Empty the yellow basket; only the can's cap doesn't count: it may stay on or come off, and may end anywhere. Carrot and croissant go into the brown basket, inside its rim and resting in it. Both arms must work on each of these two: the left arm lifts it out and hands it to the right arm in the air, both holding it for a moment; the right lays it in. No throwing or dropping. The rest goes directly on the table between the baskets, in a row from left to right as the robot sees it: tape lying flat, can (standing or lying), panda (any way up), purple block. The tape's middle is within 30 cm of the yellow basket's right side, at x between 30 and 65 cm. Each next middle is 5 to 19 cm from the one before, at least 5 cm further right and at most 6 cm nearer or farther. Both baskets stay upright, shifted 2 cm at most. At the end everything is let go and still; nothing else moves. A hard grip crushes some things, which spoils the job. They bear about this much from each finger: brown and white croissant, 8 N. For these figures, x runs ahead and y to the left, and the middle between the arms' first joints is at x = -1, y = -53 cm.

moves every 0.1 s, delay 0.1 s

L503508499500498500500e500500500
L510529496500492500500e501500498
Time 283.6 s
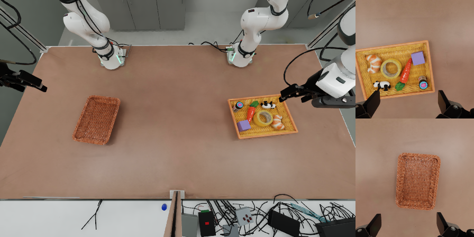C571 R364615319503600503400503505089e364567433 L617631313498600502400498502089e626566431

L521560495500483499500e503501497
L533591498500474498500e505501495
L541613507500469498500e506502494
L545620519500467498500e506502495
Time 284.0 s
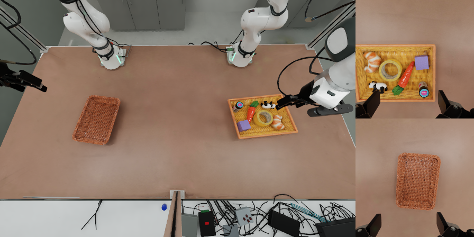C571 R364615319503600503400503505089e364567433 L624652311498600501402498481089e627566429

L543612530500468497500e506501498
L535591535500472497500e505500501
L524560530499479497500e503499504
L513528519498488497500e501497507
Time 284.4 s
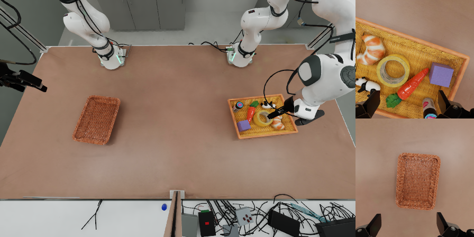C571 R364615319503600503400503505089e364567433 L635685319498600502412500453089e629567426

L507506509498494497500
L504495504498497498500
L504492502498498498500
L504493503498499498500
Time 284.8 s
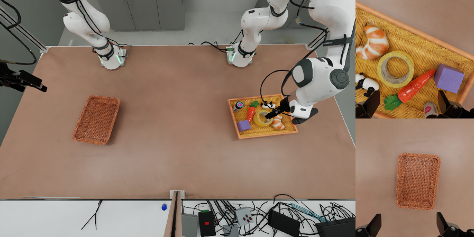C571 R364615319503600503400503505089e364567433 L636688321498600502414500449089e630567426

L504493503498499498500
L504494503
L502496504
L501499504
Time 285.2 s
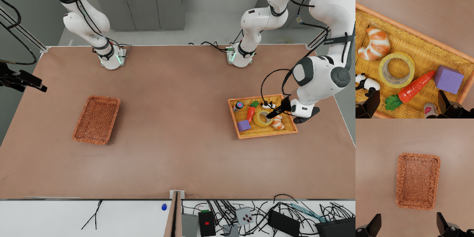C571 R364615319503600503400503505089e364567433 L637686321500600501414500449089e629567428

L501501503
L500502501
hold
hold
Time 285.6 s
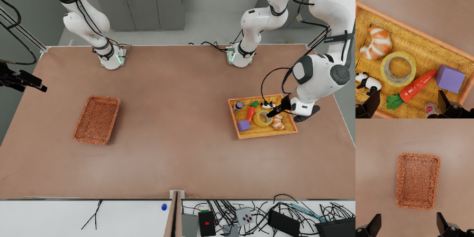C571 R364615319503600503400503505089e364567433 L637687322500600500414500449089e629566429

L500500498
L500500498
L500500498
L500500498
L500500498
hold
L500500498
L500500498
L500500498
L500500498
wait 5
L499514499501500500460
L499527499501500500460
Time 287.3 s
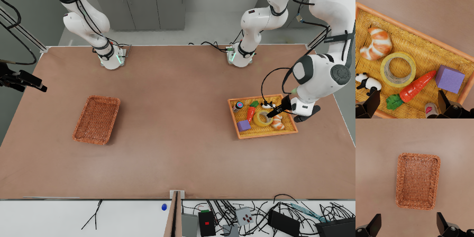C571 R364615319503600503400503505089e364567433 L637687322500600500414500449089e629567428

L500540498500500500460
L500550498500500500471
L500553500500500500486
L500553502
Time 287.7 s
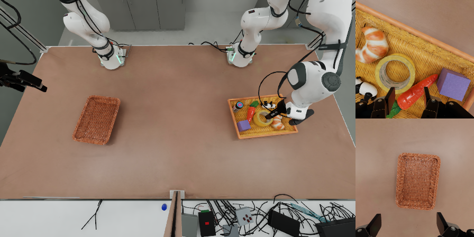C571 R364615319503600503400503505089e364567433 L637699320500600501414500449044e630569421

L499548503
L499543503
L500538504
L500533504
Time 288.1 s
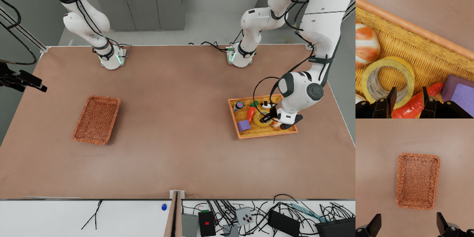C571 R364615319503600503400503505089e364567433 L637713320500600501414501449044e630574413

L500523504
L500519504
L500515504
L500514504
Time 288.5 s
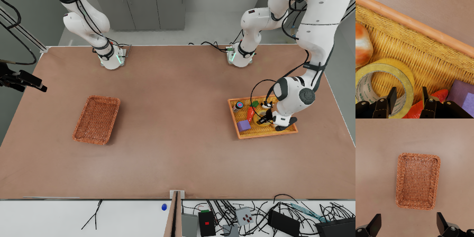C571 R364615319503600503400503505089e364567433 L637720320500600501414501449044e631576408

L500512504
L500511504
L500510504
L500508504
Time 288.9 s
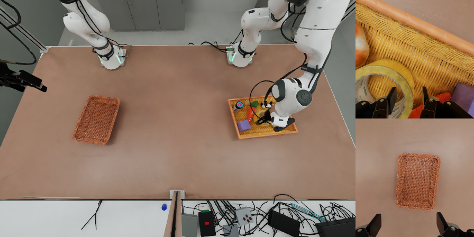C571 R364615319503600503400503505089e364567433 L637723320500600501414501449044e631578406

L500508504
L500509503
L500508503
L500506503
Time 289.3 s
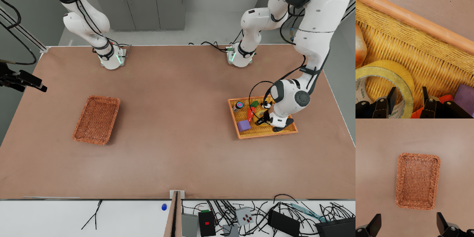C571 R364615319503600503400503505089e364567433 L637725320500600501414501449044e631579405

L500504503
L500501503
L500500503
L500500503500500500460
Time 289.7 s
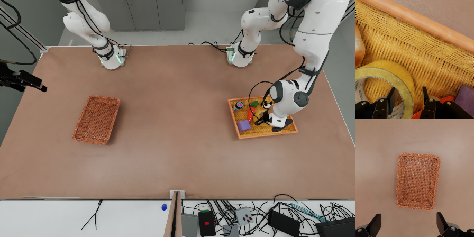C571 R364615319503600503400503505089e364567433 L637726320500600501414501449044e631579405

L500500504500500500460
L500500504500500500460
L500500503500500500472
L500500503500500500483
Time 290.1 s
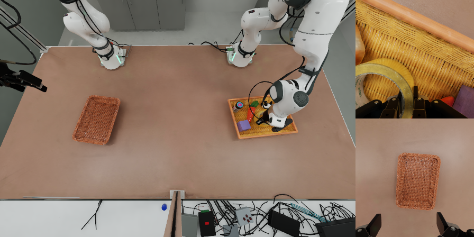C571 R364615319503600503400503505089e364567433 L637726320500600501414501449017e631579405

L500500503500500500483
L500500503500500500483
L500500503
L500500503
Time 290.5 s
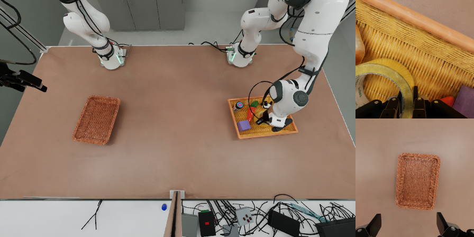C571 R364615319503600503400503505089e364567433 L637726320500600500414500449017e631579405

L500499503
L500499503
L500499503
L500499503
L500500503
L500499502
hold
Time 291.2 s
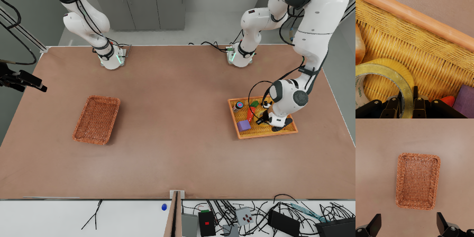C571 R364615319503600503400503505089e364567433 L637727321500600500414500449017e631579405

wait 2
L498487501
L496475500
L493461499
L491449496
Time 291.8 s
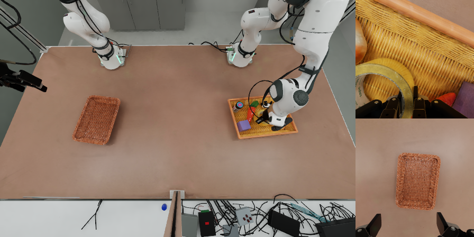C571 R364615319503600503400503505089e364567433 L637724322500600502414501449017e630577407

L490443495
L489442495
L485445497
L481448498
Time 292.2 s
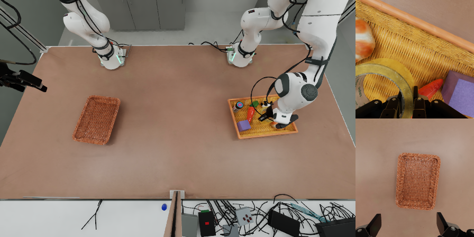C571 R364615319503600503400503505089e364567433 L634709322500600502414501450017e629572416

L473456500
L466461501
L459471503
L455478504
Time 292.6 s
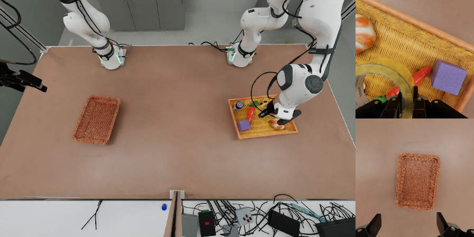C571 R364615319503600503400503505089e364567433 L625699324500600502414501449017e627569423

L454486505
L454491505
L455493505
L455493504
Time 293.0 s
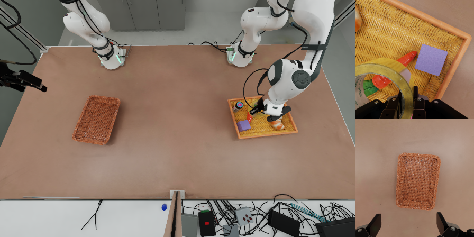C571 R364615319503600503400503505089e364567433 L611698328500600503414501449017e625567426

L455493503
L455492502
L455492502497499499490
L454492501497499500490
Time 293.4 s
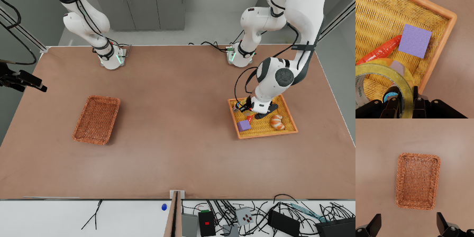C571 R364615319503600503400503505089e364567433 L598698332500600504414502449017e622567427

L453492501497499500490
L453493501497499500490
L453493501497499500490
L452494500497499500490
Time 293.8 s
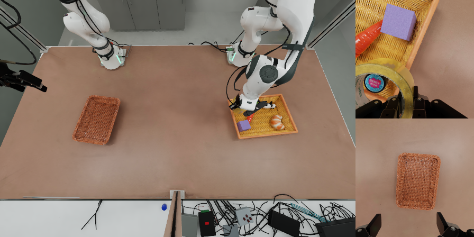C571 R364615319503600503400503505089e364567433 L584698336501600503414502449017e619567428

L451495499497499500490
L450496498497499500490
L449500497497500501490
L448504495497500501490
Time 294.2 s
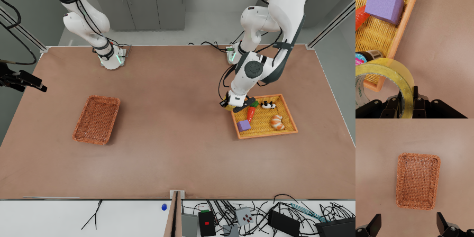C571 R364615319503600503400503505089e364567433 L572698342502600503414503449017e617567428

L450513492497499501490
L451521489497499502490
L459532486498499502490
L466540484
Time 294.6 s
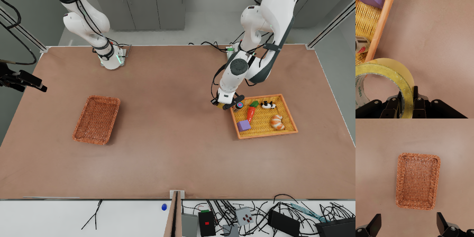C571 R364615319503600503400503505089e364567433 L562703345502600502414503449017e614569425

L474544482
L480542481498499502490
L483532480498499502490
L484526480498499502490
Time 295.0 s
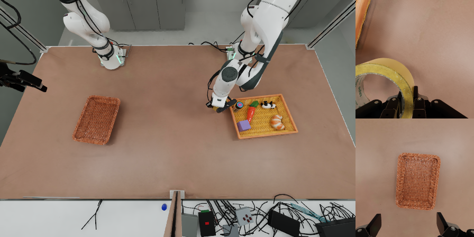C571 R364615319503600503400503505089e364567433 L559717346502600503414504450017e610573417

L485520479497499502490
L485516480497498502490
L485514481497498502490
L485511482497499502490
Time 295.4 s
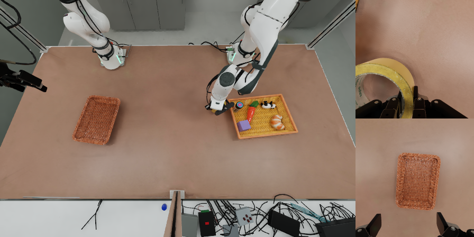C571 R364615319503600503400503505089e364567433 L559723345503600503414504449017e609576413

L485510482497499502490
L486509482497499502490
L486508481497498502490
L486508481497498502490
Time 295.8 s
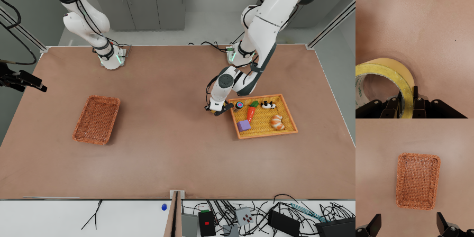C571 R364615319503600503400503505089e364567433 L559725345503600503414504450017e608578411

L486509481497499502490
L486508482497499503490
L485505482497499503490
L486503483497499502490
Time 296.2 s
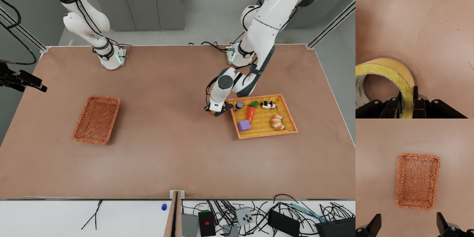C571 R364615319503600503400503505089e364567433 L559728345502600503414503450017e607579410

L486501483498499502490
L486500482497499502490
L486500482497498502527
L488501485498499502527
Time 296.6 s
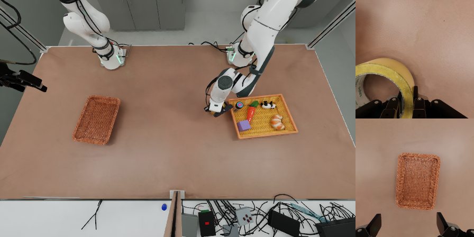C571 R364615319503600503400503505089e364567433 L557727343501600501414502449017e607579409

L492502491499499501527
L496503496500500501518
L499503500500500500506
L500502502
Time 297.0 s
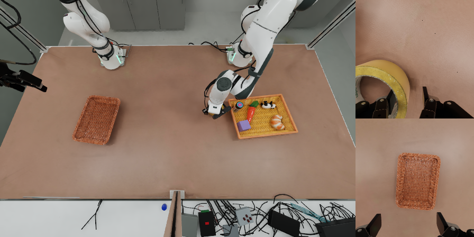C571 R364615319503600503400503505089e364567433 L555728340500600500414501449044e606580407

L501500502
hold
L501499501
L501499501
L501499501
L501499502
L501499502
L501499502
L501499502
L501499502
L501499502
L501499502
L501499502
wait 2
L501498500
L501498500
L500498500
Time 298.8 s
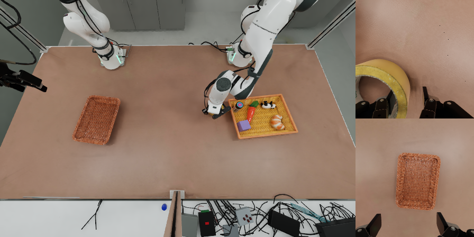C571 R364615319503600503400503505089e364567433 L555728341501600500414501449044e606581407

L501498500
hold
hold
L500488500
L500477500
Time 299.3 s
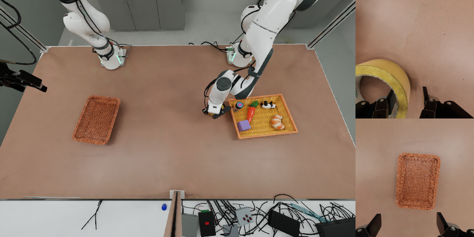C571 R364615319503600503400503505089e364567433 L555728341500600500414500449044e607580408

L502465501
L504456503
L512454505502499500526
L519456507503499501526
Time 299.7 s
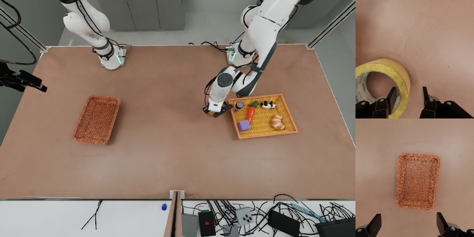C571 R364615319503600503400503505089e364567433 L555717339501600498414500449045e609576414

L529466510503499501526
L536475511504501502513
L541484512504501502500
L542489512504501502500
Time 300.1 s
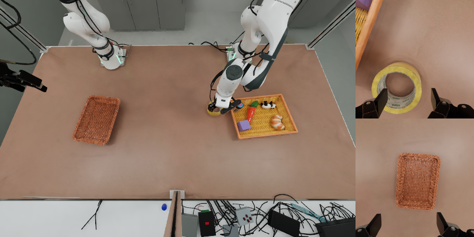C571 R364615319503600503400503505089e364567433 L565708340502600497415500447070e614570422

L543491511504501502500
L542491511503502502500
L541490510503502502500
L541489509502502503500
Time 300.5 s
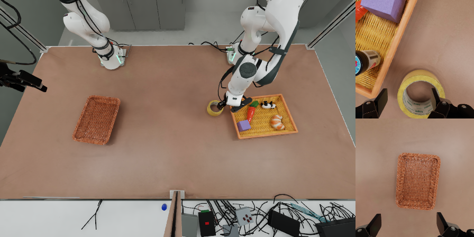C571 R364615319503600503400503505089e364567433 L579706342503600499415502447070e618567427

L540489509502501503500
L539489508502501503500
L527491506502501503500
L522491505502502503500
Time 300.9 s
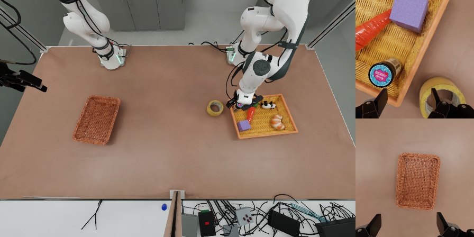C571 R364615319503600503400503505089e364567433 L592704344503600499415502447070e621566433

L518492505502502504500
L517493505502502504500
L516493504502502503500
L514494503502502503500
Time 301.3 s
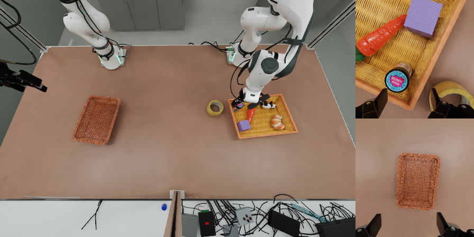C571 R364615319503600503400503505089e364567433 L599703345503600499415502447070e622565436

L510494503502502503500
L508494502502502503500
L507494502502502503500
L507494502502502503500
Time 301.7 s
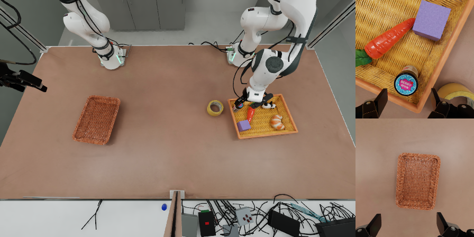C571 R364615319503600503400503505089e364567433 L602702345503600499415502447070e623564437

L508494502502502504500
L506494502502501504500
L503495502502501504500
L499495501502501503500
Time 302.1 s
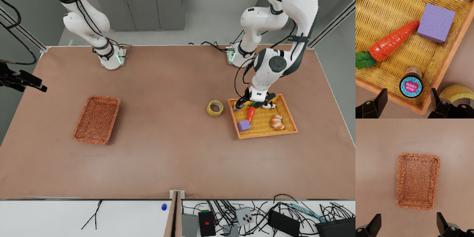C571 R364615319503600503400503505089e364567433 L605702346503600499415502447070e624564438

L497495501502502503500
L497496501502502503500
L497496501502502503500
L497496500502502503500
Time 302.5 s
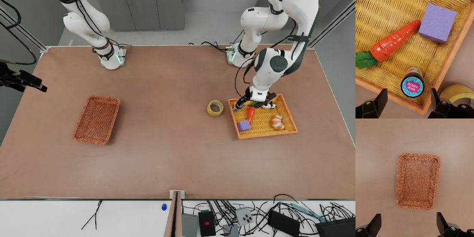C571 R364615319503600503400503505089e364567433 L605702346502600499415501447070e624564439

L498496499
L499497497
L500498497
L500500497
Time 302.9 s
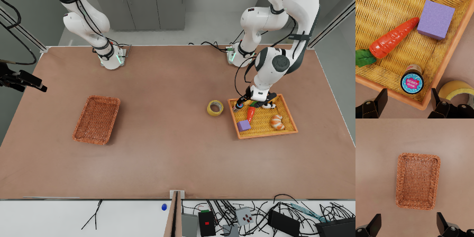C571 R364615319503600503400503505089e364567433 L604701346500600500414500449070e624564439

L500501498
L500502498
L500502499
L500502499
L500502499
L499502499
L499502499
L499502499
L499502499
L499502499
L499502499
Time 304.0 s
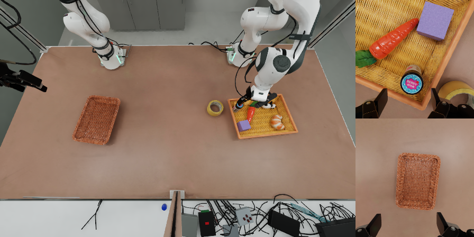C571 R364615319503600503400503505089e364567433 L604700346500600501414500449070e624564439

hold
hold
hold
hold
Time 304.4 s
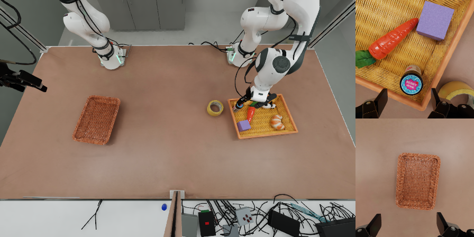C571 R364615319503600503400503505089e364567433 L604701346500600501414501449070e624564438

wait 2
L500509500
L499519500
L499526500
L499530499
L499527499
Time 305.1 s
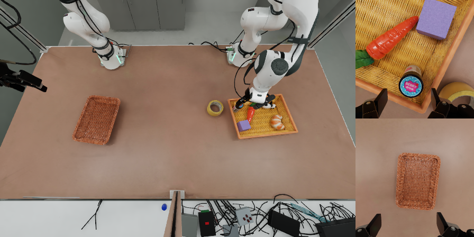C571 R364615319503600503400503505089e364567433 L604706346500600502414501449070e623565435

L500523499
L501517499
L501513499
L502510499
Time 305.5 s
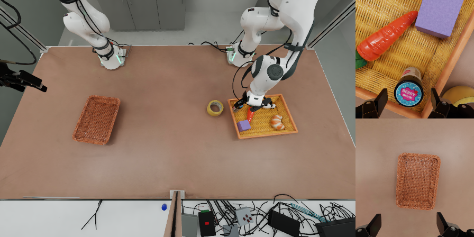C571 R364615319503600503400503505089e364567433 L604712346499600503414501449070e623566429

L502510499
L502510499
L502511499
L503509500
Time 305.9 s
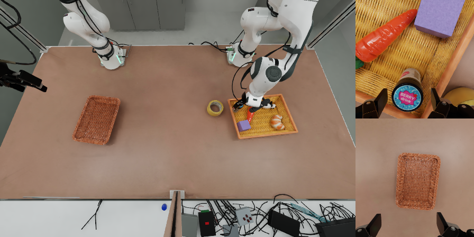C571 R364615319503600503400503505089e364567433 L603714346499600503414501449070e623567427

L503507500
L503504500
L503502499497500498500
L503501499497500498460
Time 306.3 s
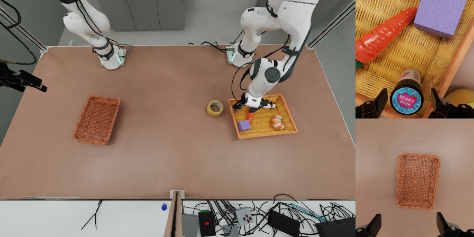C571 R364615319503600503400503505089e364567433 L603716346499600503414501449070e623567426

L503501499497500498460
L503502501498500498460
L503502502499499499460
L502502503499499499460
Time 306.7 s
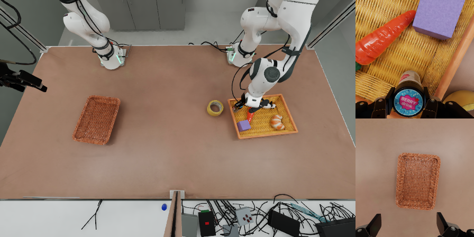C571 R364615319503600503400503505089e364567433 L604715345500600501414500449047e623567426

L502502503500499499460
L502502503500500499460
L502502504
L502502504
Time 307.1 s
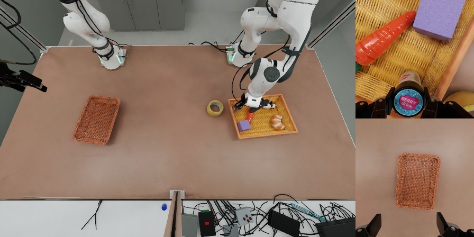C571 R364615319503600503400503505089e364567433 L604715345500600501414500449047e623567427

L502502504
L502502504
L502502504
L502502504
L502502504
L502502504
L502502504
L502502504
L502502504
L502502504
L504489504
L506477504
L509463504
L511450504
L510440504
L508436504
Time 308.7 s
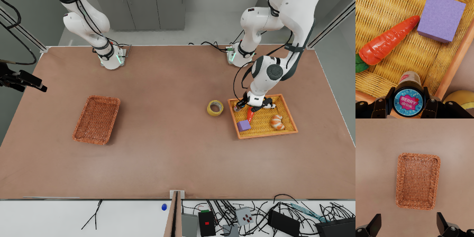C571 R364615319503600503400503505089e364567433 L606708345502600501415502448047e623566433

L498438504
L488442504
L472455503501502502490
L457467503501502503490
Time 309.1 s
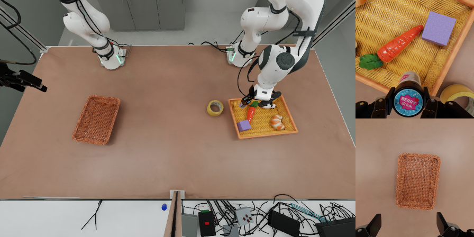C571 R364615319503600503400503505089e364567433 L607693345503600499415502448047e624563443

L446480503502501503490
L441488504502500503490
L440492503503499503490
L441495502503499504490
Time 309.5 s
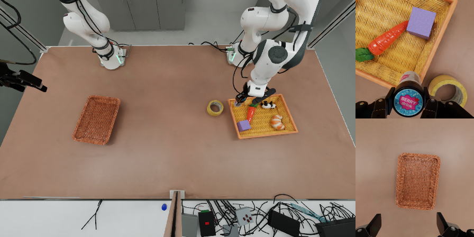C571 R364615319503600503400503505089e364567433 L594690346503600497414502449047e623563445

L442497500504499504490
L442498499504499504490
L441498498504499503490
L440497498504499503490
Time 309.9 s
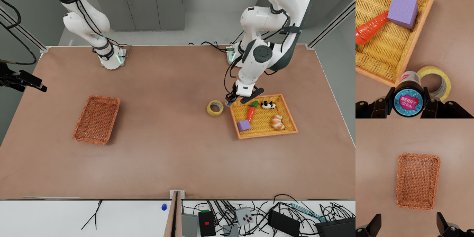C571 R364615319503600503400503505089e364567433 L580691346503600497414501449047e620564441

L440497499504499503490
L441497499504499502490
L443497499504499501490
L444497499504500501490
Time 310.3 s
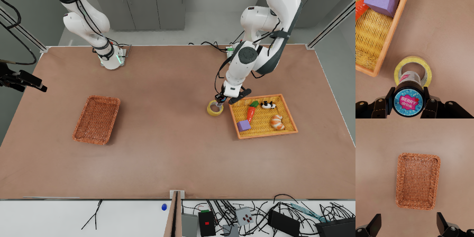C571 R364615319503600503400503505089e364567433 L564692346500600498414499449047e617565436

L445497498503500500490
L446498497
L447502497
L448506497
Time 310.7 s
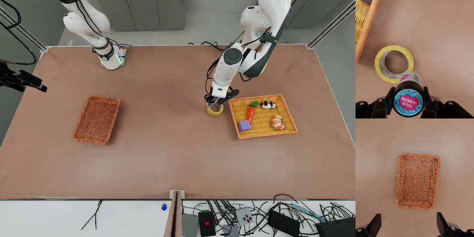C571 R364615319503600503400503505089e364567433 L549693346500600498414499448047e613568429

L454516498
L460525498503500499490
L471533497
L479535495
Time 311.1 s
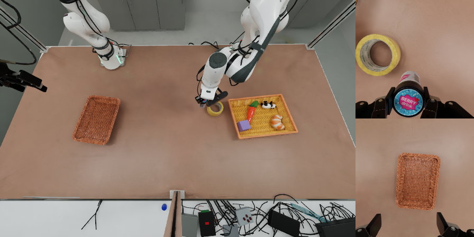C571 R364615319503600503400503505089e364567433 L539700347501600500414500448047e609571422

L485528494
L490523494
L491517494
L492513495
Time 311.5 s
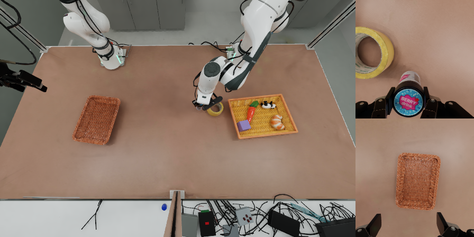C571 R364615319503600503400503505089e364567433 L538710347500600501414501448047e606576415

L491510495
L491507496
L492505496
L492504495
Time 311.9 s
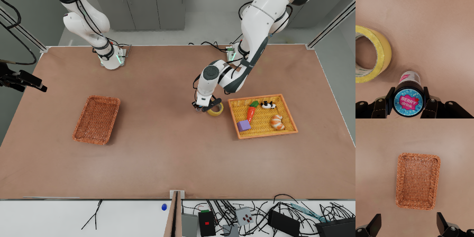C571 R364615319503600503400503505089e364567433 L537714347500600501414501448047e605577413

L493503495
L493504495
L492505495
L492504495
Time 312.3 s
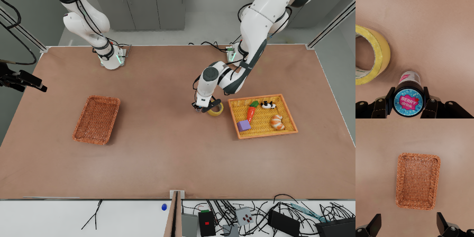C571 R364615319503600503400503505089e364567433 L538717347500600501414501449047e605578412

L492501496
L492500496
L492500496
L492500496
L492500496499500500524
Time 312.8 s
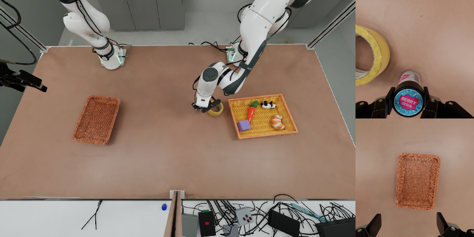C571 R364615319503600503400503505089e364567433 L537717347500600501414501448047e604579411

L493500496500500500524
L495500497500500500524
L498500498500500500517
L501499499500500500505
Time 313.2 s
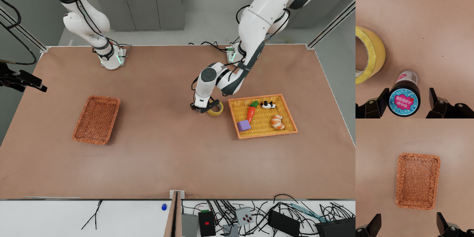C571 R364615319503600503400503505089e364567433 L535717346500600500414500449071e603579411

L502499500
L502498501
L502498501
L502498501
L502498502
L502498502
L502498502
L502498502
L502498502
L502498502
L502498502
L502498502
L502498502
L502499502
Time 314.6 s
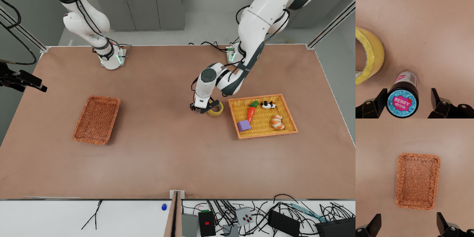C571 R364615319503600503400503505089e364567433 L535717345500600500414500448070e603579411

L502499502
L502500502
hold
hold
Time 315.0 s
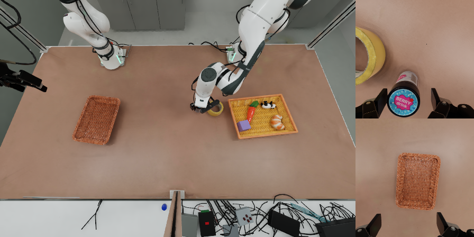C571 R364615319503600503400503505089e364567433 L536717346500600500414500449070e603579411

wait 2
L499488499
L499475499
L501462499
L502453500
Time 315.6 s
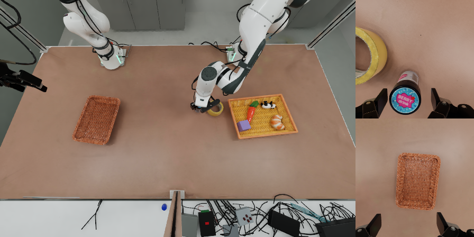C571 R364615319503600503400503505089e364567433 L536713345501600499414501449070e605577414

L511454498501501501510
L520460498502502501510
L531475496503503501510
L538489496503503502500
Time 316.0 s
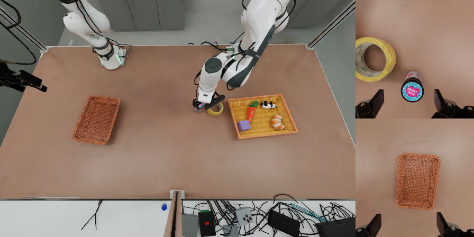C571 R364615319503600503400503505089e364567433 L542700343503600498413502450080e609572420

L541500496503503502500
L542505497503503502500
L541505495502504502500
L539504494501504503500
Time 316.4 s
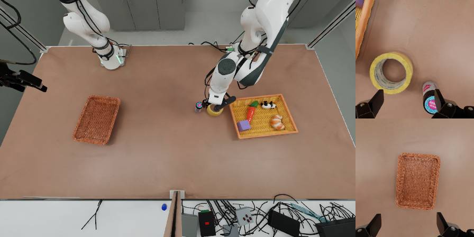C571 R364615319503600503400503505089e364567433 L557700341505600501412505453080e613570423

L538503492500504504500
L538502491500504504500
L539502491500503504500
L539502491500503504500
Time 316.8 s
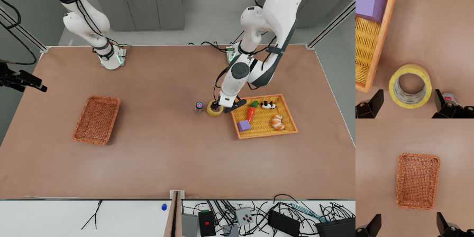C571 R364615319503600503400503505089e364567433 L571701339506600502410506457080e616569424

L538502490499504504500
L538502490499504503500
L538502490499504503500
L538502489499504503500
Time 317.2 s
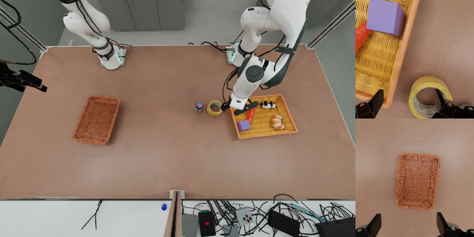C571 R364615319503600503400503505089e364567433 L585702337506600502408507460080e619568425

L538502488499504503500
L539503488499504503500
L539503487499504503500
L539503487499504503500
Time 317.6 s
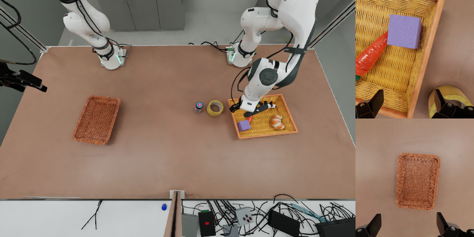C571 R364615319503600503400503505089e364567433 L599703334507600503407507464080e622568425

L539503487498504503500
L539503486498504503500
L540504486498504503500
L540504486498504502500
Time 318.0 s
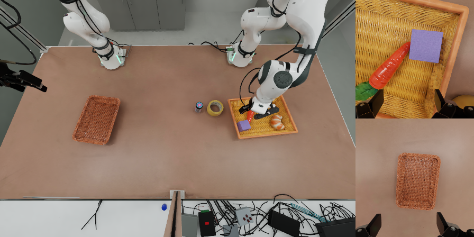C571 R364615319503600503400503505089e364567433 L613704332507600503406507467080e625568425

L540505485498504502500
L540506484498504502500
L541507483499504502500
L541509482499505502500
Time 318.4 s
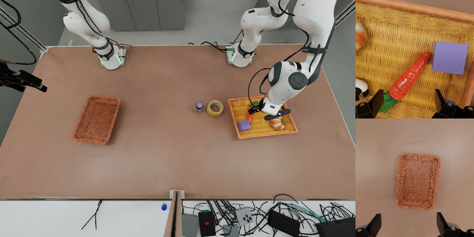C571 R364615319503600503400503505089e364567433 L627704330507600503405507470080e628568425

L542510480499505501500
L542511477499505501500
L543511475499505501500
L544511473499505501500
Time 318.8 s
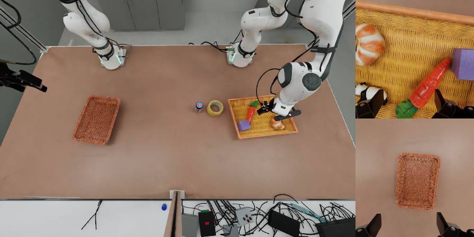C571 R364615319503600503400503505089e364567433 L641704329507600503404507474080e631569423

L545512473499505501500
L543512473498504501500
L532511476498503501500
L527511477499503501500
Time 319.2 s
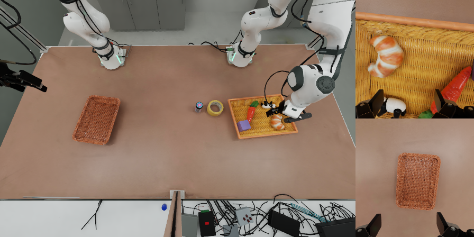C571 R364615319503600503400503505089e364567433 L654705326507600503403508478080e634570420

L523510478499503500500
L522509479499503500500
L521509480499503500500
L517508482499503501500
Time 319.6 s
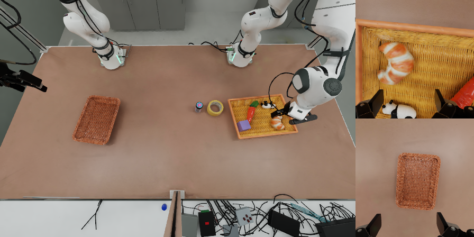C571 R364615319503600503400503505089e364567433 L660706324507600503403508479080e635571418

L515508483
L513508484
L513508484
L513508484
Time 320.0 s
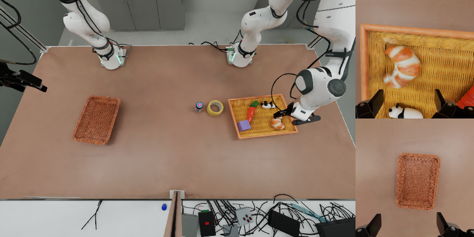C571 R364615319503600503400503505089e364567433 L663706323508600503402508480080e636572417

L513508484499502501500
L512508484
L509508484
L506508485
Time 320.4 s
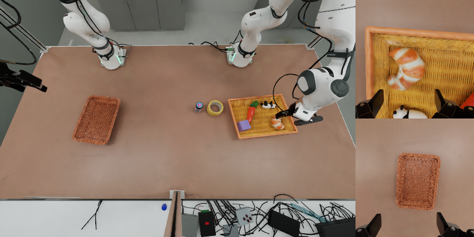C571 R364615319503600503400503505089e364567433 L666707323508600502402508481080e637572416

L504508485
L504508486
L503508486
L503507486
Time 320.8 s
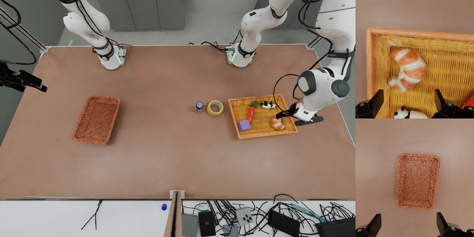C571 R364615319503600503400503505089e364567433 L666707322508600502402508482080e638573415

L503507487
L501506490
L500504494
L499501498
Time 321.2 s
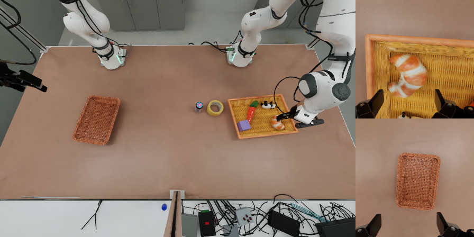C571 R364615319503600503400503505089e364567433 L667709319507600502402507482080e638574413

L498498500
L498497502
L498497502
L498497502
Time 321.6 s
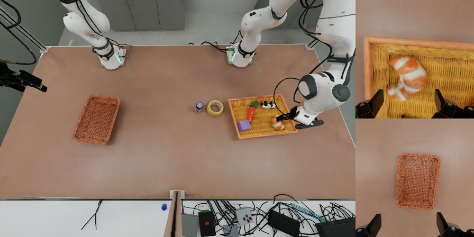C571 R364615319503600503400503505089e364567433 L667709318507600502402507482080e638575412

L498497503
L498497503
L499497503
L499497503
L499498503
L499499504
L499500504
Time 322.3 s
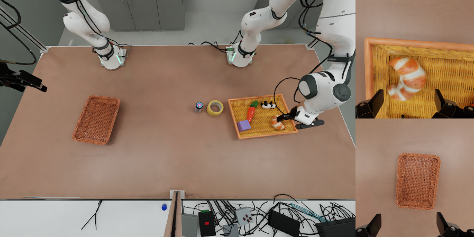C571 R364615319503600503400503505089e364567433 L667708318507600501402507482080e638575412

L499501504
L500500502
L500500501
hold
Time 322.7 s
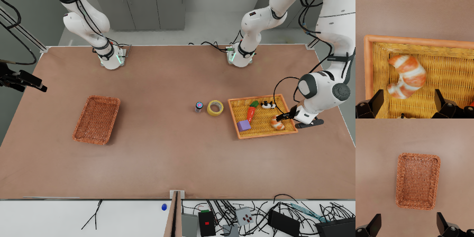C571 R364615319503600503400503505089e364567433 L667709319507600502402507482080e638574413

hold
L500511499
L501521499
L502531499
L503539497
L504542495
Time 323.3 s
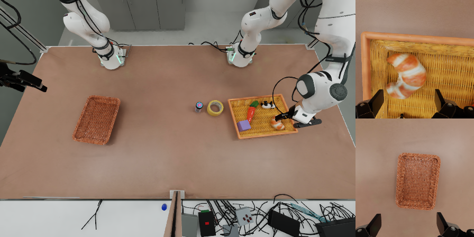C571 R364615319503600503400503505089e364567433 L667713321506600502402507482080e639576411

L504540494
L504532493
L504526492
L504521492
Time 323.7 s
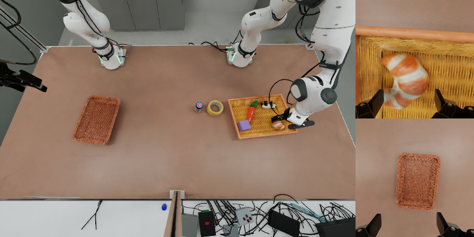C571 R364615319503600503400503505089e364567433 L667722321506600502402506482080e640579407

L504518491
L504515491
L504516491
L504516491
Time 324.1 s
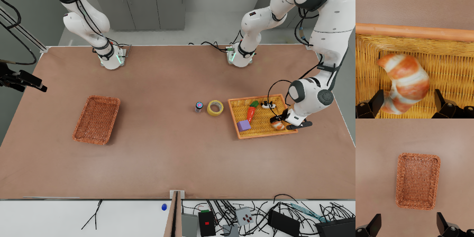C571 R364615319503600503400503505089e364567433 L667724322506600502402506482080e640580405

L504515491
L504516491
L504517490
L504515490
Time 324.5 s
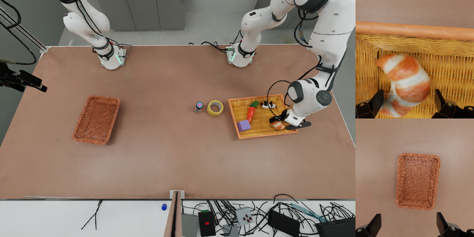C571 R364615319503600503400503505089e364567433 L667726322506600502402506482080e641581404

L503513490
L503511490
L503510490
L504509489
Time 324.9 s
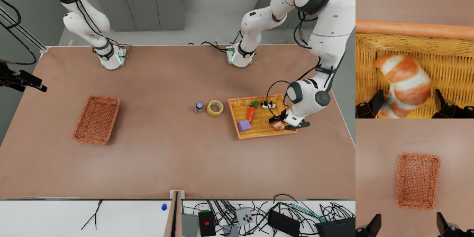C571 R364615319503600503400503505089e364567433 L667727322506600502402506482080e641582403

L504509489500500499480
L503509491500500499480
L502508493500500499481
L502505496500500499495
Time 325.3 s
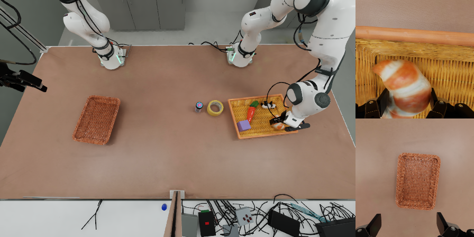C571 R364615319503600503400503505089e364567433 L668729319506600501402506482060e641583402

L501502499
hold
L501497501
L501497502
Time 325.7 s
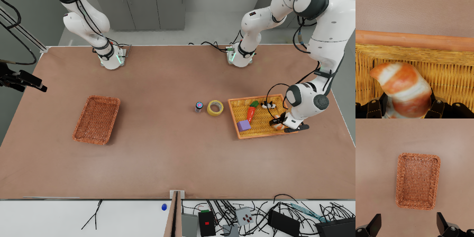C571 R364615319503600503400503505089e364567433 L668731319506600502402506482061e641584400

L501497502
L500497502
L500497502
L500497502
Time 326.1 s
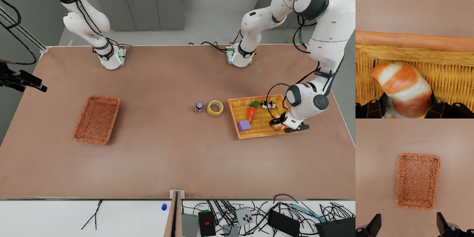C571 R364615319503600503400503505089e364567433 L668730319507600502402507482061e641584400

L500497502
L500497502
L500497502
L500498502
L500498503
L499499503
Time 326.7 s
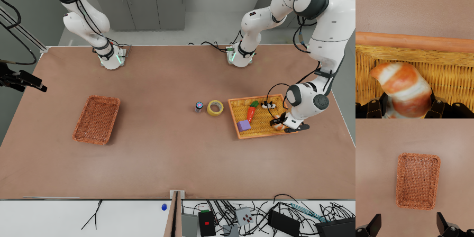C571 R364615319503600503400503505089e364567433 L668730318507600501402507482061e641584401

L499499503
L499500503
L499500503
L499500503
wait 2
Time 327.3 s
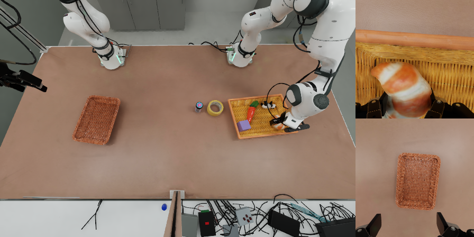C571 R364615319503600503400503505089e364567433 L668730319507600501402507482061e641583401

hold
hold
L498490499
L497480499
L494469500
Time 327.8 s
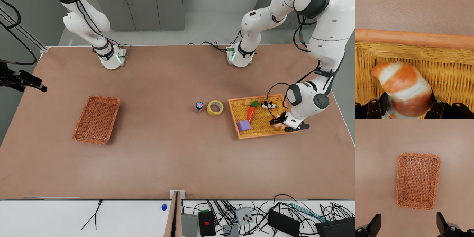C571 R364615319503600503400503505089e364567433 L668728319507600501402507482061e641582402

L492461501
L489457502
L488457503
L488462503
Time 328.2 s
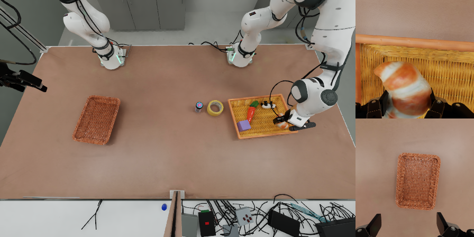C571 R364615319503600503400503505089e364567433 L667717318508600501402508482061e639578408

L489468503
L491481502
L493491501
L494499500
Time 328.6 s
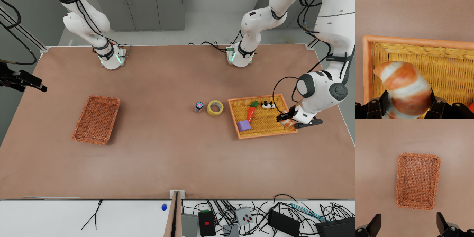C571 R364615319503600503400503505089e364567433 L666708319508600500402508482061e637574413

L494502500
L494503499
L495502498
L495501498
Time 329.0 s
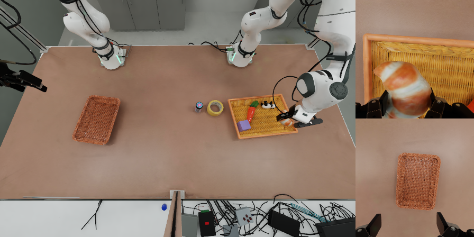C571 R364615319503600503400503505089e364567433 L665708320508600501402508482061e637574414

L497501497
L498501497
L499501497
L500501497
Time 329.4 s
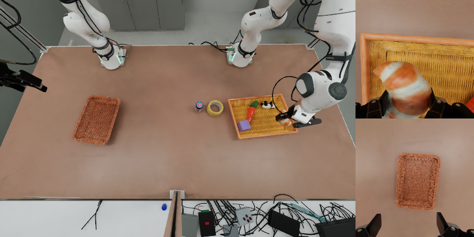C571 R364615319503600503400503505089e364567433 L665708320508600501402508482061e637574414

L500501497
L500501497
L500501497
L500501497
L500502498
L500502499
hold
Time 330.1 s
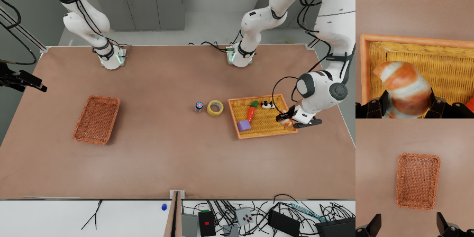C571 R364615319503600503400503505089e364567433 L665708319507600502402507482061e637574413

hold
hold
hold
hold
R509504502500500498477 L490498502500504501500
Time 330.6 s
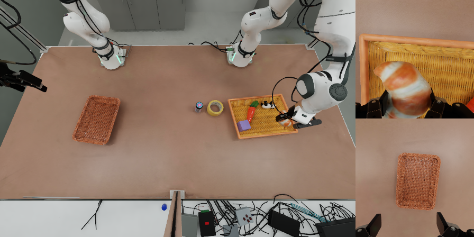C571 R364615319503600503400503505089e364567433 L664709319507600502402507481061e637574413

R518509504500500495477 L480496504499507501500
R531515506500500492478 L466494506498511502500
R540520508499500490494 L456492510498514502500
R544522511499500489500 L452490514497516503500
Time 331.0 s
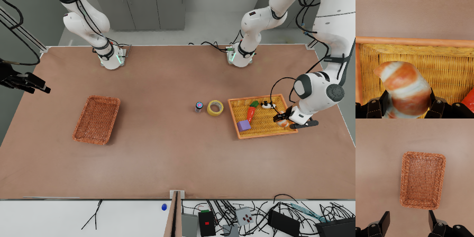C571 R370618319509600504400509504066e364567434 L657709318505600501401506489061e636574413

R546521514498501489500 L451488517496517503500
R545520516498501488500 L453487518495517503500
R545519517498501488500 L454486519495517502500
R544519518498501488500 L455487519495517502500
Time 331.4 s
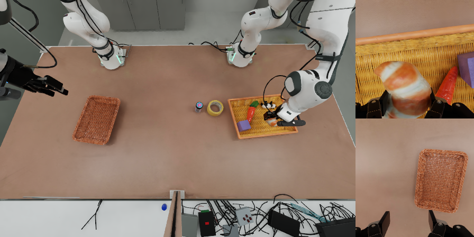C571 R384625321521598504402520503066e365567436 L642707320502600499400502505061e633572417

R544520517498501489500 L455487519495517502500
R544520517498501489500 L455488518494517502500
R544520516498501488500 L456488518494517502500
R543519516498501488500 L456488518494517502500
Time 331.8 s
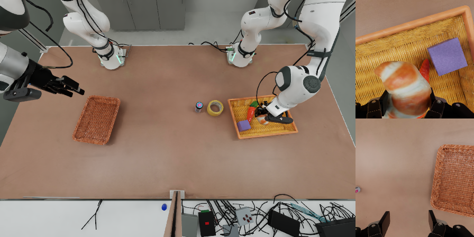C571 R397631323532595504405532503066e365566440 L627705323498600497402499521061e629569421

R542519516498501488500 L456488517495517502500
R542519516498501489500 L457488517494517502500
R542519516498500489500 L457488516494517502500
R542519516497499488500 L458489516494517502500
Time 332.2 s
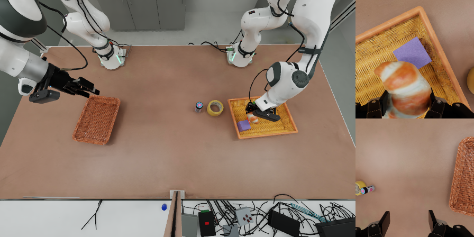C571 R410637326542591504409542505066e366565442 L612703326494600495407496537061e626568425

R542519515497499488500 L458489516494517502500
R541519515497499488500 L459489516494517502500
R540518515497499488500 L459488516494517502500
R540518515497500488500 L460488515494517502500
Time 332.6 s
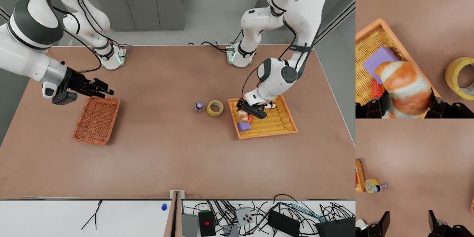C571 R423643329553585504415553504066e367565443 L597701329489599494415494552061e624567428

R540517514497500489500 L460488515494516501500
R540518514497500489500 L460489515494516501500
R541518513497499489500 L460489514494516502500
R541519512497499489500 L460489514494517502500
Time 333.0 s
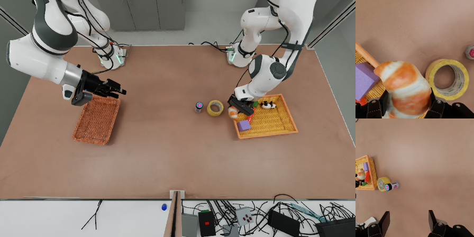C571 R436649333563578503422563504066e368565443 L582698332485599494424493565061e621566429

R541520511497500489500 L461489513494517502500
R541522509497500489500 L460489511494516502500
R541523508497500489500 L459488510494516502500
R541523508498499489500 L458488508494516503500
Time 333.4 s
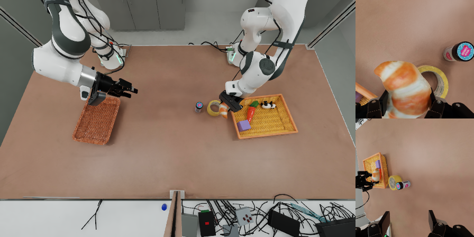C571 R449654336572570503430572503066e370566441 L568697336481598494436492576061e619566431

R541523507498499489500 L458488507494516503500
R541523506498500489500 L458489506494516503500
R541523506498500489500 L457490506494516503500
R541523507498500490500 L456491505494517503500
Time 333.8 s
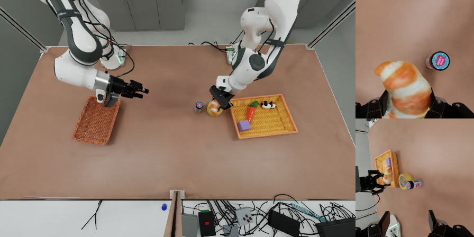C571 R462660339580560503440580502066e372567437 L555693339478597494449493586061e617566431

R541523507497500490500 L454493504495517503500
R541523507497500490500 L454495503495517504500
R541523506497500490500 L453496503496516504500
R541523506498500490500 L453497503496516504500
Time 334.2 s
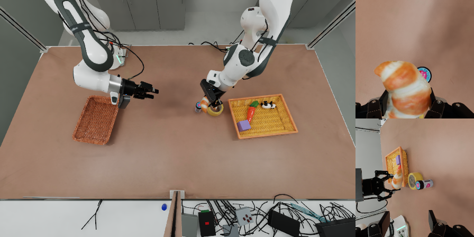C571 R474666342586551503449586501066e376569431 L541690343474596495464495593061e615567430

R542523504498500490500 L452496502496516504500
R543522503498500490500 L452496502496517504500
R541521501497500490500 L455496502496516503500
R531516499497500493500 L467498500497512502500
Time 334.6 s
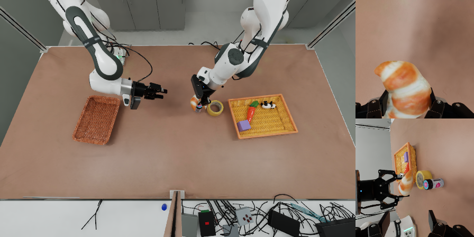C571 R486672345591541503459591501066e380572424 L526688345469595497479496598061e613568427

R525512498498501495500 L473499499497511501500
R519508497498501496500 L478499498497510501500
R517505498498501496500 L480499498497510500500
R515504499498501496500 L483499499497509500500
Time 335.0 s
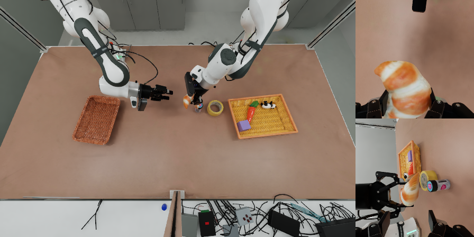C571 R492676345593537503463593501066e383575419 L517687346466594499487497599061e611570424

R512503499498500497500 L489500498497507499500
R508502499 L492500498497506499500
R506501498 L494501497497506498500
R505500499 L494501498497506498500
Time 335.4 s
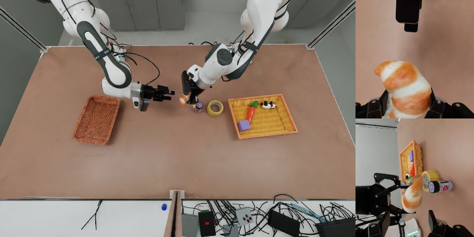C571 R494676345593535503464593501066e384576418 L513687347465594500491497600061e610571422

R504500499 L493501498497506498500
R504500499 L493500498497506498500
R504501500 L493501498497506499500
R503501500 L496501497497505498500
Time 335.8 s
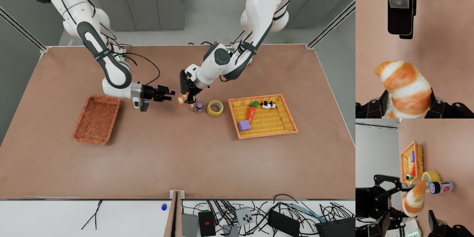C571 R494676345594535502465594500066e384576418 L511686348464593500494498600061e609571422

L499502496497505498500
L501502496497504498500
L502502496497503498500
L503502496497503498500
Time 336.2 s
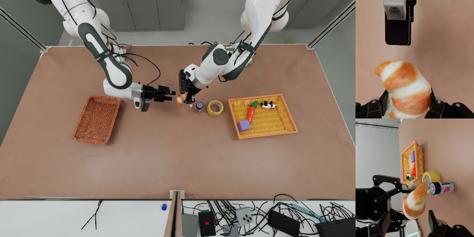C571 R495677345594534502466594499066e384576417 L510687348464593500496498600061e609572421

L503501496497503498500
L502501497498502498500
L501501497
L501501498
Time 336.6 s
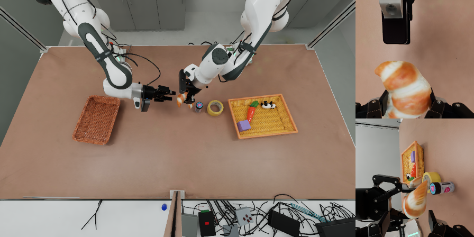C571 R495677345594534502466594499066e384576417 L510687347466594499499500600061e609572421

hold
hold
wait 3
R507506501500500497500
R516512502500500493500
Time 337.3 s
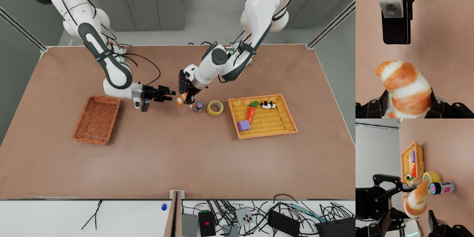C571 R495676345594534502466594499066e385577416 L510687347466594499499500600061e609572421

R524518503500500492500
R530522502500500494500
R533520500501500496500
R532514499
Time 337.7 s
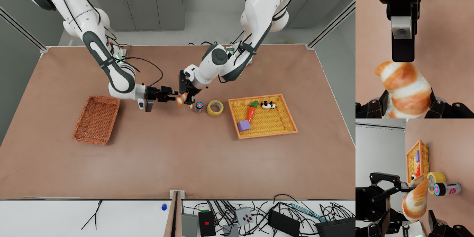C571 R502681347596527502473596500066e387580413 L510687346466594499498500600061e609572421

R525509497
R520507496
R516506496
R515507497
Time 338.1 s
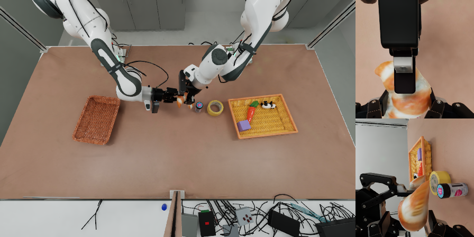C571 R508682347597524503476597500066e390584409 L510687346466594499498500600061e609572421

R512507497
R511508498
R510508497
R508508497
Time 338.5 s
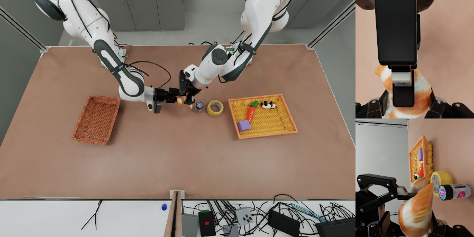C571 R511683347597524503476597500066e391585408 L510687347466594499498500600061e609572421

R509508497
R510508498
R509508498
R507508498
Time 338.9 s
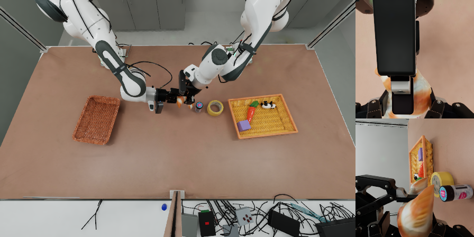C571 R513683347597524503476597500066e392586408 L510687347466594499498500600061e609572421

R505507498
R503506497
R502506497
R502506497499501503479
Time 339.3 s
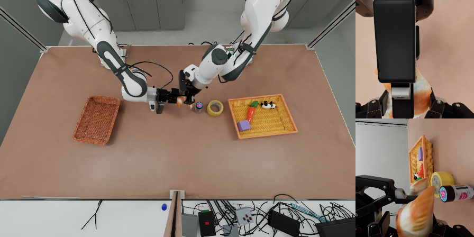C571 R514684346597524503476597500066e393586407 L510687347466594499498500600061e609572421

R502505498499500502479
R502503500499500501480
hold
hold
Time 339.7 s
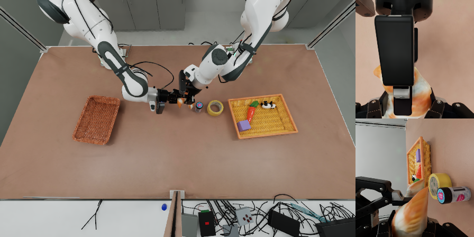C571 R514685346597526502474597500045e393586407 L510687347466594499498500600060e609572420

hold
hold
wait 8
L500499500500500501520
L500499500500500501520
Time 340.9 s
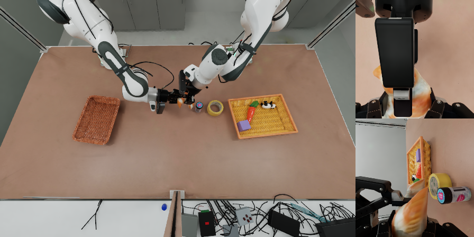C571 R514685346597526502474597499045e393587407 L510687347466594499498500600061e609572421

L500499500500500501519
L500499500500500501507
hold
hold
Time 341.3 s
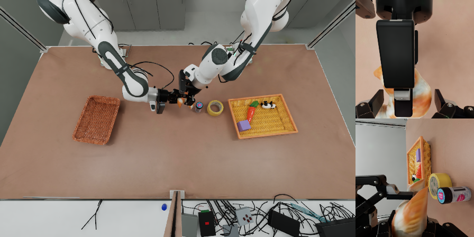C571 R514685346597526502474597499045e393587407 L510687346466594499498500600080e609572421

hold
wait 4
L504490501
L509478500
L516466500
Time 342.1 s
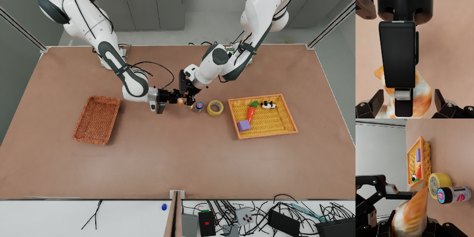C571 R514685346597526502474597499045e393587407 L510685346465594499497500600080e610571422

L522459502500500498500
R489501497500500501500 L532462504501497497484
R479502494500501503500 L539468505501495496484
R465502492501501504500 L546485505502492496484
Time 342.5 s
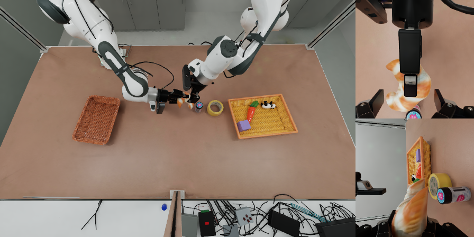C571 R514685345596526501474596499045e393586407 L516673345465594498495500600066e612568429

R454502492501501505500 L550500504503490495500
R447500493501500505500 L552511504503488495500
R445497496501500505500 L552516503504487495500
R445494498502499505500 L551516503504485495500
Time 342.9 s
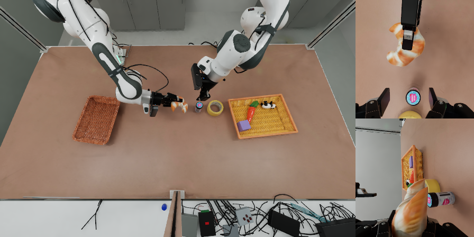C571 R501689339595532498468595499045e389584407 L530674345469595497485498599064e615565436

R447494501503499505500 L549514502503484495500
R448494502504499505500 L548513501503484496500
R448494502504499504500 L547512501502484496500
R448495502504499504500 L547512500502484496500
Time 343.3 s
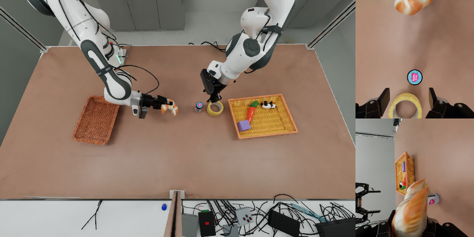C571 R487689336593537496463593499045e384581410 L545680345473596497472495596064e617564439

R448495501504499504500 L547512500501484496500
R449495501504499504500 L547512500501484496500
R449495501504499504500 L547513500501484496500
R450495502504500504500 L547513500501484495500
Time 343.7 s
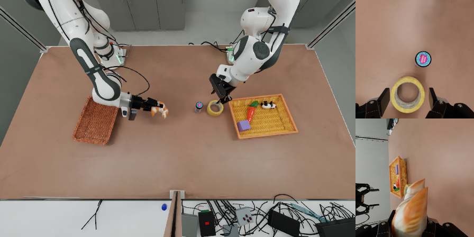C571 R472690332591542495458591500045e380579412 L558684344477597496458494591064e618564442

R450495502504500504500 L547512499502484495500
R450495502504500504500 L548512499501484495500
R450494502504500504500 L549512498501485494500
R450494502504500504500 L550513498501485493500
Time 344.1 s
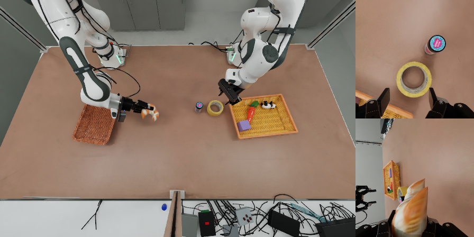C571 R457692329588547494453588501045e376577413 L571689344480598496445492583064e619564443

R451495502504500504500 L550513498501486493500
R451495502504500504500 L550513498501486493500
R452496502504500504500 L550513498501486493500
R452496502504500504500 L550514498501486493500
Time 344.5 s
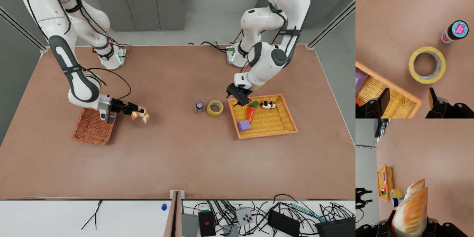C571 R443693325585551492449586502045e373576414 L585693343484599496433492574064e621563443

R452495502504500504500 L549514498501486493500
R452495502504500503500 L549514498502486493500
R452495502505500503500 L548515497502486493500
R452496502505500504500 L548516496502486493500
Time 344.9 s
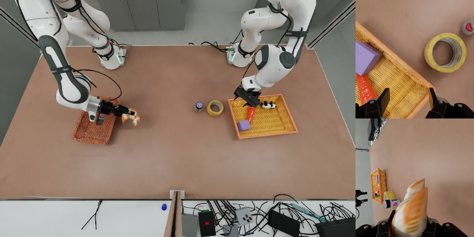C571 R429694322583555491445583503045e369575414 L599697343489599496423494564064e622563442

R453496501505500504500 L548518495502486493500
R454495499504500504500 L547520495503486493500
R455495497504500504500 L547522494503486494500
R454495497504501504500 L546522494503486494500
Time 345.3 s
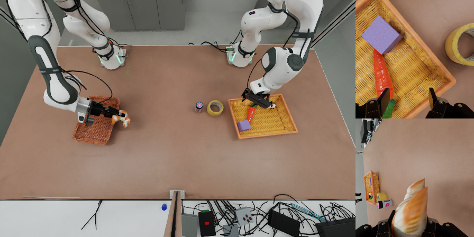C571 R414695320579560491440580504045e366575415 L613700343494600497414496552064e624564440

R454496496504501504500 L547522493503487494500
R454497496504501503500 L542521493503488494500
R454497496505500503500 L537518493502489495500
R454499495505500504500 L524513492502493496500
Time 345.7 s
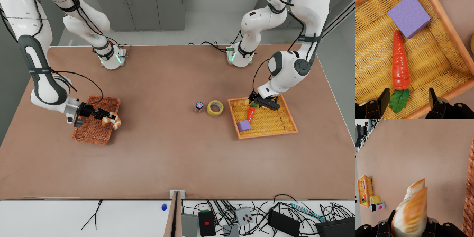C571 R400695317576564489436577505045e363575414 L626705343497600499408498540064e627564436

R454501494505500504500 L514509491501496496500
R454503493505500504500 L507506491501498496500
R454505493505500504500 L504505491500499497500
R454508493505501504500 L504504491
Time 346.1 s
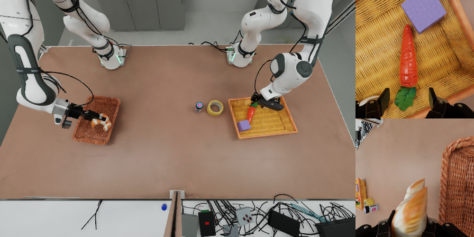C571 R386694314573568488432573506045e361576413 L629706343498600500407498537064e628565434

R454510493506501504500 L503505492
R457517494506500503500 L503505493
R460524495506500503500 L502504494
R471535497505500502500 L501503496
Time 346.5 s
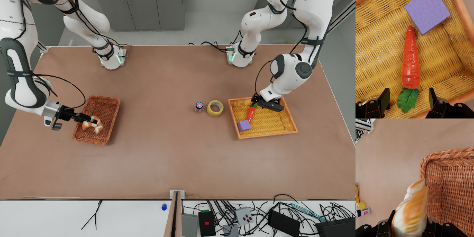C571 R373698311569571486429570508045e358578410 L630707341500600500407500536064e628565433

R482540500505499501500 L500501498
R490535502504498500500
R494531501503498500500 L499498501
R496526499 L499498502
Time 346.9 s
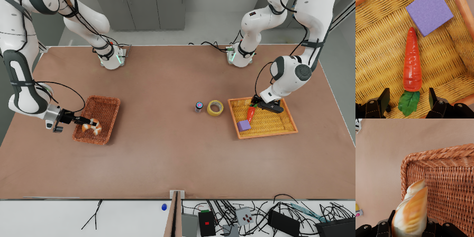C571 R369708311568572489429569511045e356582404 L630708340500600500407500537064e629566431

R497522498 L500498502
R497518498 L500498502
R498514497 L501498502
R499512497 L501498502
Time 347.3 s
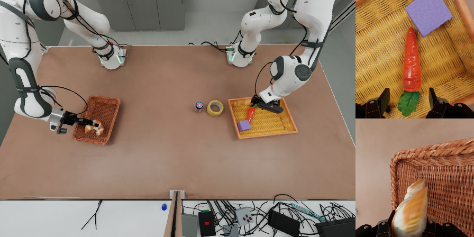C571 R368714312568573491428569510045e356585400 L630708340500600500407500537064e629566431

R499511497 L500498502
R499510498 L500498502
R499510498 L500498502
R498511498 L500498502
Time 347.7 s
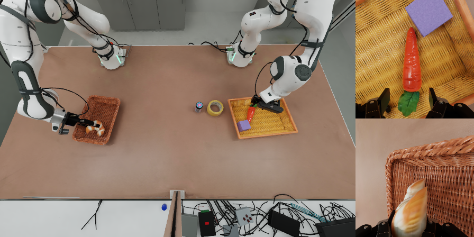C571 R368716311568573491428569510045e356587399 L630708340500600500407500537064e628566431

R498509498 L500498502
R498507498 L500499502
R499504498 L500499503
R499503497 L500500503
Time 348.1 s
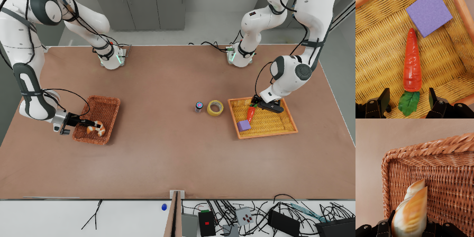C571 R368718311568573491428569510045e356588398 L630707340500600500407500537064e628566431

R499502498 L500500503
R499501499500500499523
R500501500500500500523
R500500500500500500522
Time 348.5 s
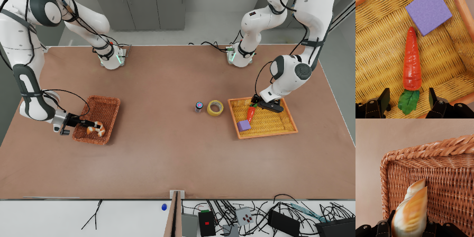C571 R368719311568572490429569511059e355588397 L630707341500600500407500537064e628565432

R501499501500500500509
hold
hold
hold
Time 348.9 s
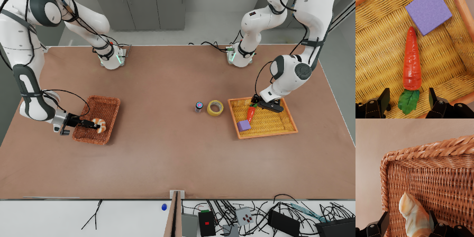C571 R368719311569572490429569511068e355588397 L630707341500600500407500537064e628565432

hold
hold
hold
hold
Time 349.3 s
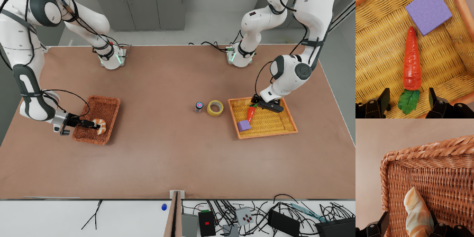C571 R368719311569572490429569511068e355588398 L630707341500600500407500537064e628566431

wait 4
R494493502 L499511499
R488486503 L499521499
R481479504 L499532499
R477474505 L499540497
R475471508 L500544496
R475471510 L500544495
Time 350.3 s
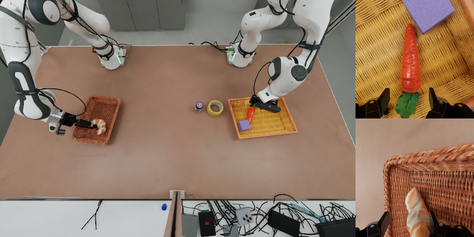C571 R363714310568572487429569510068e354586400 L629714342500600500407501537064e629567427

R476470511502498500500 L501539495
R478469511503498500500 L501535494
R481465510503498500500 L501527493
R483462509504499501500 L501522493
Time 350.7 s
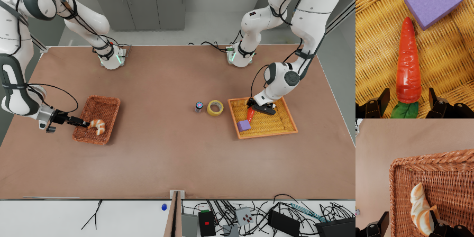C571 R356706311569571487429570509068e352583403 L630723343500600500407500537064e631570420

R488470508504499501500 L501516492
R493471507504499501500 L501514491
R496473508505499501500 L501513491
R496475508505499501500 L501513491
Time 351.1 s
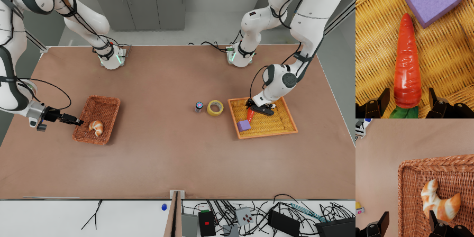C571 R354697311569571487429570508068e352580407 L630725343500600500407500537064e632571418

R496477508505499501500 L501513491
R495480507504499501500 L501512492
R495483507504499501500 L501511492
R495485508505500501500 L501511492
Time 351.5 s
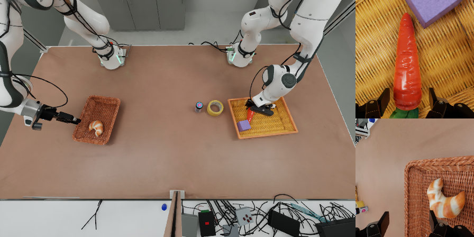C571 R355691311569571487429570508068e352579410 L630726343500600500407500537064e632571417

R495487508505500501500 L501510491
R495487508505499501500 L501510491
R495487508505499501500 L500509493
R495488507505499502500 L500507495
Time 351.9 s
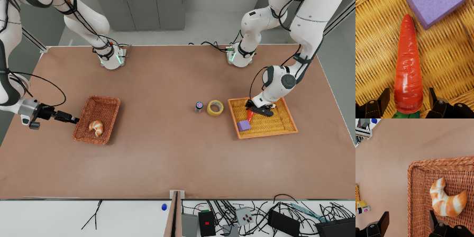C571 R355688311570571487430571508068e353578411 L630728341500600500407500537064e632572416

R495491507504499502500 L500504497
R495494507504500502500
R495496507505500501500 L500498500500500500460
R495497508505500501500 L500497501500500499460
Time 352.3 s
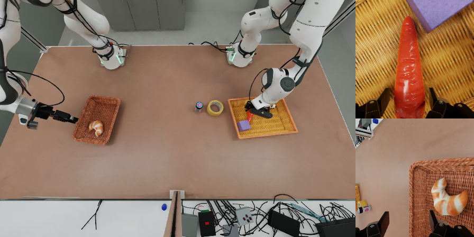C571 R354687311569571487430571508068e353577412 L630729340500600500407500537063e633574413

R495497508505499501500 L500497502500500499460
R496497506503499501500 L500497502500500500460
R497497503 L500497502500500500460
R498498501 L500497503500500500460
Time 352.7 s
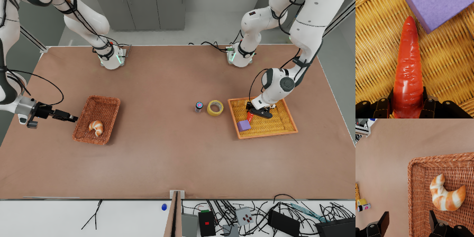C571 R353686313569572490429570510068e353577412 L630729340500600500407500537042e633574413

L500497503500500500460
L500497503
L500497503
L500497503
L500497503
L500498503
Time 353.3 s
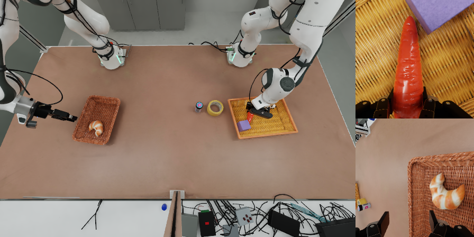C571 R353686313569572490429569510068e353577413 L630729340500600500407501537042e633573413

L500499503
L500500503
hold
hold
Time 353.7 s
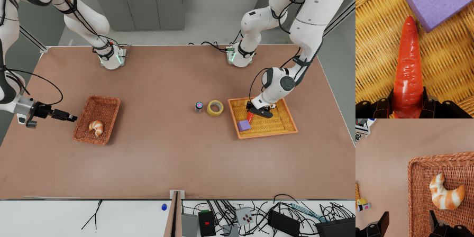C571 R353686313569572490429569510068e353577412 L630729341501600500407501537042e632573414

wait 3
R511500501 L502488499
R522499503 L504475499
R535497506500499501500 L507461500
R545496509 L508452500
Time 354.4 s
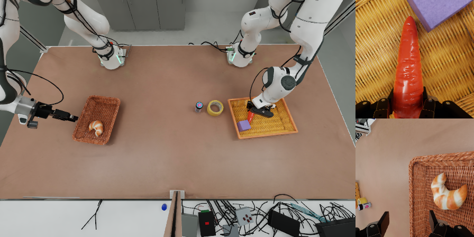C571 R357686313569571492429570509068e354576413 L630725341501600500407501536042e632571418

R550494510 L505447501
R551493512499501502500 L500447502500500502490
R550493512 L487454504500499503490
R549493512498502501500 L475461505500499505490
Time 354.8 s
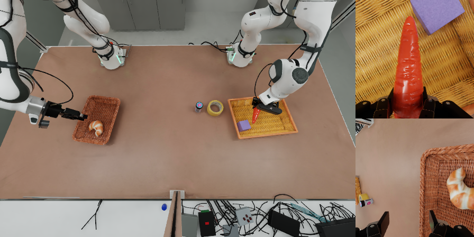C571 R371685316569572495428569508068e357574417 L631709341500600500406500534042e629566429

R549493511498502501500 L464474505500498506490
R549493510498503501500 L457484505500498507490
R549493510498503501500 L452491505500497507490
R549493510498503500500 L450494504500497507490
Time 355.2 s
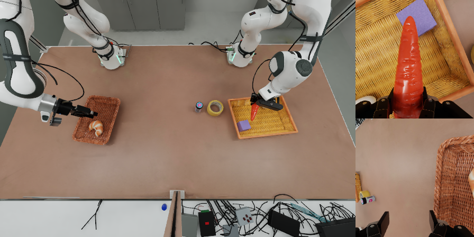C571 R386683319568574496427568506068e361572421 L620702342494600500405495532042e626564437

R549493510498503500500 L450494504500495507490
R548493510498503500500 L450493503500495506490
R548493510498503500500 L450492503500494506490
R548493510498503500500 L450491503500494506490
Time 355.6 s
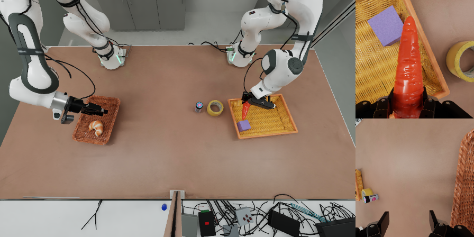C571 R400682321567574497426567505068e364570425 L605701344488599500405489529042e624564439

R548493510498503500500 L450491503500494507490
R548493510499503500500 L450491502500494507490
R547493510499503500500 L450491501500494507490
R547493509499503500500 L450491500500494507490
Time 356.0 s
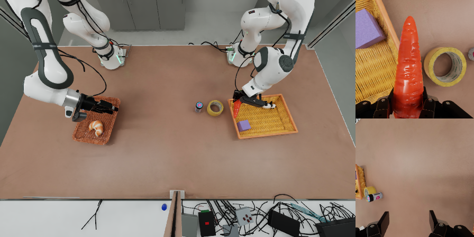C571 R415680324567574499426567504068e367569427 L591699346482598500405483524042e622564440

R547493509498503500500 L449490498499494507490
R547494509498503500500 L448490496499493507490
R547494510498503500500 L447489494499493507490
R546493510 L446490494499493507490
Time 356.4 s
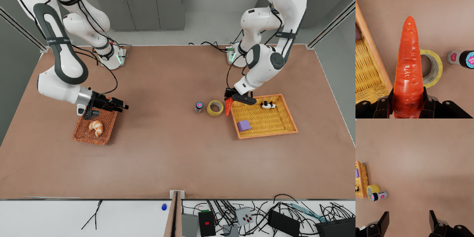C571 R429679327566575499425566503068e370569429 L577697349477597500405477519041e620564441

R546493510499502500500 L446490493499493508490
R546493510 L445491493499493508490
R547492508 L445493492499494508490
R548491506498503499500 L444494492499494508490
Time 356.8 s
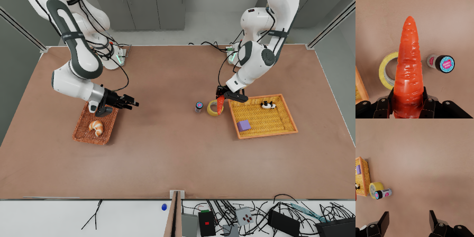C571 R443677330565576500424565502068e372569430 L562693350471596498405472515041e618564442

R548491505498502499500 L443495491499493508490
R549492504 L442496491500493508490
R549494504 L441497491500493509490
R550496502499502499500 L441498491501493509490
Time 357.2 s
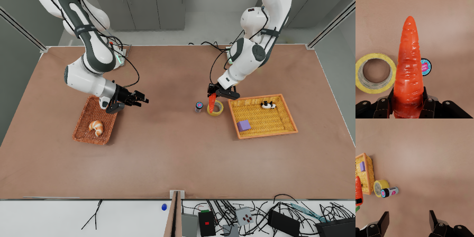C571 R457674334565576500424565500068e375569430 L548690352466594496406467511041e617564441

R550498502 L440498490501493509490
R551499500500502500500 L440498490501493509490
R551500500 L439497490501493509490
R551500500500501501500 L439497491501493509490
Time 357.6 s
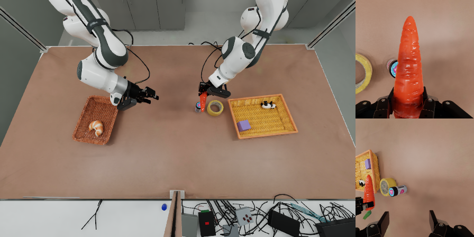C571 R471672337565576501424565500068e378570430 L534689353461592494408461507041e615565438

R550501500 L439497492501493509490
R550501500 L439497492501493510490
R551502499499501501500 L444498492501494509490
R551504500 L449499491501494509490
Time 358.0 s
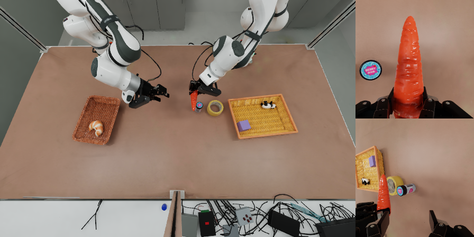C571 R486671339565576502424565499068e383572427 L520687354455589492411455503041e612566435

R551509499 L463501489502495507490
R551514498499501500500 L474502489502496505490
R547524496 L483502488502496504490
R542529494 L486502488501497503490
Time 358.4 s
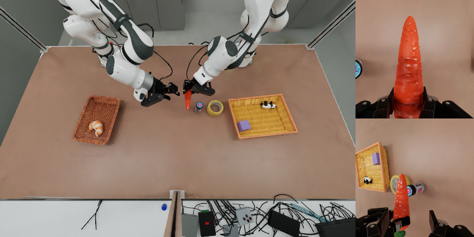C571 R499672342564577502424564498068e388575422 L513686354453588492412453501041e611567432

R532527493 L488502489501497503490
R526525492 L488502489500497503490
R522521493 L489503491500498503490
R519518494 L491503494
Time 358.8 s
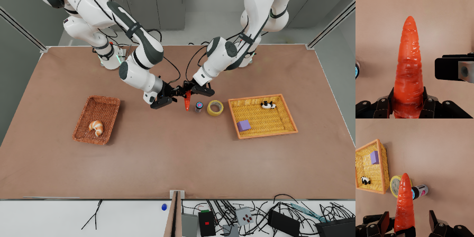C571 R507680341564577503424564498068e393579417 L512686352452587490413451499041e610568430

R518516495 L494502497
R515514495 L497500499
R514512495
R512512495 L502497501
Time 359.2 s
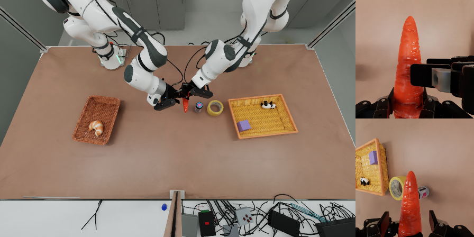C571 R510683341564576503424564498068e395582415 L510687351450586491413450498041e609569427

R512511496 L502498502
R512511496 L503498502
R512512497 L503498502
R511511497 L503498501
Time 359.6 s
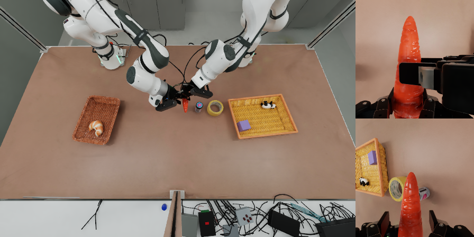C571 R512685341564576503424565498068e396583414 L509687351450586491414450498041e609569427

R509509496 L504498501
R507507496 L504498501
R506505496 L504499501
R506504496 L504499502
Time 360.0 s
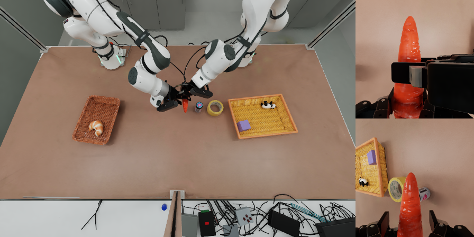C571 R513686341565576503424565498068e397584413 L509687351450586491414450499041e609569427

R505505497499502501460 L504500502
R505505498499501501460 L504501502
R504504499500501500460 L503501502
R502502498500501500460 L502501501
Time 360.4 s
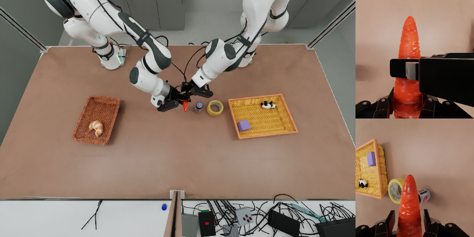C571 R514687340564577502423564498036e398585413 L510687352450586490413450499041e610569428

R500500498500500500464
R499500498500500500467
R499499498500500500467
R499499498500500500467
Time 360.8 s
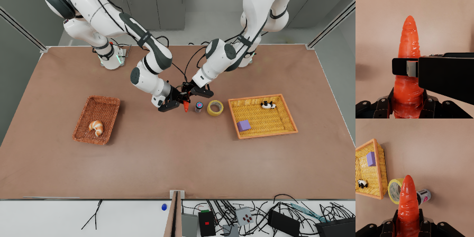C571 R514687340564577502423564498033e398585413 L511687351450586490413450499041e610569428

R499500498
R499500498
R499500498
R499500499
R498500499
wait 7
L499500501501500500523
L499500501501500500523
L499500501501500500523
L499500500501500500517
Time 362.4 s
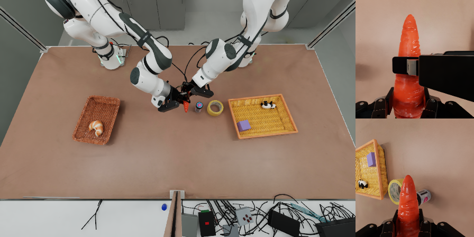C571 R513687339564577501423564499033e398585412 L510687352450586491413450499059e610569428

R502500505 L501500497500499500505
R505499507 L502500495
R505499507 L502500496
R504499506 L502501496
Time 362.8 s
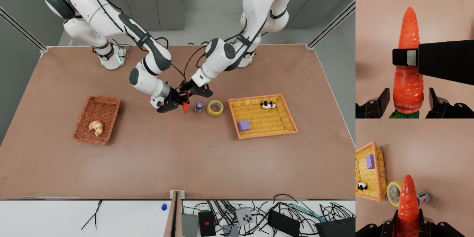C571 R513687339564577501423564499033e398585412 L510687353450586491413450499064e610569428

R502499504 L502501496
L501501497
hold
hold
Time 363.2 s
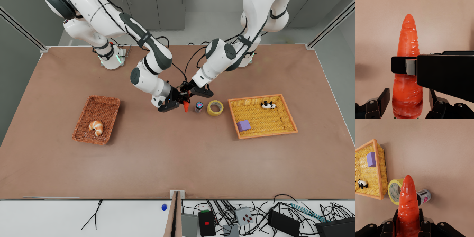C571 R514687340564577501423564498033e398585413 L510687352450586491413450498064e610569428

L505490501
L512480502
L520469504
L527460506
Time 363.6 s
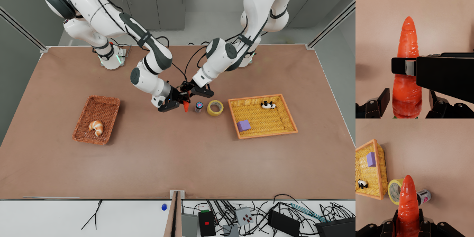C571 R514687340564577501423564498033e398585412 L512684351450586491413450498064e611568431

R488501499501502501490 L537462508501497499494
R478502499501503502490 L545469510501496498494
R464504499502505504490 L552484510502493496494
R453504501502507506490 L554496510503491495500
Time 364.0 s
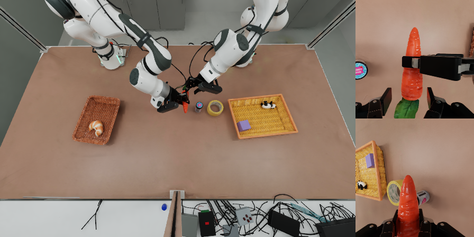C571 R511689338563577501423563500033e397584413 L521673351452587490413451495058e614565441

R446502503503508507490 L554506509504489495500
R443500505503509507490 L553511508505489495500
R442499507503509507490 L553513506505489495500
R441500508503508507490 L553513505505489495500
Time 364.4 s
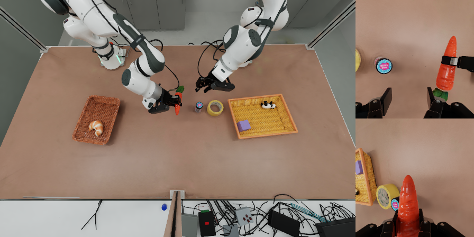C571 R498691337559581499420559507033e393581415 L536675351457590490412456483058e617563449

R441500508503508508490 L553512505504489495500
R441501507503508508490 L553512505504489494500
R442500507503509508490 L553512506504489494500
R443500507503509507490 L554511506504489493500
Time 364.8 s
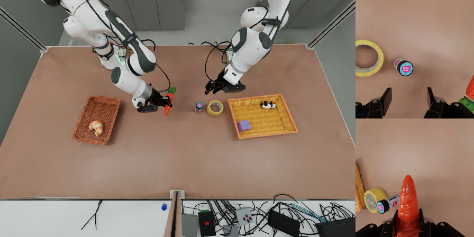C571 R483693336553584497417553515033e389577419 L550679350461592489414460470058e618563452

R443500507503509507490 L554511506504489493500
R443500507503508507490 L554511506504490493500
R443500507503508507490 L554511506504490493500
R444499507503508507490 L554511506504490493500
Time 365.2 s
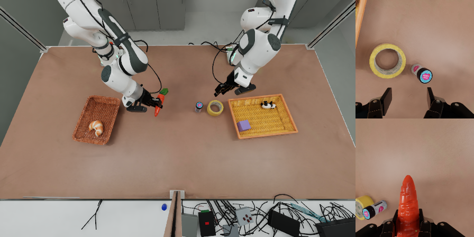C571 R468695336548588495415547523033e385574423 L564682350467594490416466458058e619563454

R445499507502509507490 L553511505504490494500
R445499507502509506490 L553511506505490494500
R446499508502509506490 L552511506505489493500
R445499507503508506490 L552511506505489493500
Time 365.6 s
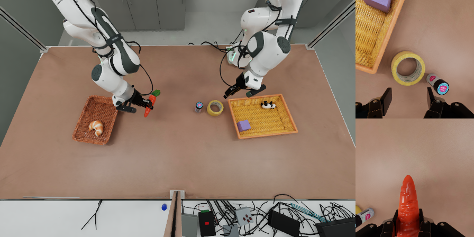C571 R453697335542591494414541531033e381572425 L579686349472596491420472447058e620563455

R445499507503508506490 L551511505504490493500
R446498507503509506490 L551511506504490494500
R447498506502509506490 L551511506504490494500
R448498507502509506490 L551511506505490494500
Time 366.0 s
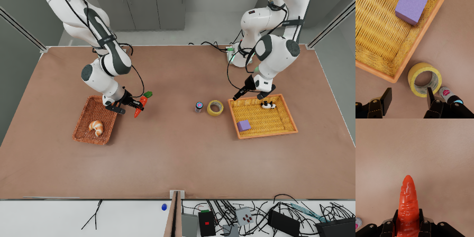C571 R438698335535593494415535538033e377570428 L593689348478597493426478436058e620563454

R448498508503508506490 L550512505505490493500
R448498508503508506490 L549512505505490494500
R448498507503509506490 L548514504505490494500
R449498506502509506490 L548515504506490494500
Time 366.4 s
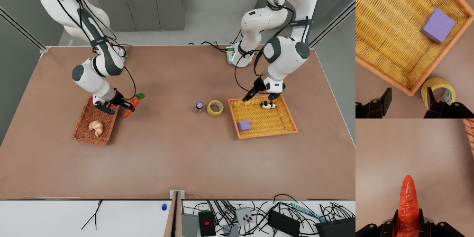C571 R423700335529596494416528546033e374569430 L608691349484599494433485427058e621563453

R450498507502509506490 L548517503506490494500
R450498507502508506490 L547518501506490495500
R451498507502508505490 L546518500506491495500
R451498507502509505490 L545518498506491496500
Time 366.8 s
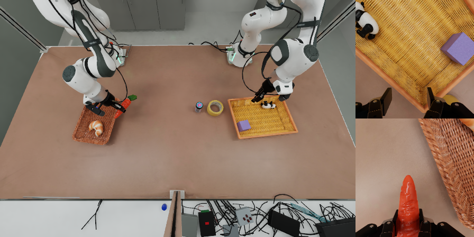C571 R408702334522597495418521553033e371568431 L623695350490599498442492419058e622563450

R451498507502509505490 L545517496506491496500
R451498507502509506490 L545516495506490496500
R452498506502509506490 L545516494506490496500
R452498506502508506490 L545517495507490496500
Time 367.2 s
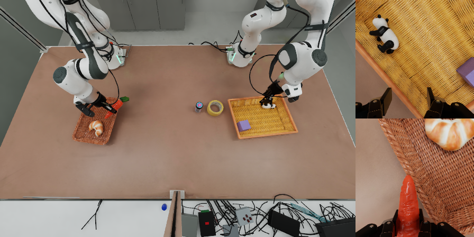C571 R393704334515599496421515560033e369568431 L637698350494600501452498412058e625563445

R453498506502508505490 L545517495507491496500
R453498506502508505490 L545517495507491496500
R453499505502509505490 L545517494507491496500
R453500505502509506490 L545517494507490496500
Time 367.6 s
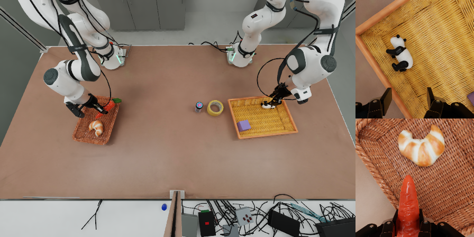C571 R378705334509600498425509566033e367568430 L652701349498600506462505407058e630564438

R454503504502509506490 L545517494506491496500
R455506503502508506490 L545517494506491496500
R459515503502508505490 L539516495506492496500
R462524502502507505490 L534515496506493497500
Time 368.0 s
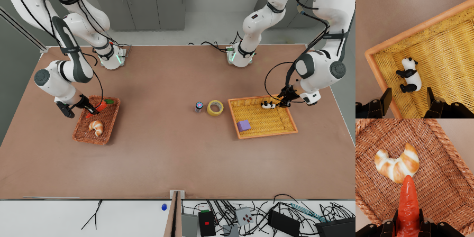C571 R364706334504600499430503571033e365569429 L665705349502599511474511404058e635566432

R473535500501505504490 L520512496504497498500
R483540497500504503490 L510509496503499499500
R492534495499502502490 L504506497
R497531495 L501505498
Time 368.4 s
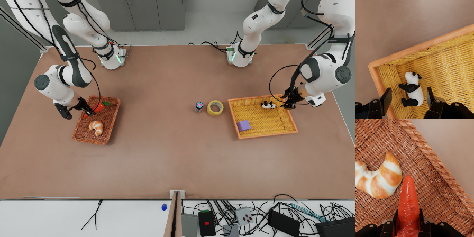C571 R357716336501600502433499574033e365571423 L670707348502599513478513403058e638567428

R500525494 L501504499
R501520493 L501504499
R503517493 L500504499
R503513493 L499504498
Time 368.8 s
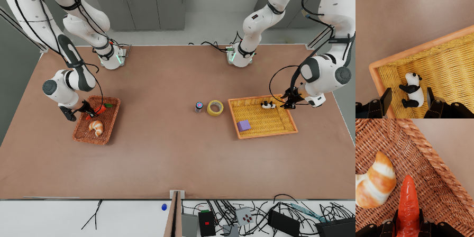C571 R356723336499600503433498574033e365574417 L671707348503599514478514404058e638567428

R503511493 L499503498
R502510493 L499502499
R502508494 L499500499
R501509494
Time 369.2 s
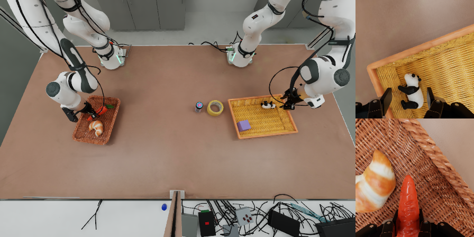C571 R356726336499600503433498575033e366575414 L670708347503599515477515404058e639568427

R501509494
R501508494
R501506494
R502505495
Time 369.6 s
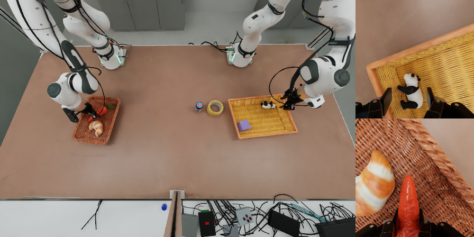C571 R356727336499600503433498575033e366576413 L670708347503599514477515404058e639568426

R502504495
R502504495
R501503496498500499521
R501502498499500500521
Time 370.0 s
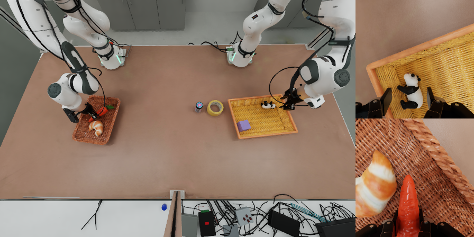C571 R357728335500600501433499574033e366576412 L670708347503599514477515404058e639568426

R501501499499500500521
R501499499500500500515
hold
R500498501
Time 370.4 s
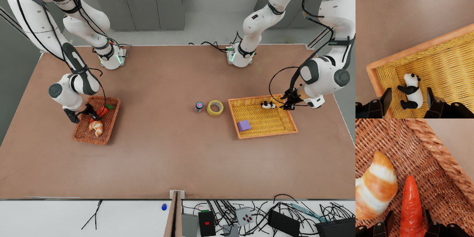C571 R357729334500600500433500574054e366577412 L670708347503599514477515404058e639568426

R500498501
R500498501
R500498501
R500498501
R500498501
R500499502
R500499502
R500499502
R500499501
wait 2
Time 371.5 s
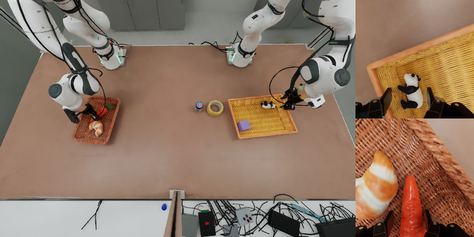C571 R357729334500600501433500574054e366577412 L670707347503599514477515404058e639568427

hold
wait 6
R500488501 L500510501
R500477501 L501521502
R500465501 L501531502499501500500
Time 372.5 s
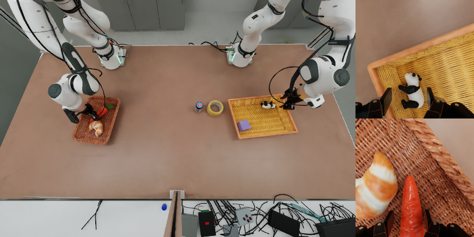C571 R357727334501600501433500575054e366575414 L670708349503599515477515404058e639568426

R500457501 L502538499
R499454501 L504542498
R499454502 L505543497
R498455503 L505539496
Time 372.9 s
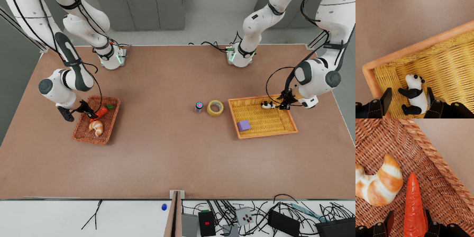C571 R357714334502600501433501574054e365571422 L670717350503599515476515404058e641570423

R498457503 L505535496
R498458502499501502535 L504529496
R497460501499501503535 L504523495
R497471500499501503534 L504517494
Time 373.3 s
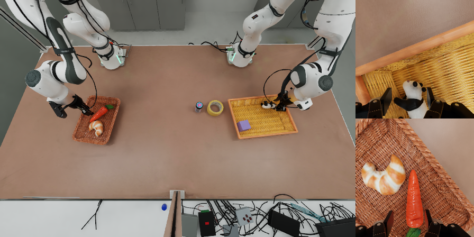C571 R357701335502600501433501574068e363568432 L670724351502599515476515404058e644572419

R496475500500501503521 L504515494
R496478500500501503508 L504514494
R496480499500501503500 L504514494
R495482498500501503500 L504515494
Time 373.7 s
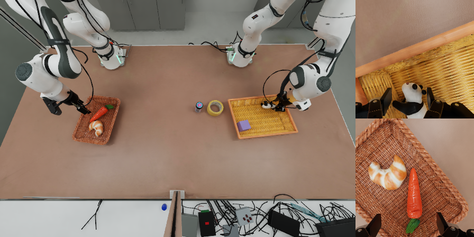C571 R358694335503600501433501574089e362566437 L670725351502599515476515404058e644573418

R495484498500501503500 L503514494
R495487498500501503500 L503513494
R495489498499501503500 L503512494
R495490498499501503500 L503511494
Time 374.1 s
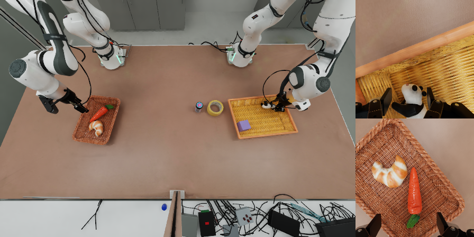C571 R358689335503600501433501574089e362566440 L670726351503599514476515404058e645573417

R494490498499501503500 L503510495
R494489498500501503500 L502507495
R494492498500501504500 L501503495
R494495498500501504500 L501500495
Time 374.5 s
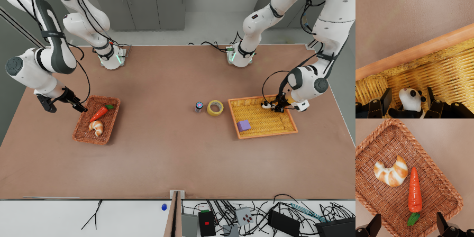C571 R358687335503600501433502574089e362566441 L671729351503599514476514404058e646575415

R494498497500501504500 L501498497500500499460
R495499498500501503500 L501498499501500500460
R495499497500501503500 L500498501501500500460
R495499497499501503500 L500499503501500500460
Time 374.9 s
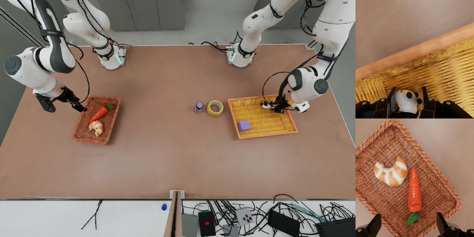C571 R358686335503600501433501574089e362565442 L671729349503599513476514404040e646575414

R496500497499501503500 L500499503501500500460
R498500498 L499499503501500500460
L499499503501500500460
L499499503
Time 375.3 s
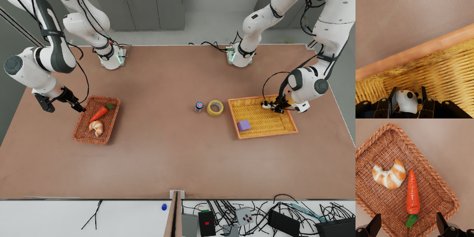C571 R356686335500600501433500575089e362565442 L671729349503599514476514404040e646575414

R501501498 L499499502
L499499502
L500499502
hold
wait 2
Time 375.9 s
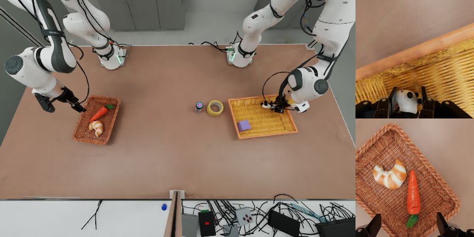C571 R357686334500600500433500575089e362565442 L671729350503599514476515404040e646575414

hold
hold
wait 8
L499486498
L499474495
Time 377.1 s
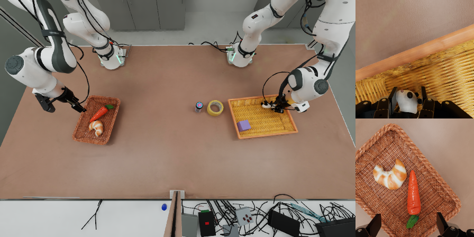C571 R357686335500600500433500575089e362565442 L671729350503599515476515404040e645574416

L499460492
L498451489
L495448487
L491448487499501503490
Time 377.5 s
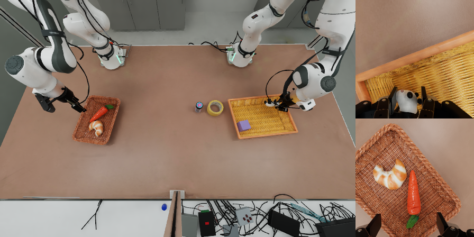C571 R357686335500600500433500575089e362565442 L673717349506599515477516404040e642571421

L481453487499502504490
L473458486499504505490
L461470486498506505490
L452480487498507505490
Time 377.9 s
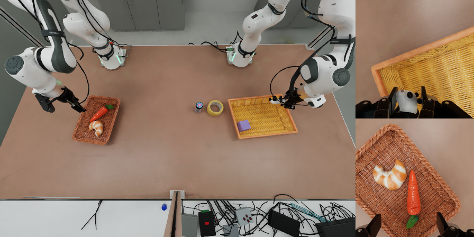C571 R357686335500600500433500575089e362565442 L669703347507599515476517404040e637567428

L446490490499508505490
L443497493499508505490
L443501496499507505490
L443502497499506504490
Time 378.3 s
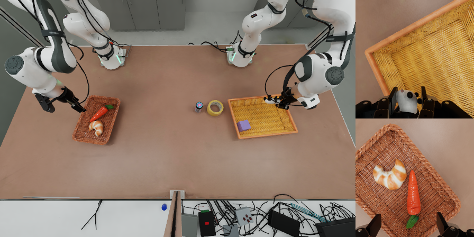C571 R357686335500600500433500575089e362565442 L655700344508599514467516407040e632566431

L444501497499505504490
L444500497499505504490
L444500497499505504490
L444500497499505504490
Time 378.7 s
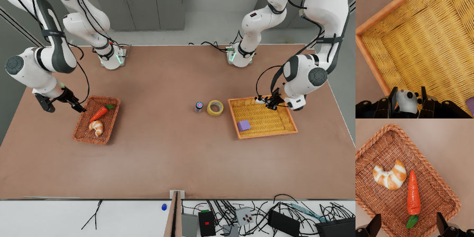C571 R357686335500600500433500575089e362565442 L640700343509599514460517410040e629566432

L443500497499505504490
L443499498500505504490
L443499498500505505490
L443499497500505505490
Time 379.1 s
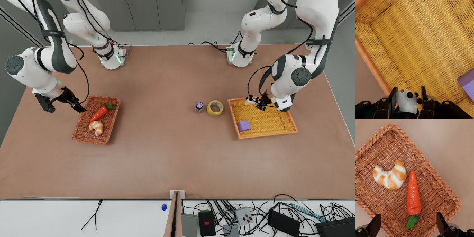C571 R357686335500600500433500575089e362565442 L625700343510599513454516413040e627566432

L444499496500505505490
L443499495500505505490
L442499493500505505490
L441500492501506505490
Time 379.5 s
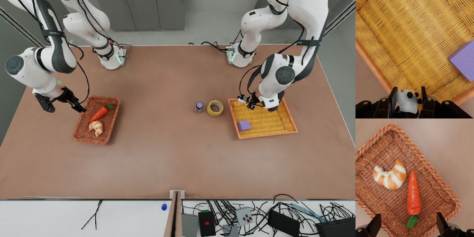C571 R357686335500600500433500575089e362565442 L611700343511599511448516416040e624566432

L440501491501506505490
L439503491502505505490
L439505490502505505490
L440506490503506504490
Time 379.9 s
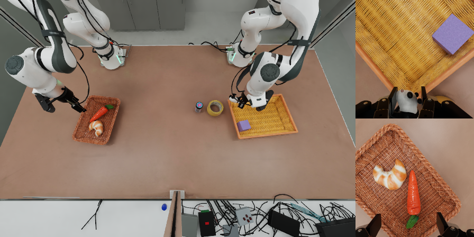C571 R357686335500600500433500575089e362565442 L597698343512599509442515420040e622566431

L440507489503506504490
L441507488503506504490
L442507488502507503490
L442507488502507503490
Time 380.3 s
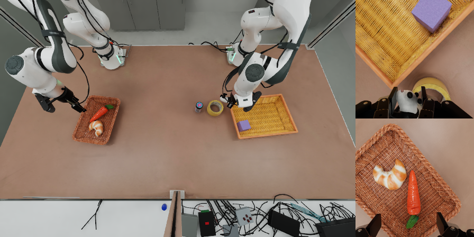C571 R357686335500600500433500575089e362565442 L581698343511599509437514424040e619568426

L442507488502507502490
L441506488502507502490
L441506488503507503490
L440506489503507503490
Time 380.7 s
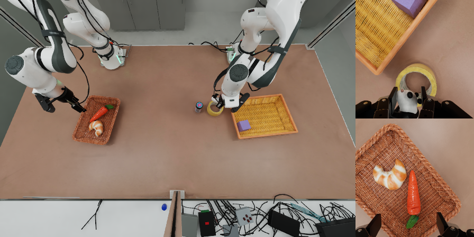C571 R357686335500600500433500575089e362565442 L567698342512599508431515429040e617570421

L441507489503506503490
L441507489502506503490
L440508489502506503490
L440508490503507502490
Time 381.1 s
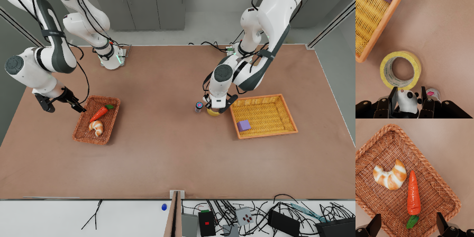C571 R357686334500600500433500575089e362565442 L552698341513599507427514434040e613574415

L439508490503507502490
L439508490503507503490
L438508490503506503490
L439508490503506503490
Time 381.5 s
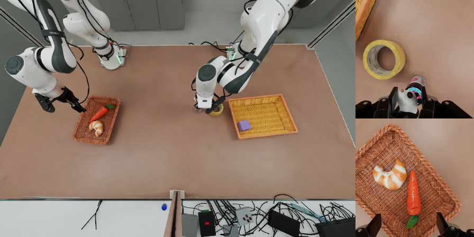C571 R357686334500600500433500575089e362565442 L538698340514599506422515439040e607579410

L439511490503506503490
L440513491503506503490
L442522491504506502490
L445529491504506502490
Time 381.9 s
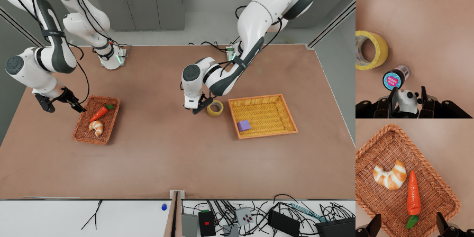C571 R357686334500600500433500575089e362565442 L523699339514599505418515445040e600585405

L454540491504504502490
L462549491503503503490
L475555492503501503490
L482555492503500503490
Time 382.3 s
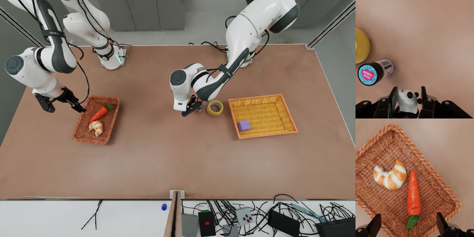C571 R357686334500600500433500575089e362566442 L514709339515599506415516449040e594594399

L485544492502500504490
L486538492502499504490
L486532493501499504490
L486529494501499504490
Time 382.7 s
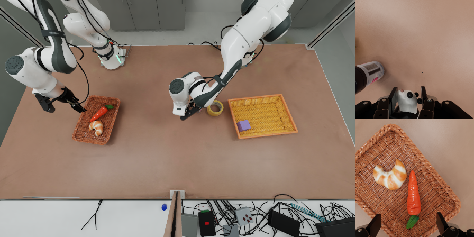C571 R357686334500600500433500575089e362566442 L514719338516599507416517449040e591600396

L486527495501500504490
L487524496501500504490
L487522495501500504490
L487521495501499504490
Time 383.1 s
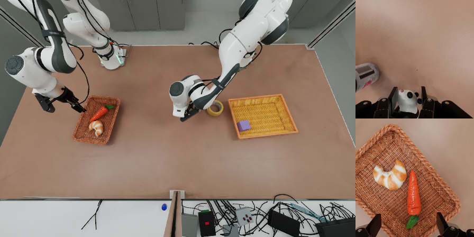C571 R357686334500600500433500575089e362566442 L513724339516598507415517450040e590602395

L487520495500499504490
L487520495500499504490
L487521496501500504490
L488520496501500504490
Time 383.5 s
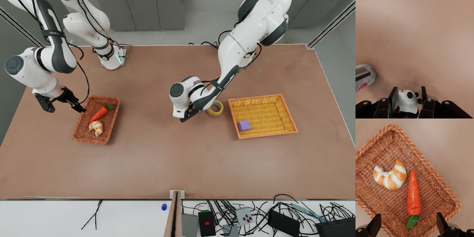C571 R357686334500600500433500575089e362566442 L513726338516599507415517449040e590603394

L488517496501500504490
L488515495501499504490
L488513495501499504490
L488512496501499504490
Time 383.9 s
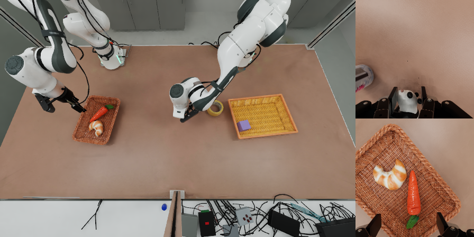C571 R357686334500600500433500575089e362566442 L513727338516599507415517449040e589604394

L488512496501500504519
L489511497501500503519
L492509499501500502519
L495505500501500501513
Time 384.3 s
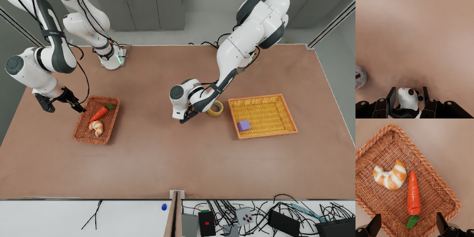C571 R357686334500600500433500575089e362566442 L511730337513599507415515449057e589606393

L497500500
L499497501
L501496501
L502497502
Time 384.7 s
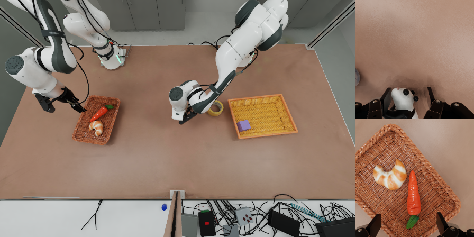C571 R357686334500600500433500575089e362566442 L510731337512599507415514449058e588608392

L502498503
L502498503
L503498503
L503498503
L503498502
L503498502
L503498502
L503498502
L502498502
L502498502
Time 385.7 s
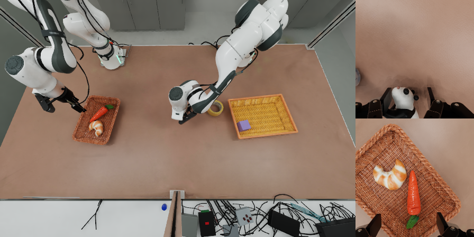C571 R357686334500600500433500575089e362566442 L510731337513599507415515449058e588608393

L501499502
L501500502
L501500502
hold
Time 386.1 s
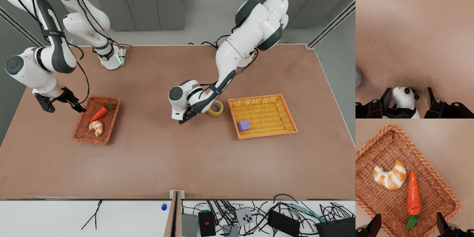C571 R357686334500600500433500575089e362566442 L510730337513599507415515449058e588607393

hold
hold
hold
hold
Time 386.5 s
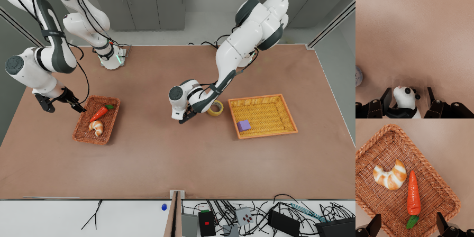C571 R357686334500600500433500575089e362566442 L510730337513599508415515449058e588607393

hold
L499488498
L497475498
L496462497
L496452496
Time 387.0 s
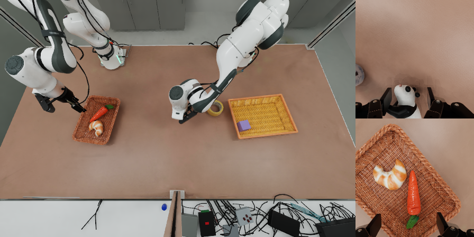C571 R357686334500600500433500575089e362566442 L510726337512599508415515449058e589605394

L502450494500498500522
L508452492499495500522
L521462489499491501521
L532472489499488501509
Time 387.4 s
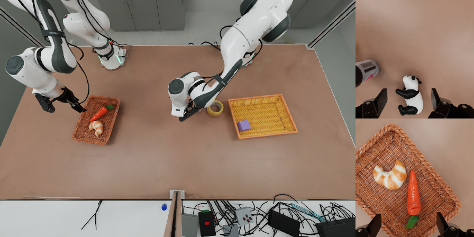C571 R357686334500600500433500575089e362566442 L511710335511599507417514446081e592598397

L542484491499485500500
L547492492498482500500
L547496492497481500500
L545497491496481501500
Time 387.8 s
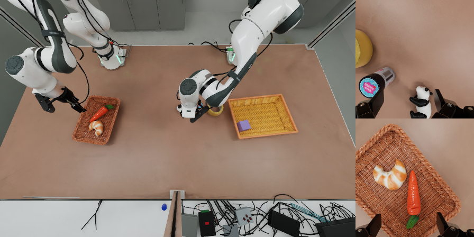C571 R357686334500600500433500575089e362566442 L525706332510599510425514435080e599591399

L545496491496481501500
L544494491496481501500
L544493490495480501500
L543493489495480501500
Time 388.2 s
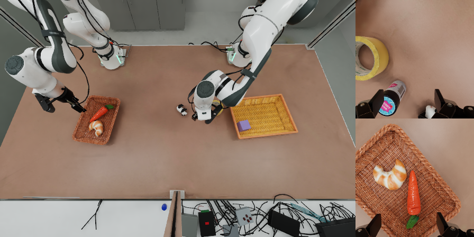C571 R357686334500600500433500575089e362566442 L540705329508599510438513423080e606585402

L542493489495481501500
L542493489495481501500
L542493489495481501500
L542493488495481501500
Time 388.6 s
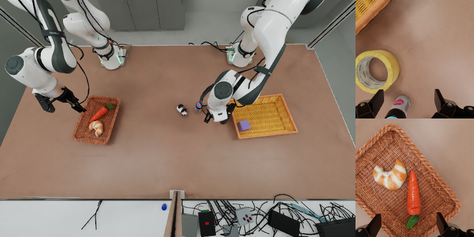C571 R357686334500600500433500575089e362566442 L554703326506599509452511413080e611580406

L541493488495481501500
L541493488495481501500
L540493488495481501500
L540492487495481501500
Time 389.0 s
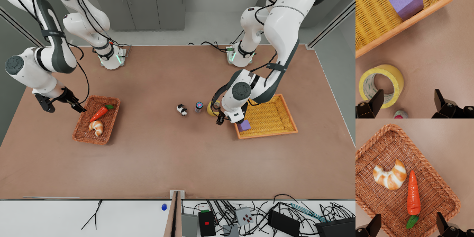C571 R357686334500600500433500575089e362566442 L569702323504600508469509405080e616577410

L540492487495481501500
L540492486495482501500
L540492486496482501500
L540492485496482501500
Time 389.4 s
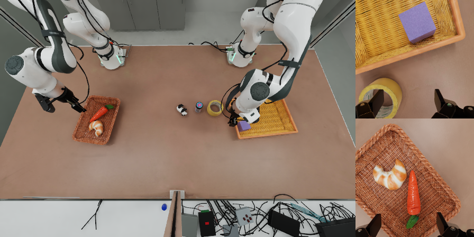C571 R357686334500600500433500575089e362566442 L583700320503600507485507401080e620574413

L540492485495481501500
L540493484495481501500
L540493485495481501500
L538493485495482501500
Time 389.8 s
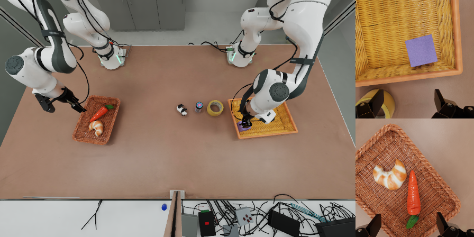C571 R357686334500600500433500575089e362566442 L598699317501600505503505400080e623573415

L526494487496487500500
L519501488496489500500
L513507489497490500500
L511511489497491500500
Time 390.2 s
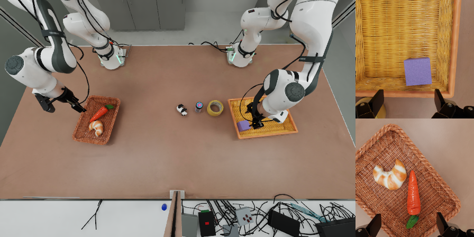C571 R357686334500600500433500575089e362566442 L607699316500600503514503401080e625572415

L509511489497493500500
L504512488497495500500
L499514488497496500500
L496515488498497500500
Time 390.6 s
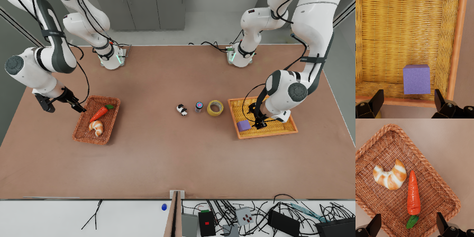C571 R357686334500600500433500575089e362566442 L611701316500600502519502402080e626572415

L495515488498497500500
L495515487498498500500
L495515486498498500500
L495514487
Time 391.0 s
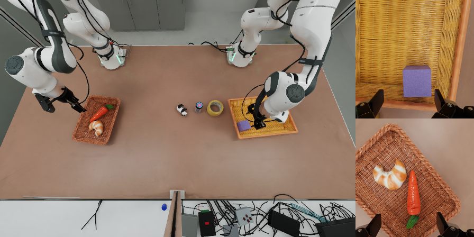C571 R357686334500600500433500575089e362566442 L610704316500600503519503402080e626573414

L496511487498498500500
L496508487498498500500
L496506487497498500500
L496505487497498500500
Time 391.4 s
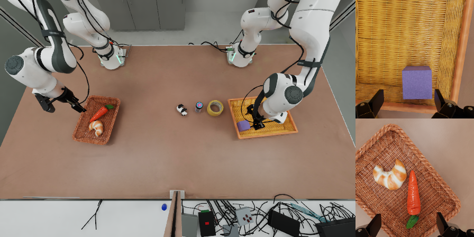C571 R357686334500600500433500575089e362566442 L610706316499600503519503402080e626574413

L496504487498498500500
L496504488
L496504489
L496503490
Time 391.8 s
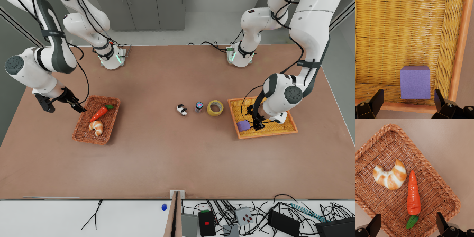C571 R357686334500600500433500575089e362566442 L610706315499600501521502402080e626574412

L497502492
L498501494
L499500497
hold
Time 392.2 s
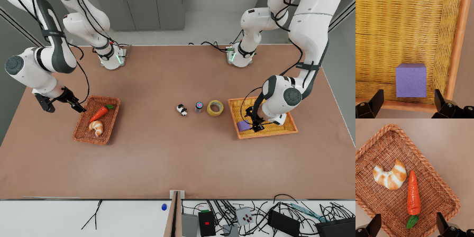C571 R357686334500600500433500575089e362566442 L609707313499600501521501402080e626575411

L502499501
L502498502
L502499502
L502498502
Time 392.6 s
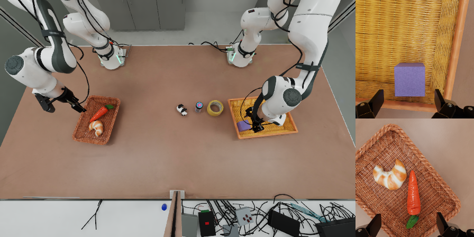C571 R357686334500600500433500575089e362566442 L609707312499600501521501402080e626575410

L502498502
L501499502
L501498502
L501498502
L501499502
L502499502
L501498502
L501498501
L501498501
L501498501
L500509501
L499521500500499500500
L499531500
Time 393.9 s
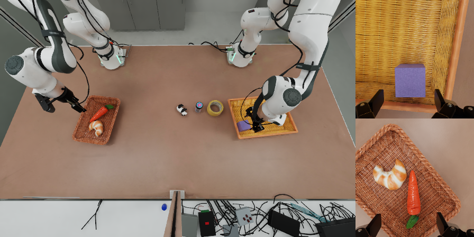C571 R357686334500600500433500575089e362566442 L610707313500600501521501402080e625576410

L498537500499498500500
L497535498
L497532497
L497527497
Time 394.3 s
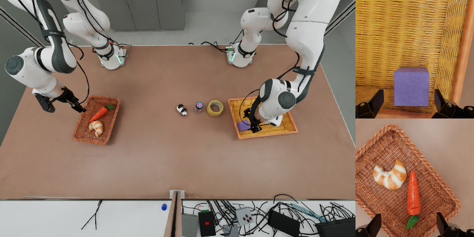C571 R357686334500600500433500575089e362566442 L609715314500600502523502403080e625578407

L498523496
L499519496
L499517496
L499517496
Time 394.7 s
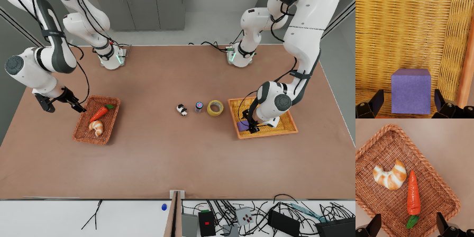C571 R357686334500600500433500575089e362566442 L610719314500600502523502403080e625579404

L498516496
L498517496
L498518496
L498516496
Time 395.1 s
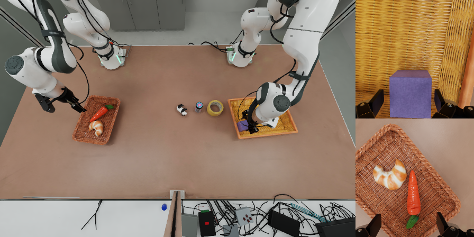C571 R357686334500600500433500575089e362566442 L610721314500600502523502403080e625580403

L498514496
L498512496
L498510496
L498509497
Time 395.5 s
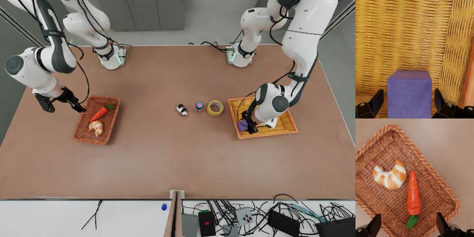C571 R357686334500600500433500575089e362566442 L609723313500600501523501403080e625581402

L499506499499500500460
L500503500500500500460
L500500500500500500460
L500498500500500500460
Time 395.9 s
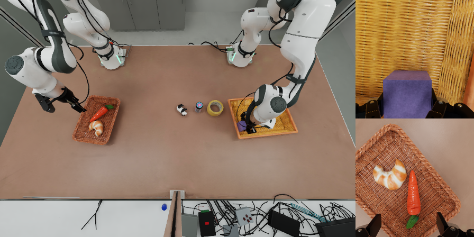C571 R357686334500600500433500575089e362566442 L609725313500600501523501403059e625582401

L500498500500500500460
L500498500500500500460
L500498500500500500460
L500498500
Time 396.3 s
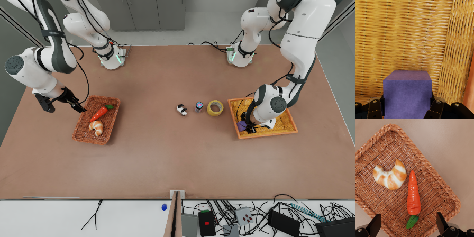C571 R357686334500600500433500575089e362566442 L609724313500600500523500403059e625582401

L500498500
L500498500
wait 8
L503488501
L505476501
L507462502
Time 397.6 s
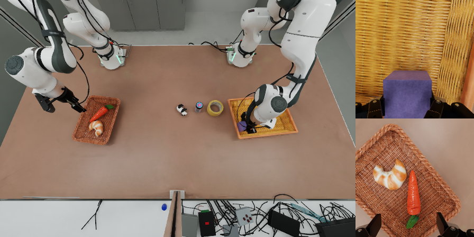C571 R357686334500600500433500575089e362566442 L609723312500600500523500403059e625581403

L509453504
L509448505
L508448506
L501451508502502502490
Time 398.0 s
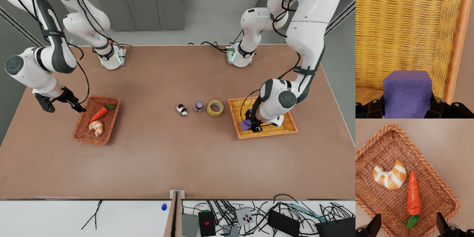C571 R357686334500600500433500575089e362566442 L612708311502600499524499403059e625576410

L494455509502504503490
L479464512502506504490
L466472513502508504490
L454484515502509504490
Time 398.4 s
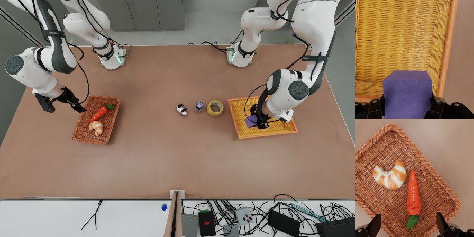C571 R357686334500600500433500575089e362566442 L610695313503600498521498402059e624571417

L448494516503509504490
L447501517503509504490
L448505518503508504490
L449506517503507503490
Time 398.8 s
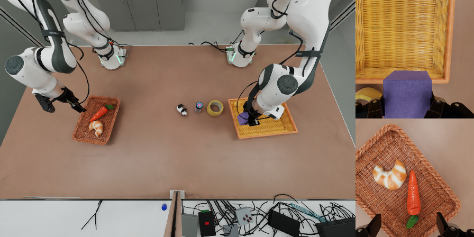C571 R357686334500600500433500575089e362566442 L595693316502600498511498401059e622570419

L450507517503506503490
L450508517503506503490
L450509516503506503490
L451510515503507502490
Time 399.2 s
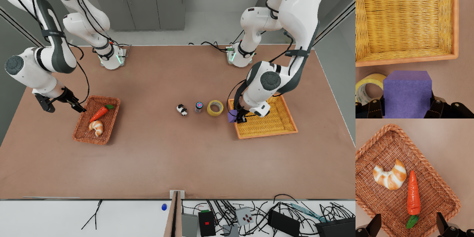C571 R357686334500600500433500575089e362566442 L581693321501600499504499400059e619570420

L451510513502507502490
L450510511502507502490
L450510509502507501490
L449510506502507501490
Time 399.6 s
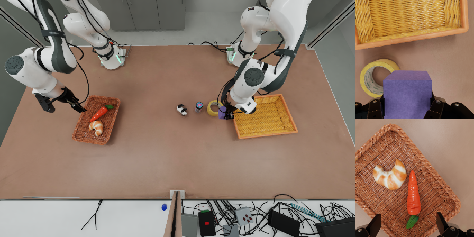C571 R357686334500600500433500575089e362566442 L567694326501600499496499400059e616571420

L449510505502507501490
L450510504502507501490
L450510504502507500490
L451510505502507500490
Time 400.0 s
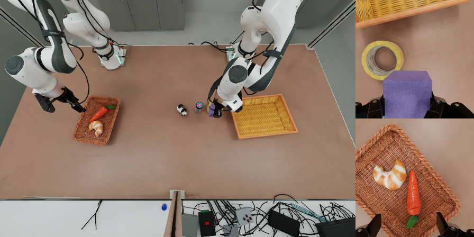C571 R357686334500600500433500575089e362566442 L552695329500600499489499401059e612573418

L450510505502507500490
L450510506502508500490
L450510506502508500490
L450510506502508499490
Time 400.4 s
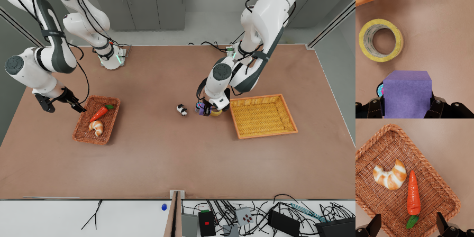C571 R357686334500600500433500575089e362566442 L538696333499600499481499402059e608575415

L450510506502507499490
L449510506502507499490
L449510506502507500490
L449510505503507500490
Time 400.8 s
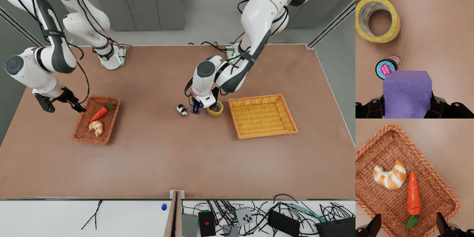C571 R357686334500600500433500575089e362566442 L524696336500600498474498404059e602579412

L449510505503507500490
L449511505502507500490
L448511505502507500490
L448511506502507500490
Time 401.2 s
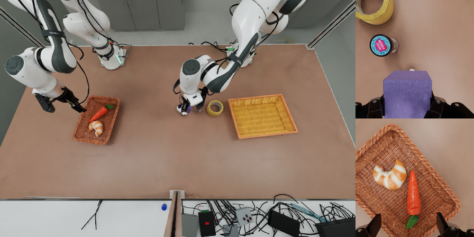C571 R357686334500600500433500575089e362566442 L510697339500600499466498406059e596583410

L448511506503507499490
L448511506503507499490
L448512506502507500490
L448516505502507500490
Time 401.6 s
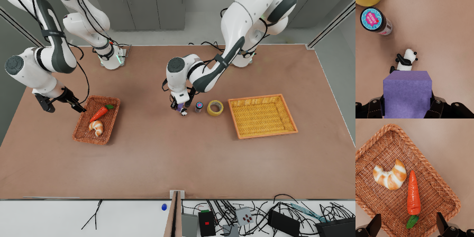C571 R357686334500600500433500575089e362566442 L496698343500600499459499409059e589589408

L450520505502507500490
L455529504503506500490
L460537503503505500490
L472547499503503500490
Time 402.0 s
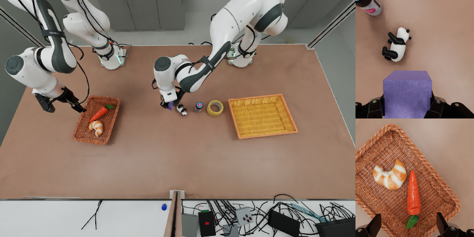C571 R357686334500600500433500575089e362566442 L483703346500600499453499412059e581597406

L482550497502502500490
L490541494
L492536493
L493529493
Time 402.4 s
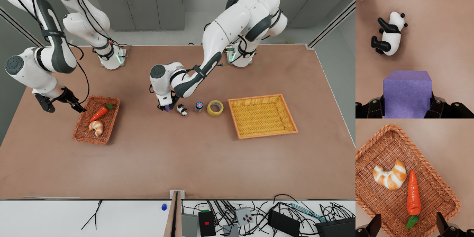C571 R357686334500600500433500575089e362566442 L480715347501600500452501412059e577605403

L494526494
L494524495
L494521496
L493519496
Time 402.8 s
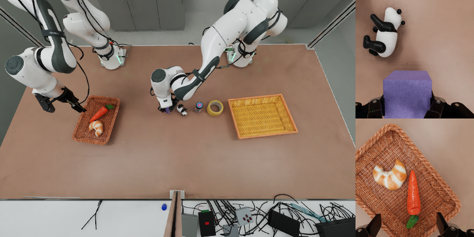C571 R357686334500600500433500575089e362566442 L480720347501600500452501413059e576608403

L493518496
L494518495
L494518495
L494519495
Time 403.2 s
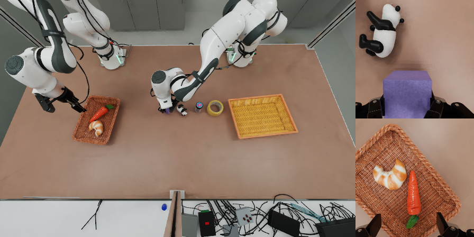C571 R357686334500600500433500575089e362566442 L480722347501600500451501413059e575609402

L494517496
L494515496
L494512496
L494510496
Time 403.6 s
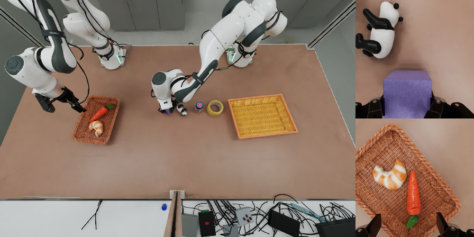C571 R357686334500600500433500575089e362566442 L480724347501600500451501413059e575610402

L494509496
L495509496501500501522
L495509496501500501522
L496508497501500501522
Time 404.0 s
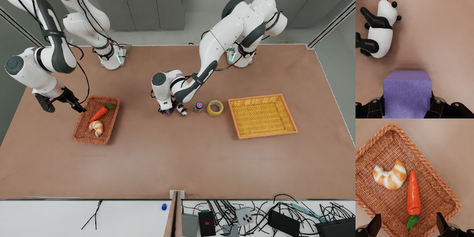C571 R357686334500600500433500575089e362566442 L479725346501600500452501412064e574612401

L497505499500501501516
hold
L500498501
L501496501
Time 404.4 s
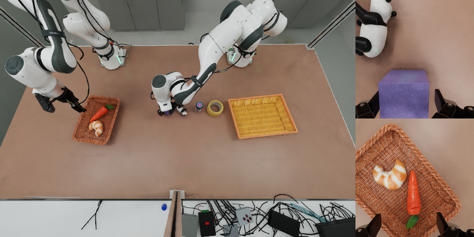C571 R357686334500600500433500575089e362566442 L478727345500600500452500412081e574614401

L501496501
L502497501
L502498502
L503498502
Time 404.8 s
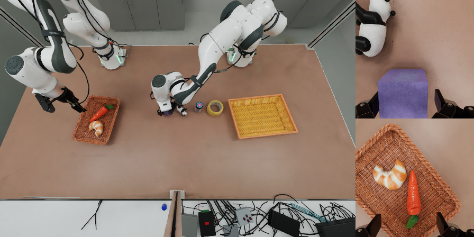C571 R357686334500600500433500575089e362566442 L478727345500600500451500413081e574614401

L503498502
L503498502
L503498502
L503499502
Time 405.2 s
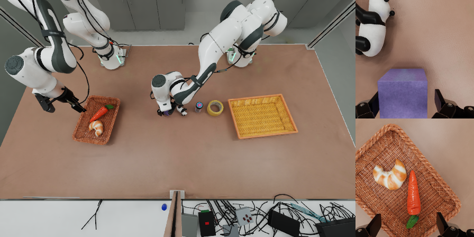C571 R357686334500600500433500575089e362566442 L478727345499600500451500413081e574613401

L503499502
L504500502
L503500502
L503500501
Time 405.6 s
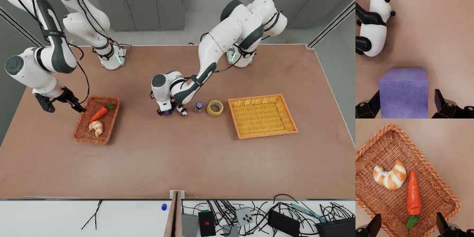C571 R357686334500600500433500575089e362566442 L478726345500600500451500413081e574613401

hold
hold
hold
hold
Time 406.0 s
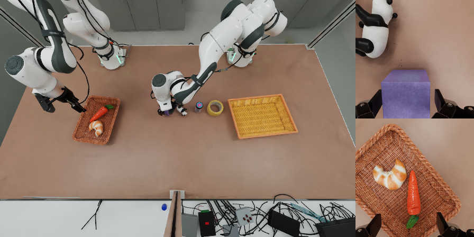C571 R357686334500600500433500575089e362566442 L479726345500600500451500413081e574612401

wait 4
L499486500
L499472500
L500451500
L502435501
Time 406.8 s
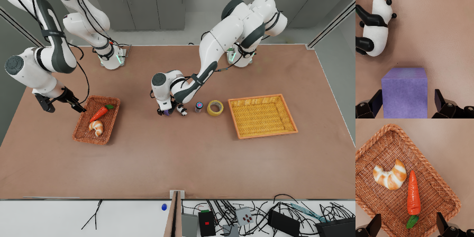C571 R357686334500600500433500575089e362566442 L478721345499600499451499413081e575609402

L503426503
L503423504
L502435506503499499500
L501449506504499500500
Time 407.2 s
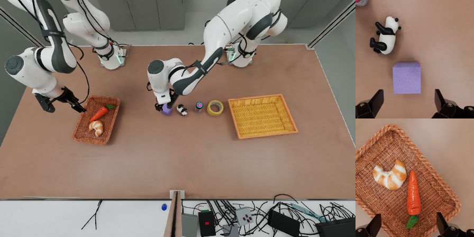C571 R357686334500600500433500575089e362566442 L479698344500600497451498413081e578601405

L498472505504499500500
L496489504504500501500
L495500503505500501500
L494503503505500501500
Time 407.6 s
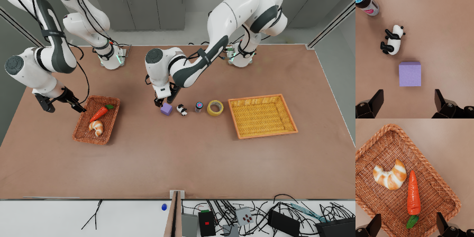C571 R357686334500600500433500575089e362566442 L480691345501600497451498413081e580597407

L494503503505500501500
L493503503504499501500
L493503500503499501500
L494502499
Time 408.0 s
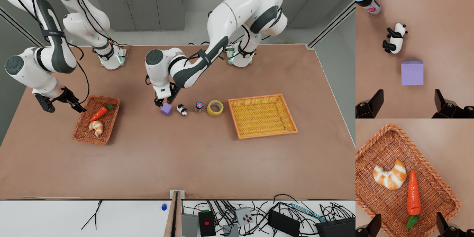C571 R357686334500600500433500575089e362566442 L480691346501600500451500413080e580598407

L495501499
L497500499
L498499500
L499499501
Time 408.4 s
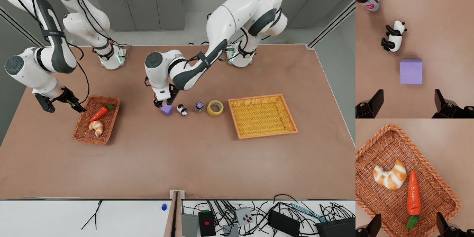C571 R357686334500600500433500575089e362566442 L479692345500600501452501413081e579599406

hold
hold
L502500500
L502500499
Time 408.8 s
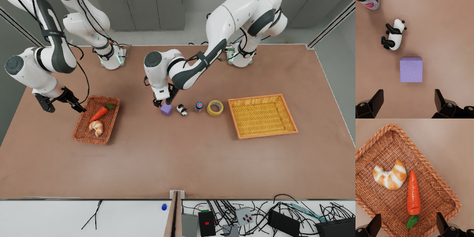C571 R357686334500600500433500575089e362566442 L478692346500600501451501413081e578600406

L502500499
hold
hold
hold
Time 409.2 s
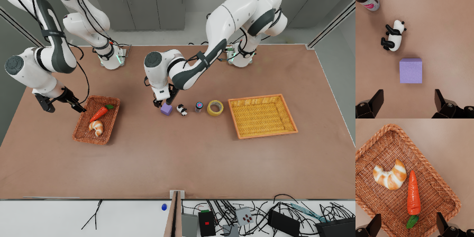C571 R357686334500600500433500575089e362566442 L478692345500600501451501413081e578600406

hold
hold
hold
hold
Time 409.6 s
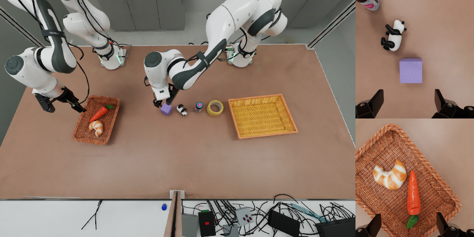C571 R357686334500600500433500575089e362566442 L478692345500600501451501413081e578600406

hold
hold
hold
hold
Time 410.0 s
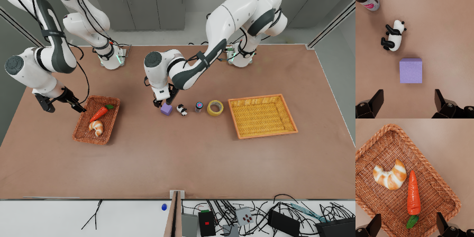C571 R357686334500600500433500575089e362566442 L478692345500600501451501413081e578600406

hold
hold
hold
hold
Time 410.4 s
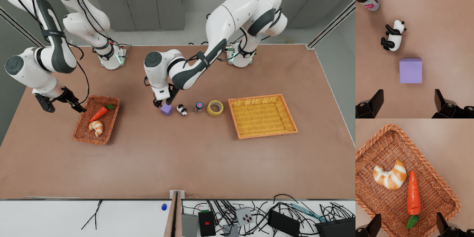C571 R357686334500600500433500575089e362566442 L478692345500600501451501413081e578600406

done
